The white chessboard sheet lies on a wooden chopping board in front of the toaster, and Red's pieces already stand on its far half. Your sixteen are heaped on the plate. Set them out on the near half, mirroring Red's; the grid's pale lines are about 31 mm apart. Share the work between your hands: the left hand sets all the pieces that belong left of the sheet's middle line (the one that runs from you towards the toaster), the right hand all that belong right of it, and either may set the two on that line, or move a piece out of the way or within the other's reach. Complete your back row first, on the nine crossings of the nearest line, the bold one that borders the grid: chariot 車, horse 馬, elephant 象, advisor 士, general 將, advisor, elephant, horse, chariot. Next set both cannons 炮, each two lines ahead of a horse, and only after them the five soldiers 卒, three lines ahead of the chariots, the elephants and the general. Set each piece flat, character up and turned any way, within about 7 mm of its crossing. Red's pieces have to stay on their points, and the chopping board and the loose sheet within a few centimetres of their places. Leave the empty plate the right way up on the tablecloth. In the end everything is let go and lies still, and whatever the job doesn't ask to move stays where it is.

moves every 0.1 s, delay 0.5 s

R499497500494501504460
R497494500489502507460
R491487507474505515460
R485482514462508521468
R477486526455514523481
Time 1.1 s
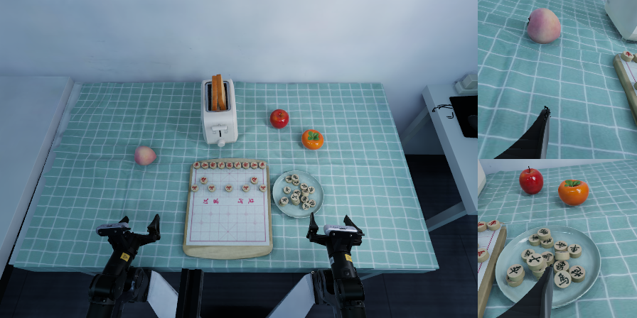C562 R567716318506537593600504492100 L422717318513542590598479496100

R472493533451518521494
R467510539450521514500
R464522542450522509500
R463535536456521505500
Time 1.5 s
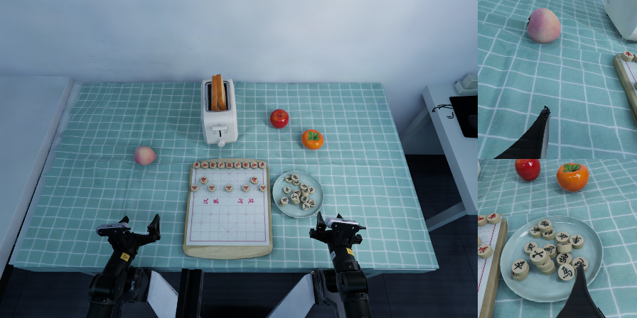C562 R565715319504554584598512487048 L422717318513542590598479496100

R465543529462519501500
R477538516475513499500
R486530507485508499500
R493520501493503500500
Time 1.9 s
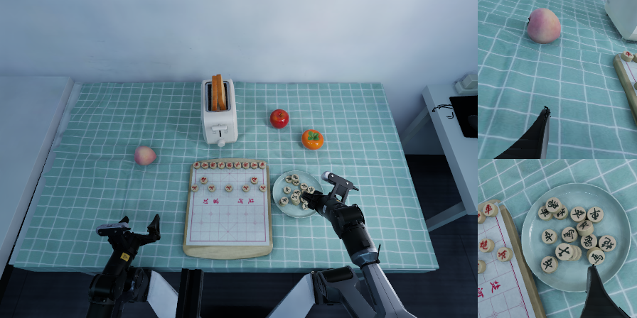C562 R557713331500590544589520459036 L422717318513542590598479496100

R495516501497501500500
R496512501
R497511500
R498509499
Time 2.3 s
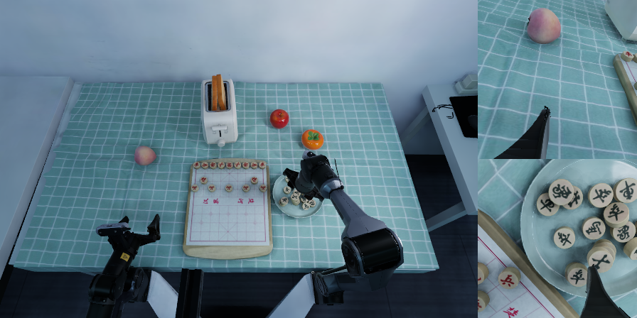C562 R548727341502600506579502439036 L422717318513542590598479496100

R499506498
R499504499
R499504498
R499504498
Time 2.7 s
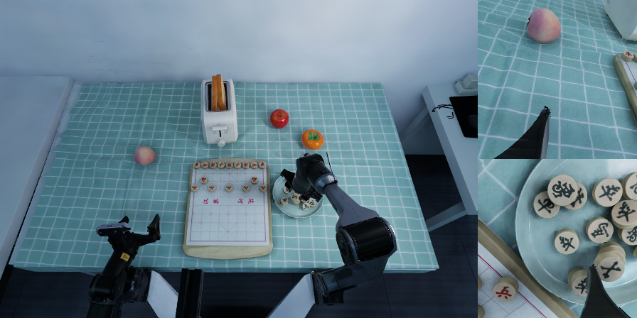C562 R547731342503600502578499437036 L422717318513542590598479496100

R499504498
R499503499
R499502499
hold
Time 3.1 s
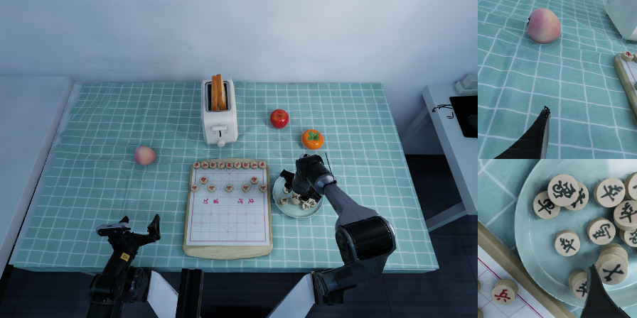C562 R547732342503600502578500437036 L422717318513542590598479496100

hold
hold
R498507500
R497514499
R498516499
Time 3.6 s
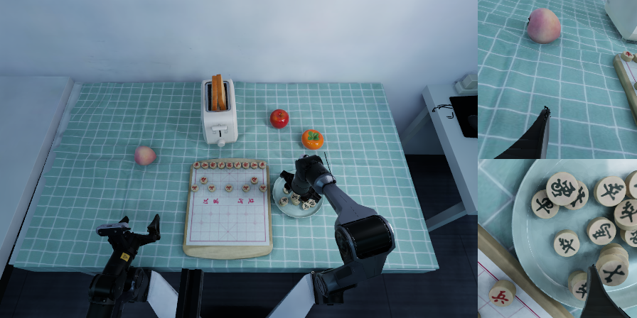C562 R546733341503600502578499437036 L422717318513542590598479496100

R499514500
R500508501
R500503501
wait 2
R500500501500500500479
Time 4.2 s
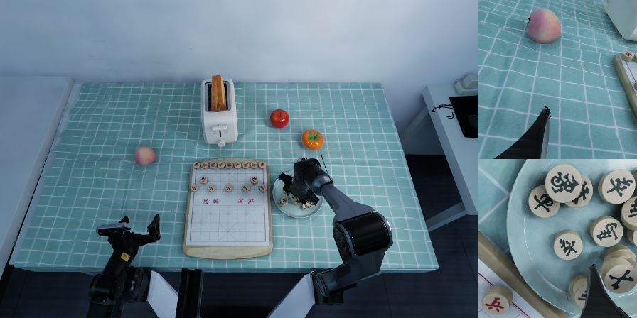C562 R546737341503600501578499437036 L422717318513542590598479496100

R500500501500500500479
R497494500500499500489
R494487500500499500490
R471487498500491500490
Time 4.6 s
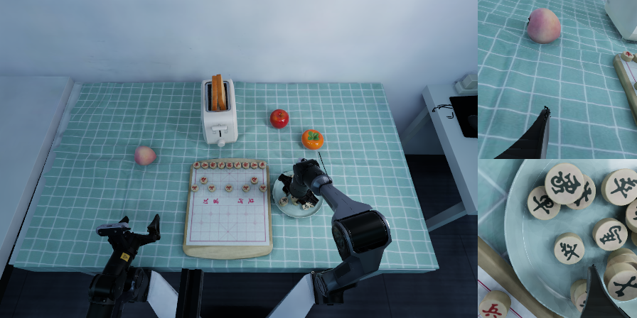C562 R546739341503600502578499437036 L422717318513542590598479496100

R449489496500484500490
R428491494500473500490
R419494492499466499490
R417495492499466498490
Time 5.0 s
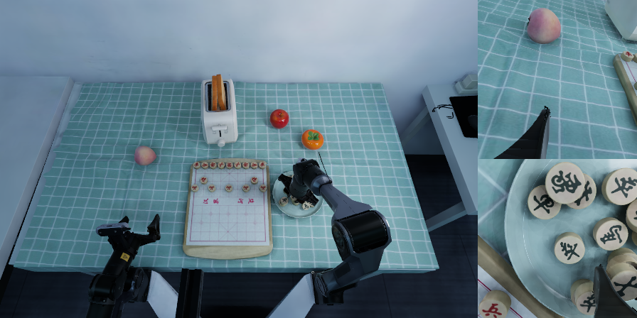C562 R545739341503600502578499438025 L422717318513542590598479496100

R419496492499468498490
R440502493499476498490
R461507495499484499490
R483510498499492499490
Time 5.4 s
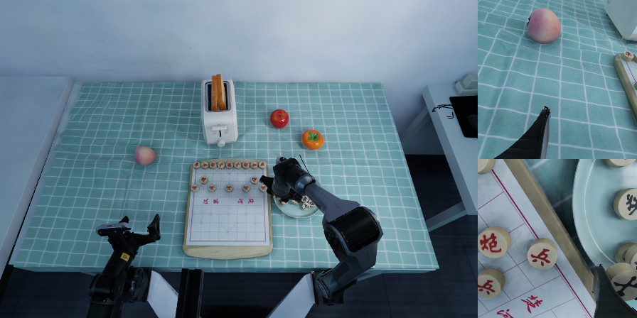C562 R527736341502600503589500455025 L422717318513542590598479496100

R494511500499496499490
R498509502
R498507503
R499504502
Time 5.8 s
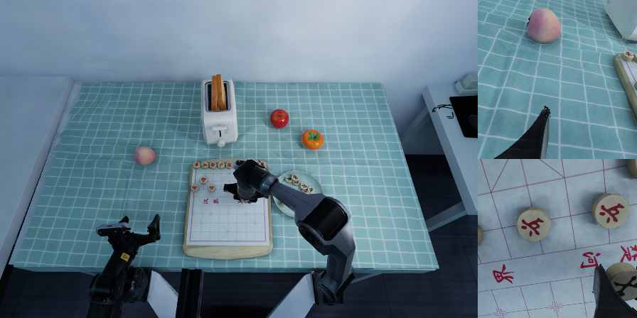C562 R502737339502600503599499487025 L422717318513542590598479496100

R500502501
R500500501
hold
hold
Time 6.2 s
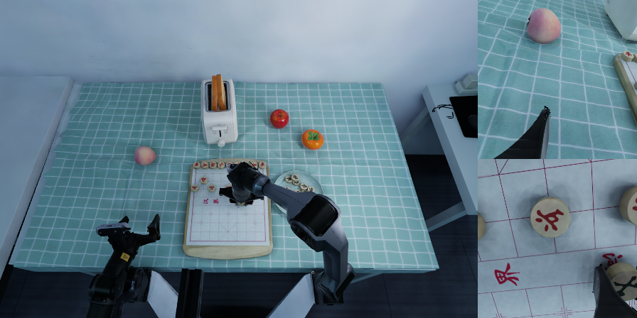C562 R499741338503600501600497491025 L422717318513542590598479496100

hold
hold
R500499501501500500514 L505492501496504502460
R500499501501500500511 L510483501492508504460
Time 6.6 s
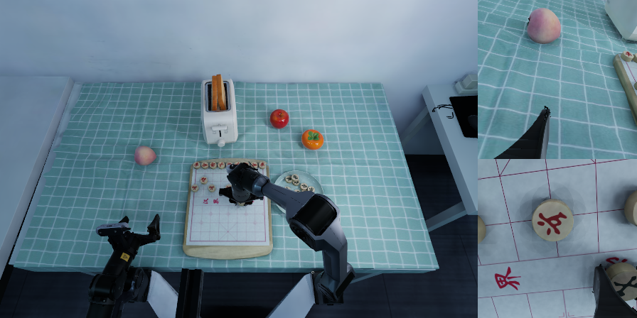C562 R499742338503600501600497491025 L422717318513542590598479496100

R500489500500500500507 L526464510483518510460
R500479499 L539450519476526514469
R513472506500494500500 L553451531473530518482
R527468513500488500500 L560461537474532519494
R551475525500474499500 L568480538475530518500
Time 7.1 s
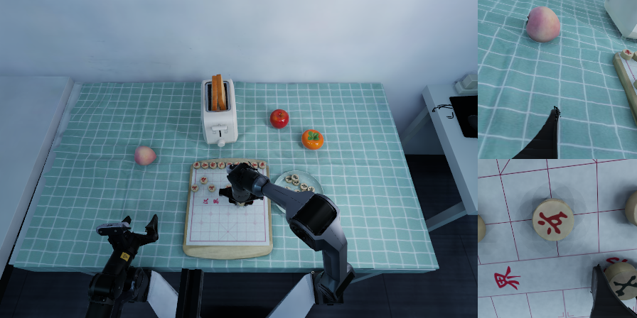C562 R499742338503600501600497492031 L423716318514545588598480494076

R569483534499464498500 L570493537477530519500
R579489538499453497494 L575508531479528518500
R582493536498446497494 L576516527481527517500
R578495532498449497500 L576528518482526517500
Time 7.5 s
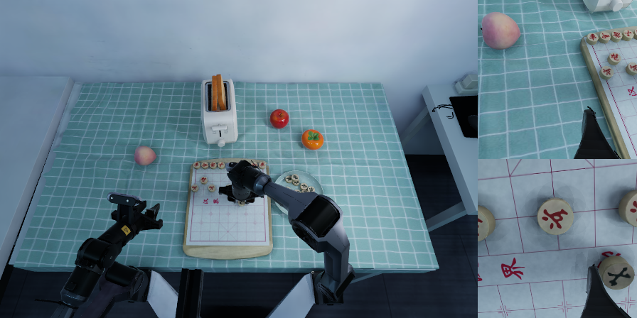C562 R500737339503600502600498496035 L436701325527568568595492470036

R574496531499455498500 L574533513484525516500
R554500524499469499500 L571543504484524516500
R536506516499479500500 L568549498485523516500
R517511507498489500500 L559553492486520515500
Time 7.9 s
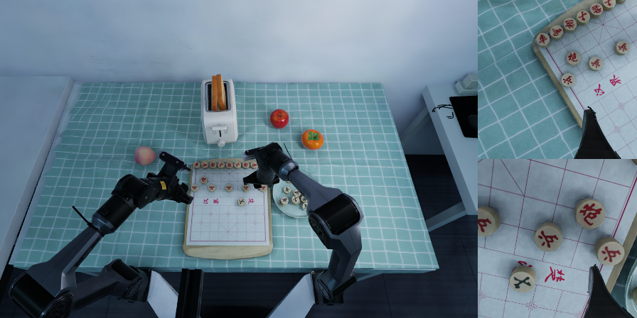C562 R521732351503600503594496535031 L460700338526589538581501441036

R506512503499494500500 L552554488487518514500
R501510501 L534543489490512511500
R501509501 L521532491493508508500
R501507500 L509520493496504504500
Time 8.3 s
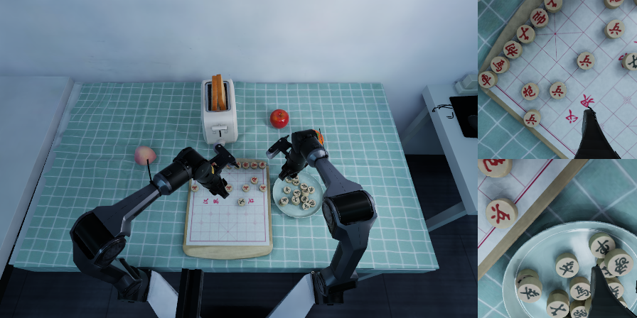C562 R544732360503600503569495573030 L485712342515598514561502421036

R501504499 L505514495498502502500
R501502499 L503510497
R501502499 L503510497
R501502499 L502508497
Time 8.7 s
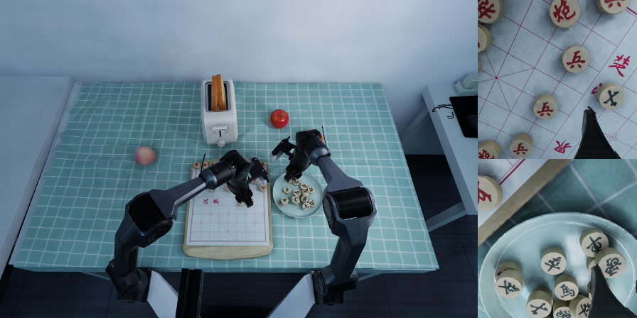C562 R547735361503600502563496578030 L501730339502600500545499411036

R501502499 L502506497
L502505497
L502504497
L502504497
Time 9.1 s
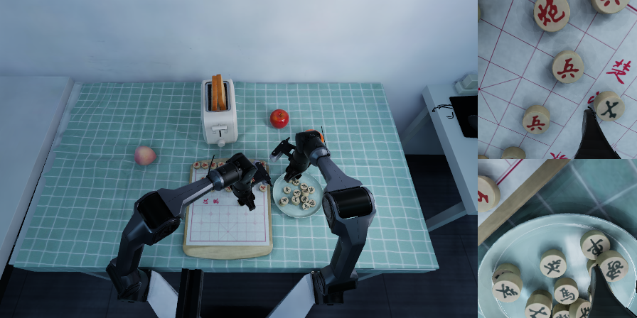C562 R547736361503600502562496578030 L502734338499600498543499410036

L502504497
L501503497
L501502498
hold
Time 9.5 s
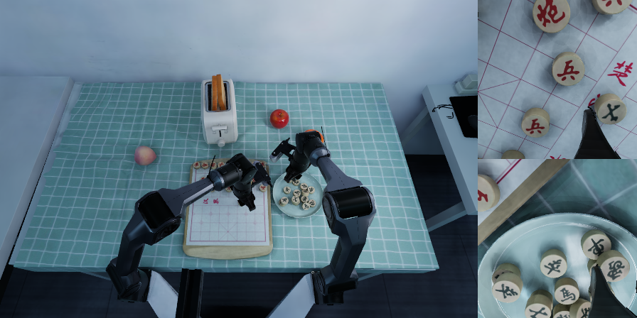C562 R547736361503600502563497578030 L502735338499600498543499410036

hold
hold
hold
R500507500 L498503499
R500514500 L496505498499500501500
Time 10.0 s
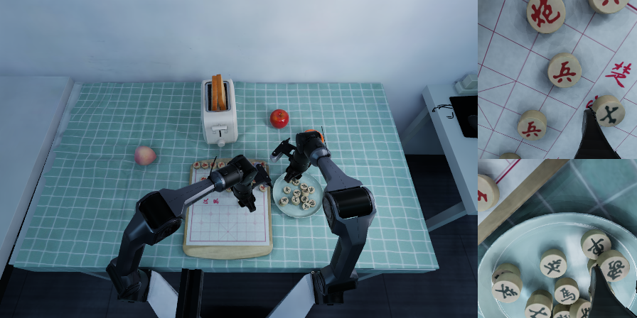C562 R547736361503600502563497578030 L503736338498600498543499410036

R500516500 L497510499500500500500
R500514500 L498513500
R499507501 L499512501501500498500
R499503501 L500510501
L500505501
L499502502
L499500501
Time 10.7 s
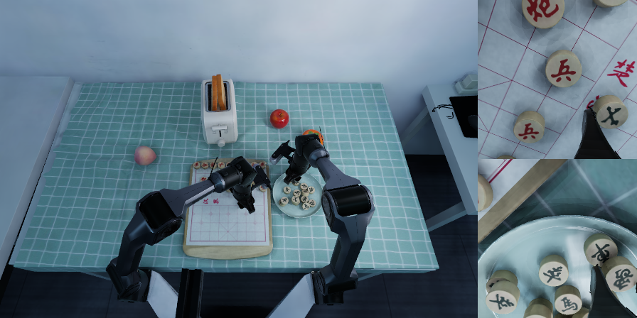C562 R547740361503600501563497578030 L502738337498600497543498410036

hold
hold
hold
hold
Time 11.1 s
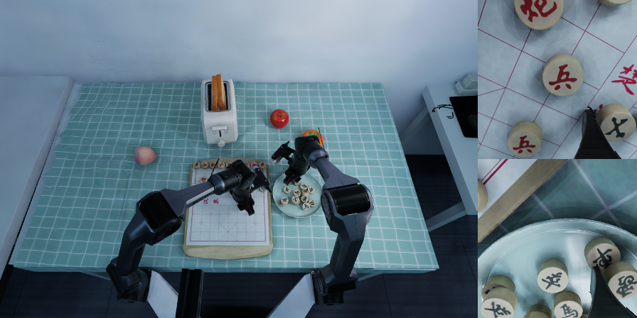C562 R547742361503600502563497578030 L502741337499600498543498410036

hold
R500500500500500500485 L499500501500500500479
R500500500500500500485 L500500501500500500479
R500490500500500500490 L499494498500499500489
R500481500500500500491 L498487496500499500491
R491477496500508500491 L489483480500490500491
R482474492500517501490 L479481465499482500491
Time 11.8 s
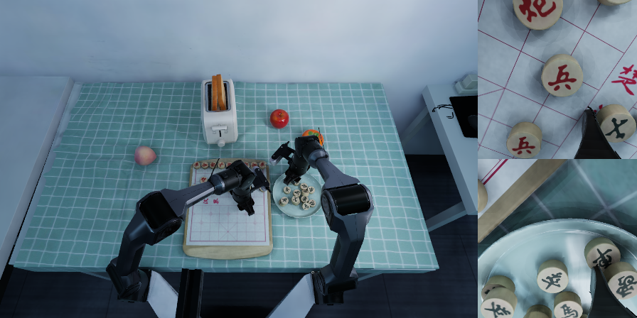C562 R547742361503600502563497578027 L502741337499600498542498409031

R461480482500535501490 L470480448499468500490
R444486474500548502490 L467479439499459499490
R438492471500559502490 L468480438500459498490
R441495470499564502490 L468482441501462498490
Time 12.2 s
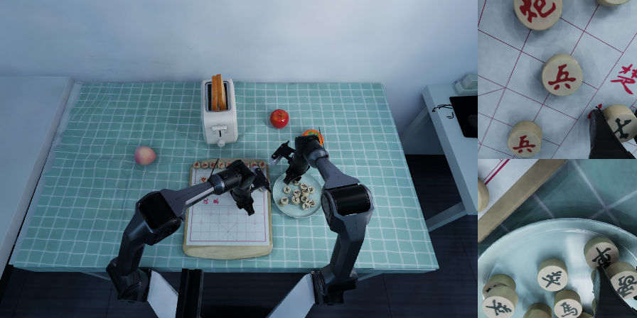C562 R547740361503600502563497577025 L501740336500600498543498410024

R446496472498567501490 L477492458501473499490
R447496473499568501490 L485500473501481499490
R443497473499564501490 L494507488501490499490
R438500472499560501490 L499510496502496499490
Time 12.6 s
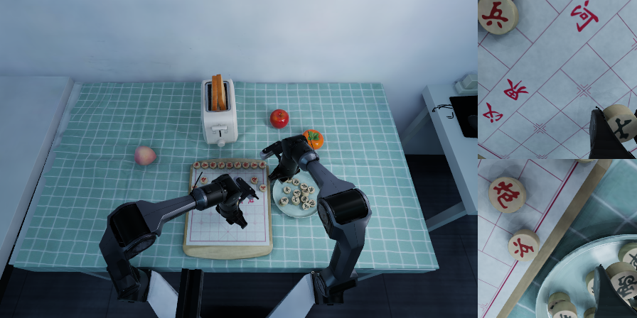C562 R534735356503600501587497549025 L490734320499600496571498429024

R453504478499545500490 L501510500
R469508485499531500490 L502509501
R487510494499516499490 L501508501
R495512500500508499490 L500508501
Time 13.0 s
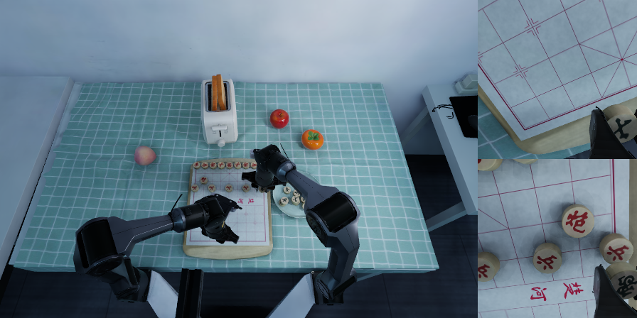C562 R515735347501600499598498478025 L481732307500600496589498454024

R498510503501503500490 L500506501
R499508503 L500504501
R501505502 L500502501
R501502501
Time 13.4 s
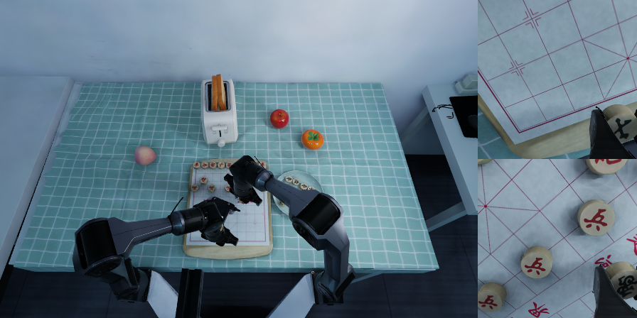C562 R500738339500600496577498436025 L481734306502600497590497456024

hold
hold
hold
hold
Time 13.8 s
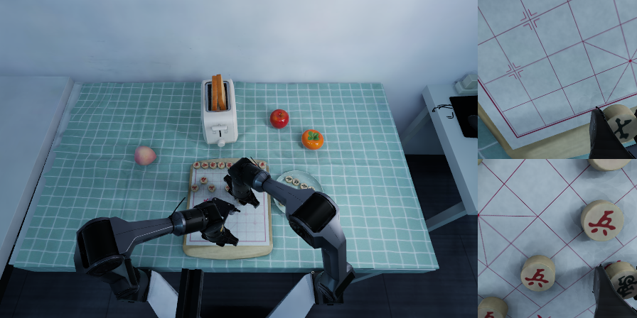C562 R499741340500600497574498433025 L481736306502600497590497456024

hold
hold
R501501500500500499514 L501506499
R501501500500500499513 L501513499
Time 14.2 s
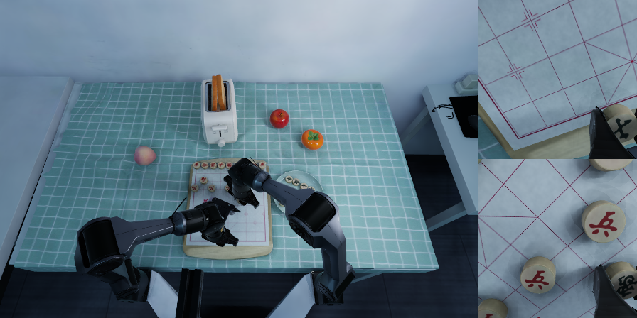C562 R499741340500600497574498433025 L481736306501600498590498456024

R500491500500499500509 L501515499
R499480500 L500515499
R513473503500503501500 L500509499
R527469505500507501500 L500504499
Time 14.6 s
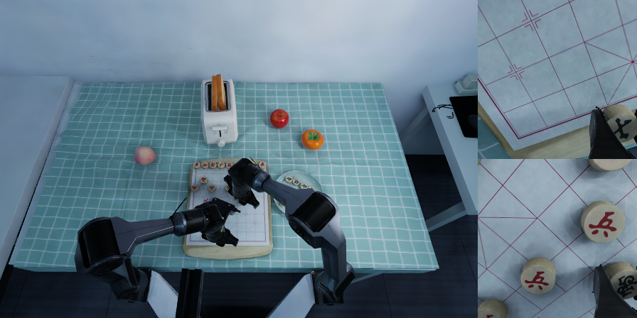C562 R499741340500600497573498432026 L481736306501600498590498456024

R552476510500515500500 L499501500500500500514
R571486512499520499500 L499501500500500500512
R582494512499527498495 L499490500500500500507
R584496513500530498495 L499478500
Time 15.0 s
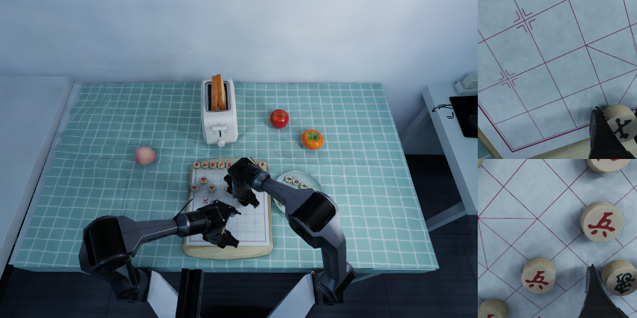C562 R500740340500600497573498432037 L482741306501600498590498456024

R583496515501532499500 L506470513500507500500
R582495516502532499500 L513465526500515500500
R577497516502527499500 L524472549501533500500
R574498515502522499500 L531481566500546501500
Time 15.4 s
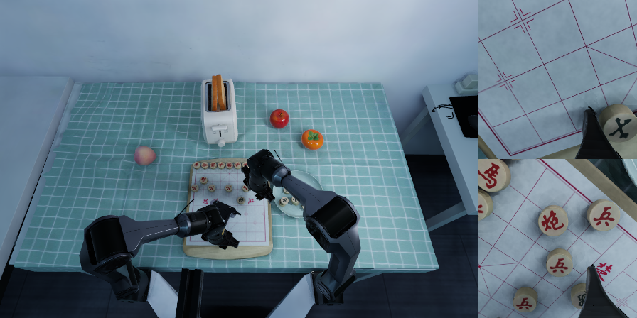C562 R516733343499600497561498421036 L482741306501600498590498456035

R555503511502515500500 L533490572500551502500
R537507507502509500500 L533493570500549502500
R518511504501504500500 L524499550499537501500
R507513502 L516504533498526501500
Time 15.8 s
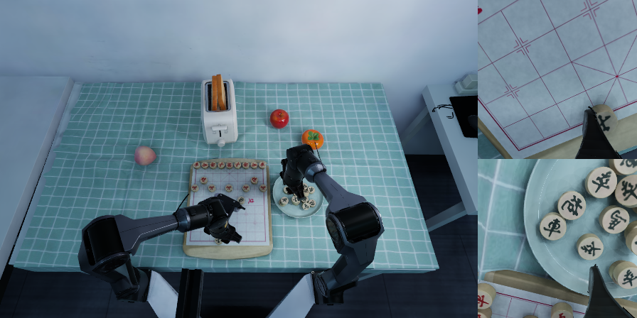C562 R544732346501600496529496404032 L486733311502600499584498447035

R503513500 L507508514498514501500
R502511500 L503509505498506500500
R502507500 L500507500
R502503501 L500505500
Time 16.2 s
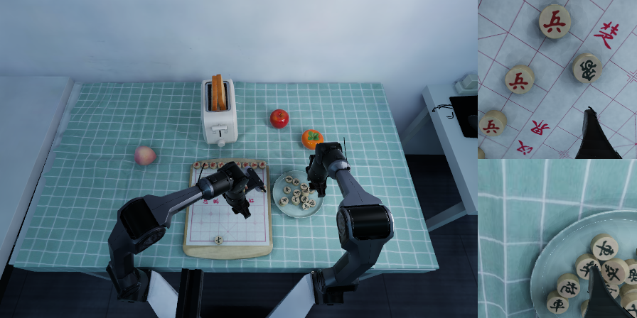C562 R562733349500600497510497401032 L498731333500600499547500412035

R502502500 L500503500
R502501500
R502501500
R502501500
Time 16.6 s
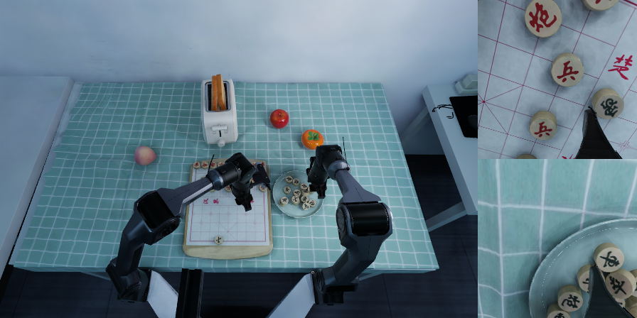C562 R562737349500600497509497400032 L501735339498600498531499405035

R502501500
hold
hold
hold
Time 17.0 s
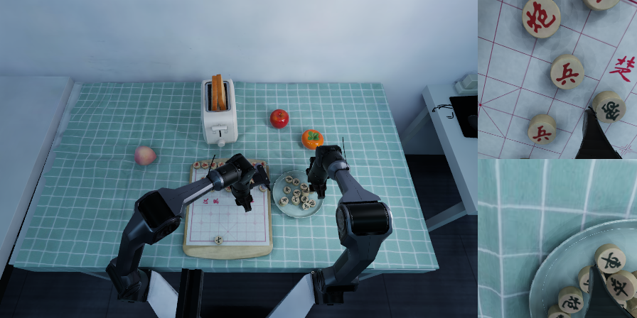C562 R562737349500600497509497400032 L501736339498600498531499405035

hold
hold
R501507500 L500506500
R503513501 L500513501
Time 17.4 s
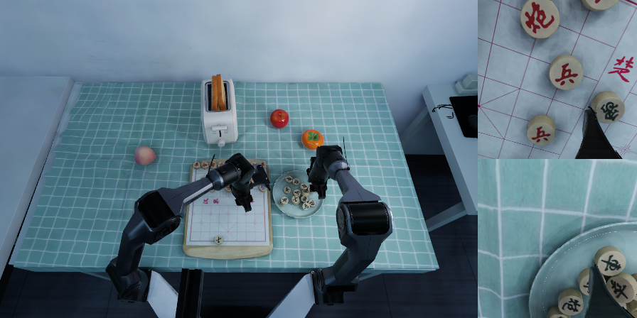C562 R563737349500600497510497401032 L501736338498600497531498405035

R502517501 L501515501
R501517501 L501515501
R500513501 L500510501
R500510501 L500505500
R500506501
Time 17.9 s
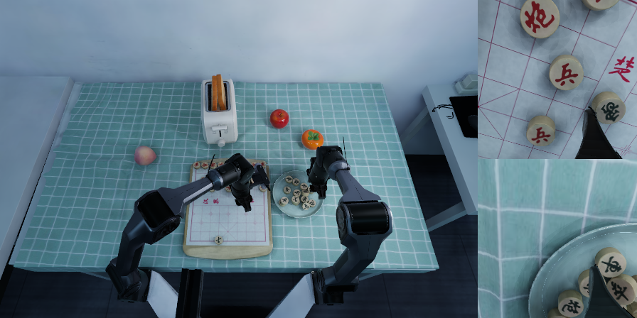C562 R563738349500600497510497401032 L501737338499600497531498405035

R500503500
L500501500500500500480
L500501500500500500480
R500499501500500500482 L498495497500500500489
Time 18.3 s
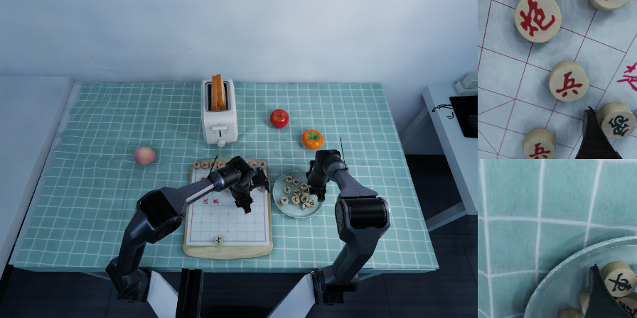C562 R564744349500600497510497401032 L501741339499600497531498405035

R500500501500500500482 L495488495500500500491
R500489500500500500490 L478487477500500501491
R500478500500500500491 L463486461500500500491
R496467500501499500491 L450486446
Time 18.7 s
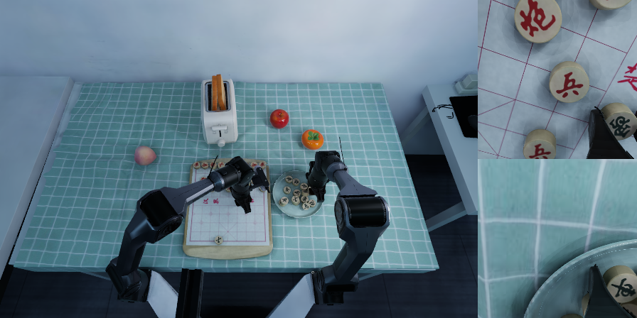C562 R564745349500600497510497401032 L501741339499600497531498405025

R492459500501498500490 L447486440
R468467495500489500490 L446487438
R445477491500480500490 L447488440
R426488487500469500490 L459490454
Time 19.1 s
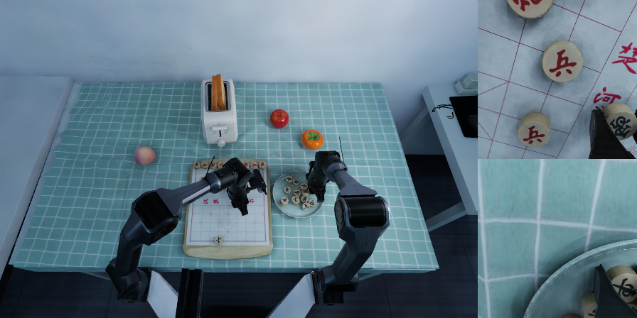C562 R564744349500600497510497401025 L496739335497600496531497405024

R419493486500462500490 L471492467
R417496486500456500490 L487495483
R416498486500453500490 L496497493
R417500485500453499490 L500497498
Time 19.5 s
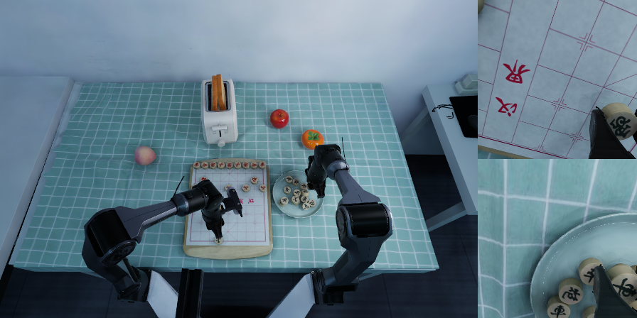C562 R559735349501600498516498401025 L477735315497600496530497405024

R417500484500453499490 L501497500
R421501484499461500490 L501498500
R425502485499467500490 L501498500
R445505488499478500490 L501498500
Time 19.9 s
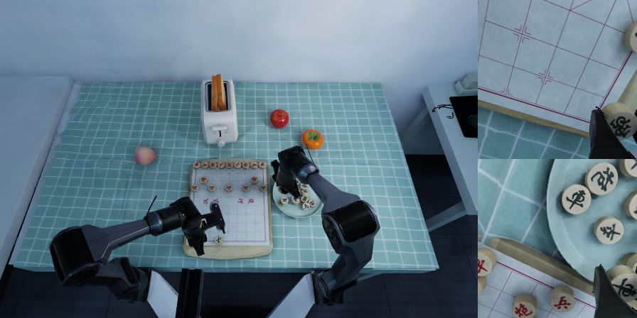C562 R532733347501600499556499417025 L467733305498600497531497405024

R463508490499486500490
R482510493499493500490
R491511496
R494509498
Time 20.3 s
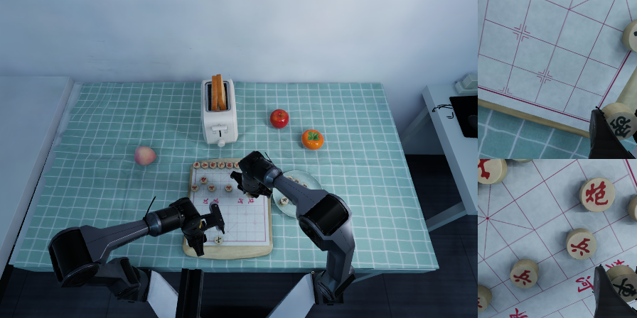C562 R504735344502600501589499455025 L467733305499600497531497405025

R495508498
R496505498
R496502497
R496500497
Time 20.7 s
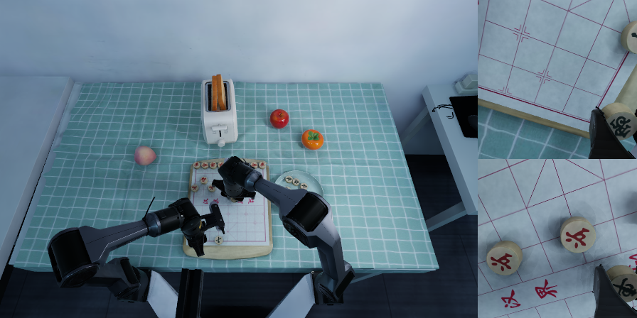C562 R493739341503600500595497470025 L467732304499600497531498405025

R497499497
R497499497
R497499497
R497499498
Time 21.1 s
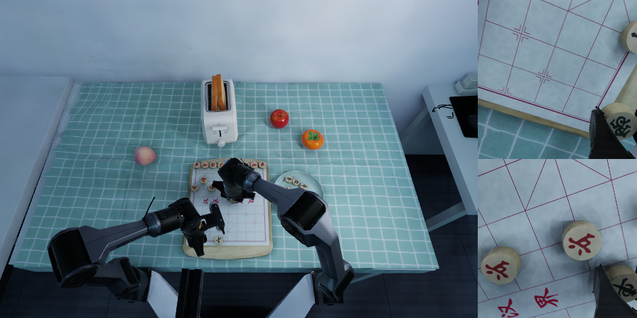C562 R493741341503600500595497470025 L467732304499600497531498405025

R497499498
R498499499
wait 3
R500500500500500500514
R500500500500500500512
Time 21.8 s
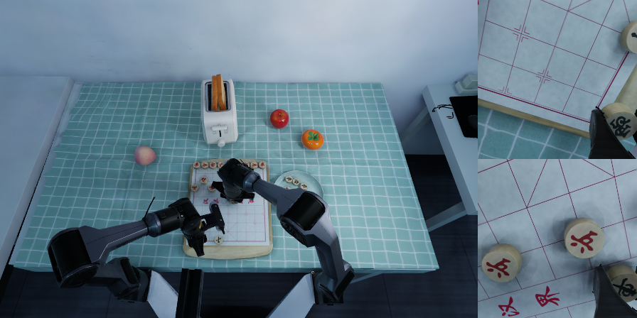C562 R493742341503600500596497471025 L467732304499600497531498405025

R500490500500500500507 L509495500
R500480500 L518490501
R516473500500503500500 L521493501
R532470500500505499500 L518501500
R559478500500511499500 L510510499
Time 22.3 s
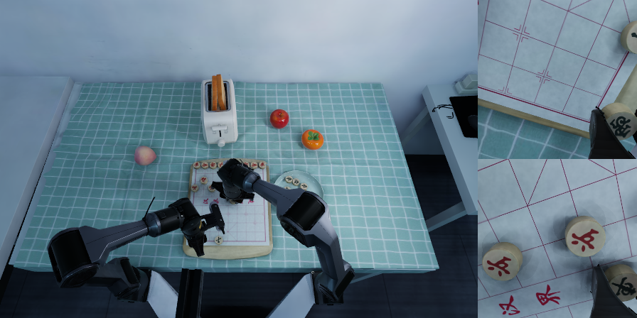C562 R492742341503600500596497471032 L467732304499600497531498405025

R580489501499516498500 L504514500
R590496501499520498495 L501515501
R589497503500521499495 L501515501
R584498503501519499500 L499514500
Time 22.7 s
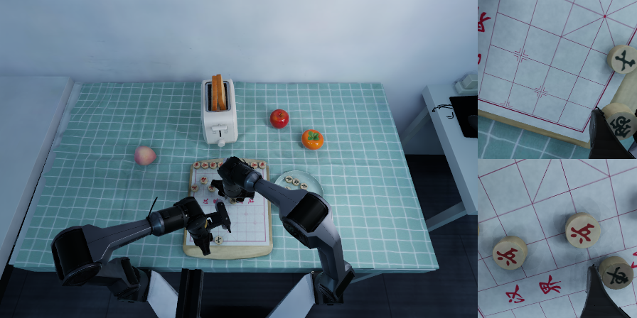C562 R493736341501600501595499470035 L473729305502600499531498405025

R581500503502516499500 L499512500
R561505502501511499500 L498509499
R542509502501506499500 L498507499
R522511502 L498506499
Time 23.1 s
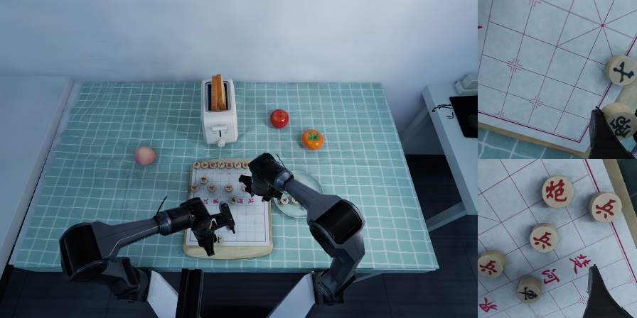C562 R518732340503600498588497453032 L474732305500600498531498405025

R511512502 L498506499
R505511502 L498506499
R504511501 L499505499
R504508500 L499503500
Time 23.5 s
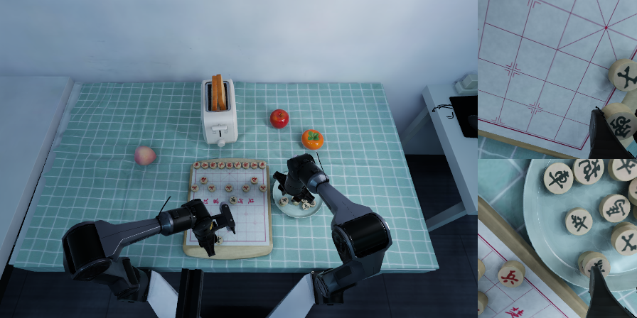C562 R542732339503600498578497438031 L475734305500600498531498405025

R505505500
R505503500
R504503500
R505503500
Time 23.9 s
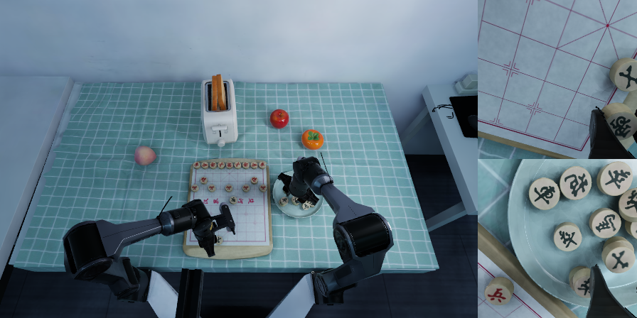C562 R545735340502600499578498437031 L474735305500600498531498405025

R505503500
R504502500
R503502499
hold
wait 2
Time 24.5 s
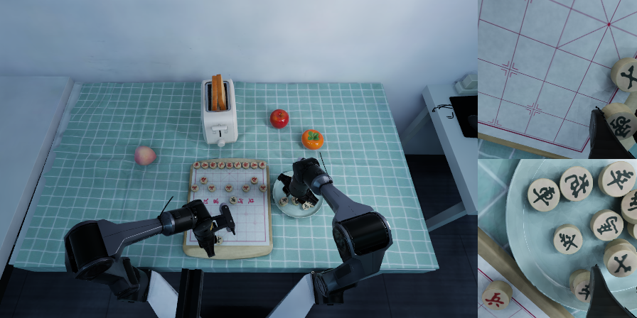C562 R545737340502600499578498437031 L474736305499600497531498405025

hold
R501506502503500500500 L500506499
R502511503505500500500 L500513499
R502513503506500500500 L501515499
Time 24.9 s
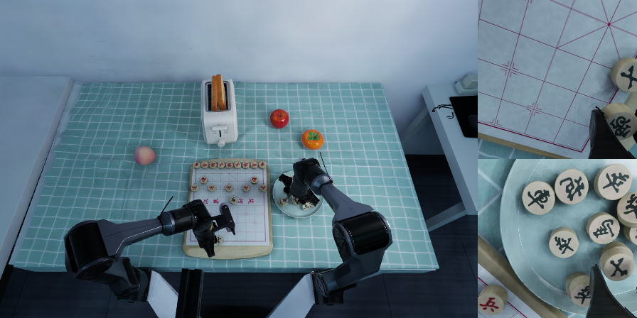C562 R546737340503600499578497437031 L474736305499600497531498405025

R501511502505500501500 L501514500
R500506502503501501500 L501508500
R499503501 L501503500
hold
hold
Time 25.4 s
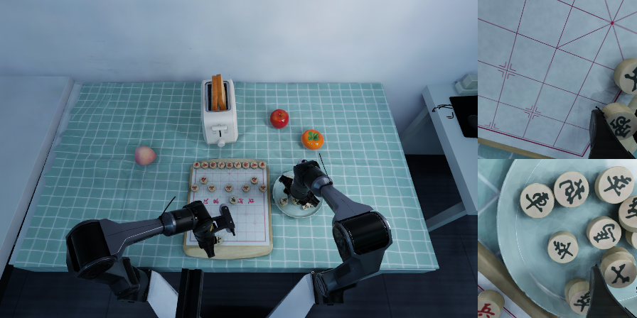C562 R547739340504600502578498438031 L474738304499600497531498405025

R499500500500501500484
R499500500500501500484
R500491500500501500490 L501500500500500500514
R500481500500500500490 L501501500500500500512
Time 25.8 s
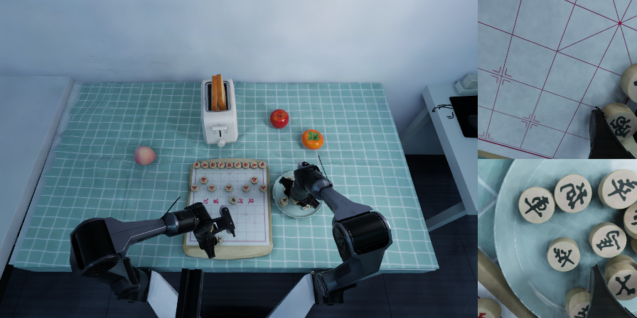C562 R547742340503600505579501438031 L474741305499600497531498405025

R492476494500496500490 L501490499500500500507
R484473489500492500490 L500478499
R463478474500483499490 L485471507500494500500
R445482463500476499490 L470467514500487500500
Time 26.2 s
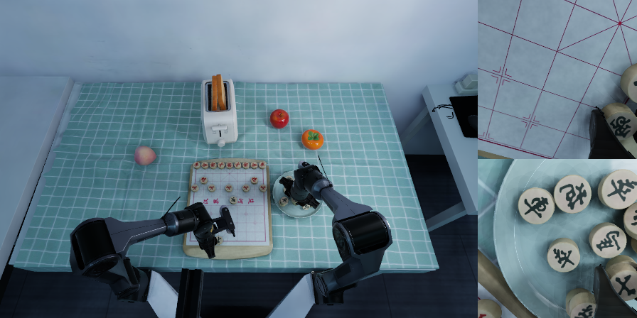C562 R547742340503600505578501437025 L474741305499600497531498405026

R435485455500467499490 L446474526500473500500
R434488450500461498490 L430482533499463501500
R434488449500458498490 L422488534499459501500
R434487450500456498490 L422491531499460501500
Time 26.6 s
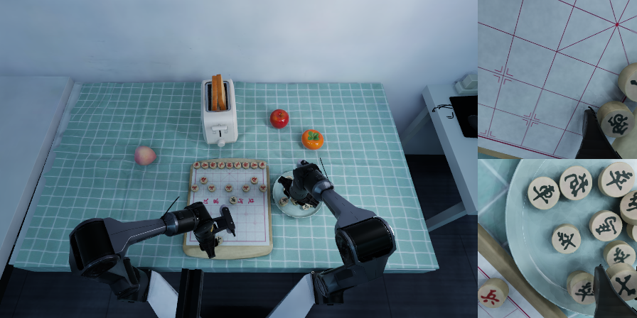C562 R544736338503600506581501441025 L474739305499600497532498405035

R436489454500462499490 L440492522499472501500
R440493455500467498490 L458494514499483501500
R456499466500478498490 L478495505499493500500
R471504477500485499490 L490495501
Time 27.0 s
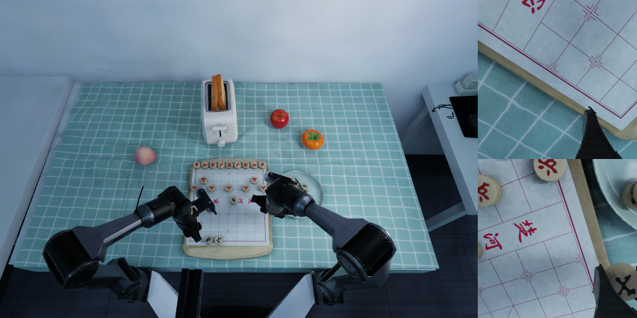C562 R522733325502600506597500475025 L457731315501600498559498419035

R487509489500492499490 L497495499
R493511496500495499490 L499495499
R496510499 L500495499
R497509499 L500495499
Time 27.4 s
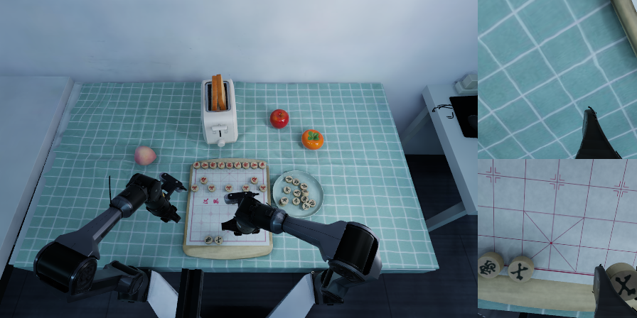C562 R500731310500600507599499517025 L439730325500600498582498442035

R498507499 L500496499
R498506499 L500497500
R499504498 L501498501
R499502498
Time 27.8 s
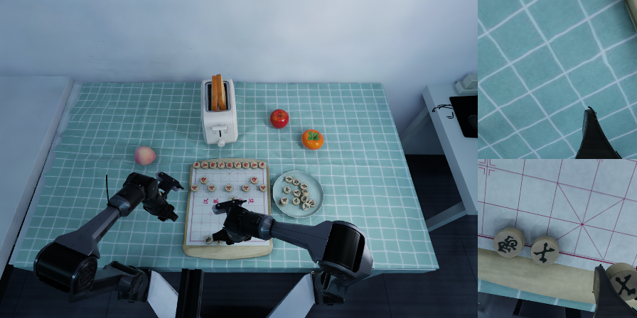C562 R495734306501600506597497525025 L437730325500600497582498443035

hold
hold
hold
hold
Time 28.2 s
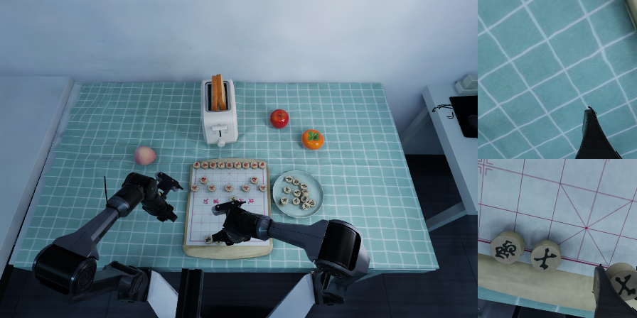C562 R495736306501600507597497525025 L437729324500600497582498443035

hold
hold
hold
hold
R500506500
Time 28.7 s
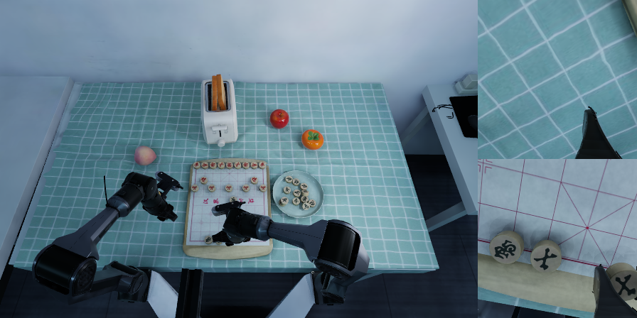C562 R495737306501600507597497526025 L437729325501600497582498443035

R500512501500501500490
R500515500
R500513500
R500508500
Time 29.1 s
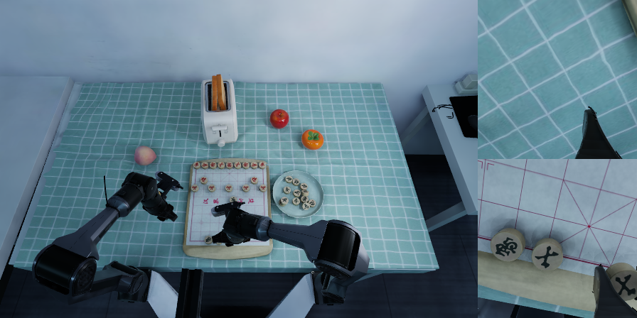C562 R495737306501600507596497527025 L437729325501600497582498443035

R500503500
R500501500500502500514
R500501500500502500511
R500491500500502500507
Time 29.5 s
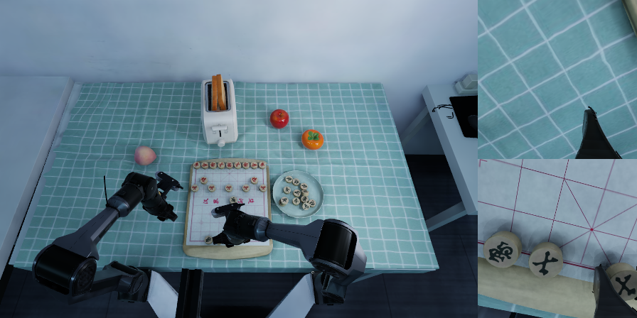C562 R495740306501600507596497527025 L437729325501600497582498443035

R500481500
R510473507500507501500 L509500503500502500500
R518468513499513501500 L519500506500504500500
R539475527498527501500 L542500512500511500500
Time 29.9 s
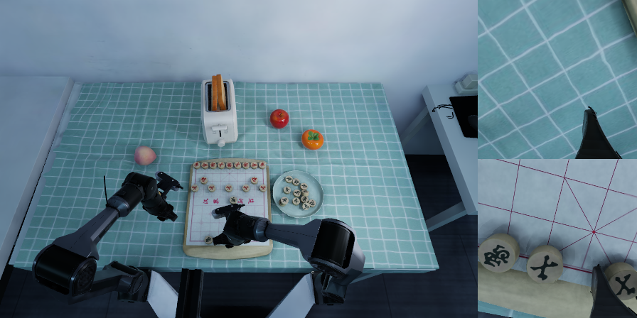C562 R495742306501600507596497527031 L437729325501600497582498443035

R554483538497539502500 L559502516499517500500
R564491542496551502493 L571502519499524500500
R567495541495558502493 L575503520500528501500
R567496539495561502500 L576503520500530501500
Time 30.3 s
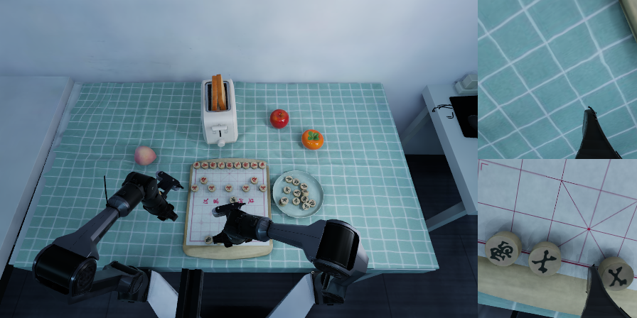C562 R496737307501600507597497525035 L438728325501600498582498442035

R566495539495562502500 L576503519500531501500
R564497537495554501500 L570504518500527502500
R561498536496545501500 L566506517499522502500
R543503528497531501500 L547510512499515502500
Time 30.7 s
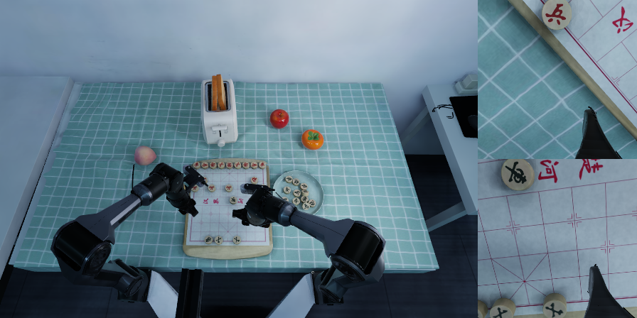C562 R513732320501600506598500482031 L458728331501600498568498427035

R528507518498521501500 L529513507499510502500
R512510508498512501500 L512515502499506502500
R503510505499507502500 L504516500500503502500
R500509503500504502500 L501514500
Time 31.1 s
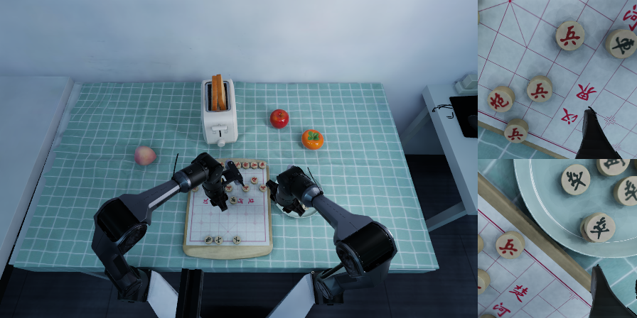C562 R536732333503600501568499426029 L484729337501600498542498409035

R499509501500503502500 L501513499
R500506500500503501500 L500511499
R500503499499503501500 L500509499
R500501499499503501500 L499507499
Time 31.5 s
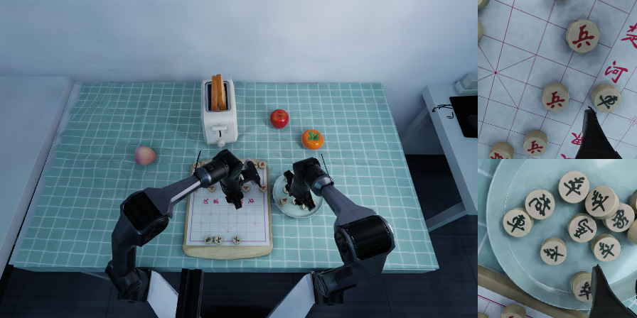C562 R546735338503600498551497414029 L494732339500600497532497405035

R499500499499503501500 L499506500
R500500499499503501500 L499506499
L499506499
L499505499
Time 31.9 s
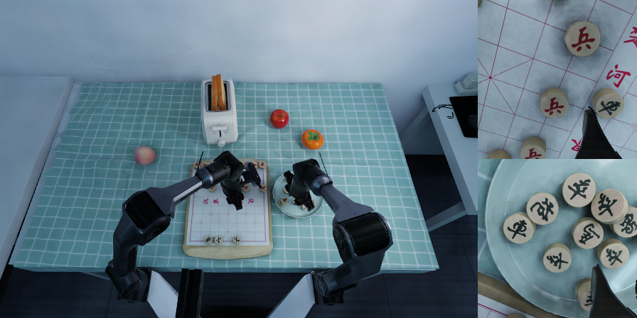C562 R546737339503600499550498413029 L494734339499600497532497405035

L500503500
hold
hold
hold
hold
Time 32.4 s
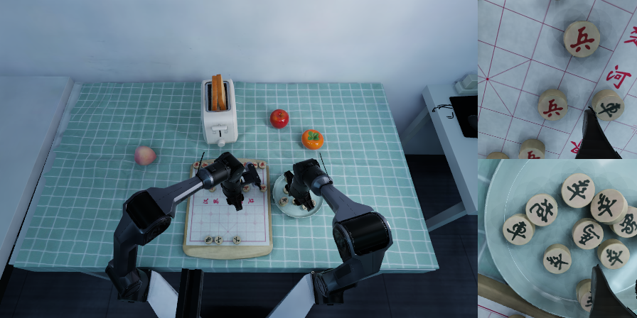C562 R546737339502600499549498413029 L494735339499600497531497405035

R500507500 L500506500
R501514500 L501513500
R502518500 L501516500
R501518500 L500515500
R500514501 L500509500
R500512500 L500504500
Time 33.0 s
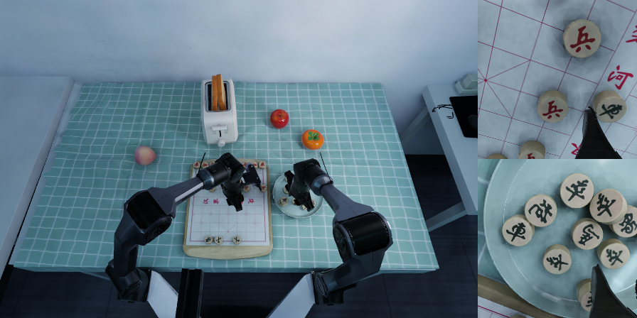C562 R546737339502600498548497412029 L494736339498600497531498405035

R500507500
R500504500
hold
hold
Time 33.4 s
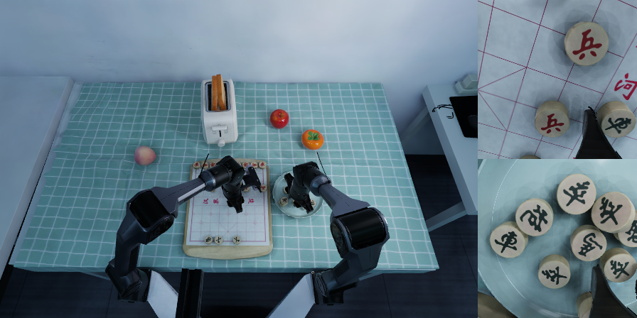C562 R547742338502600497547497412029 L494740339498600497531498405035

hold
R500501500500499500486 L500500500500500500480
R500501499500499500486 L500500500500500500480
R500491499500500500490 L498494499500500500489
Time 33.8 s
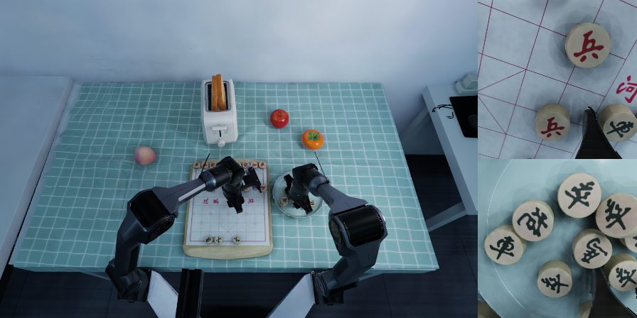C562 R547745339502600498547497412029 L494741339498600497531498405035

R500481500500500500491 L497487497500500500491
R498469499500499500491 L485485485500500500491
R495460500 L473483473500500500491
R474466498500490500490 L460483459
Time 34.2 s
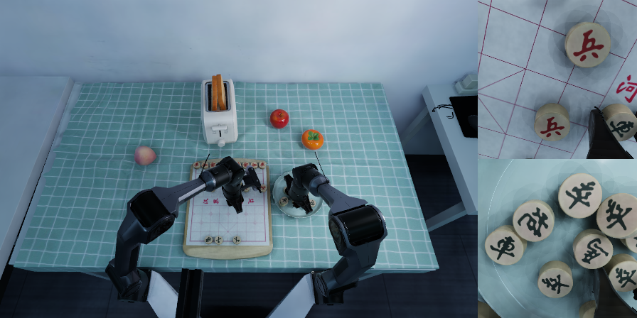C562 R547745339502600498547497412025 L494741339498600497531498405025

R453475496500481500490 L454482453
R434487494500468500490 L451482449
R425495493500460500490 L450482448
R422499493500454499490 L452485451
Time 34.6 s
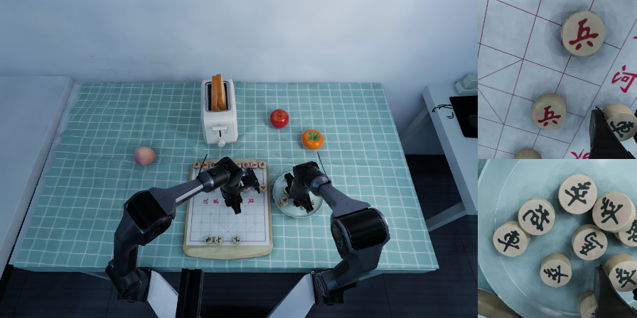C562 R547740339502600498547497412024 L491739336498600497531498405025

R421500492500452499490 L454488454
R426501493500458500490 L467495467
R431503493500465500490 L478502478
R450505494500476500490 L490507490
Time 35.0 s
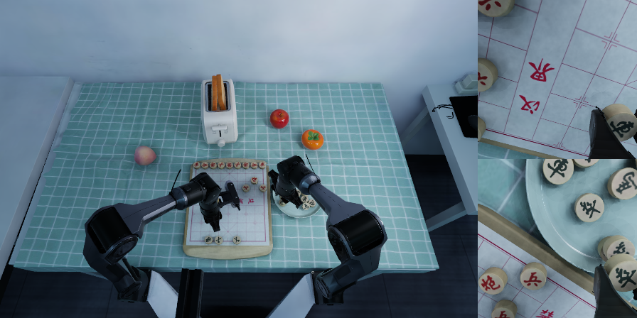C562 R531733339502600500566499425024 L475734320497600496530497405025

R467508495500484499490 L497510497
R484509496500492499490 L501510501
R493510499500496499490 L502510501
R496508500 L501508501
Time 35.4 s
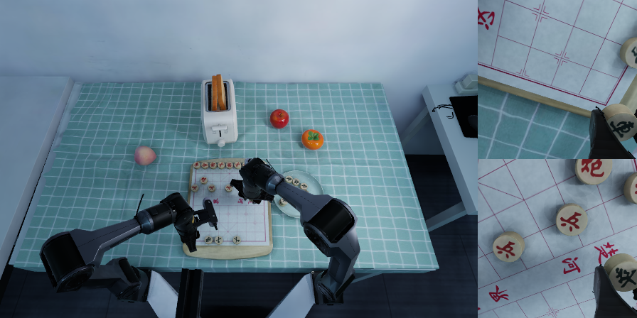C562 R505735338502600501594499465024 L461731306498600497530498405025

R496507500 L501507500
R497504500 L500504500
R497501499 L500503500
R498499499
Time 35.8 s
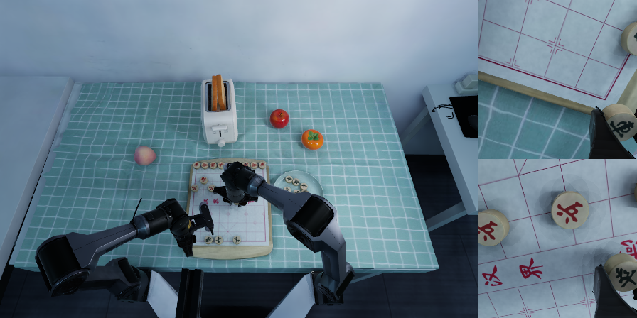C562 R495739337503600500598497481024 L459734305499600498530498405025

R498499499
R497499499
R498499499
R498499499
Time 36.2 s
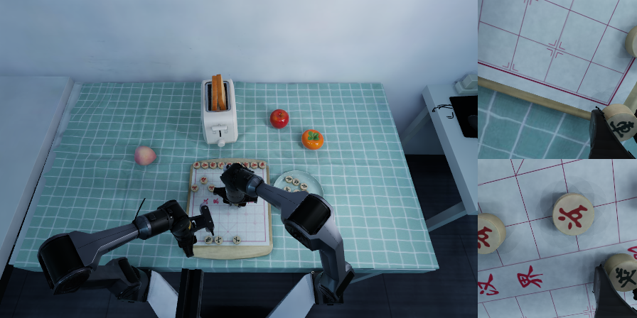C562 R495742337503600500598497481024 L459736305499600498530498405025

R498499499
hold
hold
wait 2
R500499501500500500514 L500506500
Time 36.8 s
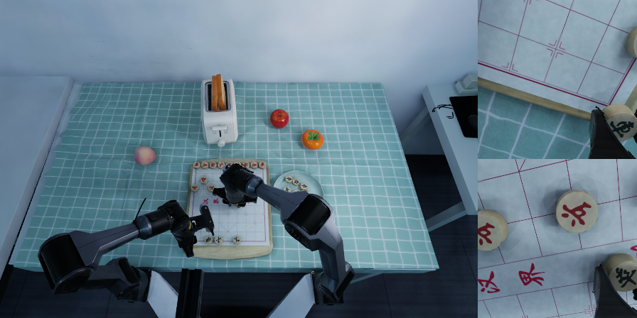C562 R494742337503600500598497482024 L459736305499600498530498405025

R500500501500500500511 L500513499
R500490500500500500507 L500515499
R500480500 L501513500
R515473503500489500500 L501507501
R530470507501478500500 L501503501
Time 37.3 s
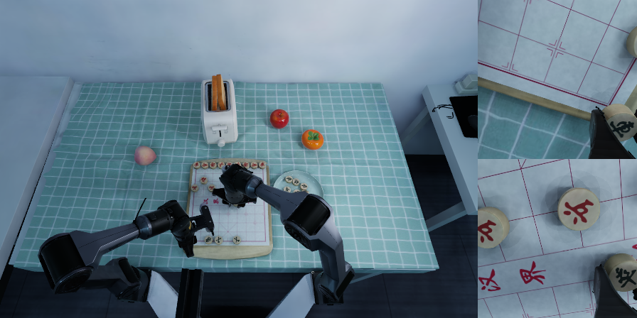C562 R494742337503600500598497483026 L459736305499600498531498405025

R551478511500460499500
R566488513499448498500
R568495512499439498500 L500500500500500500514
R563497511499436499500 L500500500500500500512
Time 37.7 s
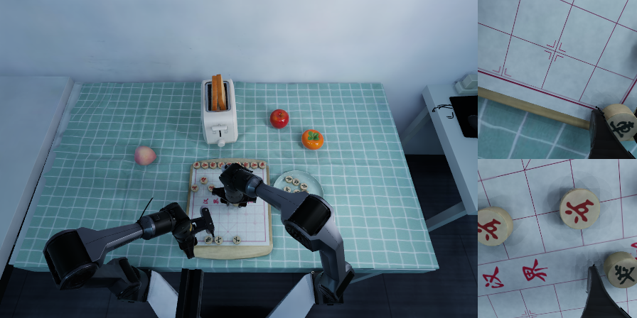C562 R494739337502600500599498484035 L459741305498600498531498405025

R559497511499434500500 L500489500500500500507
R557496512500434500500 L500477499
R561498513500437500500 L485469512500488500500
R566499513500441500500 L470465525500475500500
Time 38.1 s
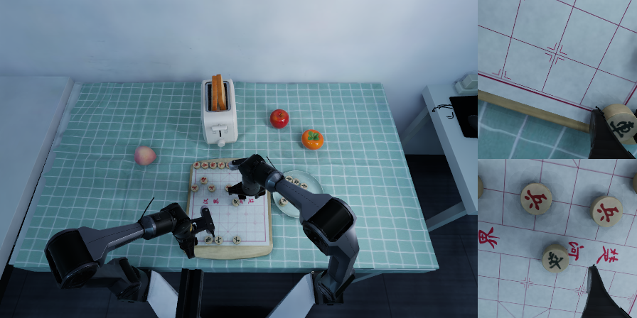C562 R509732341503600503596497529035 L459741305499600498531498405026

R551504509499456500500 L452472539499458500500
R534508505499470501500 L442479547500448499500
R514511502500485501500 L451485539500457499500
R505513501500494501500 L465488529501470499500
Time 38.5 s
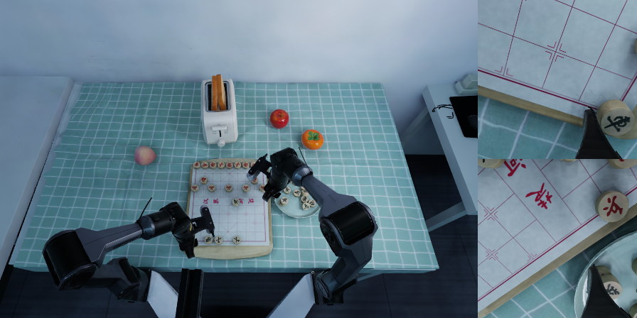C562 R530732344502600502551497586035 L458738305499600498532498405035

R500513500 L483492515500486499500
R500511500 L493495507499494499500
R500508499 L499496502
R500505499 L501496501
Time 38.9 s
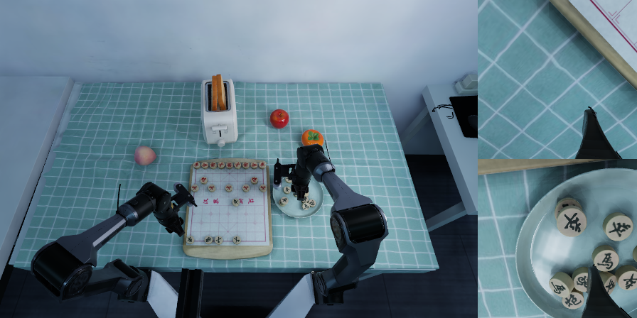C562 R546733346501600502505498600035 L443731319499600497570498428035

R500503499 L501496500
R500502499 L501496500
R500502499 L501497500
hold
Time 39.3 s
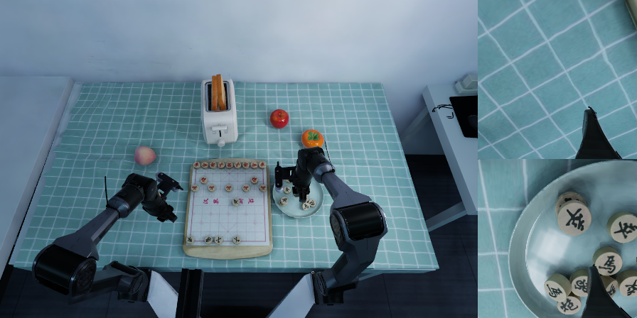C562 R547736346501600503501497600035 L437730325500600498582499442035

hold
hold
hold
hold
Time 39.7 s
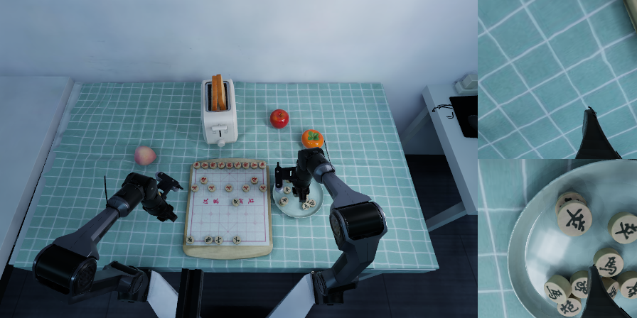C562 R547737346501600503502497600035 L437729325501600497582498443035

R500507500
R500514500
R500518500
R500518501
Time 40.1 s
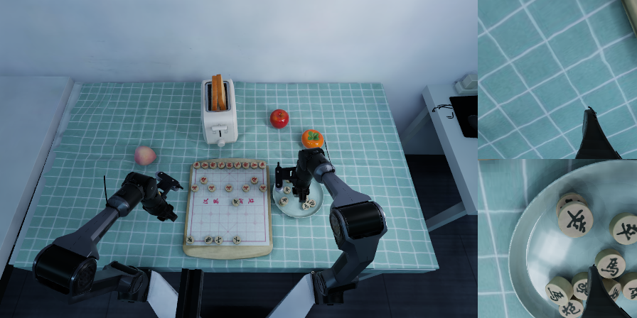C562 R547737346500600502503498600035 L437729325501600497582498443035

R500514501
R500511501
R500506501
R500502501
hold
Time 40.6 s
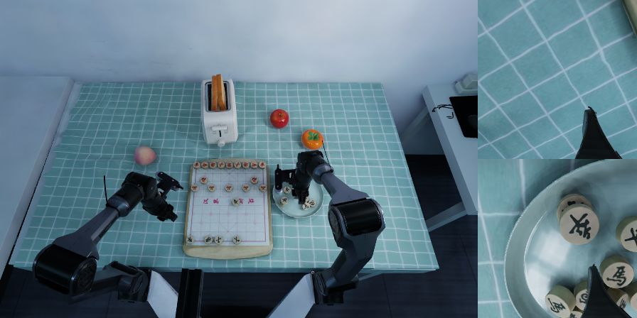C562 R547742346500600502503498600035 L437729325501600497582498443035

hold
R500500500500500500480
R500500500500499500480
R500489500500500500489
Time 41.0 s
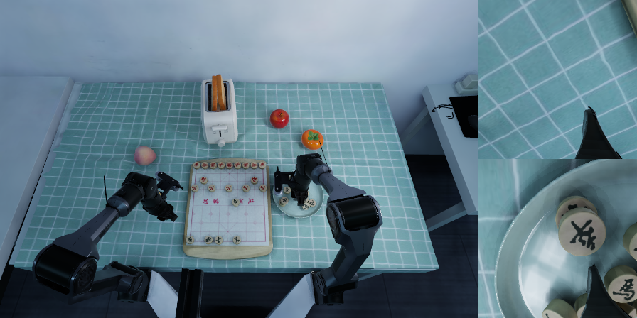C562 R547745346500600502503498600035 L437729325501600497582498443035

R500478500500500500491
R495467500500501500491
R491459498500502500491
R467468492500509500490
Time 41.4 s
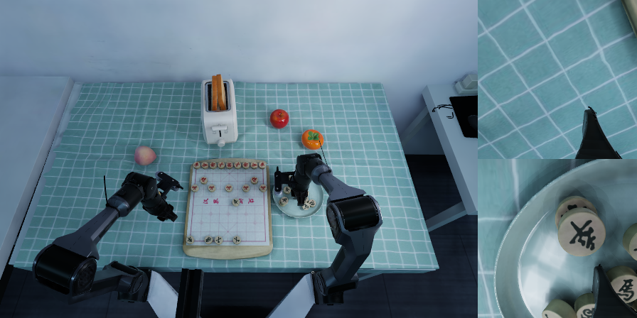C562 R547745346500600502502498600025 L437729325501600497582498443035

R445479486500515500490
R427490483500524500490
R420496482500530501490
R421501482499530501490
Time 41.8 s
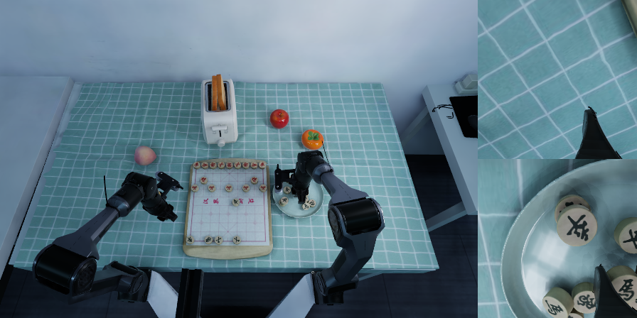C562 R546740346500600502502498600025 L437729325501600497582498443035

R425504482499527500490
R444507487500520500490
R463509490500514500490
R483511496500507500490
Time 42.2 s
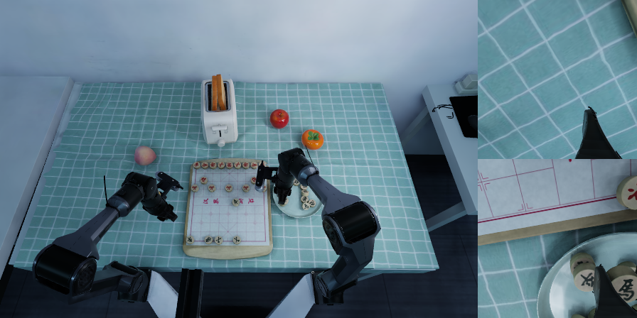C562 R528734343500600503519497598025 L437729325501600497582498443035

R492512500501504500490
R494510503
R496508502
R498505500
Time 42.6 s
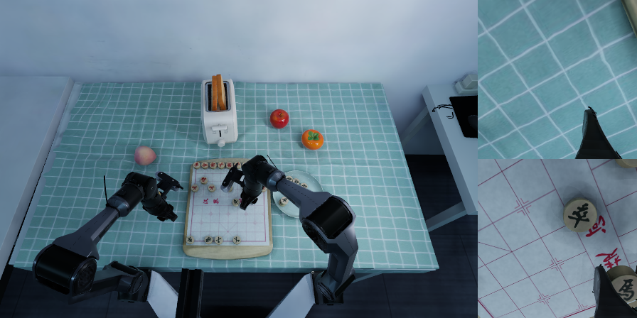C562 R506737339501600502544498590025 L437729325501600497582498443035

R499502499
R499501500
R498500500
hold
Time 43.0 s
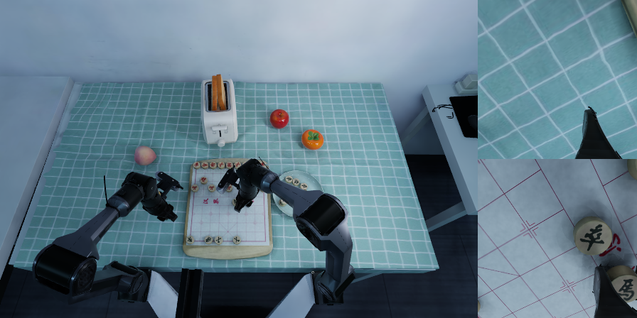C562 R503741338501600502549498587025 L437729325501600497582498443035

hold
hold
hold
hold
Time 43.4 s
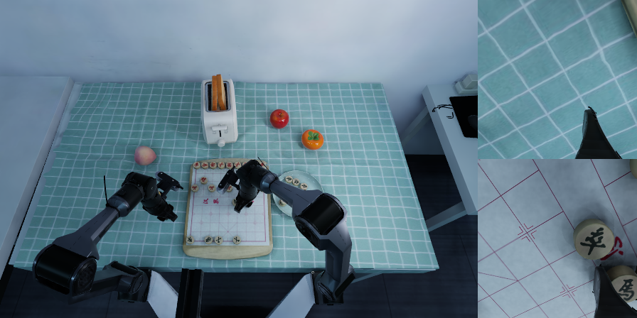C562 R503742338501600502549498587025 L437729325501600497582498443035

hold
hold
R500500501500499500514
R500500501500499500511
R501490500500500500507 L509500502
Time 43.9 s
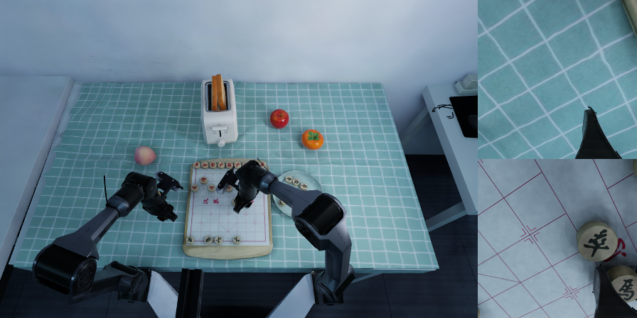C562 R503742338501600502549498587025 L437729325501600497582498443035

R501479501 L519500504
R517472504498507501500 L541501509500502500500
R533468508496514501500 L559502512499502500500
R558476513491529501500 L572502515499503500500
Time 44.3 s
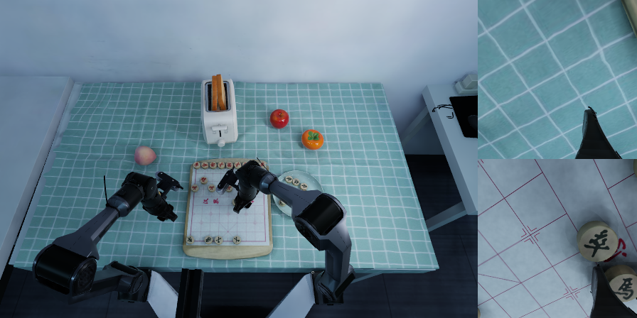C562 R503742338501600502549498587031 L437729325501600497582498443035

R574485516487540502500 L576501515500503500500
R584491516483550501500 L577501515500503500500
R586494514481554500500 L575502514499503501500
R582495512486550500500 L574502513499504501500
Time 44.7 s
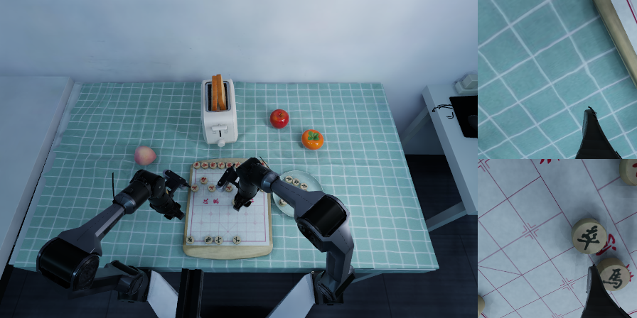C562 R504737339500600502551498586035 L445728326501600497581497441035

R577496514491543500500 L574502513499504501500
R556501509494530500500 L569503512500503501500
R537506504494521500500 L565505512501502500500
R516510497493511500500 L546509508
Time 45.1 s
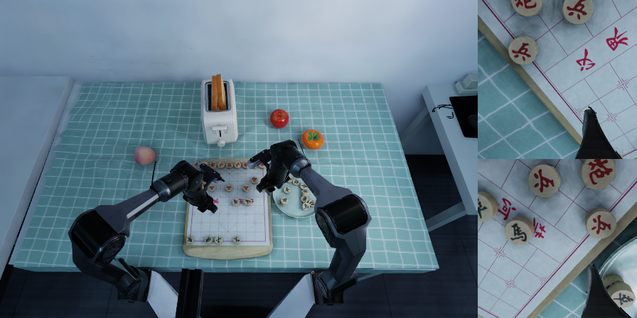C562 R529732347498600492584507554035 L471728332502600498578497437035

R505511494493505501500 L529512504500501502500
R500509494494502501500 L513515501499500503500
R499507494495502501500 L504515500499500503500
R499504495496502501500 L500513499
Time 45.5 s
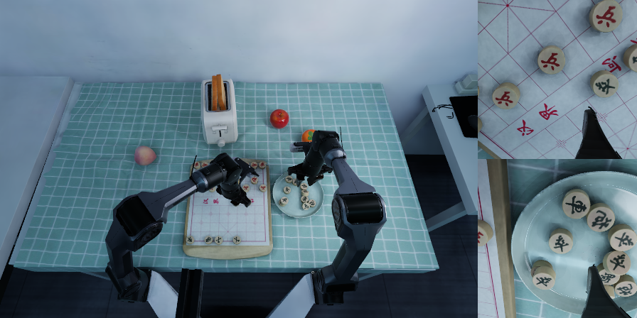C562 R554732351493599485599508511035 L497729337503600498575496434035

R499501495497501501500 L500511499
R499500496497501501500 L500508499
R499500496 L499507499
R499499496 L500506499
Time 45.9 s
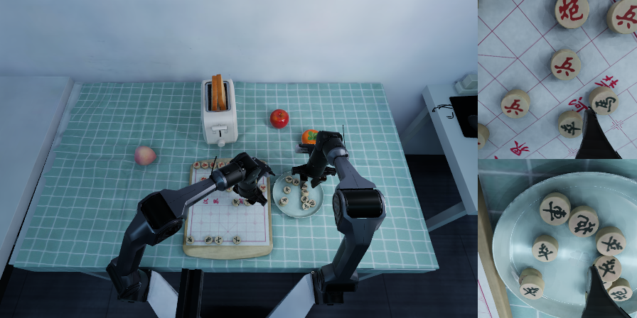C562 R556736351493598481600508505035 L507732339502600497574496433035

R499499496 L500506499
R499499497 L500506499
R500499498 L500505499
L499504499
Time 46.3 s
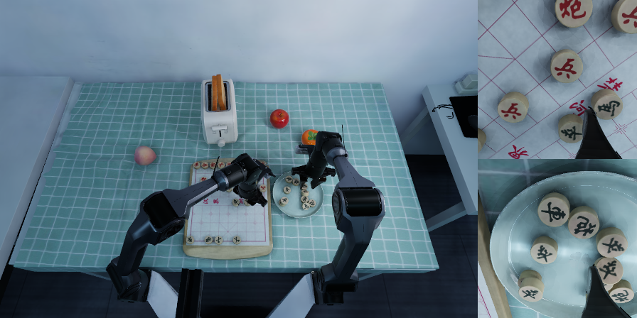C562 R556737351493598480600508504035 L507734338501600496574496433035

L499503500
hold
hold
hold
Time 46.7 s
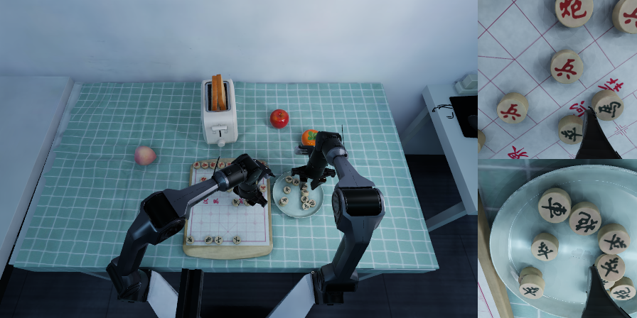C562 R556737350492597478600509504035 L507735338501600496574497433035

hold
R498506498500500501500 L501507499
R496513495 L501513499
R496517494500500502500 L501516500
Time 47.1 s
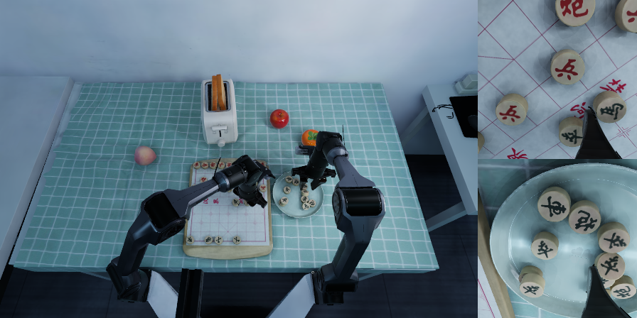C562 R556736350492597477600509503035 L506736338500600497574497433035

R497520495 L501515500
R498517497 L501508500
R499515498 L501503500
R499510499
R499507499
R499504500
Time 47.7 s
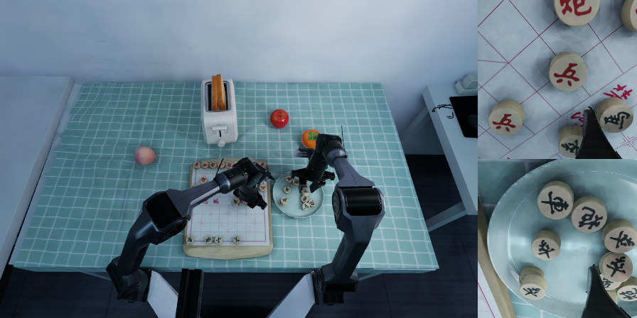C562 R555739348490597476599511502035 L506740338500600497574498433035

R499504499
R499503499
R499503499
R499503500
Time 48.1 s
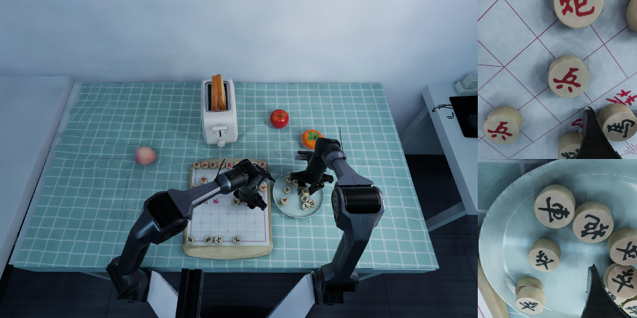C562 R555743348490597477599511502035 L507741338500600497574498433035

hold
hold
hold
hold
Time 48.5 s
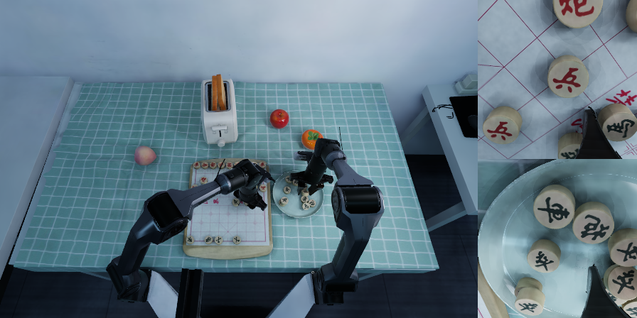C562 R555743347490597477599511502035 L507741338500600497574498433035

R500500499500500501479 L500500500500500500480
R500500499500500501479 L500500500500500500480
R500489500500500500489 L497491499500501500489
R500479500500500500490 L495483497500501500491
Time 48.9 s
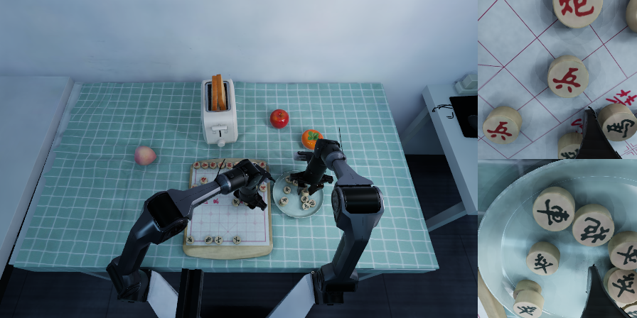C562 R555743348490597478599511502035 L507741338500600497574498433035

R494471497502500500490 L478479488500507500491
R488466495503500499490 L461477480500512501491
R466474485508501498490 L442485471500519501490
R446482475511501498490 L432491467501524500490
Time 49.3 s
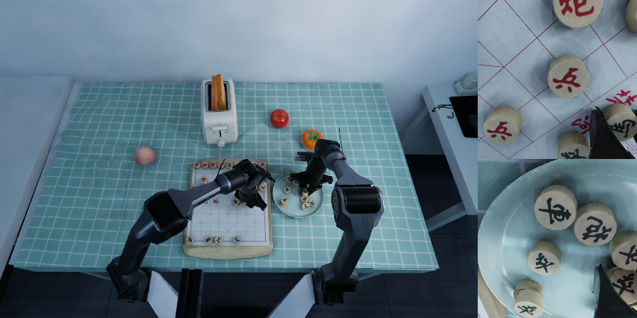C562 R555744347489597477599512503025 L507741338500600497574498433025

R433492468517502498490 L427495465501529499490
R428497469523503497490 L427496464502532499490
R427498471527503497490 L428496464502533499490
R428497472529503497490 L428497463502533499490
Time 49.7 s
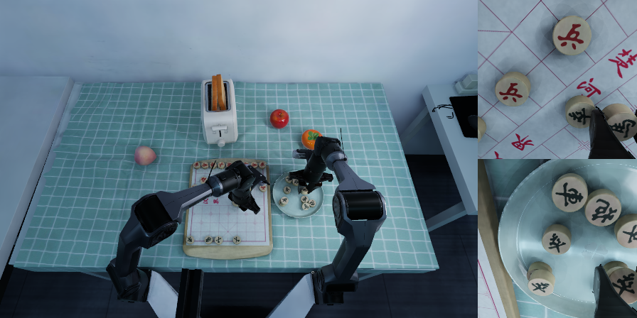C562 R552737346490597480599511504025 L499736333499600496568498427025

R428497473529503497490 L430497465501529500490
R428496473528504498490 L433497466501525500490
R430497474524504499490 L449498474501518500490
R432499476520503499490 L462499480500512500490
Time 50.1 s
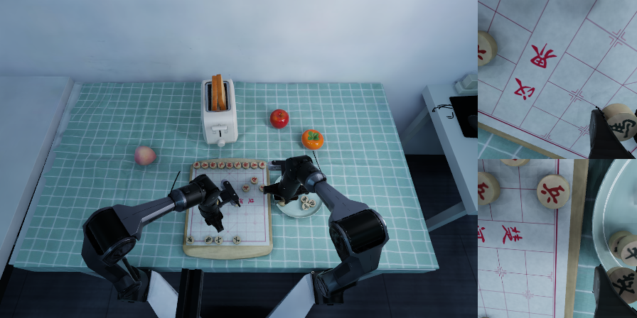C562 R529734335493600496600507506025 L474734320498600496542497409025

R449502484514503500490 L479499489499506501490
R468505491510503500490 L489499494499503501490
R487508499506503499490 L495499496
R496509504504502499490 L496499497
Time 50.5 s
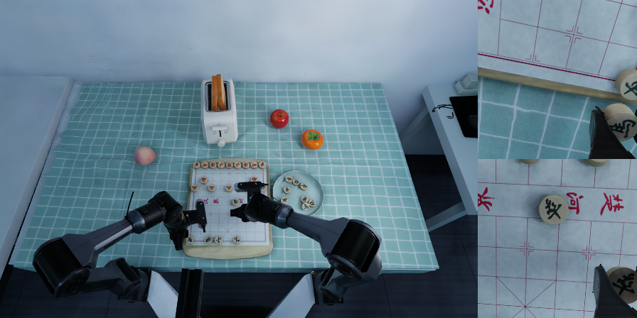C562 R505735324499597526600499507025 L452733308499600498513498401025

R498508505503501500490 L496499497
R498506505 L496499497
R499504504 L497500497
R499501503 L498500498
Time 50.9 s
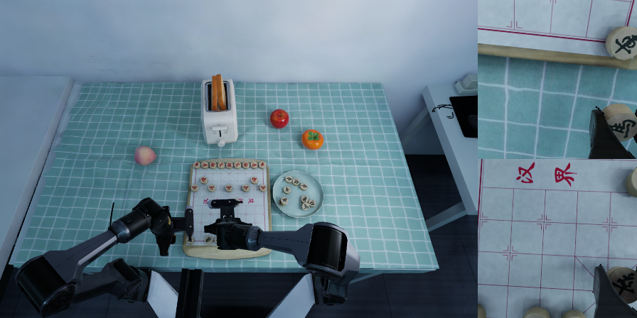C562 R488737318500592539600498506025 L445733305499600499506499400025

R499499503
R500499503
R500499503
R500499503
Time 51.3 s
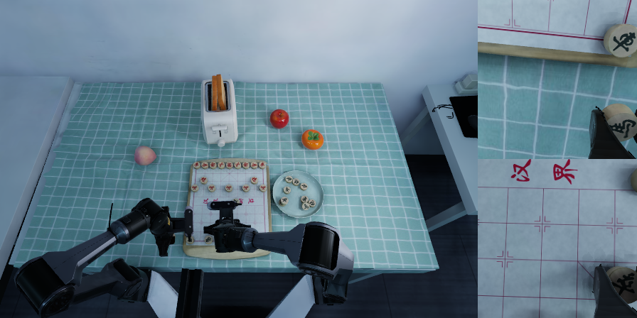C562 R488740318501592540600497504025 L445732305499600499505499400025

R500499502
hold
hold
hold
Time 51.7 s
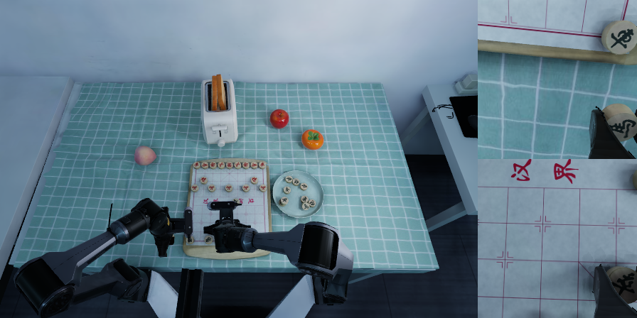C562 R488741318501591541600497504025 L444732304498600498505498400025

hold
R500500500500500500514 L489500500
R500500500500500500511 L478501500
R500489500500500500507 L472501500
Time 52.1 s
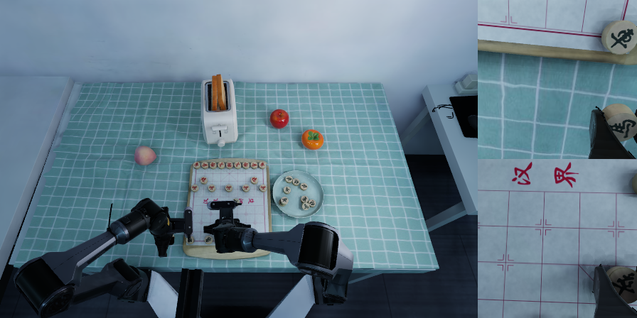C562 R488740319501591542600497504025 L444732304498600498505498400025

R500478500 L471501499499501499490
R513472505498498499500 L482501499
R528469511496496499500 L492500499
R553478521492493496500
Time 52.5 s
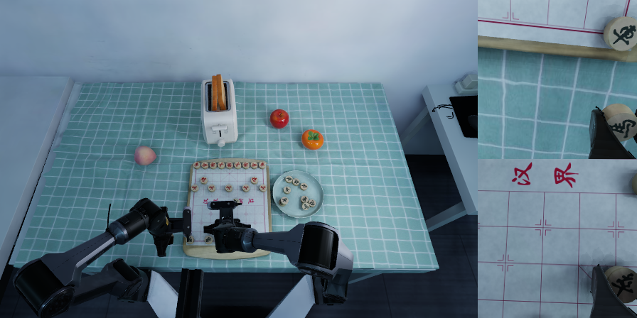C562 R488740319501591542600497504031 L442732305498600498506499400025

R574489528488490494500 L502500498
R583497531484485493500 L502500498
R582498530482481494500 L502500499
R579498530482479497500 L502500499
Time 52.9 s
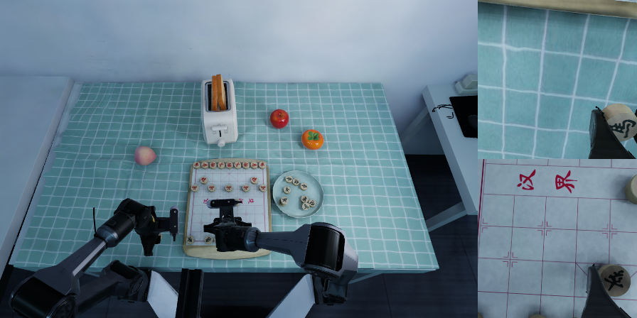C562 R489735320500591541600497507035 L434733305498600498505498400025

R579497529482478498500
R578499526483480498500
R574498526486483499500
R553503521490488501500
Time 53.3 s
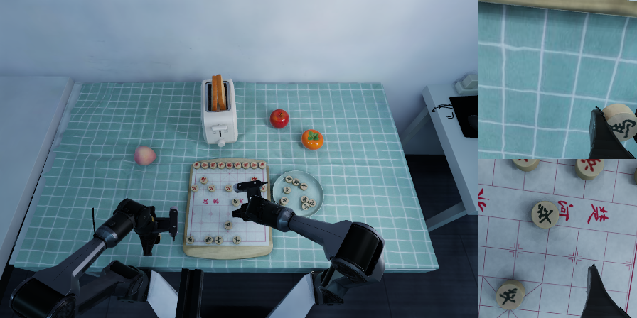C562 R514732329504596528598491517035 L434732305499600498505498400025

R535507515493491502500
R515510507496495502500
R505511504498498502500
R500508503
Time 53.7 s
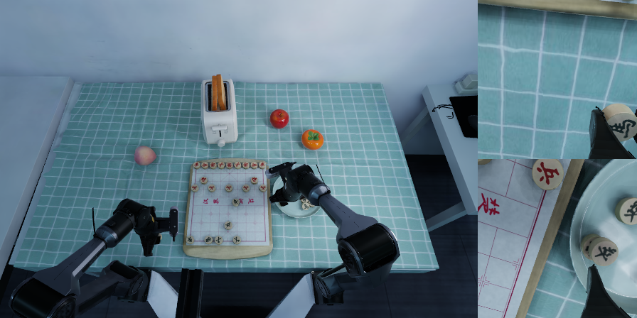C562 R541732338503599509592493539035 L434732305499600498505498400025

R498508502
R498505502
R498502502
R498500502
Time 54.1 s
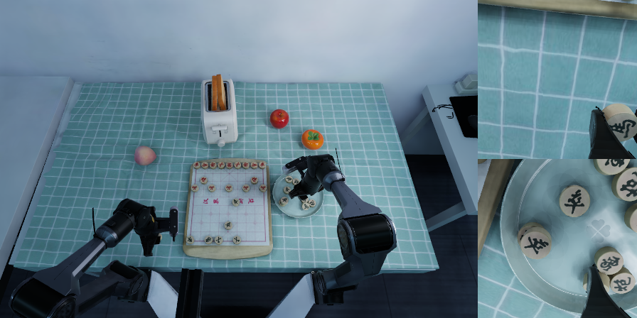C562 R553736342504600501588496548035 L434732305499600498505498400025

R498500502
R498500502
R498500502
R499500502
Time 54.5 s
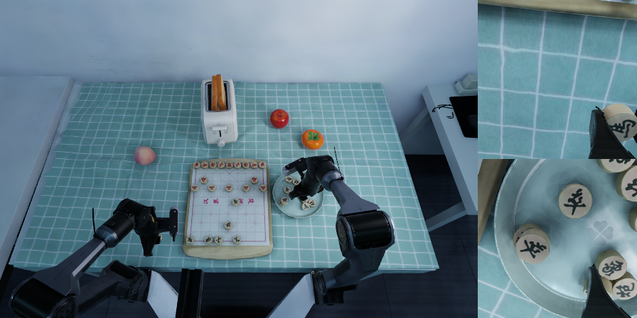C562 R554738342503600500588497548035 L434732305499600498505498400025

hold
hold
hold
hold
R501506501
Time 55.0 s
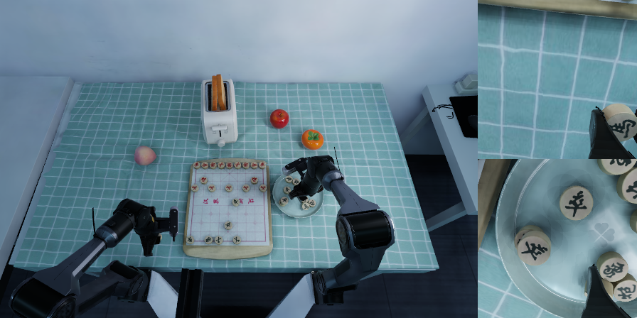C562 R553738342502600501588498548035 L434732305499600498505498400025

R502513501
R501516500
R501517499
R500513499
R500511499
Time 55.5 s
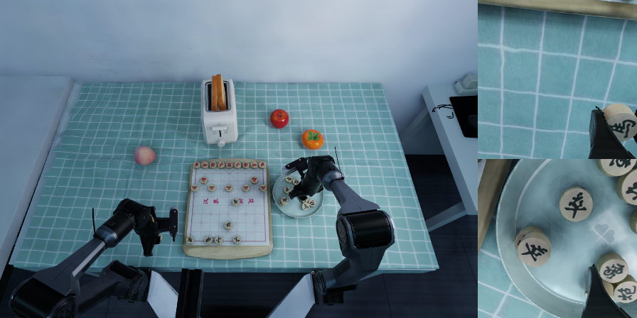C562 R553738342502600501588498548035 L434732305499600498505498400025

R500506499
R500503499
R500501499
hold
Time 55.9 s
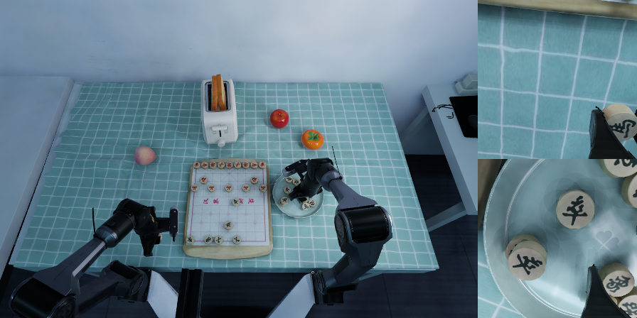C562 R553743343502600501588498548035 L434732305499600498505498400025

R500501498500500500479
R500501499500500500479
R500495502500500500489
R500489505500500500491
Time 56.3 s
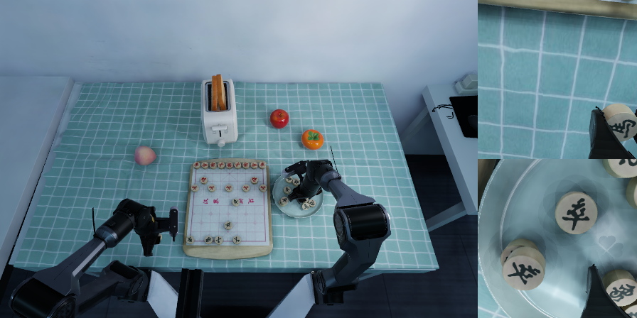C562 R553745343502600501588498547035 L434732305499600498505498400025

R499477504500499500491
R497467502500499500491
R480467486500491499490
R464471472500484499490
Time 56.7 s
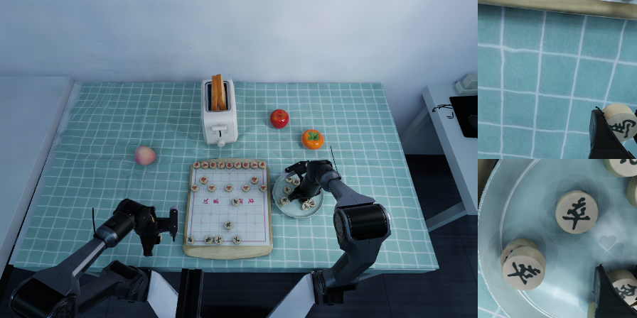C562 R553745343502600501588498547024 L434732305499600498505498400025

R449480460500473499490
R443487452499467499490
R442491449499461498490
R441491448499457498490
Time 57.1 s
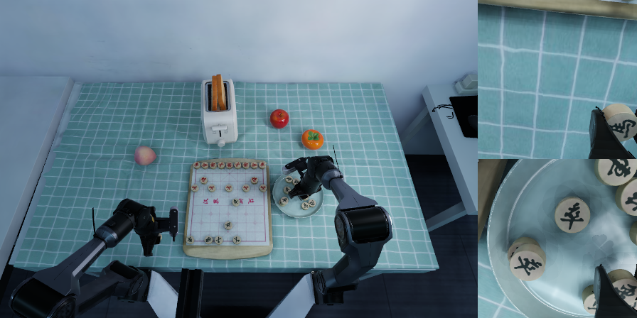C562 R553739344501600502587498548024 L434732305499600498505498400025

R442491448500457499490
R442490449500457499490
R444491453501464499490
R446492457501470499490
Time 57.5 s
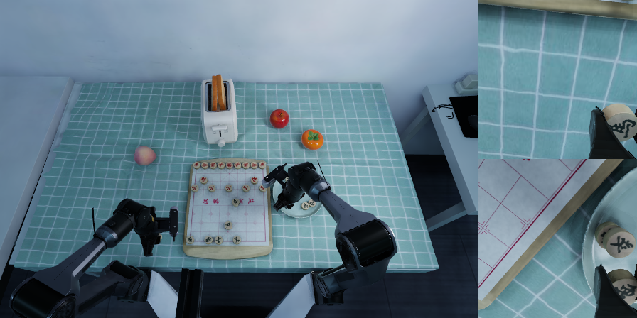C562 R535733332500600503569498572024 L434732305499600498505498400025

R461499469501481499490
R475505480501487499490
R489509492501494499490
R495511498
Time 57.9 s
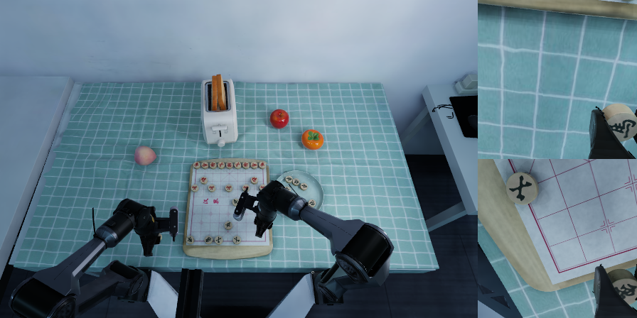C562 R514731315499600502528498596024 L434732305499600498505498400025

R496510501
R498510501
R499508501
R500507501
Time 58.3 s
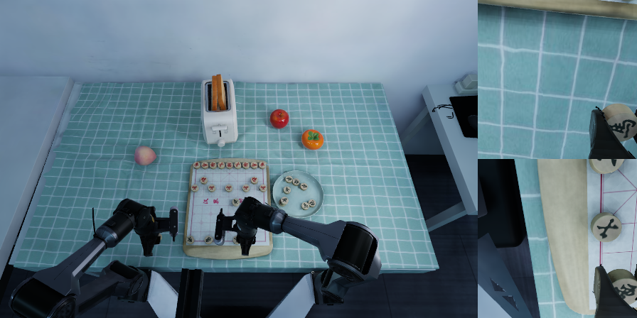C562 R501732305500600501505499600024 L434732305499600498505498400025

R500504500
hold
hold
hold
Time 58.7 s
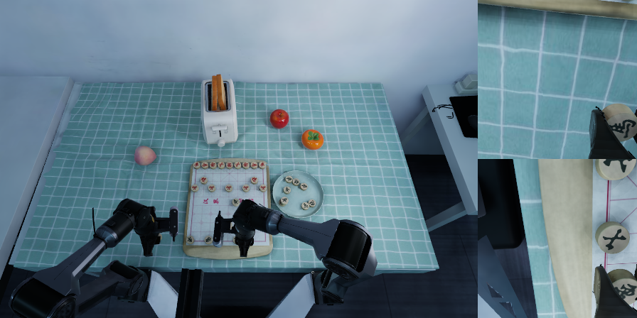C562 R500735304499600502504498600024 L434732305499600498505498400025

R500506500
R499512499
R499514499
R499513500
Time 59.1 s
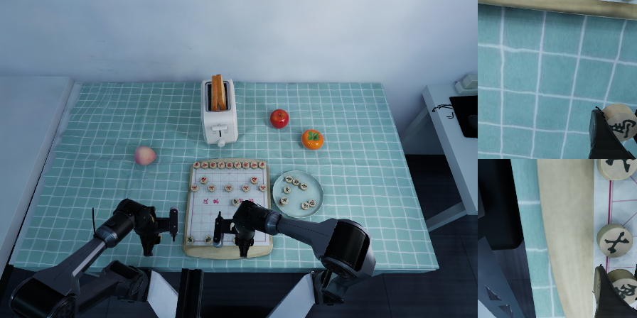C562 R500737304499600502504498600024 L434732305499600498505498400025

R499507501
R500503501
R500501500500501500514
R500501500500501500514
R500491500500501499510 L510499500
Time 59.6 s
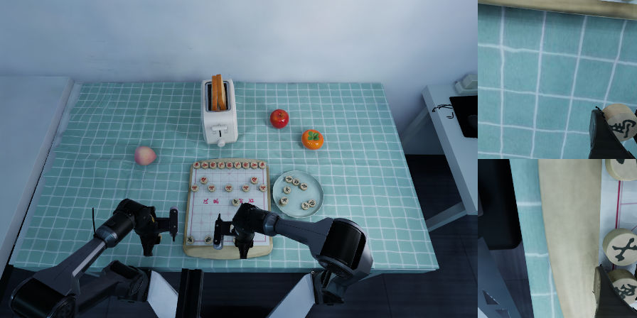C562 R500740304500600502503498600024 L434732305499600498505498400025

R501481500 L520498500
R510474506500498500500 L544494501
R520470513501496500500 L562491502
R541477526501492500500 L571491503
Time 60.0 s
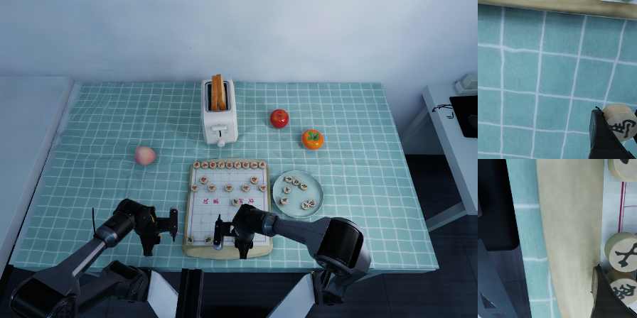C562 R500742304500600502503498600032 L434732305499600498505498400025

R558486536501489499500 L572492503
R570494540500484499495 L555499503502498498490
R573497540500480498495 L538505503
R573498539500479499500 L519510503
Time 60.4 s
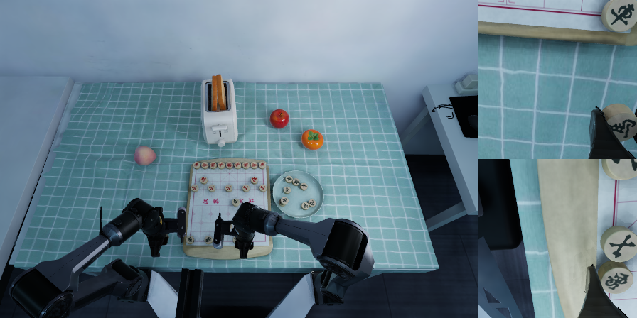C562 R501738305499600502503498600037 L443731304499600497503497400025

R572498538500479499500 L512512504
R569499536500481499500 L507511504
R565500533499484499500 L504512502
R547505524499488499500 L503510501
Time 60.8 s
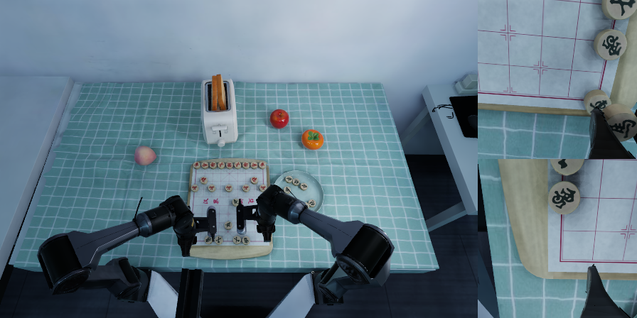C562 R519733317499600503493497600034 L462730303498600496505496400025

R531508516499491500500 L502509501
R515510508500495500500 L502506501
R506510506 L502504500
R502510504 L502502500
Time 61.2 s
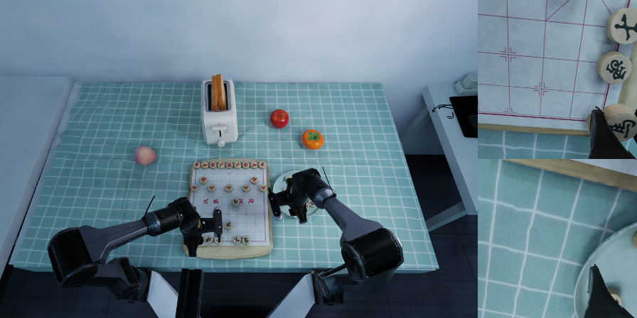C562 R543734329498600504473496596033 L466734304498600497505497400025

R501509501 L502502500
R501506499 L502502500
R502503499 L502502500
L501502501
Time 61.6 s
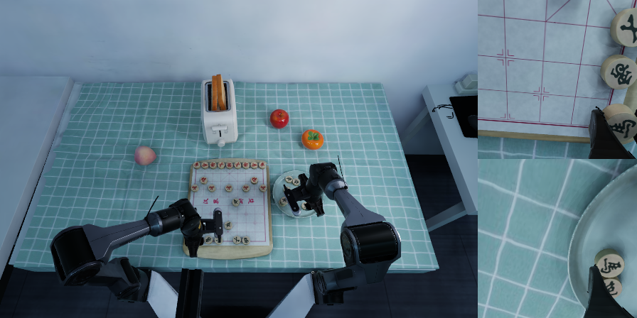C562 R553737333499600502465497594033 L466736304499600497505497400025

L501501501
hold
hold
hold
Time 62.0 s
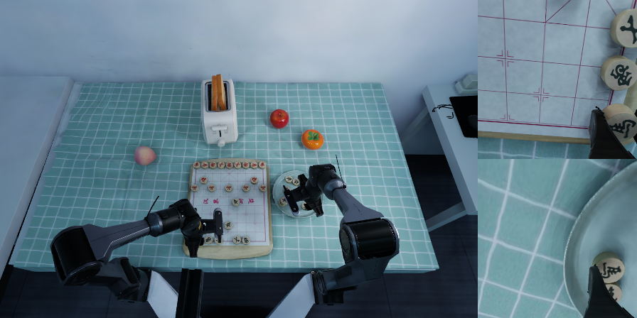C562 R553739334499600503464497593033 L466736304499600497505497400025

hold
hold
hold
R500507500 L500506499
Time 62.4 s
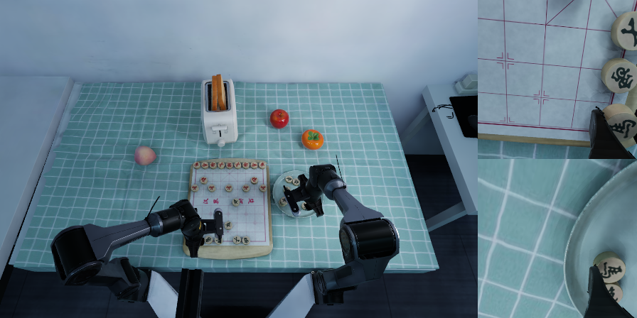C562 R553739334499600503464497593033 L466736304499600498505498400025

R500513499 L500512498
R500515500 L500514498
R500514501 L500513499
R499508502 L501508500
R499503502 L501504500
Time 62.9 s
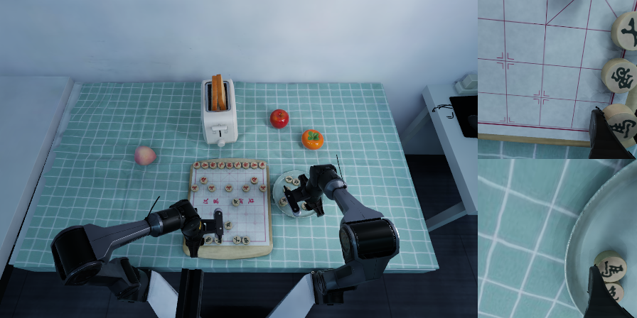C562 R553740334499600503464497593033 L466736304499600498505498400025

R499501502501500500482 L500501500500500500514
R499500501501500500482 L500501499500500500512
R499488501501500500490 L499490499500500501508
R499477501501500500490 L499480499
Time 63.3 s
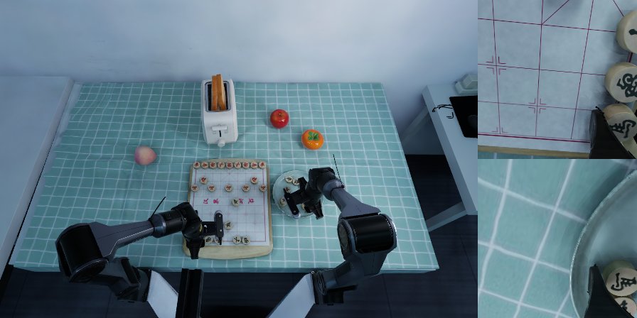C562 R554744333499600502464498593033 L466741304499600498505498400025

R490468495501502500491 L488471507500491500500
R481464488500504500490 L477466515500481500500
R460470472499508500490 L459473527500463500500
R442477459499512500490 L445480535500450500500
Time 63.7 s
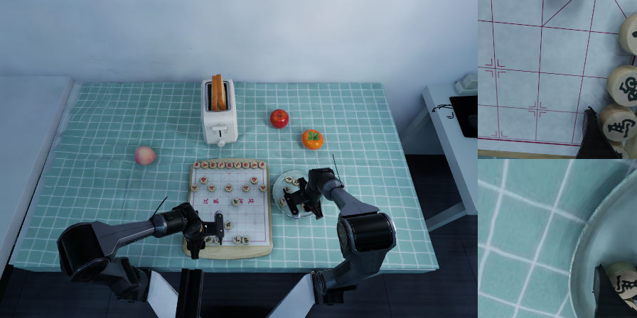C562 R554745334499600502464497593025 L466741304499600498505498400035

R431483450499517500490 L440486538500444500500
R430487445499520500490 L439489535499444501500
R433489445499520500490 L452492525499459501500
R435490447499519500490 L465492519500473500500
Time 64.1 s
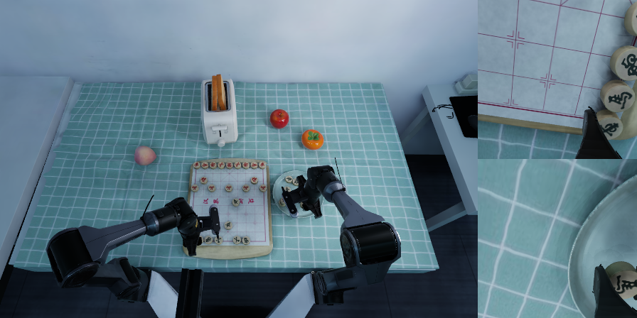C562 R549737331499600503466496594025 L462734307499600497518497402035

R450495462500514500490 L482493511501487500500
R465502475500510500490 L491494506501495500500
R482508488500506500490 L497495503
R490511496500503501490 L498495502
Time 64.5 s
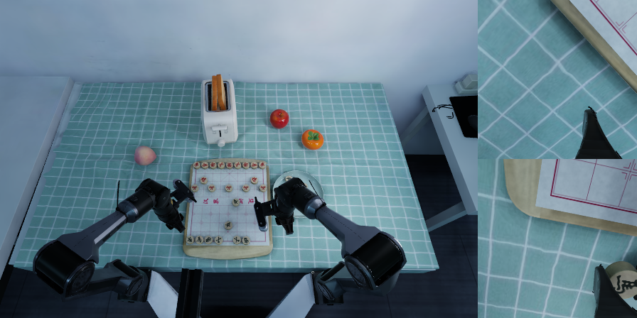C562 R526732317499600503480497598025 L444731320500600497571498430035

R493510501 L498495502
R496510500 L498495502
R497508500 L499496501
R497506500 L499497501
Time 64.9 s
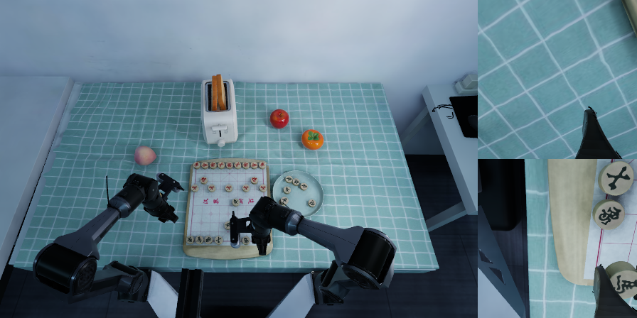C562 R512732304501600502494499600025 L437730324501600497582498443035

R497503500 L500498501
R498501500
R498500499
R498500499
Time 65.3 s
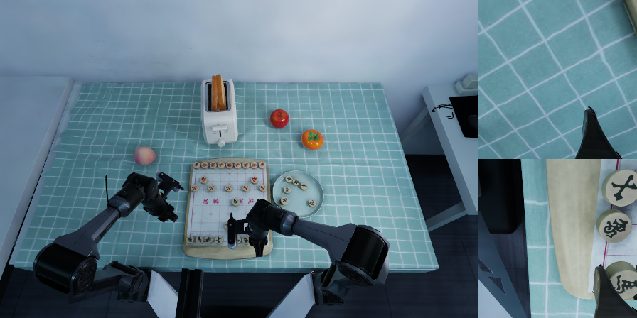C562 R510735304501600502496498600025 L437729324501600497582498443035

R498499499
R497499500
R498499499
R498499499
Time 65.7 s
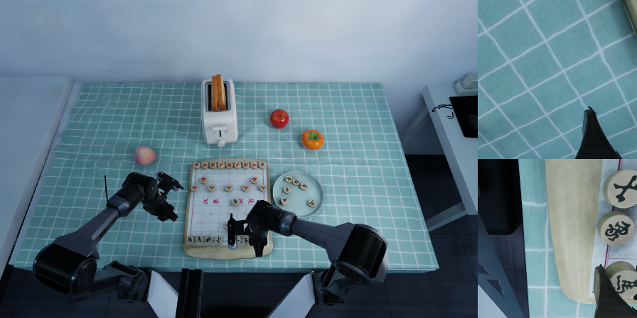C562 R510737305500600502496498600025 L437729325501600497582498443035

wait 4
R498500500
R498501499
R498508499
R499515499
R500516499
R502513499500500498490
R501507499
R502504499
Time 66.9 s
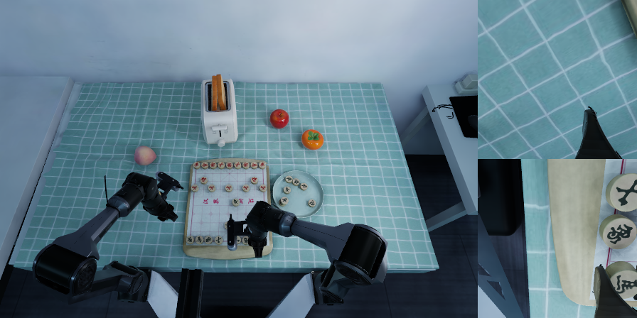C562 R509737304500600502495498600025 L437729325501600497582498443035

R502503500
R503502501
R503502501
R503502501
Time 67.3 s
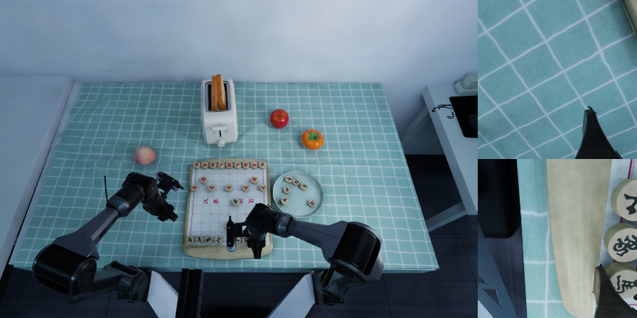C562 R509741304499600502495498600025 L437729325501600497582498443035

R502502500500500499515
R502502500500500499515
R502491501500500500510
R501480501
R509474512500504500500
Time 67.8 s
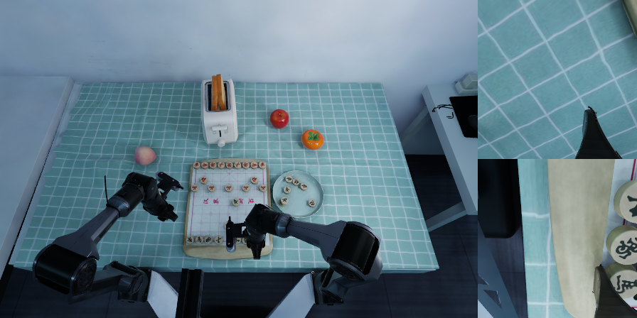C562 R508741304500600502495498600025 L437729325501600497582498443035

R517471524500508500500
R531479545501517500500
R542486559501523500500
R548492567501530500495
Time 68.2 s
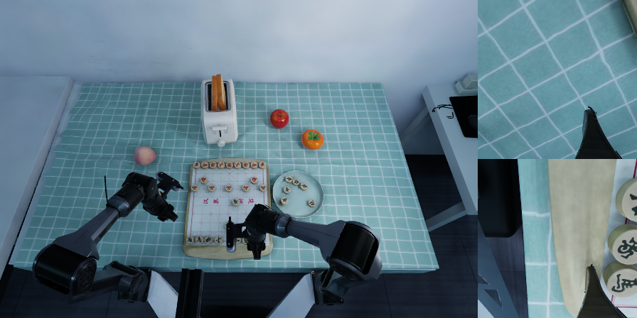C562 R509741304500600502496498600038 L437729325501600497582498443035

R549495569500533500495
R549497569500535500500
R549497568500536500500
R547498565500531500500
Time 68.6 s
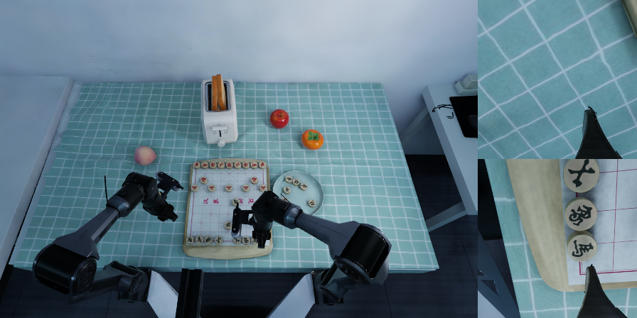C562 R515734313500600502510498599038 L437729325501600497582498443035

R545500562499527500500
R534504545499518500500
R523507529499512500500
R511509513499506500500
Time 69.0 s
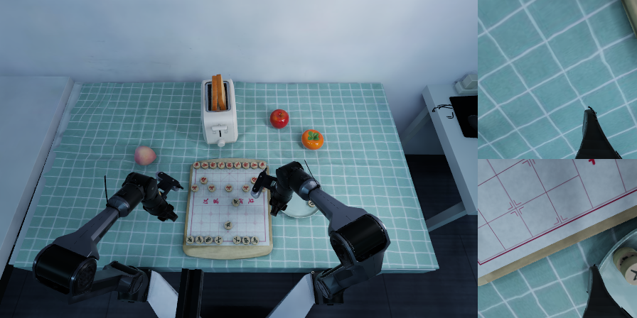C562 R532734337501600503547497588034 L437729325501600497582498443035

R504510506
R502507504
R501506503
R501504502
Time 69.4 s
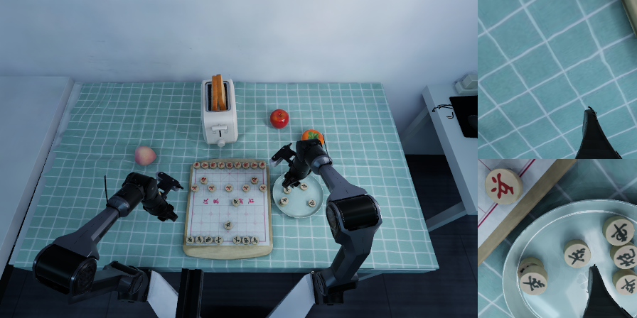C562 R546736355502600503570497571034 L437729325501600497582498443035

R501502501
hold
hold
hold
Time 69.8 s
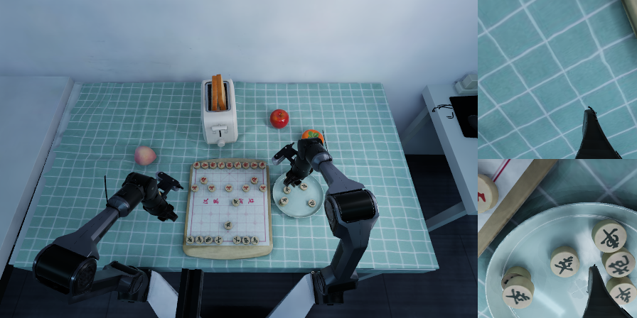C562 R547739357502600501572498569034 L437729325501600497582498443035

hold
hold
hold
hold
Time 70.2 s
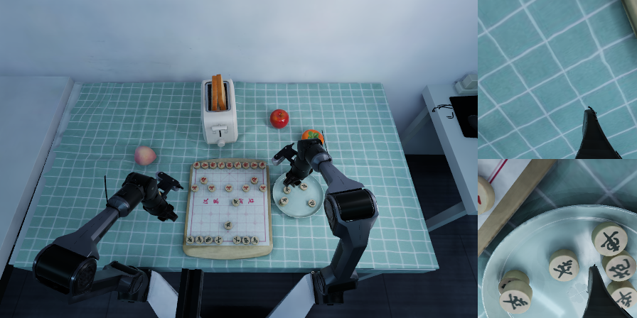C562 R548740357502600501572498569034 L437729325501600497582498443035

hold
R501506500 L488500498500497500500
R501513500 L477500497500495500500
R501515500 L471501495499494500500
R500515500 L471503492498495501500
R500509500 L481503492498497501500
R499504501 L491503493
R499502501500499500481 L497503494
R499501500500499500481 L499503494
R499491500500499500490 L499503494
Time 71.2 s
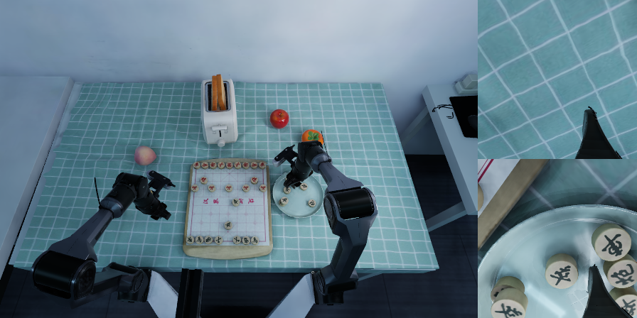C562 R548743357502600502573497569034 L430728326501600499585498448035

R500481500500499500491 L499503494
R495473497500499500491 L499503495
R490466495 L499502497
R470472483500498500490
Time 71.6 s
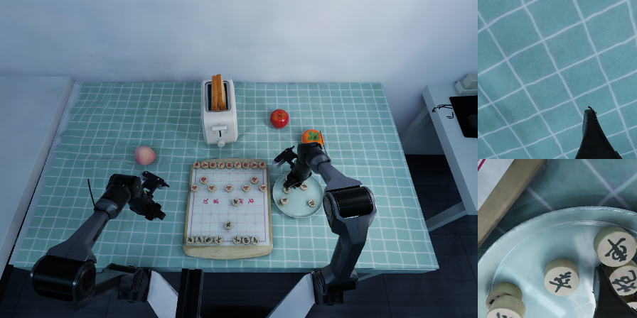C562 R548745357502600502573497569025 L427728325501600499586499450035

R451480471
R437489462499496500490
R434495456498496500490
R433497455498496500490
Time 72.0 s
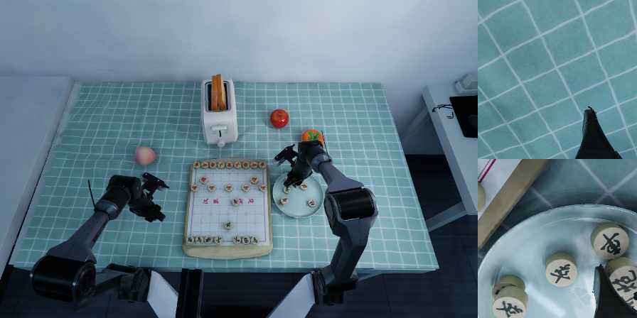C562 R548741357502600502573497569025 L427729324501600498586498450035

R433497455499496500490
R433496455499496500490
R433496456500496500490
R432496458500497500490
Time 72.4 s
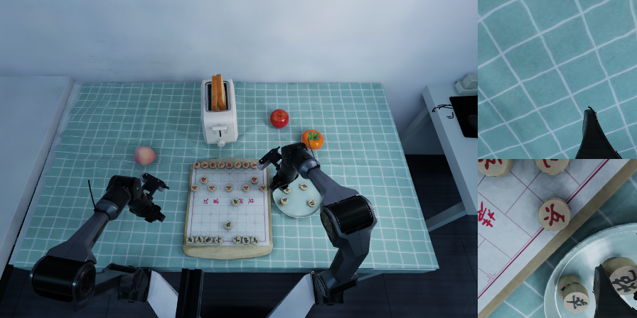C562 R532735350501600503570497571025 L427729324501600497586498449035

R432497458500497499490
R436499460499497499490
R440501462499497499490
R458505472
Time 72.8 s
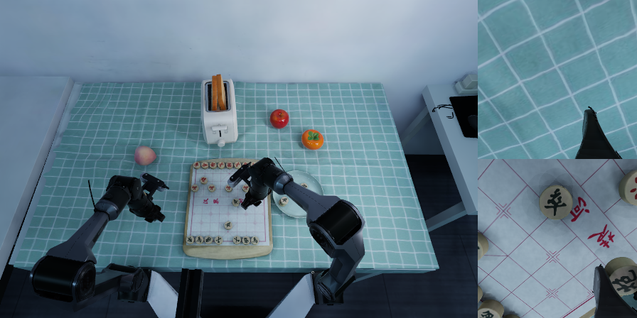C562 R509735336501600502566498575025 L427729324501600497586498449035

R473508481
R488511490
R495512496
R497510499
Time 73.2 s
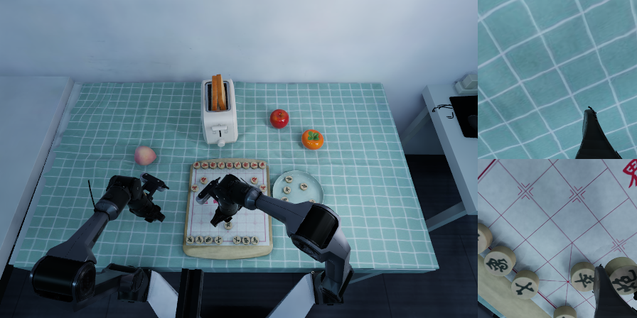C562 R486735323500600502563499577025 L427729324501600497586498449035

R497509500
R498506499
R499503498
hold
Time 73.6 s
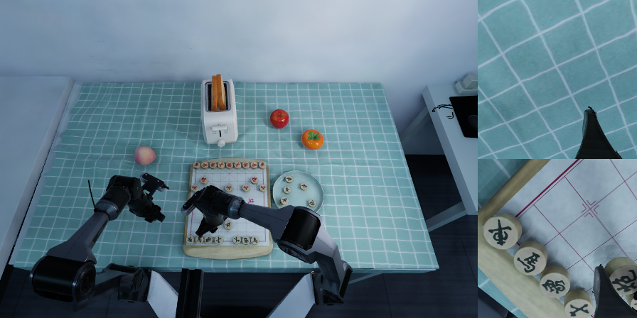C562 R477739317501600501563499578025 L427729324501600497586498449035

hold
hold
hold
hold
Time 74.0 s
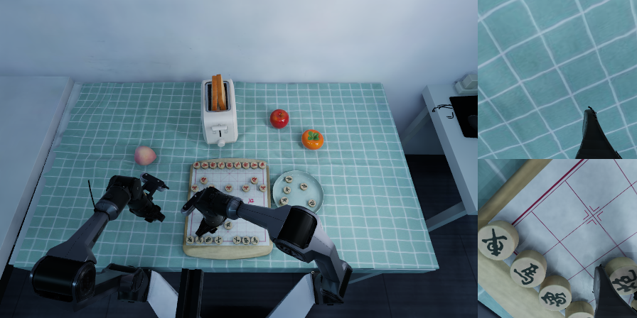C562 R477741317501600501563499578025 L427729324501600497586498449035

hold
hold
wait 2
R500500501500500500514
R500500501500500500511
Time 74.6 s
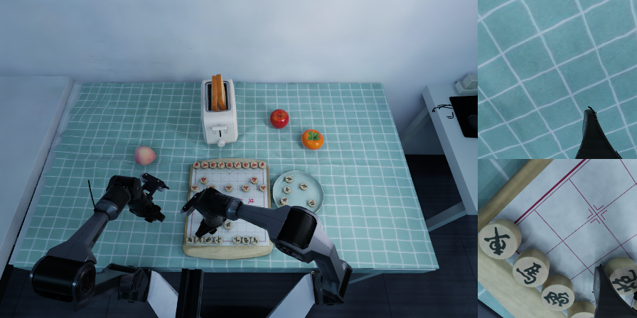C562 R476741317501600501563498578025 L427729324501600497586498449035

R500490501500500500507
R501480501
R512474509500502500500
R523470517500504500500
R544477531501507500500
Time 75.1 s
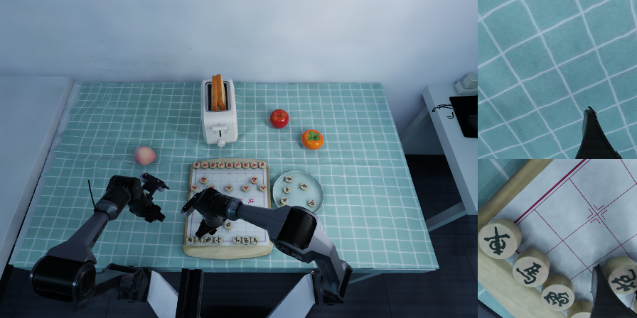C562 R476742317501600501563498578031 L427729324501600497586498449035

R561487540501508499500
R571495545501510499495
R572498547502512499495
R569498548503513500500
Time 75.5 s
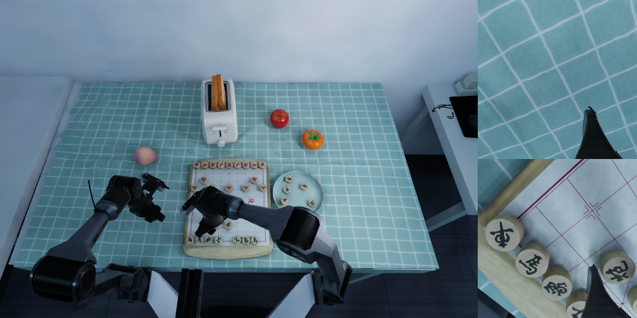C562 R477737317501600502563498577035 L427729324501600497586498449035

R568498548503513501500
R569497548503512501500
R569497548503512501500
R566499545503510501500
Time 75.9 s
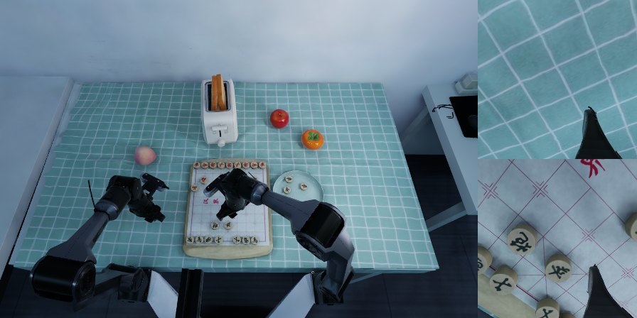C562 R497733329502600501572497569032 L427729324501600497586498449035

R563500543503508501500
R545504533502505500500
R529508525502503501500
R513511515
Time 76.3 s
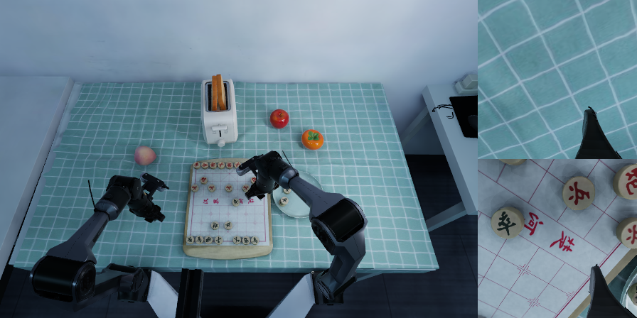C562 R520734345503600503582496557031 L427729324501600497586498449035

R505511509
R501510506
R501509503
R501506501
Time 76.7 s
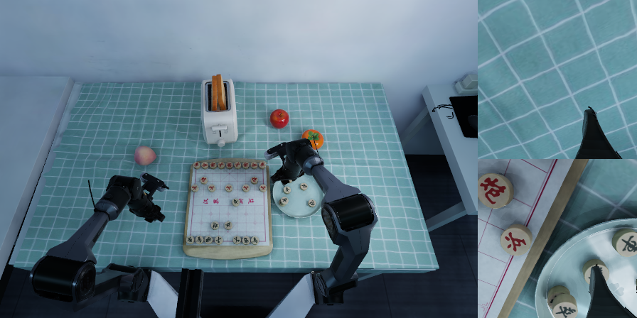C562 R540735356503600504588495547031 L427729324501600497586498449035

R501503500
hold
hold
hold
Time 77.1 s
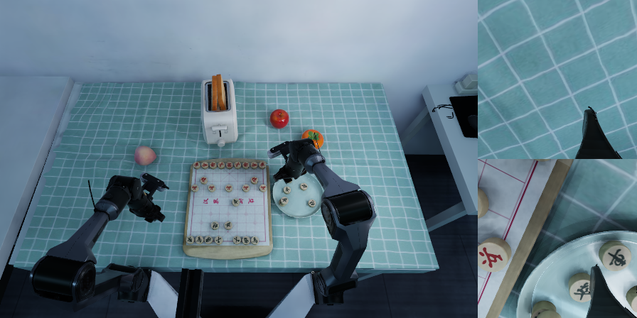C562 R542738359503600506588494547031 L427729324501600497586498449035

hold
hold
hold
hold
hold
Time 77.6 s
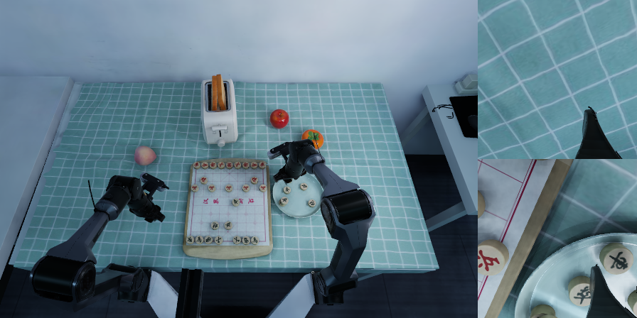C562 R542739359503600506588494548031 L427729324501600497586498449035

R500503502
R500506504
R500511504
R499514504
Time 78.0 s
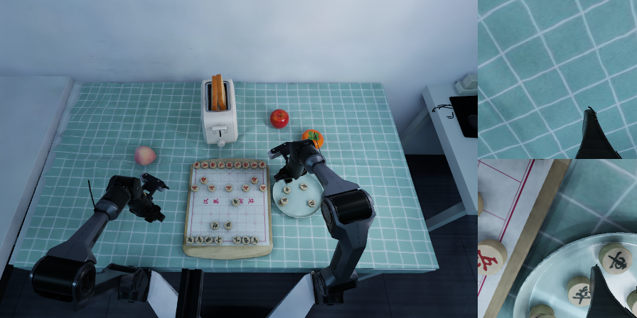C562 R542739359503600506588495548031 L427729324501600497586498449035

R499512502
R500509501
R500505501
R499502501
hold
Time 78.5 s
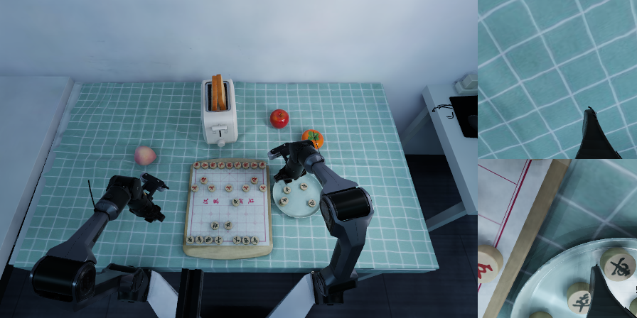C562 R542742360503600506588495548031 L427729324501600497586498449035

hold
R500500500500500500484
R500500500500500500484
R500489500500500500490
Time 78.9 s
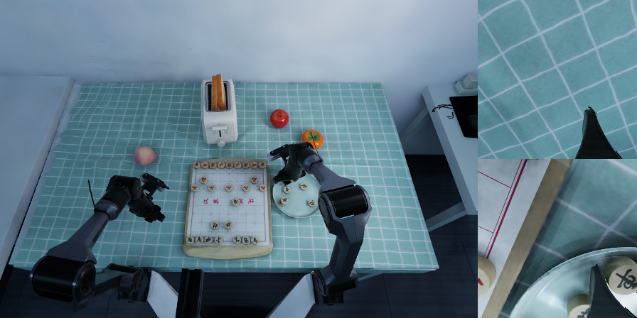C562 R542745360503600506588495548031 L427729324501600497586498449035

R500479500500500500490
R497470493500498500490
R494463487501497500490
R485469464500492500490
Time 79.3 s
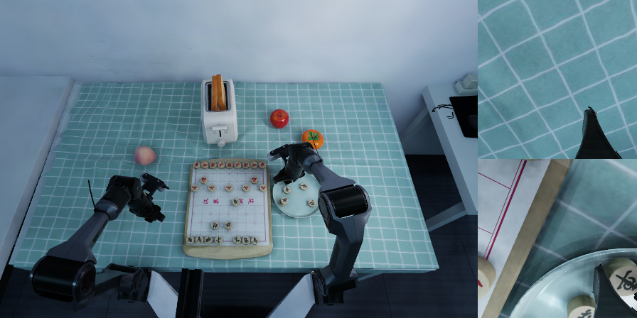C562 R542745360502600506588495548025 L427729324501600497586498449035

R475476443499487499490
R470485426497481499490
R469489420497478499490
R471490420498476500490
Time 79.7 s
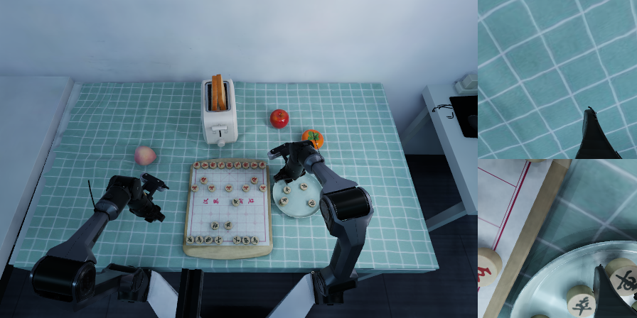C562 R542740360502600506588495548025 L427729324501600497586498449035

R470491420498476500490
R472492424498480500490
R473494427498484500490
R481500445498490500490
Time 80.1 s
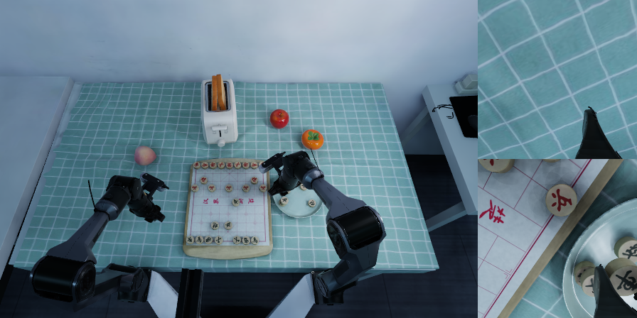C562 R534733342501600507579495561025 L427729324501600497586498449035

R488505462499494500490
R496510481
R498511492
R498510498
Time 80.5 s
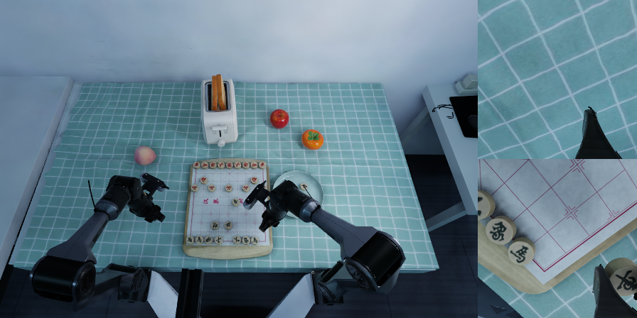C562 R522731317499600506559496580025 L427729324501600497586498449035

R498510500
R499509500
R499507499
R499504499
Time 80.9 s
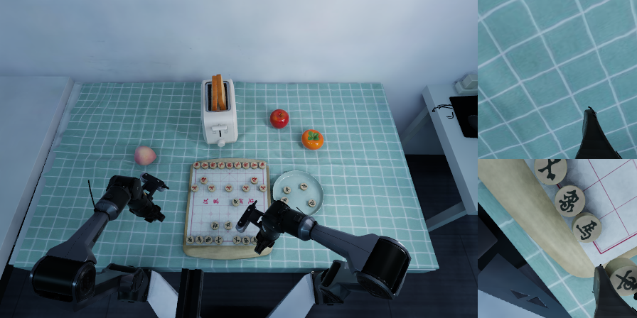C562 R518733305499600503553497585025 L427729324501600497586498449035

R499502499
hold
hold
R499502498
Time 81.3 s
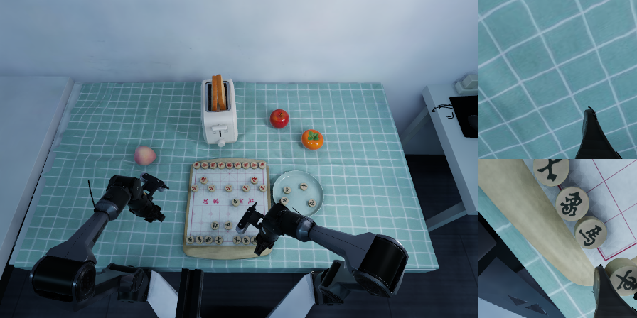C562 R518736305499600504553497585025 L427729324501600497586498449035

R499503498
R500509498
R500515499
R500515500
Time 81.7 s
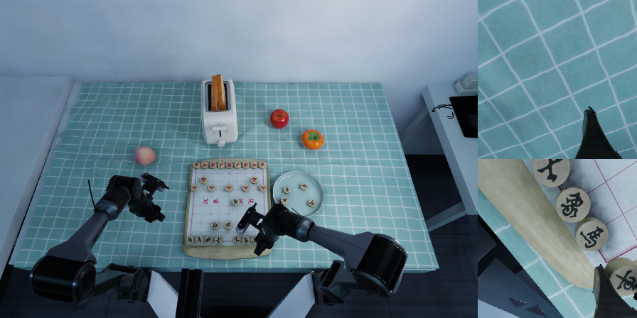C562 R518736305498600504553497585025 L427729324501600497586498449035

R499511501
R499505501
R499502500
hold
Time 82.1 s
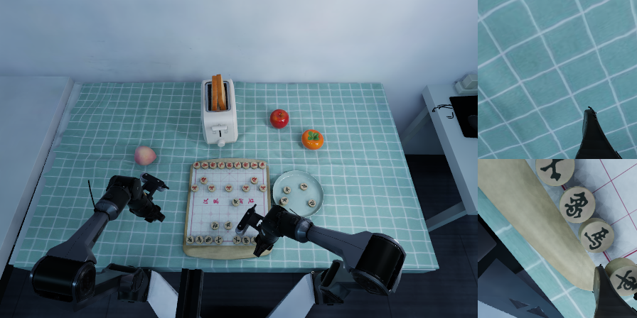C562 R518738304499600504553497585025 L427729324501600497586498449035

hold
R500501500500500500515
R501501500500500500515
R501490500500500500510
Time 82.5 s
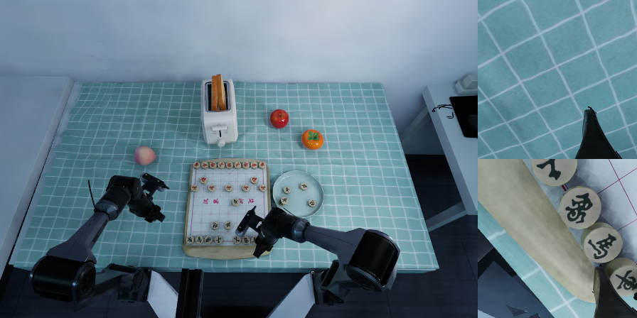C562 R518742304499600504553497585025 L427729324501600497586498449035

R500479500
R507471514500492500500
R513468528501484499500
R525474550501466498500
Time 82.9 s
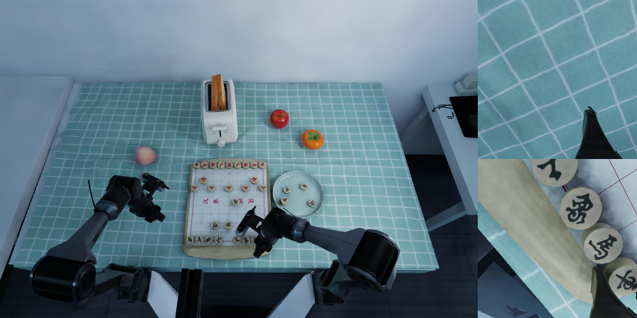C562 R518742304499600504553497585033 L427729324501600497586498449035

R533481565501453498500
R536489572501448497495
R536494571501449497495
R527500552500462498500
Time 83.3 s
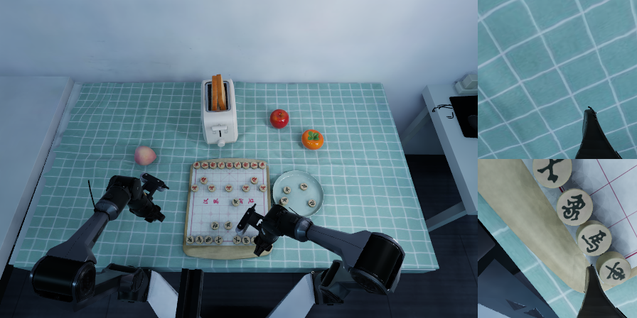C562 R518737306498600504550497586038 L427729324501600497586498449035

R520505535500473498500
R511509516499486499500
R505510508500493499500
R503508505
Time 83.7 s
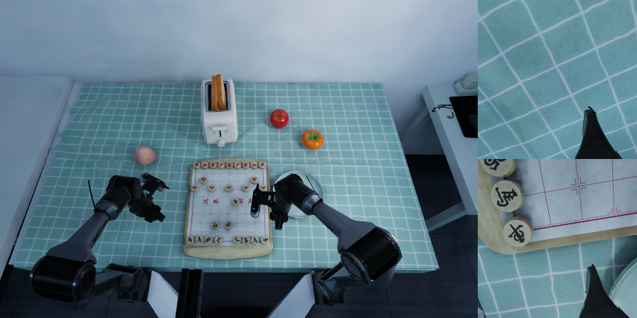C562 R528732327498600505507495600035 L427729324501600497586498449035

R502507504
R502504502
R503502501
R503500501
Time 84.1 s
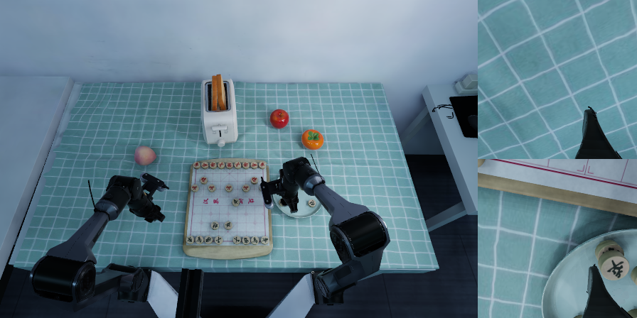C562 R535734337499600503478497598034 L427729324501600497586498449035

R503500501
R503500501
R503500501
R502500500
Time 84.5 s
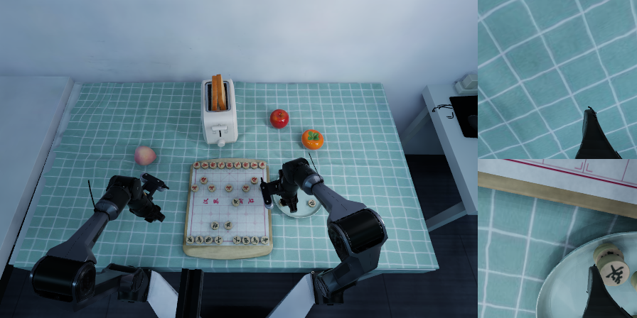C562 R535737338498600504477496597034 L427729324501600497586498449035

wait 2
R502506501
R503513502
R502515502
R501513501
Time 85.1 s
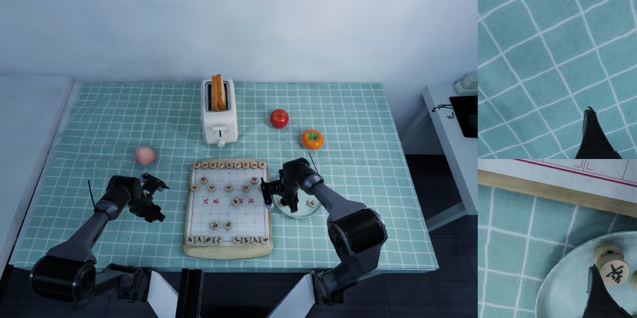C562 R535737338498600504477496597034 L427729324501600497586498449035

R500507501
R500503501
R499501501500500500481
R499501500500500500481
R499492500500500500490
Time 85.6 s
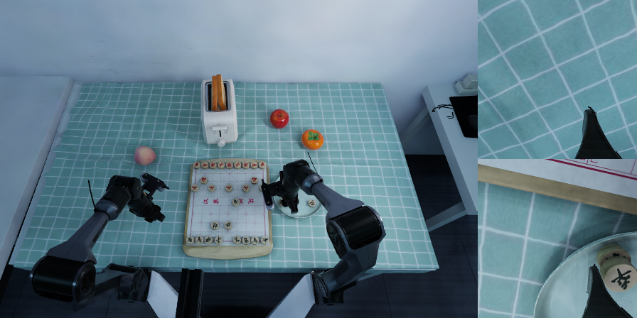C562 R536740338499600504477496597034 L427729324501600497586498449035

R499483500500500500491
R493478496500503500491
R487475493500507501490
R467481480500516501490
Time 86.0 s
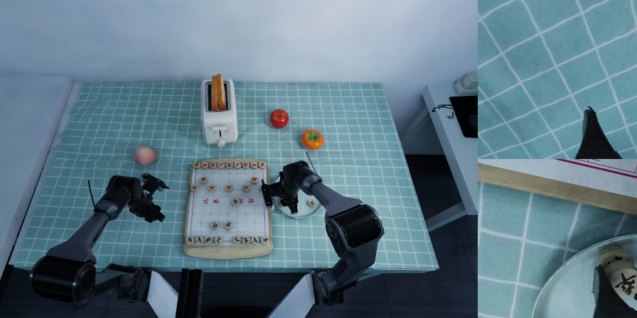C562 R536741338499600504477496597025 L427729324501600497586498449035

R449487468499523501490
R437491460498532501490
R434493458498539501490
R436496460498537501490
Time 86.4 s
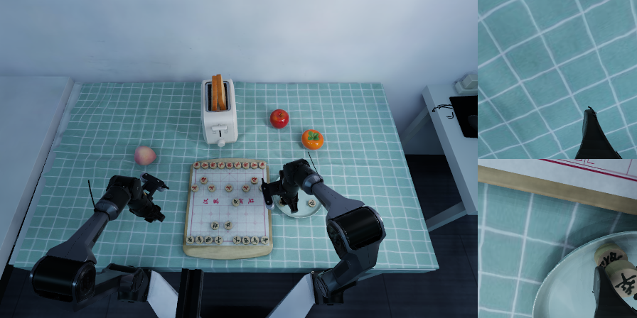C562 R535738338499600504478496597025 L427729324501600497586498449035

R439500461498533500490
R456504472498523500490
R471507481499516500490
R486510491500509500490
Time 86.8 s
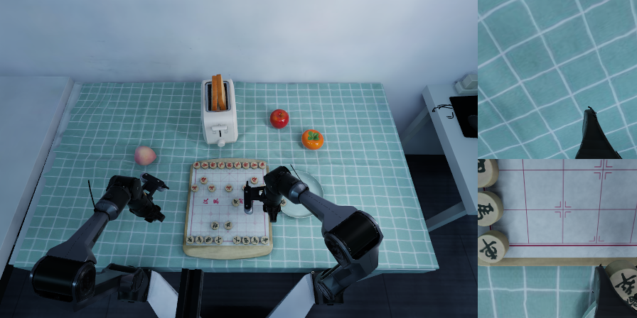C562 R519735329499600504503496600025 L427729324501600497586498449035

R492511496500505500490
R494510500
R497509500
R498506499
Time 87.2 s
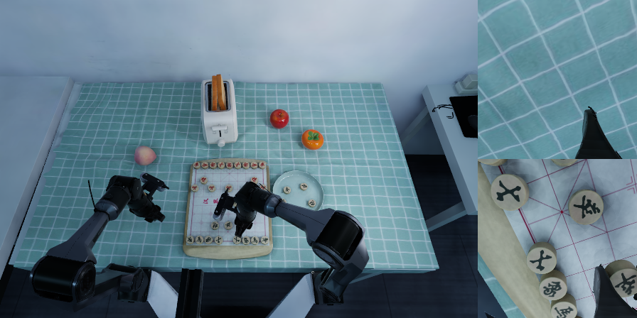C562 R501737318500600502535498594025 L427729324501600497586498449035

R498503499
R498501498
R498500498
R499499498
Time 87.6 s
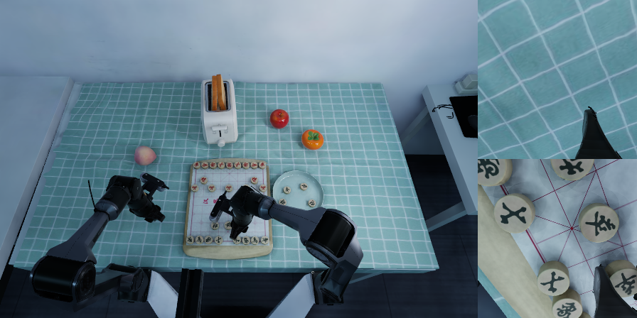C562 R499740317501600502540498592025 L427729324501600497586498449035

R498499498
hold
hold
hold
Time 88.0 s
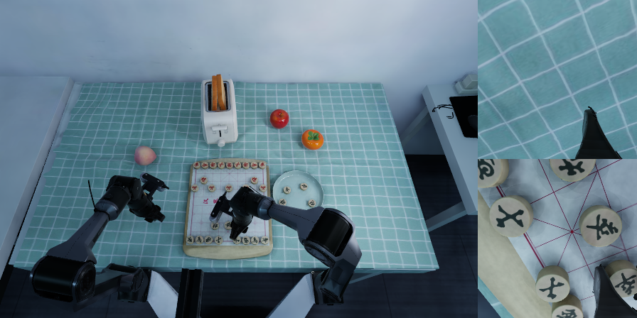C562 R499741317501600502540498592025 L427729324501600497586498449035

hold
hold
R500500501500500500514
R500500501500500500511
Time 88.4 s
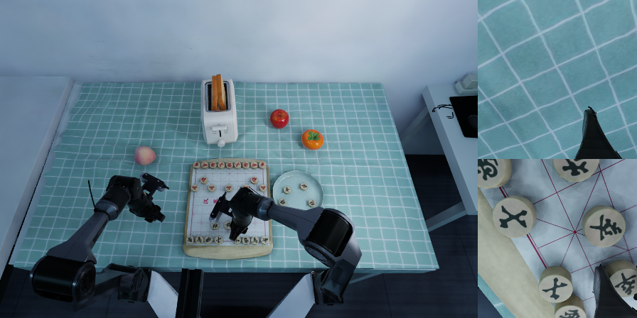C562 R498741316501600502540498592025 L427729324501600497586498449035

R501490501500500500507
R501481501
R513474511500502500500
R524472520500505500500
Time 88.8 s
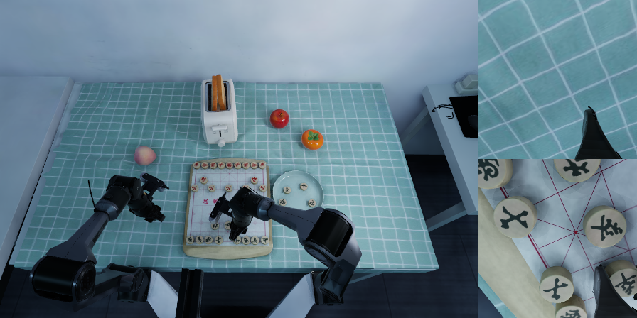C562 R498741316501600502540498592026 L427729324501600497586498449035

R544480536500511499500
R557489547500515499500
R565495554500518499500
R569498553500520499500
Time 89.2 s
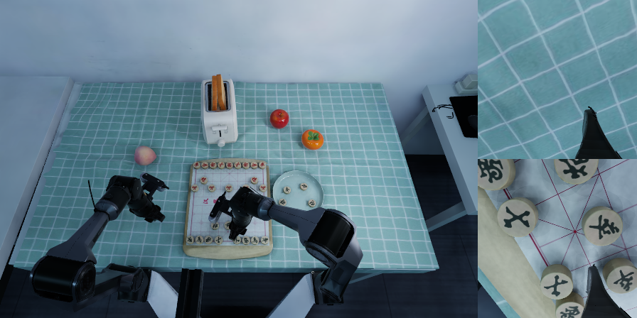C562 R498739317500600502541498591035 L427729324501600497586498449035

R566501550499518499500
R563502548499515499500
R545507536499509499500
R530510523499506500500
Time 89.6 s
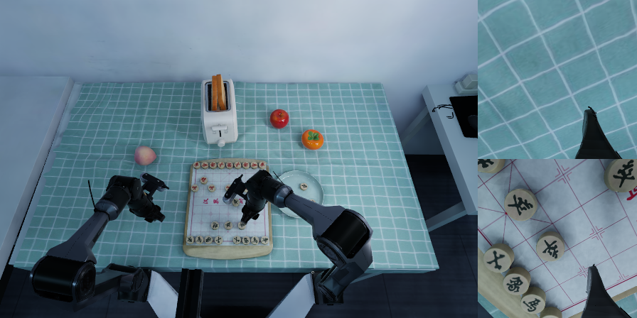C562 R511733329500600503553497585035 L427729324501600497586498449035

R515512511
R506512506
R502511504
R501510502
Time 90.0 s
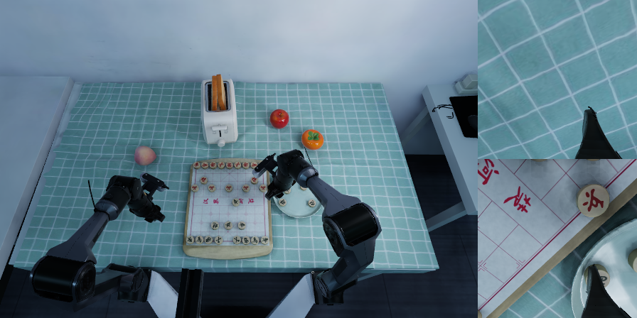C562 R533734346501600504570497571035 L427729324501600497586498449035

R502507500
R502505500
R502503499
R501502499
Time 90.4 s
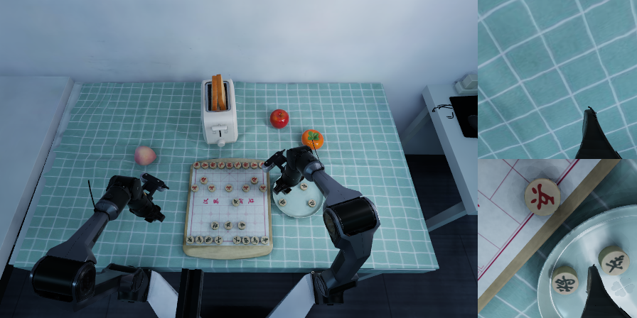C562 R539737350502600503573497568035 L427729324501600497586498449035

R501502499
R502502499
R501502500
hold
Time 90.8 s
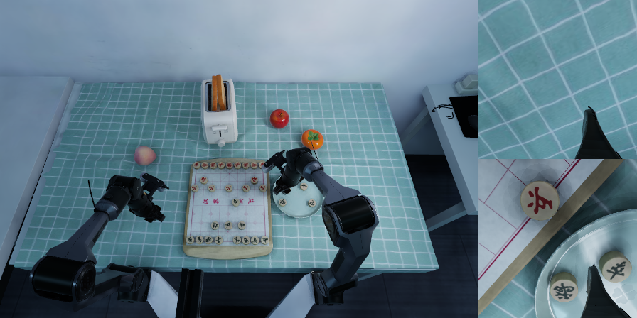C562 R538739350501600503573497569035 L427729324501600497586498449035

hold
hold
hold
hold
R501506500
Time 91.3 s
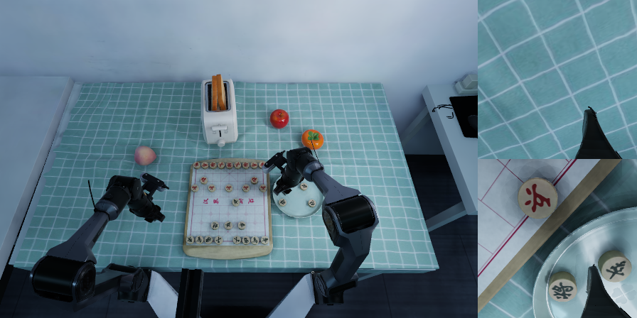C562 R539740350502600502572497569035 L427729324501600497586498449035

R501513501
R501516501
R501515500
R500509500
R500504500
hold
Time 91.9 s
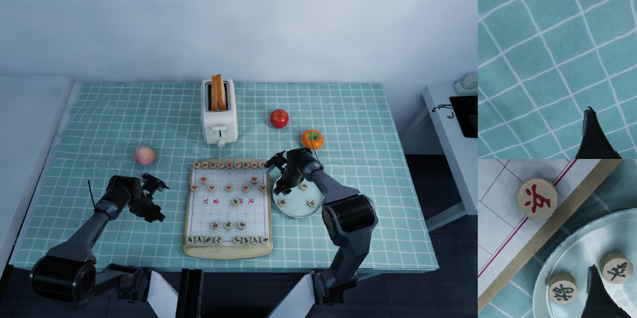C562 R539741350501600502573498569035 L427729324501600497586498449035

hold
hold
hold
R500500500500500500480
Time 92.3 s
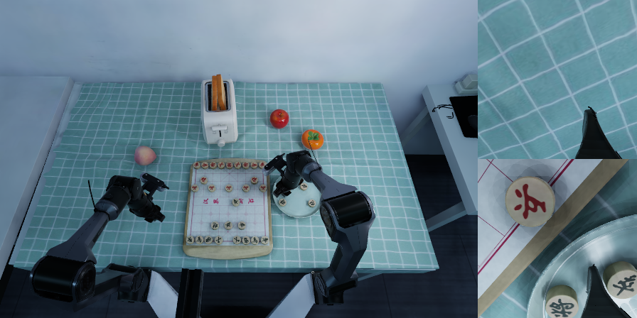C562 R539745350501600502573498569035 L427729324501600497586498449035

R500500500500500500480
R500491500500500500489
R500482500500500500490
R496473498500498500490
R492466497500496500490
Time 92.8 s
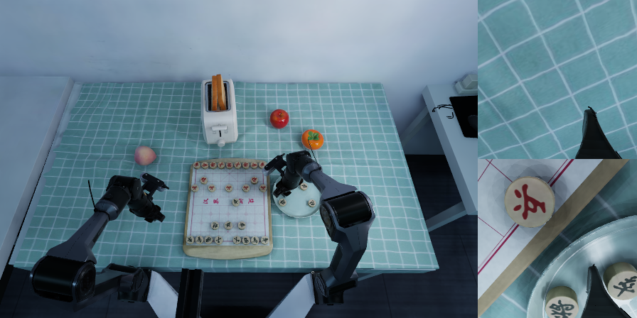C562 R539745350501600502573498569030 L427729324501600497586498449035

R472471487500485500490
R454479478500475499490
R442489472500469499490
R441495472500468499490
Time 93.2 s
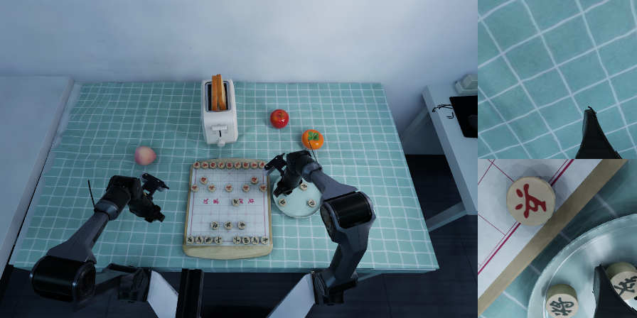C562 R539743350501600502573498569025 L427729324501600497586498449035

R457501480501476500490
R472506487500483499490
R487510494500492499490
R493512499501496500490
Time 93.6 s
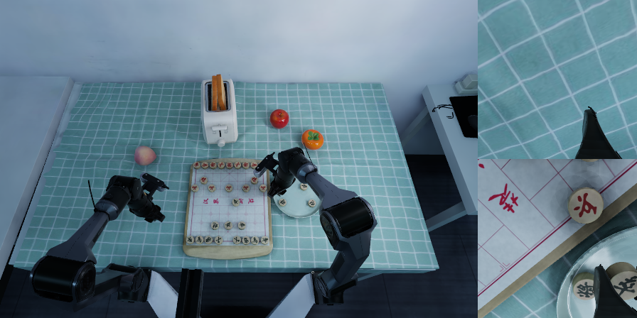C562 R529737346501600502560498580025 L427729324501600497586498449035

R496511501
R498510500
R498506500
R498503500
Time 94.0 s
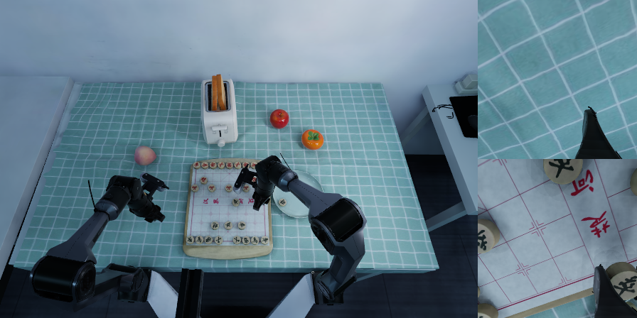C562 R516738339501600501538498593025 L427729324501600497586498449035

hold
hold
hold
hold
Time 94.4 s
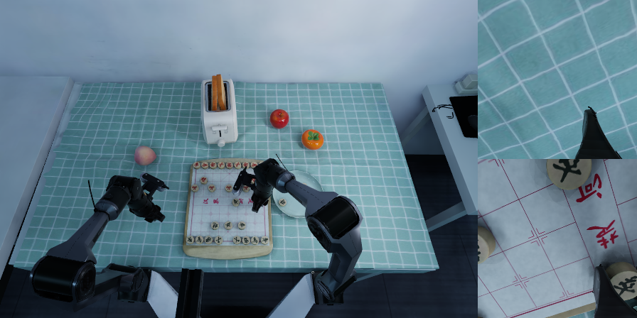C562 R515741339500600502536498593025 L427729324501600497586498449035

hold
hold
hold
hold
hold
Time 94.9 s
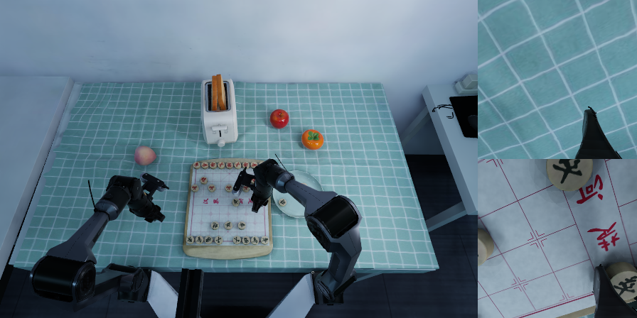C562 R515742339500600502536498593025 L427729324501600497586498449035

R500500500500500500514
R500500500500500500512
R500490500500500500508
R500481500
R507475500500492500500
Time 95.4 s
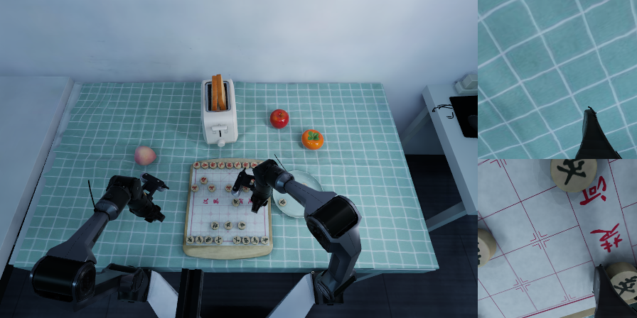C562 R515742339500600502536498593025 L427729324501600497586498449035

R515471499501484500500
R531478499502466499500
R544485500502453498500
R549496499502446497495
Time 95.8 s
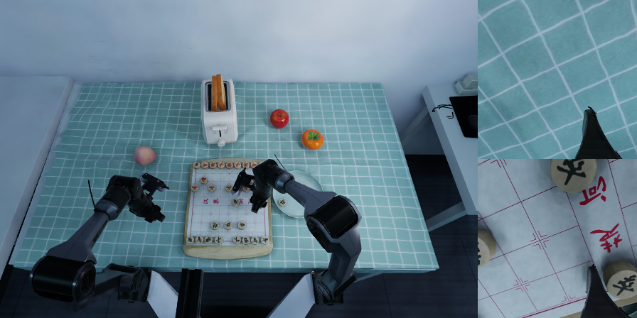C562 R514741339500600503536498593036 L427729324501600497586498449035

R549502498501445496495
R536506498501459497500
R524507500501473498500
R512509502502488500500
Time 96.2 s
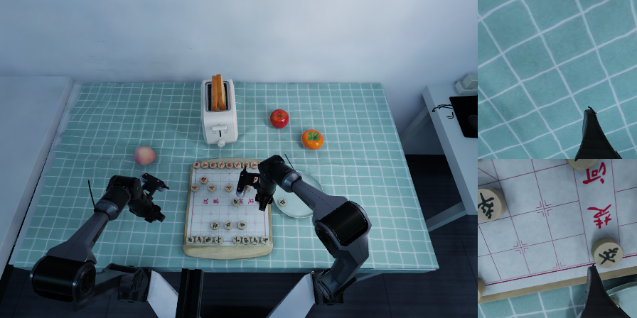C562 R519734339498600505512495599036 L427729324501600497586498449035

R506510502502495500500
R504509501
R503509500
R503506500
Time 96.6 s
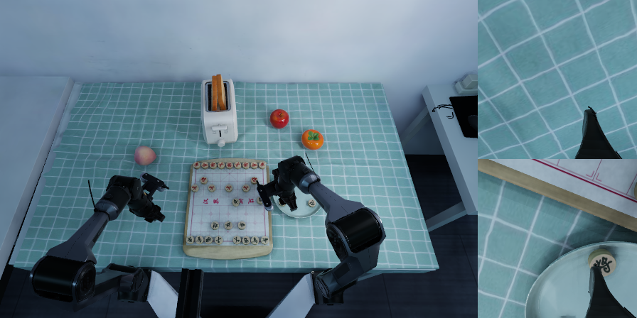C562 R533735337499600503459496591031 L427729324501600497586498449035

R503504500
R503502499
R504502499
R504501499
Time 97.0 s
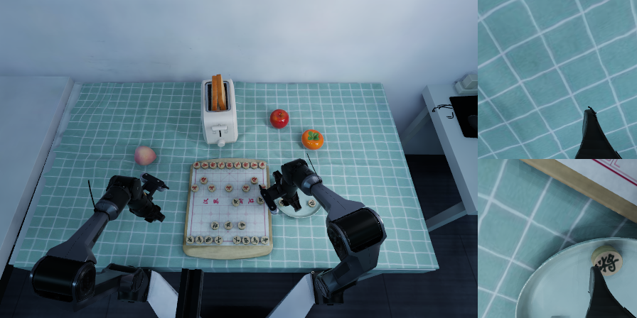C562 R534738338498600506452494588031 L427729324501600497586498449035

R503501499
R503501499
R502501500
R502500500
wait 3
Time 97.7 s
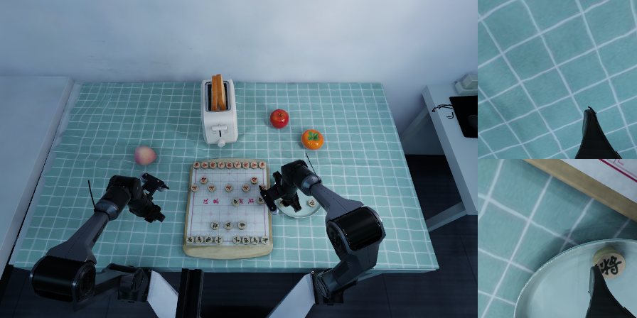C562 R534739338498600506452494587031 L427729324501600497586498449035

hold
R500503499500496500500
R501506498500491500500
R501511498500492500500
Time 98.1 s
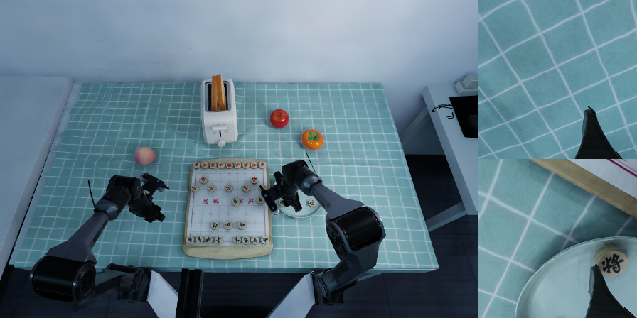C562 R535739338498600506452494588031 L427729324501600497586498449035

R500515500500496500500
R499513501
R499510501
R499505501
R499503501
hold
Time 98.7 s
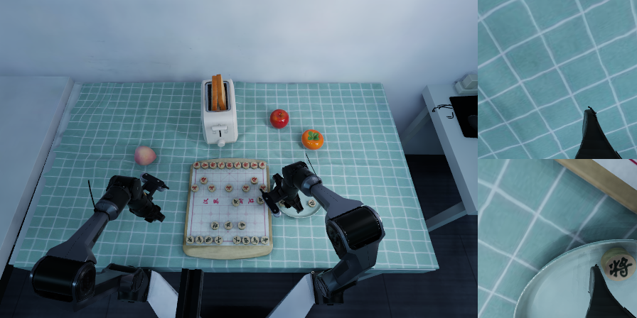C562 R536741337498600505446495584031 L427729324501600497586498449035

hold
hold
hold
R499501500500500500483
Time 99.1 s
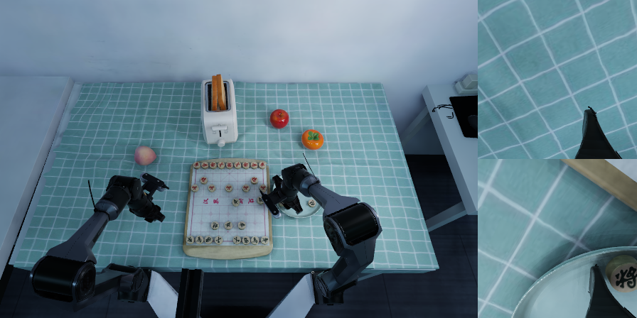C562 R536744337499600505446495584031 L427729324501600497586498449035

R499501500500500500483
R500490500500500500490
R501479499500500500491
R495470497500501500491
R490464493500503500490
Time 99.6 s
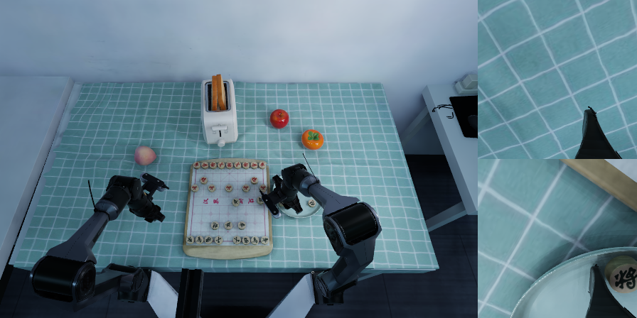C562 R535745337498600505446495584028 L427729324501600497586498449035

R470469479499508500490
R452476465499512501490
R440482455499519501490
R436484452499524501490
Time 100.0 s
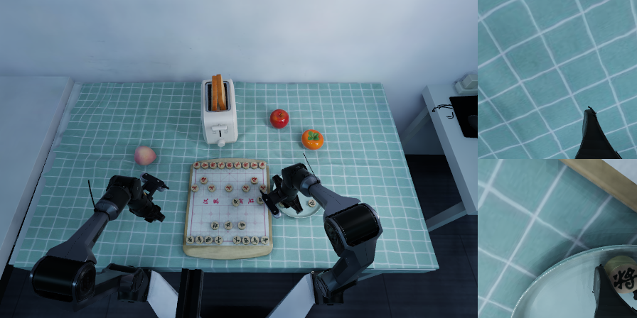C562 R535742337498600505446495584025 L427729324501600497586498449035

R435485451498527501490
R434485451498527501490
R438489453498524501490
R440492454498521501490
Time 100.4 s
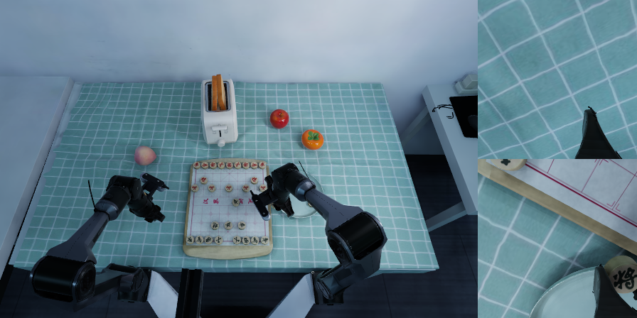C562 R525735330499600504453495588025 L427729324501600497586498449035

R456499465498515500490
R471504475498511500490
R486508487498506500490
R493509494499504500490
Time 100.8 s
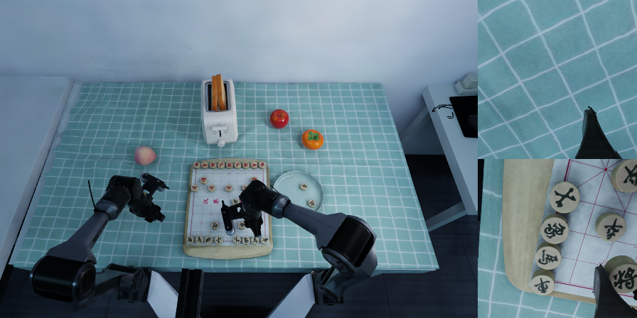C562 R503731316499600504477495597025 L427729324501600497586498449035

R495508497
R495508497
R496507497
R497506497
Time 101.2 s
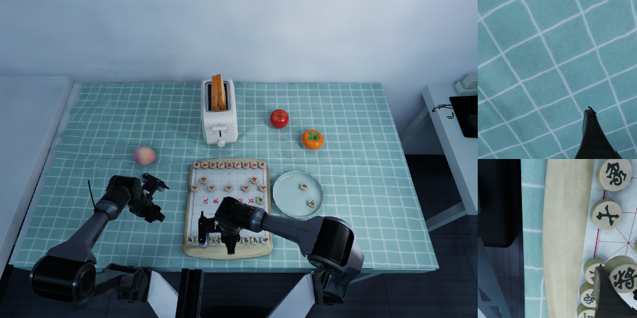C562 R489732306500600503492497600025 L427729324501600497586498449035

R497503497
R497501497
R497499497
R497499497
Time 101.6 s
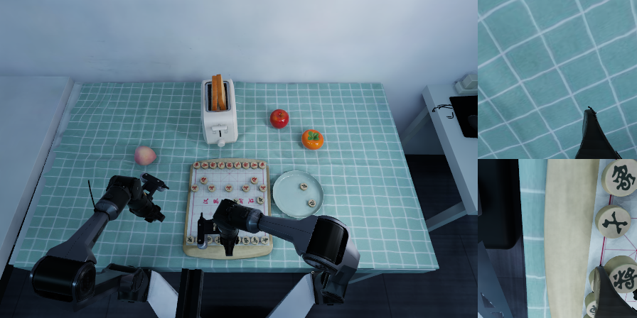C562 R489735305501600503494497600025 L427729324501600497586498449035

R498499497
R498499498
R498499499
hold
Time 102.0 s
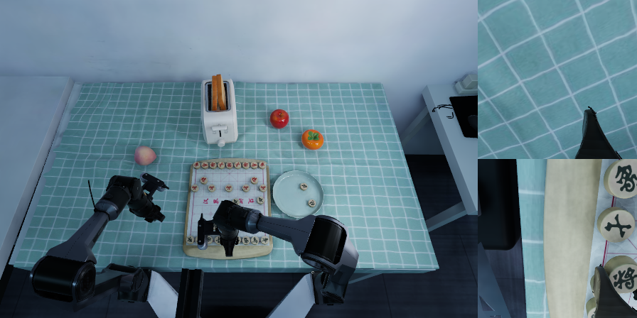C562 R489737305501600503494497600025 L427729324501600497586498449035

hold
hold
hold
R499506500
R498512499
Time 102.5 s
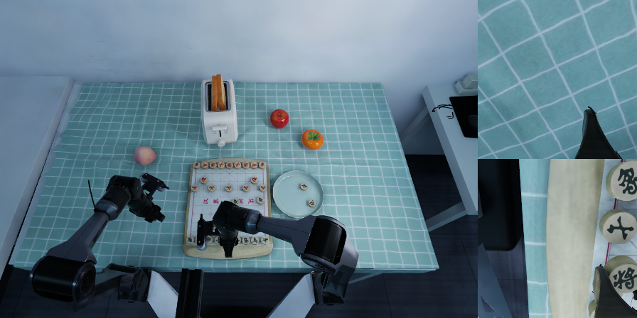C562 R488737305500600502495498600025 L427729324501600497586498449036

R499515499
R501515499
R502509500
R501505500
R501502500
R502502500
R502502500500500499515
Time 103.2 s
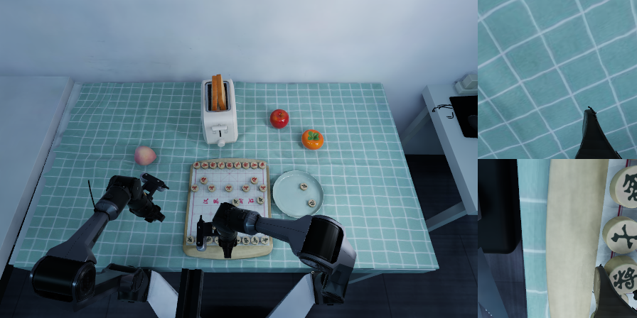C562 R487740304500600503495497600025 L427729324501600497586498449036

R502502500500500499515
R502492500500500499510
R502482499
R514475506500502500500 L512500499
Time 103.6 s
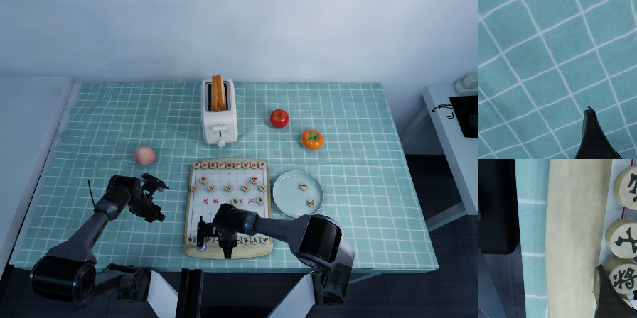C562 R487741304500600503495497600025 L427729324501600497586498449036

R526471513500505500500 L524500498
R548479524500511500500 L550500496500501499500
R567489532500516499500 L570500495500502499500
R577496535499520498495 L583500495500503499500
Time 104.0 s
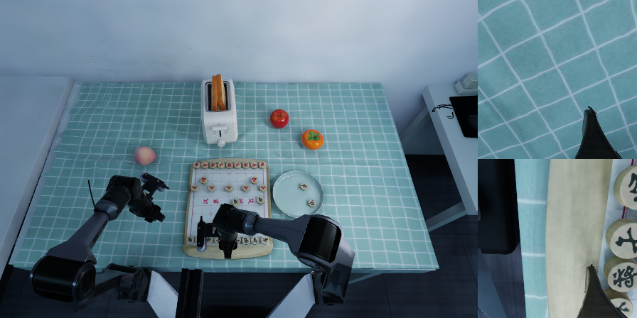C562 R487741304500600503495497600038 L427729324501600497586498449036

R577498536500523499495 L588500496500502499500
R576499536500525500500 L587501497501501499500
R575499536501526501500 L584502497501501498500
R574498537501525501500 L563507498
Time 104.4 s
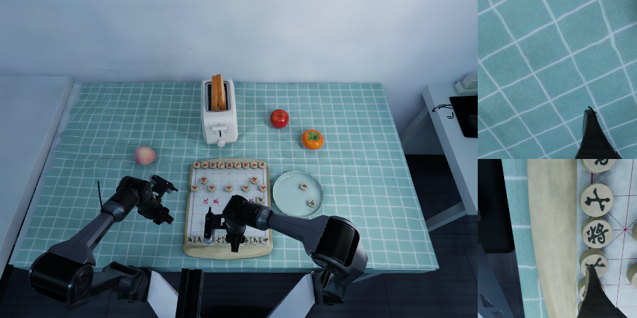C562 R497734309499600503504497600038 L437729321500600497585498447036

R574498537501524501500 L544511499
R571500535501519501500 L523514501
R568501533501515501500 L513514502
R549506525501510500500 L508511502
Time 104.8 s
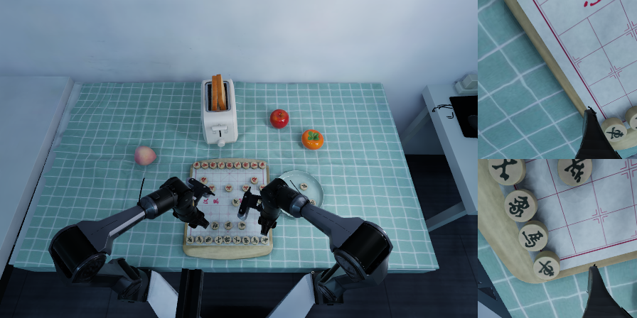C562 R523734321502600501532498595034 L464729319500600496582498443036

R532508519502506500500 L505510501
R515510512 L503508500
R507511508 L502506499
R504510504 L502505499
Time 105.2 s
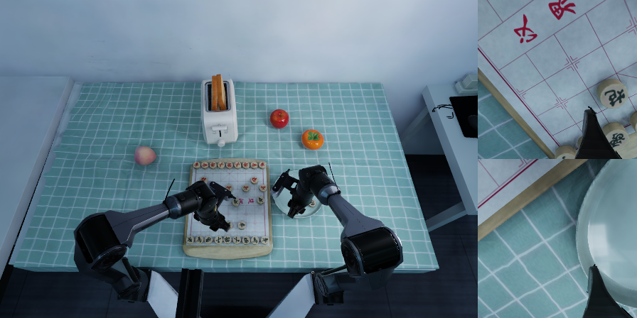C562 R548734332501600501557499582034 L477733318500600496582498443036

R503510501 L502504499
R502506500 L502504499
R502503500 L502504499
L501503499
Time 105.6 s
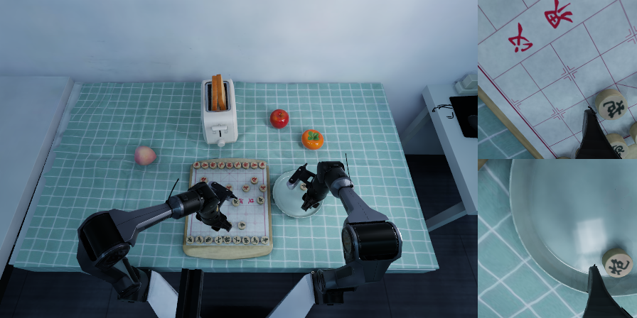C562 R558737337501600502563498578034 L478735318501600497582497443036

hold
hold
hold
hold
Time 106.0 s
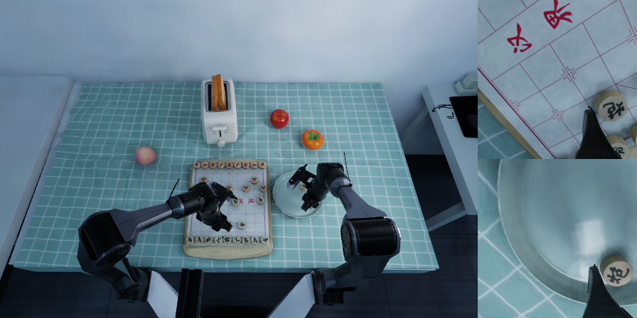C562 R558739338501600502563497578034 L478735318501600497582497443036

hold
hold
hold
R500507500 L501507500
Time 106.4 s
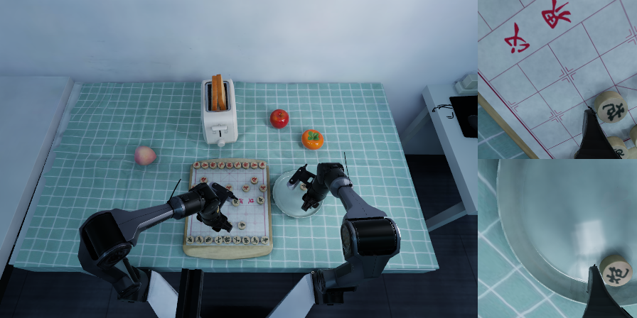C562 R559739338501600502563497578034 L478736318501600497582497443036

R500514500 L502514499
R500516501 L501516499
R500514501 L501514500
R500508501 L501507501
R500503501 L501503501
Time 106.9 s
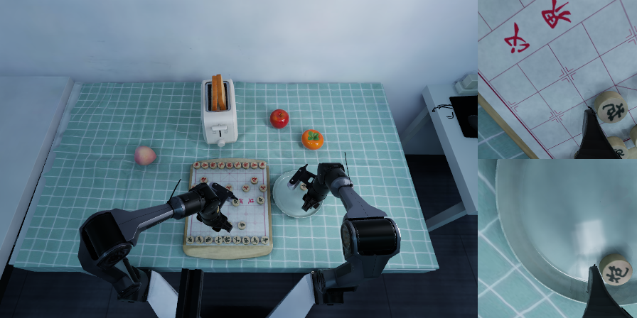C562 R559740337501600502563498578034 L478736318501600497582498443036

hold
hold
R500500500500500500481 L500500500500500500480
R500500500500500500481 L500500500500500500480
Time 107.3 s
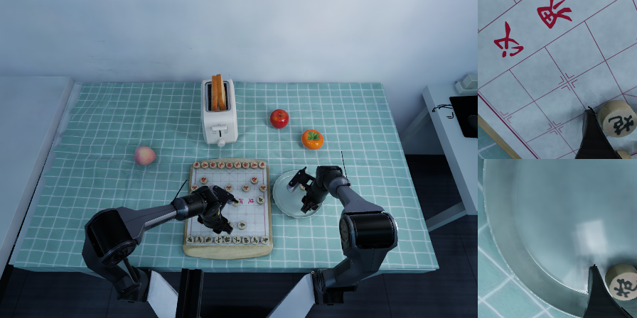C562 R559745337501600502563498578034 L478741318501600497582498443036

R500490500500500500490 L497493501500500500489
R500480500500500500490 L495486501500500500491
R496472499500504500490 L478482505500500500491
R492467497501508500490 L463479510500500500491
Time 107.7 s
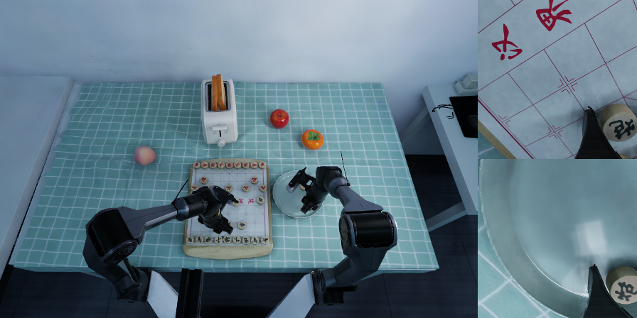C562 R559745337501600502563498578029 L478741318501600497582498443031

R471474489500526500490 L463488510
R453481482499541500490 L471498506
R446488479499554500490 L484506502
R449493479499560500490 L493510501
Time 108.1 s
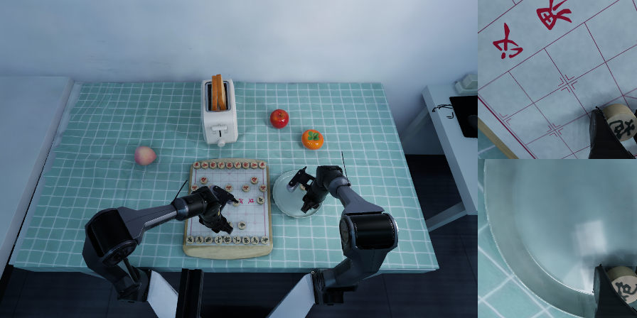C562 R559743338501600502563498578025 L478740318501600497582498443024

R454496480499563500490 L499509501
R457497481499563500490 L501508502
R456496482500563499490 L500505501
R454496483500563499490 L500502501
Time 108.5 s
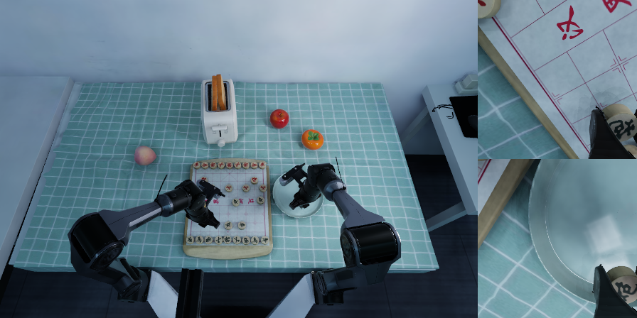C562 R548736335501600502583498556025 L467738321500600497583498444024

R449499482500560499490
R446501479499557499490
R459505484499542499490
R475507490500528498490
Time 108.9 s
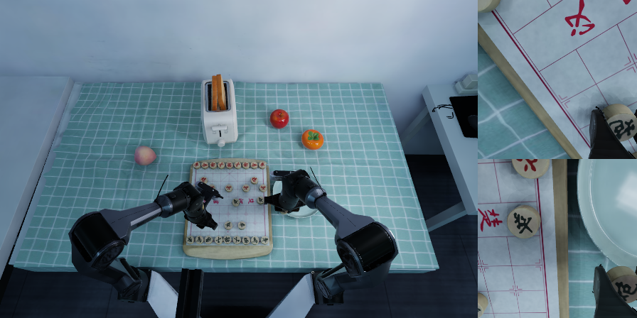C562 R533735329501600500600499490025 L466740321500600497582498443024

R490510496500513498490
R496512500501506499490
R498510502
R499509502
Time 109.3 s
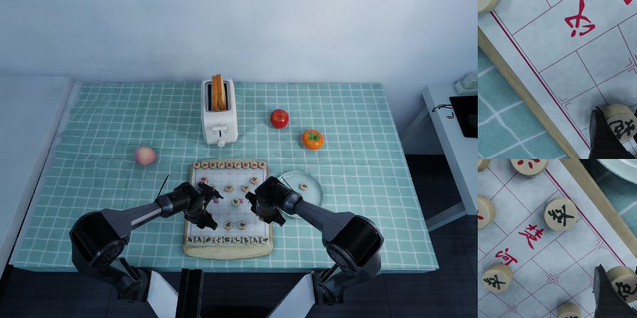C562 R516736323500600498573499432025 L466741321500600497582498443024

R500506500
R501503500
hold
hold
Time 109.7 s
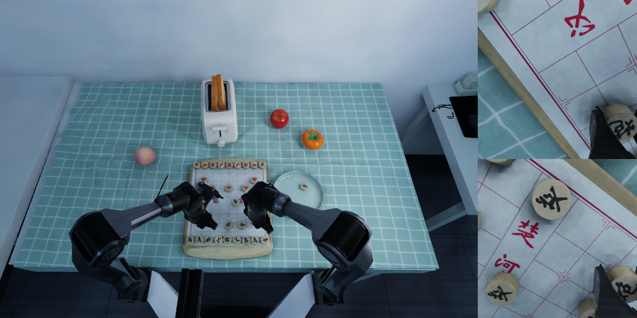C562 R512740320501600497559497420025 L466741321501600497582498443024

hold
R501500499501499498514 L500500500500500500514
R501501499501499499511 L500500500500500500512
R501491500500500500507 L500490500500500500508
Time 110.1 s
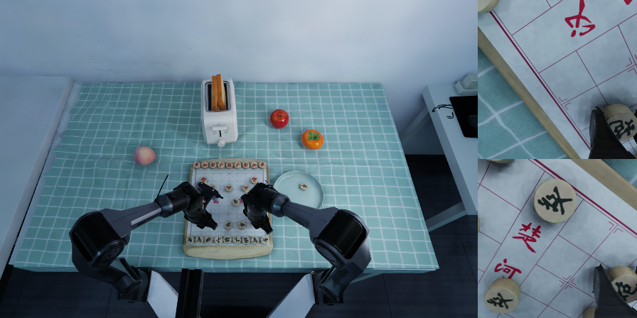C562 R511741321500600497559498419025 L466741321501600497582498443024

R500482500 L500480500
R501473512500494501500 L505476499500512500500
R504466522500488501500 L510474499501523500500
R509472540501476500500 L514479498501542500500
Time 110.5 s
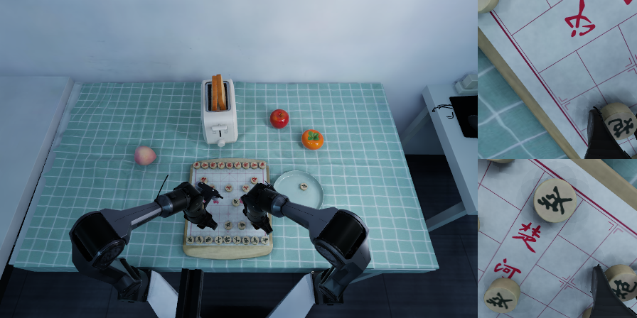C562 R512742321501600498559498419031 L466741321501600497582498443032

R513480552501468500500 L517483496502555501500
R511493544500472499500 L518487495502564501500
R508503530499479499500 L519491495502566502500
R504508514499489499500 L520493496502567502500
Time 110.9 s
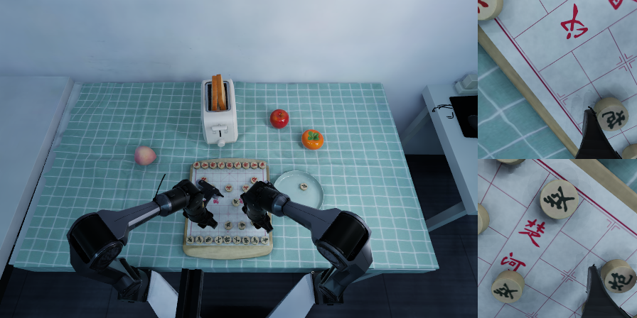C562 R512738323501600498562498421035 L467737321501600497579497439036

R501509506499495500500 L521494496502567502500
R499507504 L521495496502567502500
R499506503 L521495496502567503500
R499504502 L520496496502567503500
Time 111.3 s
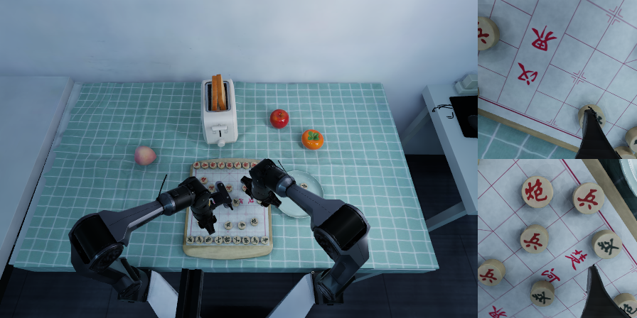C562 R515733337502600500582499442035 L474732320501600498532498405036

R500502502 L519497497502567502500
L517499497502565502500
L515500497502563502500
L511502497502547502500
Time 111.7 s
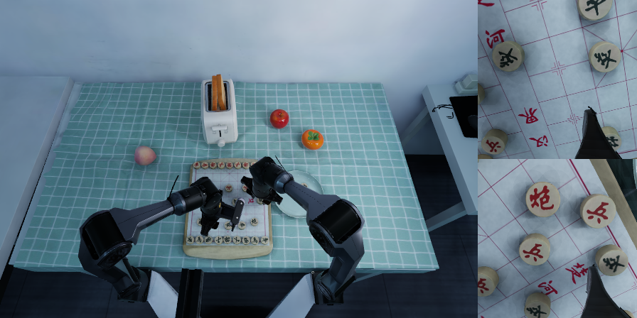C562 R516736339503600499585496448035 L480731317499600499459499409036

L507504497501532502500
L503507498501516502500
L502509500501508501500
L502509501501503501500
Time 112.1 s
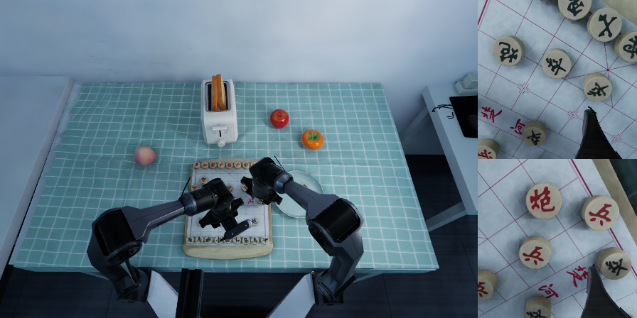C562 R516737339503600499585497448035 L486731316500600501409500459036

L501509500
L499506499
L498504498
L498502498
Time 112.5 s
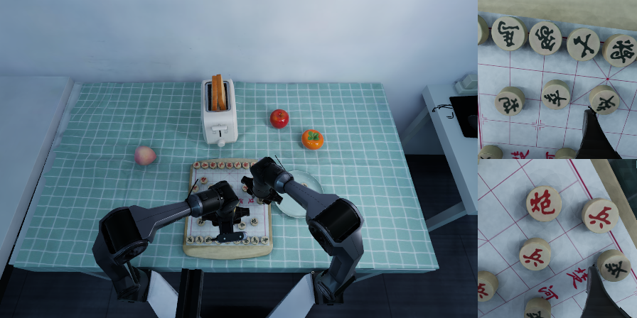C562 R516737340503600499585497448035 L487733315499600501400499493036

L498501498
L498501498
L498501498
L498501498
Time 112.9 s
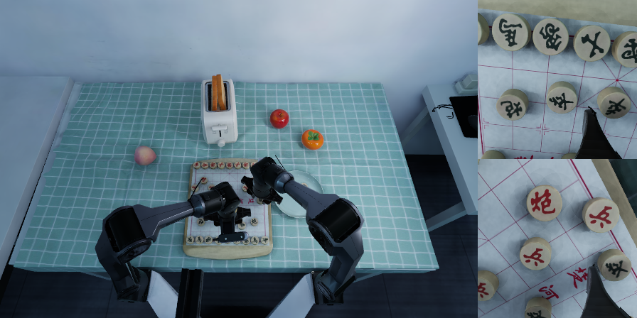C562 R516737339503600499585497448035 L488735315500600502400500493036

L498500499
hold
hold
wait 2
R500507500 L499506499
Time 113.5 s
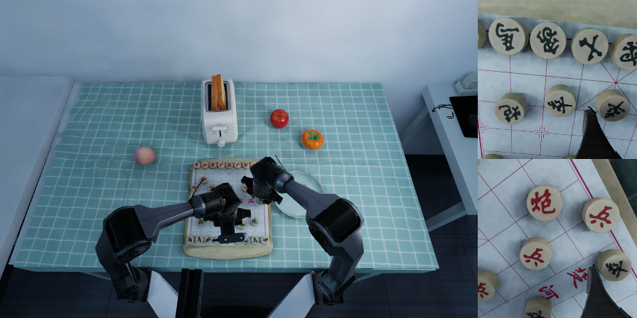C562 R516737339503600499585497448035 L488736315499600502400499495036

R501513501 L499513498
R501516501 L500516499
R501515500 L502515500
R501510499 L502509501
R501505499 L502505501
R501502499 L501502501
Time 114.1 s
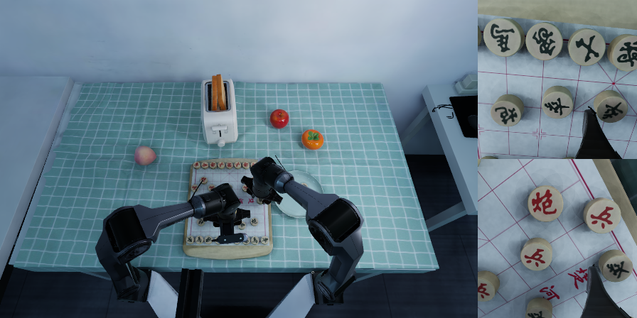C562 R516737340502600499585498448035 L487737314498600502400498495036

R501501499
L501502500500500500480
R501501499 L501502500500500500480
R501501499 L498495501500498499489
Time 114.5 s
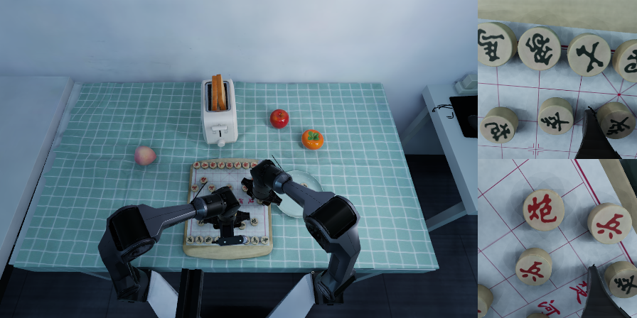C562 R516741340502600499585498448035 L487740314498600502400498495036

L495487502500496499491
L478484507500479500491
L461482511499463500492
R500501500500500500479 L450484513499447500490
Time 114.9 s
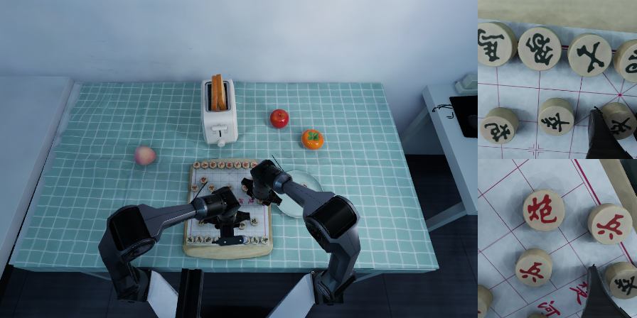C562 R516742340502600499585498448035 L487741314498600502400498495026

R500501499500500500479 L448486513498439500490
R499494498500499500489 L451489512498435499490
R497488497500498500490 L452491511498434499490
R487485488500486500490 L452492511499436499490
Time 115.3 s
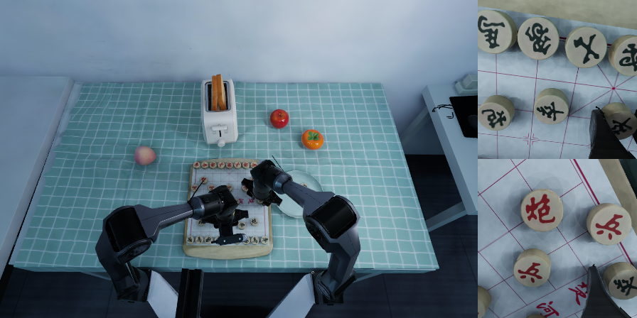C562 R516742340502600499585497448035 L485738315499600503401499485024

R477482480501475500490 L451492511499438499490
R468483472501464501490 L458493509499452499490
R464484468501458501490 L467494507499466499490
R472491476501467501490 L481495503499482499490
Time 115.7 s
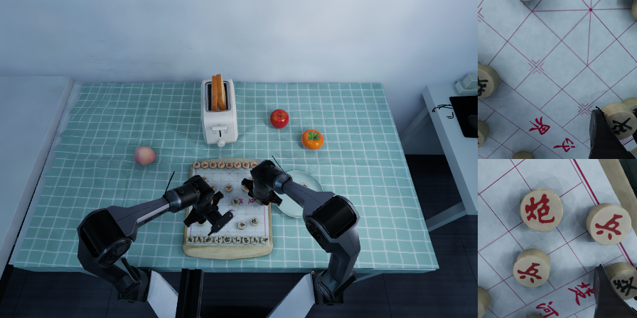C562 R516742340503600499585497448025 L470735321497600501431499427024

R481497484501479501490 L492495500499491499490
R490503493501490501490 L498496498500496499490
R494508497501496501490 L499496497
R496510498 L499496498
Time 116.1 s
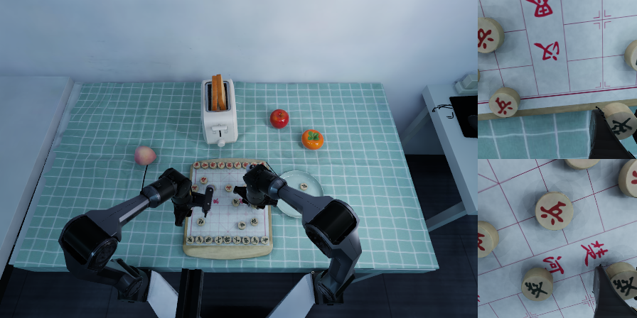C562 R509739334503600500596497473025 L455734327496600499487499401024

R497510499 L500496498
R497505499 L500497499
R497502499 L500498499
R497500499
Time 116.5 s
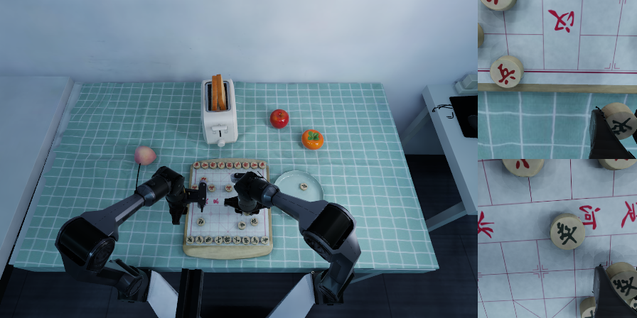C562 R504739329503600500600497496025 L452733328496600499497499400024

R497500499
R497500499
R497499499
R498499499
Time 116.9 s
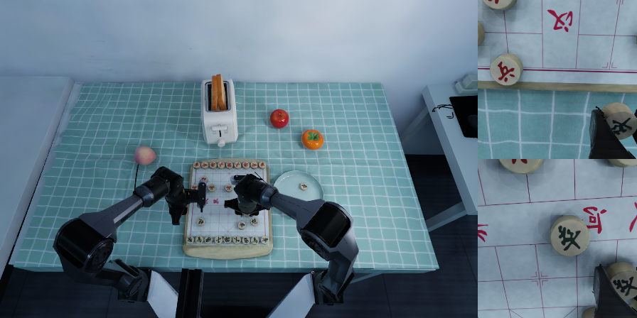C562 R504742329502600500600498497025 L452733327497600499498499400024

hold
hold
hold
R499500500500500500514
R499500500500500500511
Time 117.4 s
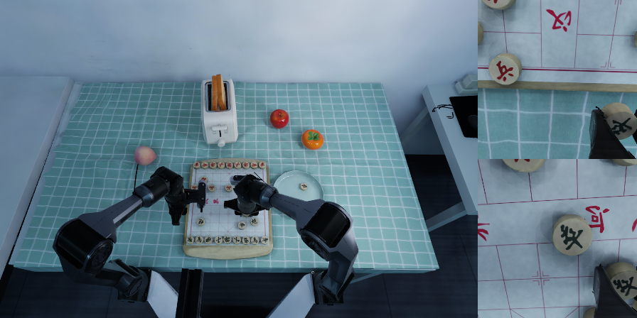C562 R503742328502600500600498497025 L452732327497600499498499400024

R500491500500500500507
R501482500
R510475505
R519471509501501500500
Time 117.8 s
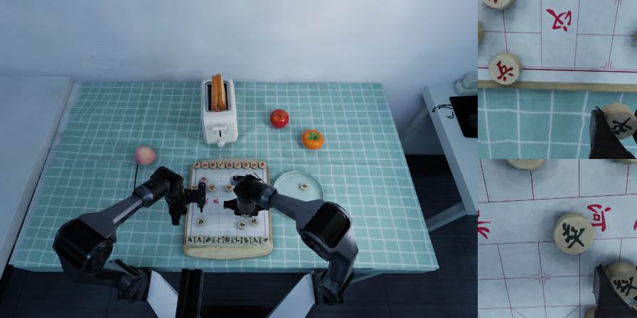C562 R503742328502600500600498498026 L452732327497600499498499400024

R540478520501503499500 L512500500
R558486529501505499500 L524501500
R570494534501505498500 L548503500499500500490
R575498533501505498500 L565506500498501500490
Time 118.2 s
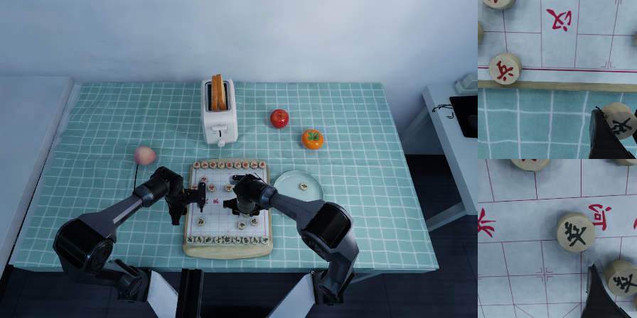C562 R503740328502600501600498498035 L452732327497600499498499400024

R574499533501505498500 L557511500
R574499534502505499500 L541514499
R569501533502504499500 L521517499
R564503531502503499500 L512518501
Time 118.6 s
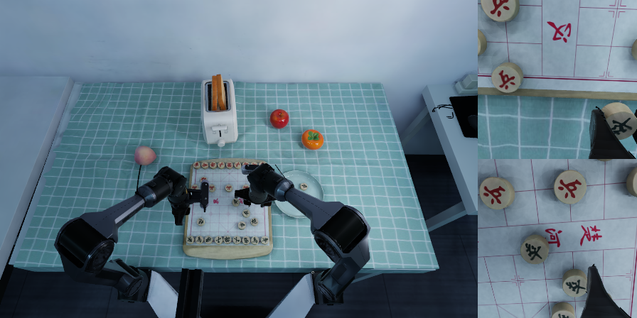C562 R515733336501600503600499494035 L456732327498600499499499400024

R545507523 L508516503
R529509518501501500500 L506514502
R514510511 L504511500
R506511507 L502508499
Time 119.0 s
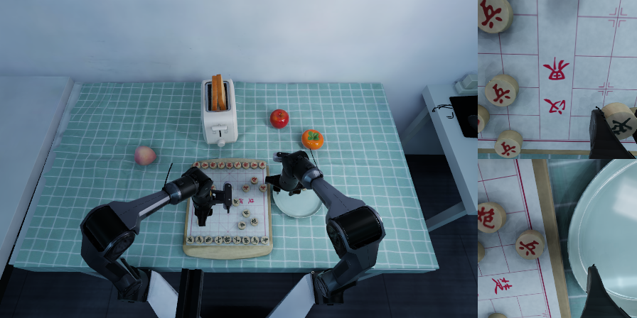C562 R539733346503600503599498487035 L472735326497600497499497400024

R503510505 L502506499
R502510503 L502505499
R503507500 L502505499
R503504499 L502505499
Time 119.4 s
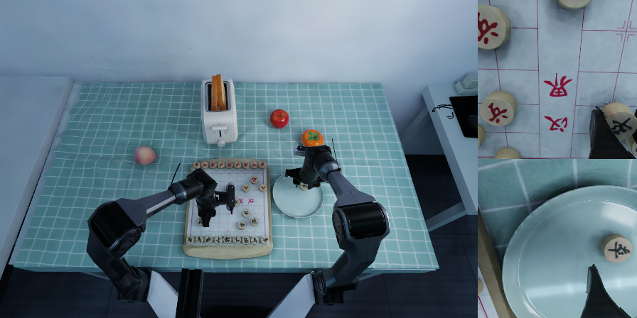C562 R554736352504600503599497485035 L474739327497600497499497400024

R503502499 L502505499
R503502499 L501503499
R503502499
R502501499
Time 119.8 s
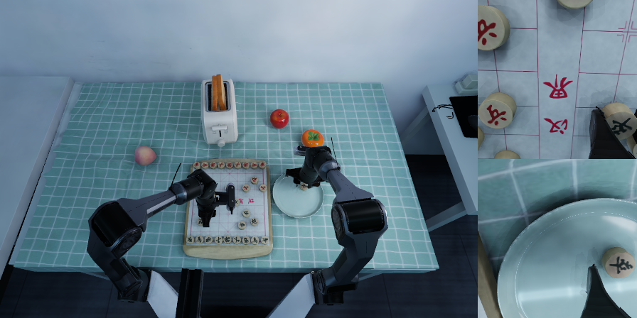C562 R554739354503600504599497486035 L474739327497600497499497400024

hold
hold
hold
R501507501 L500500500499500500514
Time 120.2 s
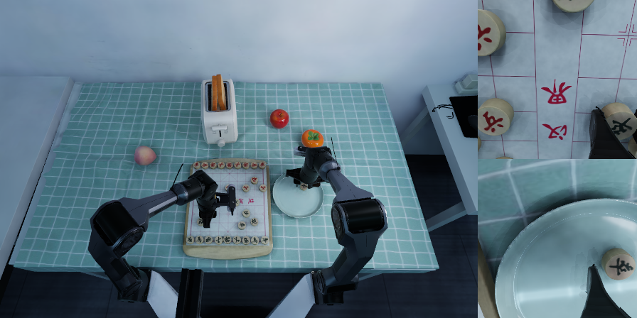C562 R555739354503600504599497485035 L474740327497600497498497400024

R502514502 L500501500499500500512
R502516502 L500492500500500500508
R501515502 L500482501
R500508501 L494475500501492500500
R500503501 L489470499501484499500
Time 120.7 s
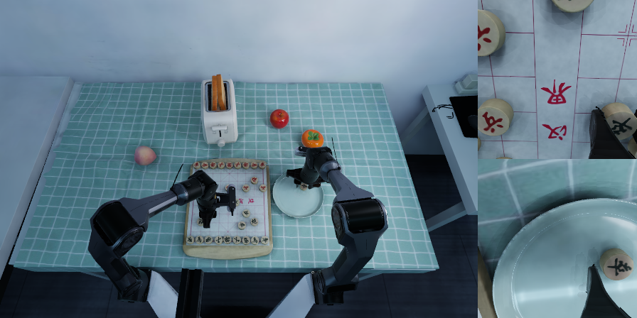C562 R555740353503600504599497485035 L474740327497600497498497400026

L478474498501466499500
L469479497501453499500
R500500501501500500479 L463485494500447500500
R500500501501500500479 L461488492499448500500
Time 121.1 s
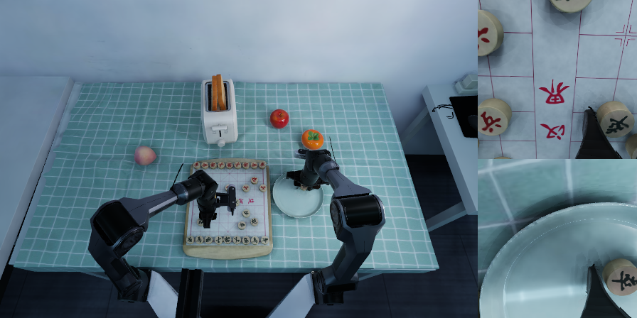C562 R556745354503600503599497485035 L474739326497600496499496400035

R500490500501500500489 L468491493499460500500
R500479500501500500490 L475493495500472500500
R494471496500500500490 L485495497500485500500
R489466492500500500490 L492496498500493500500
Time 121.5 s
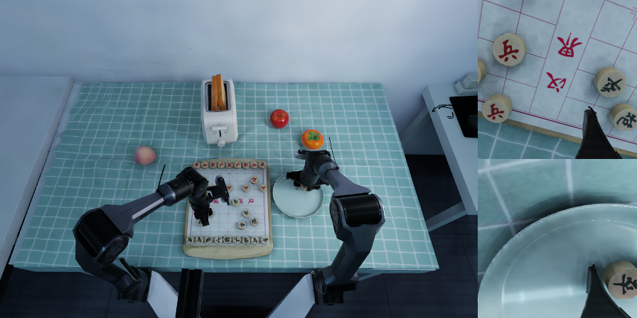C562 R556745354503600503599497485030 L468732326499600498535498406035

R469474478 L495496499500497500500
R450482465 L496497499
R438491454 L497497499
R436496449498500499490 L498497499
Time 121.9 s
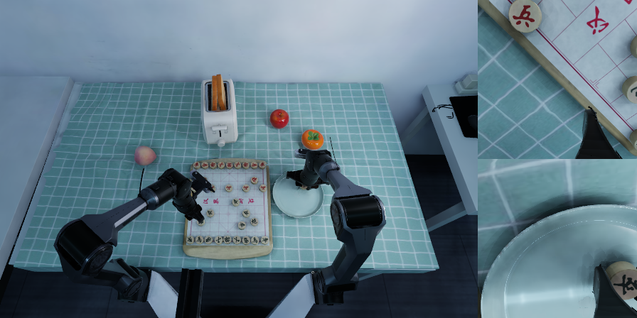C562 R556743354503600505599498485025 L459730326500600497571498429035

R440499450 L498498499
R443501453
R460505465
R475508478
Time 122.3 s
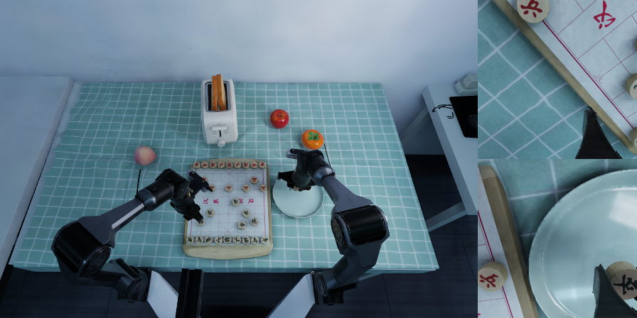C562 R544735348502600506599499485025 L458729326500600497573498432035

R490511490
R496514497
R499513500
R500511500
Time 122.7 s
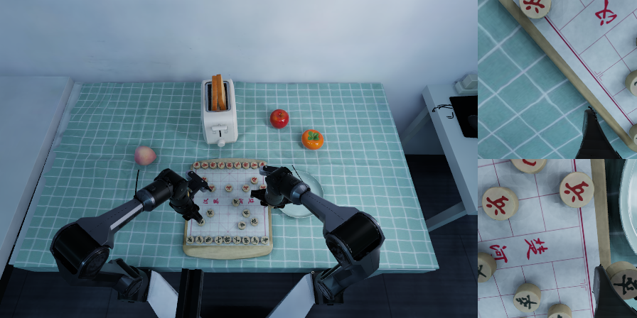C562 R522736332502600504599499486025 L457729325500600497573498432035

R500506500
R500503500
hold
hold
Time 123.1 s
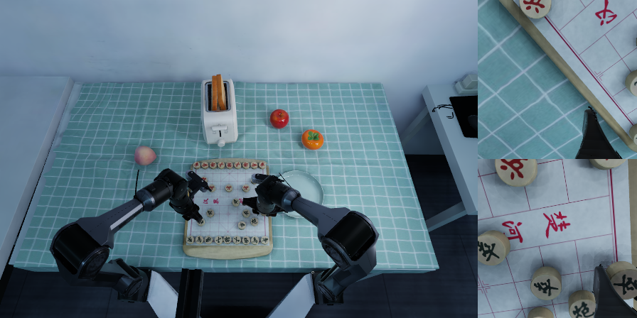C562 R518739328502600503599498484025 L457729325500600497573498432035

hold
R501501500500499499514
R501501500500499499511
R500492500500500500507 L508500503
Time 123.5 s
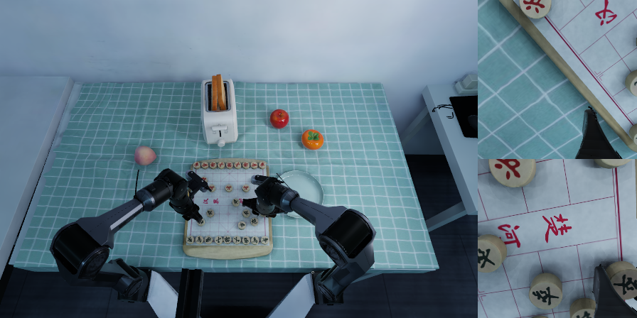C562 R518741328502600504599498484025 L457729325500600497573498432035

R500482500 L516500506
R510473499500495500500 L537500514
R520467500500490500500 L556501519
R543470500501478499500 L567501523
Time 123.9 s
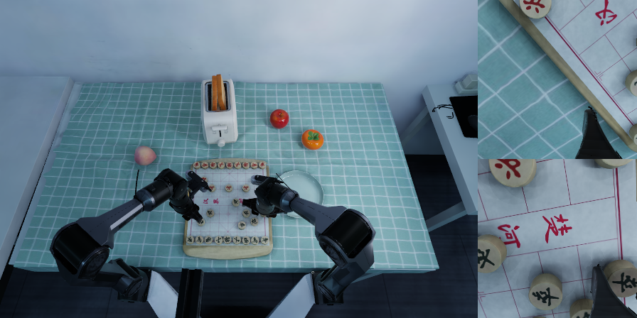C562 R518741328503600504599498485032 L457729325500600497573498432035

R562476500500468499500 L571501524
R569483497500463498500 L567503523
R568487495499462498500 L562505521
R549490494499472499500 L544509515
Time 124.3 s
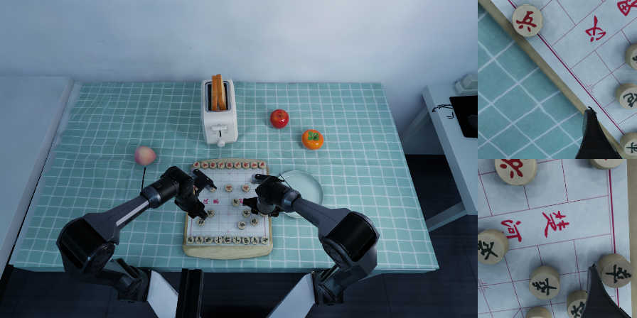C562 R519737328503600504599498487035 L464728328500600497574498432035

R534492495499482500500 L528512509
R516495496499491501500 L514514505
R506497496499496501500 L508515503
R501497496 L505513502
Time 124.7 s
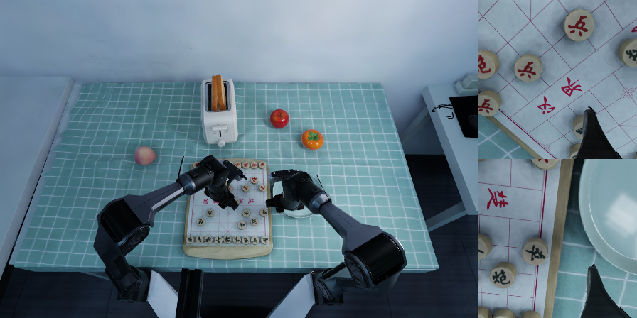C562 R538730329503600507598495520035 L487729335501600497574498432035

R500497496 L505511502
R500497497 L504509501
R499498497 L504507501
R499498498 L503506501
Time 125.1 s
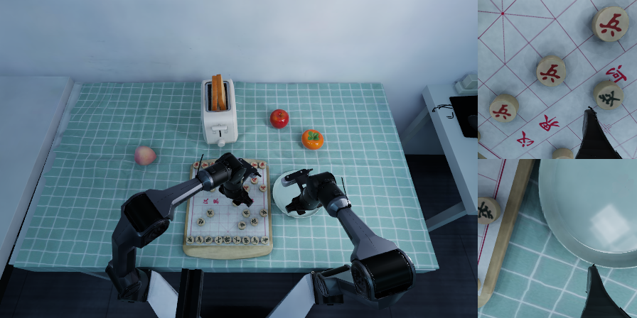C562 R549728328503600508592494540035 L495733338499600496574498433035

R499498499 L503505501
L503505501
L503505501
L503504500
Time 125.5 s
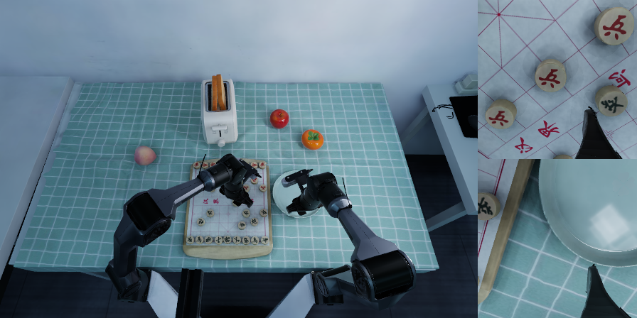C562 R550728328503600507591494540035 L495734338499600496574498433035

L502503500
hold
hold
hold
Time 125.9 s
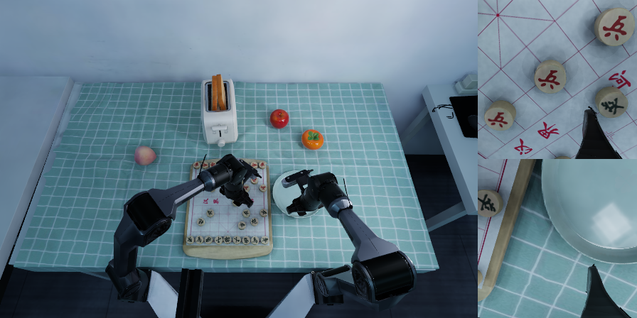C562 R549728327502600506591495540035 L495735338499600496574498433035

hold
L500507499
L501514499
L501516499
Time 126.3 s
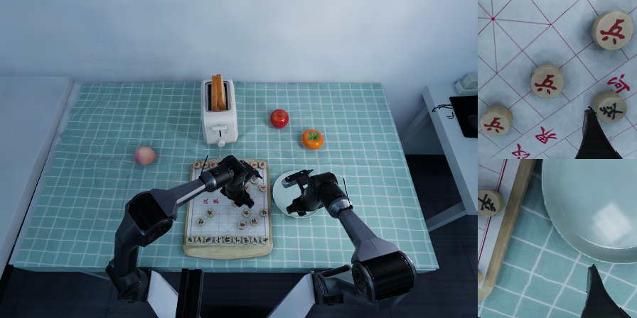C562 R549728327502600506591495540035 L496736338499600497574498433035

L501514500
L501508500
L501503501
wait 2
L501500500500500499480
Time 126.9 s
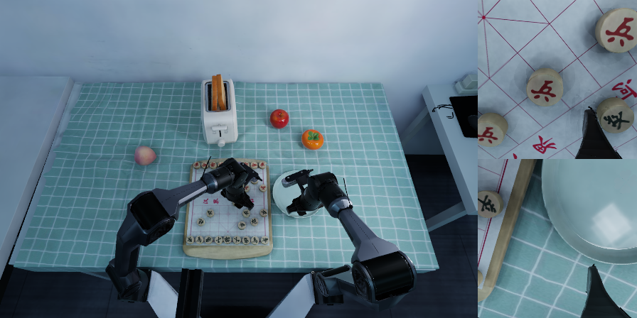C562 R549728327502600507591495540035 L496740338499600496574498432035

L501500500500500499480
L498493499500499500489
L495486499500499500492
L477483494500489500492
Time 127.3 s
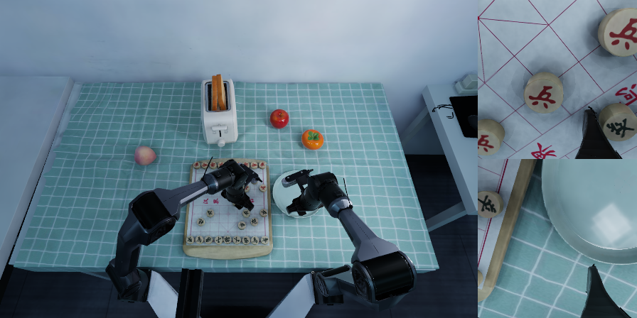C562 R549728327502600507591495540035 L496741338499600497574498432035

L459480490499480499492
L439483485499464499490
L429486484499452499490
L430492484500452498490
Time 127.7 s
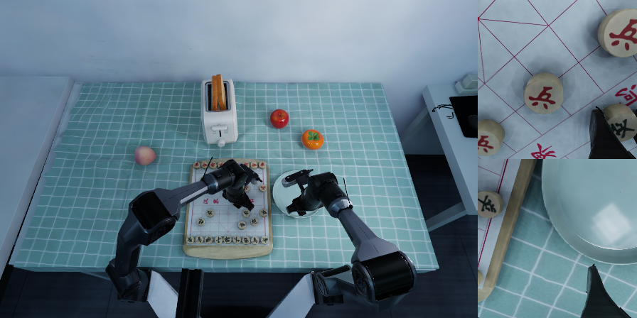C562 R549728327502600507591495540035 L496741338499600497574498433024

L433497484501457498490
L452503489501470498490
L470507493501480498490
L487509498501490498490
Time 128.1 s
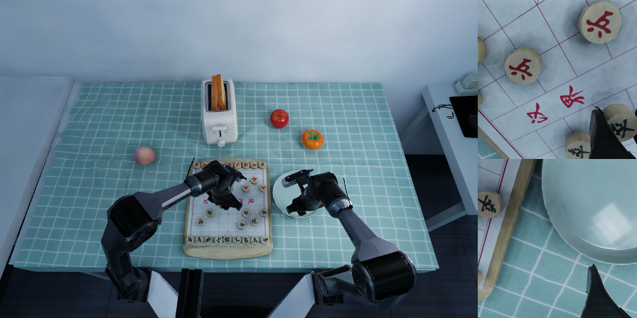C562 R549728327502600507591495540035 L481736334499600496588499453024

L496511500501495498490
L500509502501498498490
L501508502
L500506501
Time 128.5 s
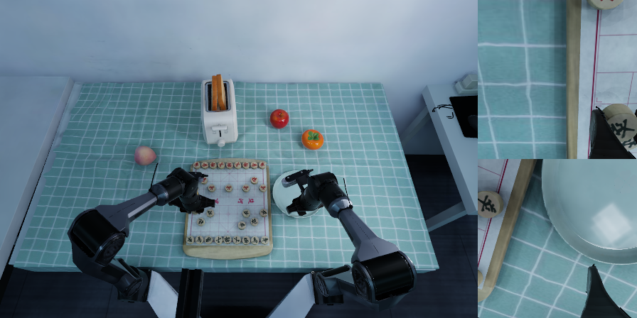C562 R549728327502600507591495540035 L460736330500600496600500495024

L500504500
hold
hold
hold
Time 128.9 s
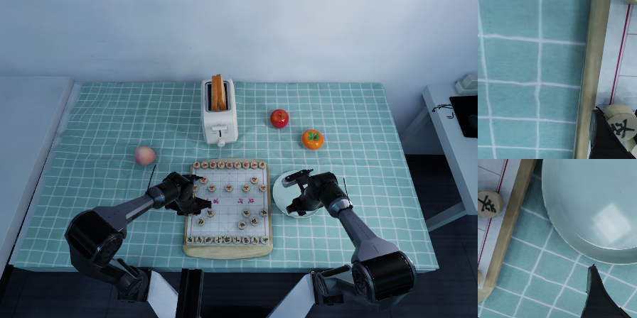C562 R549728327502600507591495540035 L458739330502600498600498500024

L499501499499499500514
L499501499499499500512
L500490499500500500508
L501478500
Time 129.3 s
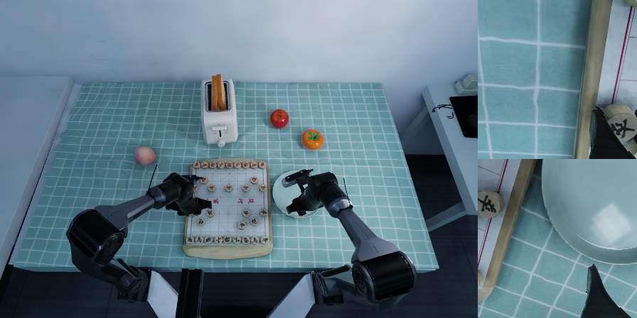C562 R549728327502600507591495540035 L458740330502600498600498500024

L521471495501506500500
L540467491501511500500
L564474484501521500500
L577482480501527500500
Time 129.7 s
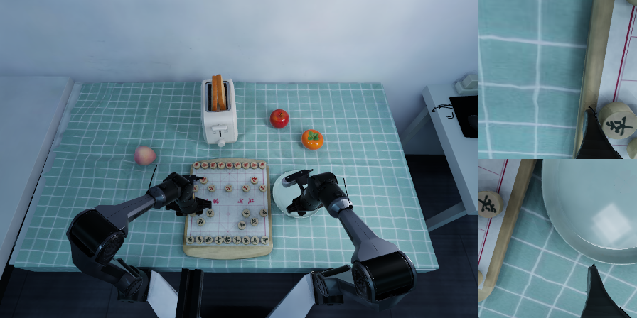C562 R549728327502600507591495540035 L458741330502600497600498501035

L582490478501529501500
L581493479501528501500
L560498484501521501500
L540504489501515501500
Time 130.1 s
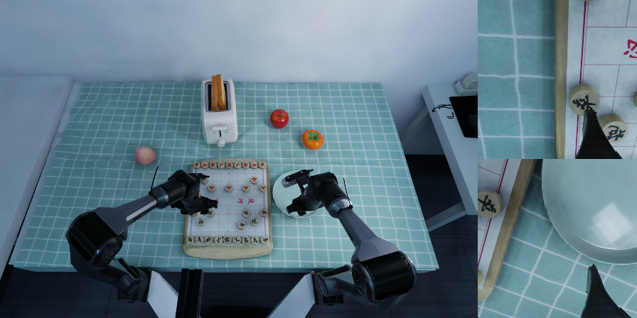C562 R549728327502600507591495540035 L466734328503600497600497493035

L518508495501508501500
L508509499501504501500
L504507501
L503505501
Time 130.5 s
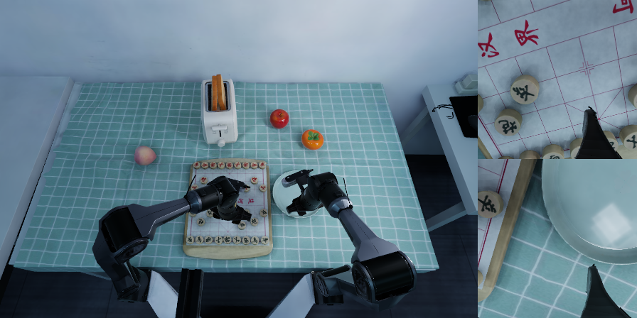C562 R549728327502600507591495540035 L494731320503600497593496464035

L502503501
hold
hold
hold
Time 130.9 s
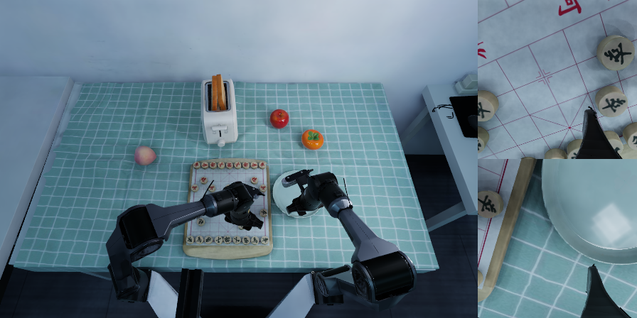C562 R549728327502600507591495540035 L500735318501600496590497456035

hold
L502506500
L502513499501499500500
L502515499
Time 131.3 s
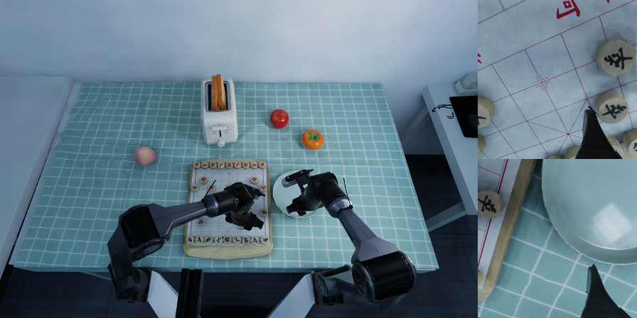C562 R549728327502600507591495540035 L500736318501600496590497456035

L501514500
L501507500
L501503500
L500501500500499500480
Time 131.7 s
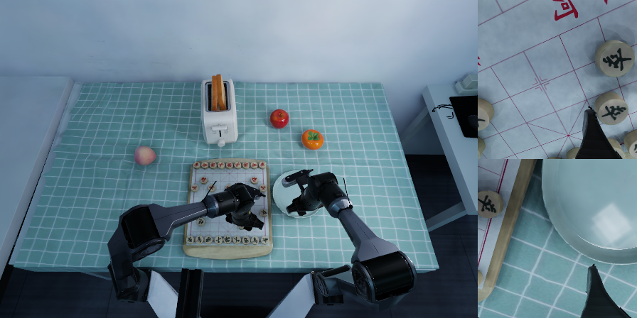C562 R549728327502600507591495540035 L501737318501600497589497455035

L500500500500499500480
L497493502500499500489
L495486505500499500491
L478482519500499500491
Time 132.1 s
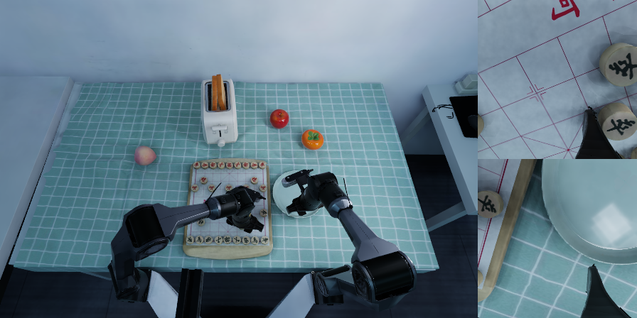C562 R549728327502600507591495540035 L501741318501600497589498455035

L464479533500499500491
L464486533
L470496524
L483505511
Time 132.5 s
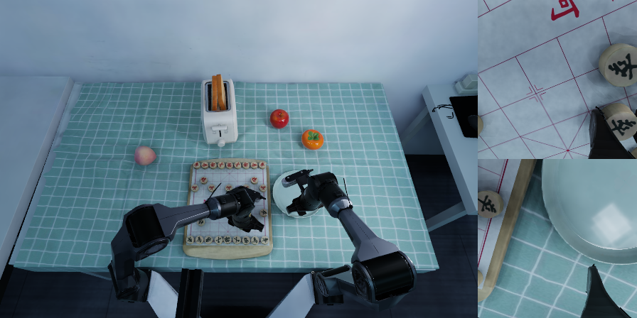C562 R549728327502600507591495540035 L501741318501600497589498455025

L493509504
L498508501
L500508501
L500505501
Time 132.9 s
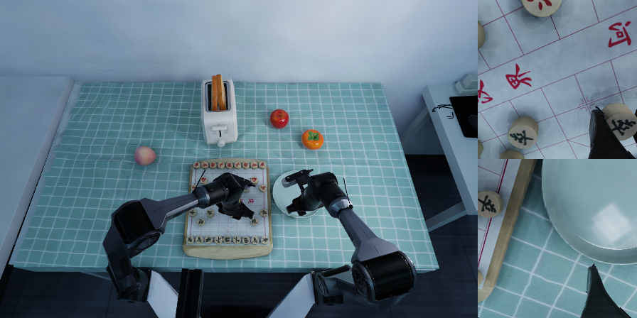C562 R549728327502600507591495540035 L492737327502600498590498457025

L500503501
hold
hold
hold
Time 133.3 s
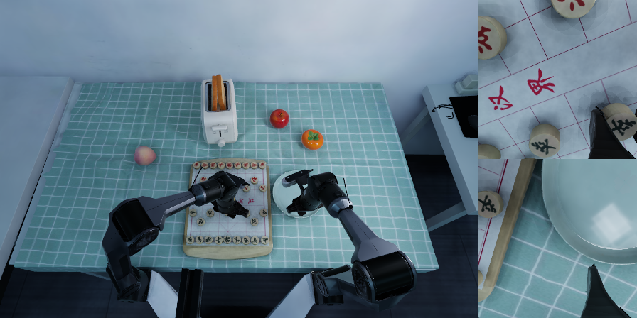C562 R549728327502600507591495540035 L489740329501600497590498456025

L500500500500499500514
L500500500500500500512
L500490500500500500507
L500480500
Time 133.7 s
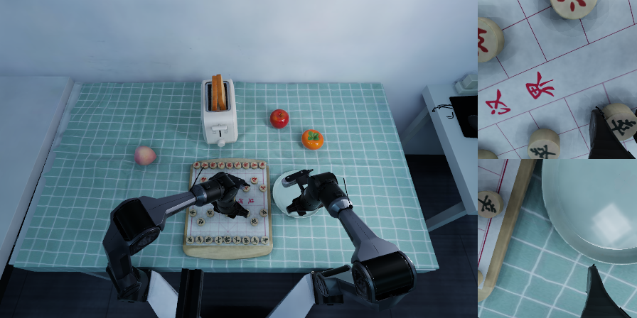C562 R549728327502600507591495540035 L489741329501600497590498456025

L486473498500501500500
L471468497500502500500
L446474495501504500500
L427484491500506501500
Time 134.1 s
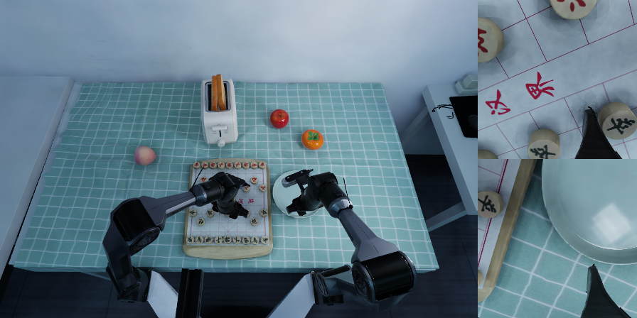C562 R549728327502600507591495540035 L489741329501600497590498456035

L416490490500507501500
L416492491500509501500
L421492492501508500500
L425493493501508499500
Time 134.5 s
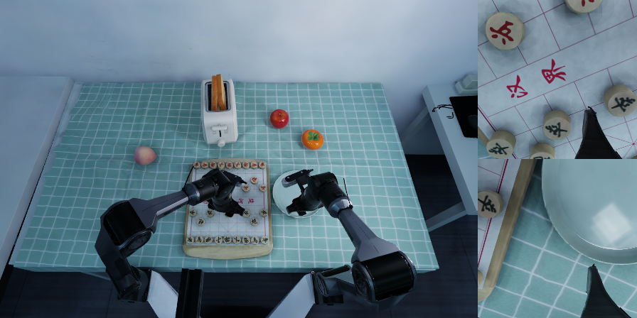C562 R549728327502600507591495540035 L484734329502600498589498455035

L443494494501506499500
L460495494500505500500
L480496496
L492497496
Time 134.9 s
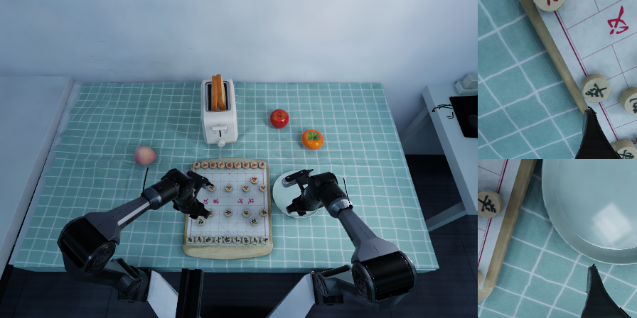C562 R549728327502600507591495540035 L456731326499600496586499449035

L498497496
L499497496
L499497496
L499497496
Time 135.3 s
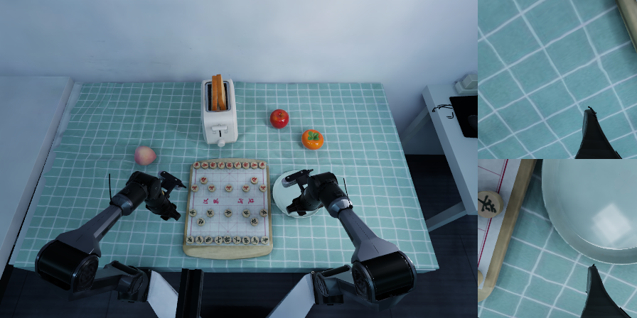C562 R549728327502600507591495540035 L438729326500600498583498444035

L500498497
hold
hold
hold
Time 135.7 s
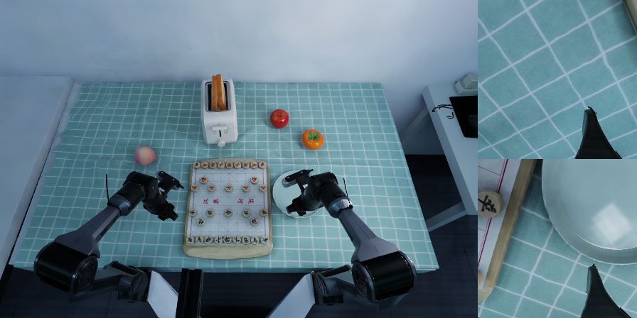C562 R549728327502600507591495540035 L437729325500600498582498443035

hold
hold
hold
hold
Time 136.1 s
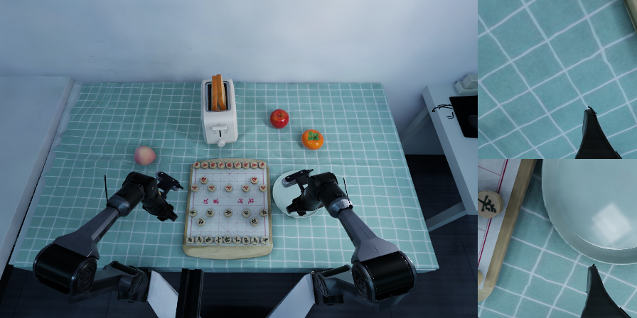C562 R549728327502600507591495540035 L437729325500600497582498443035

hold
hold
hold
hold
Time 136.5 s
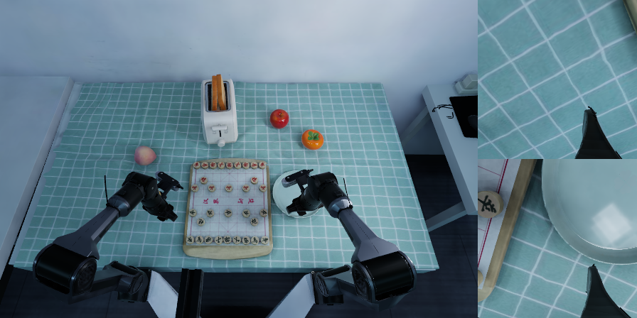C562 R549728327502600507591495540035 L437729325500600497582498443035

hold
hold
hold
hold
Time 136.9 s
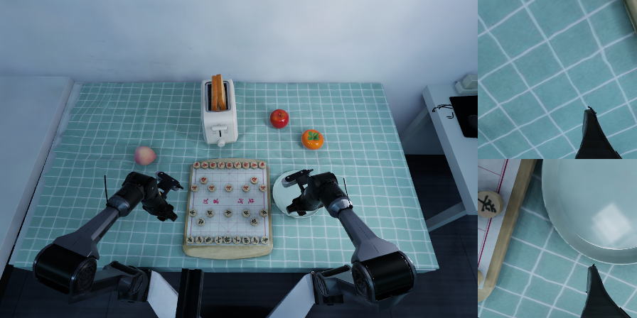C562 R549728327502600507591495540035 L437729325500600497582498443035

done
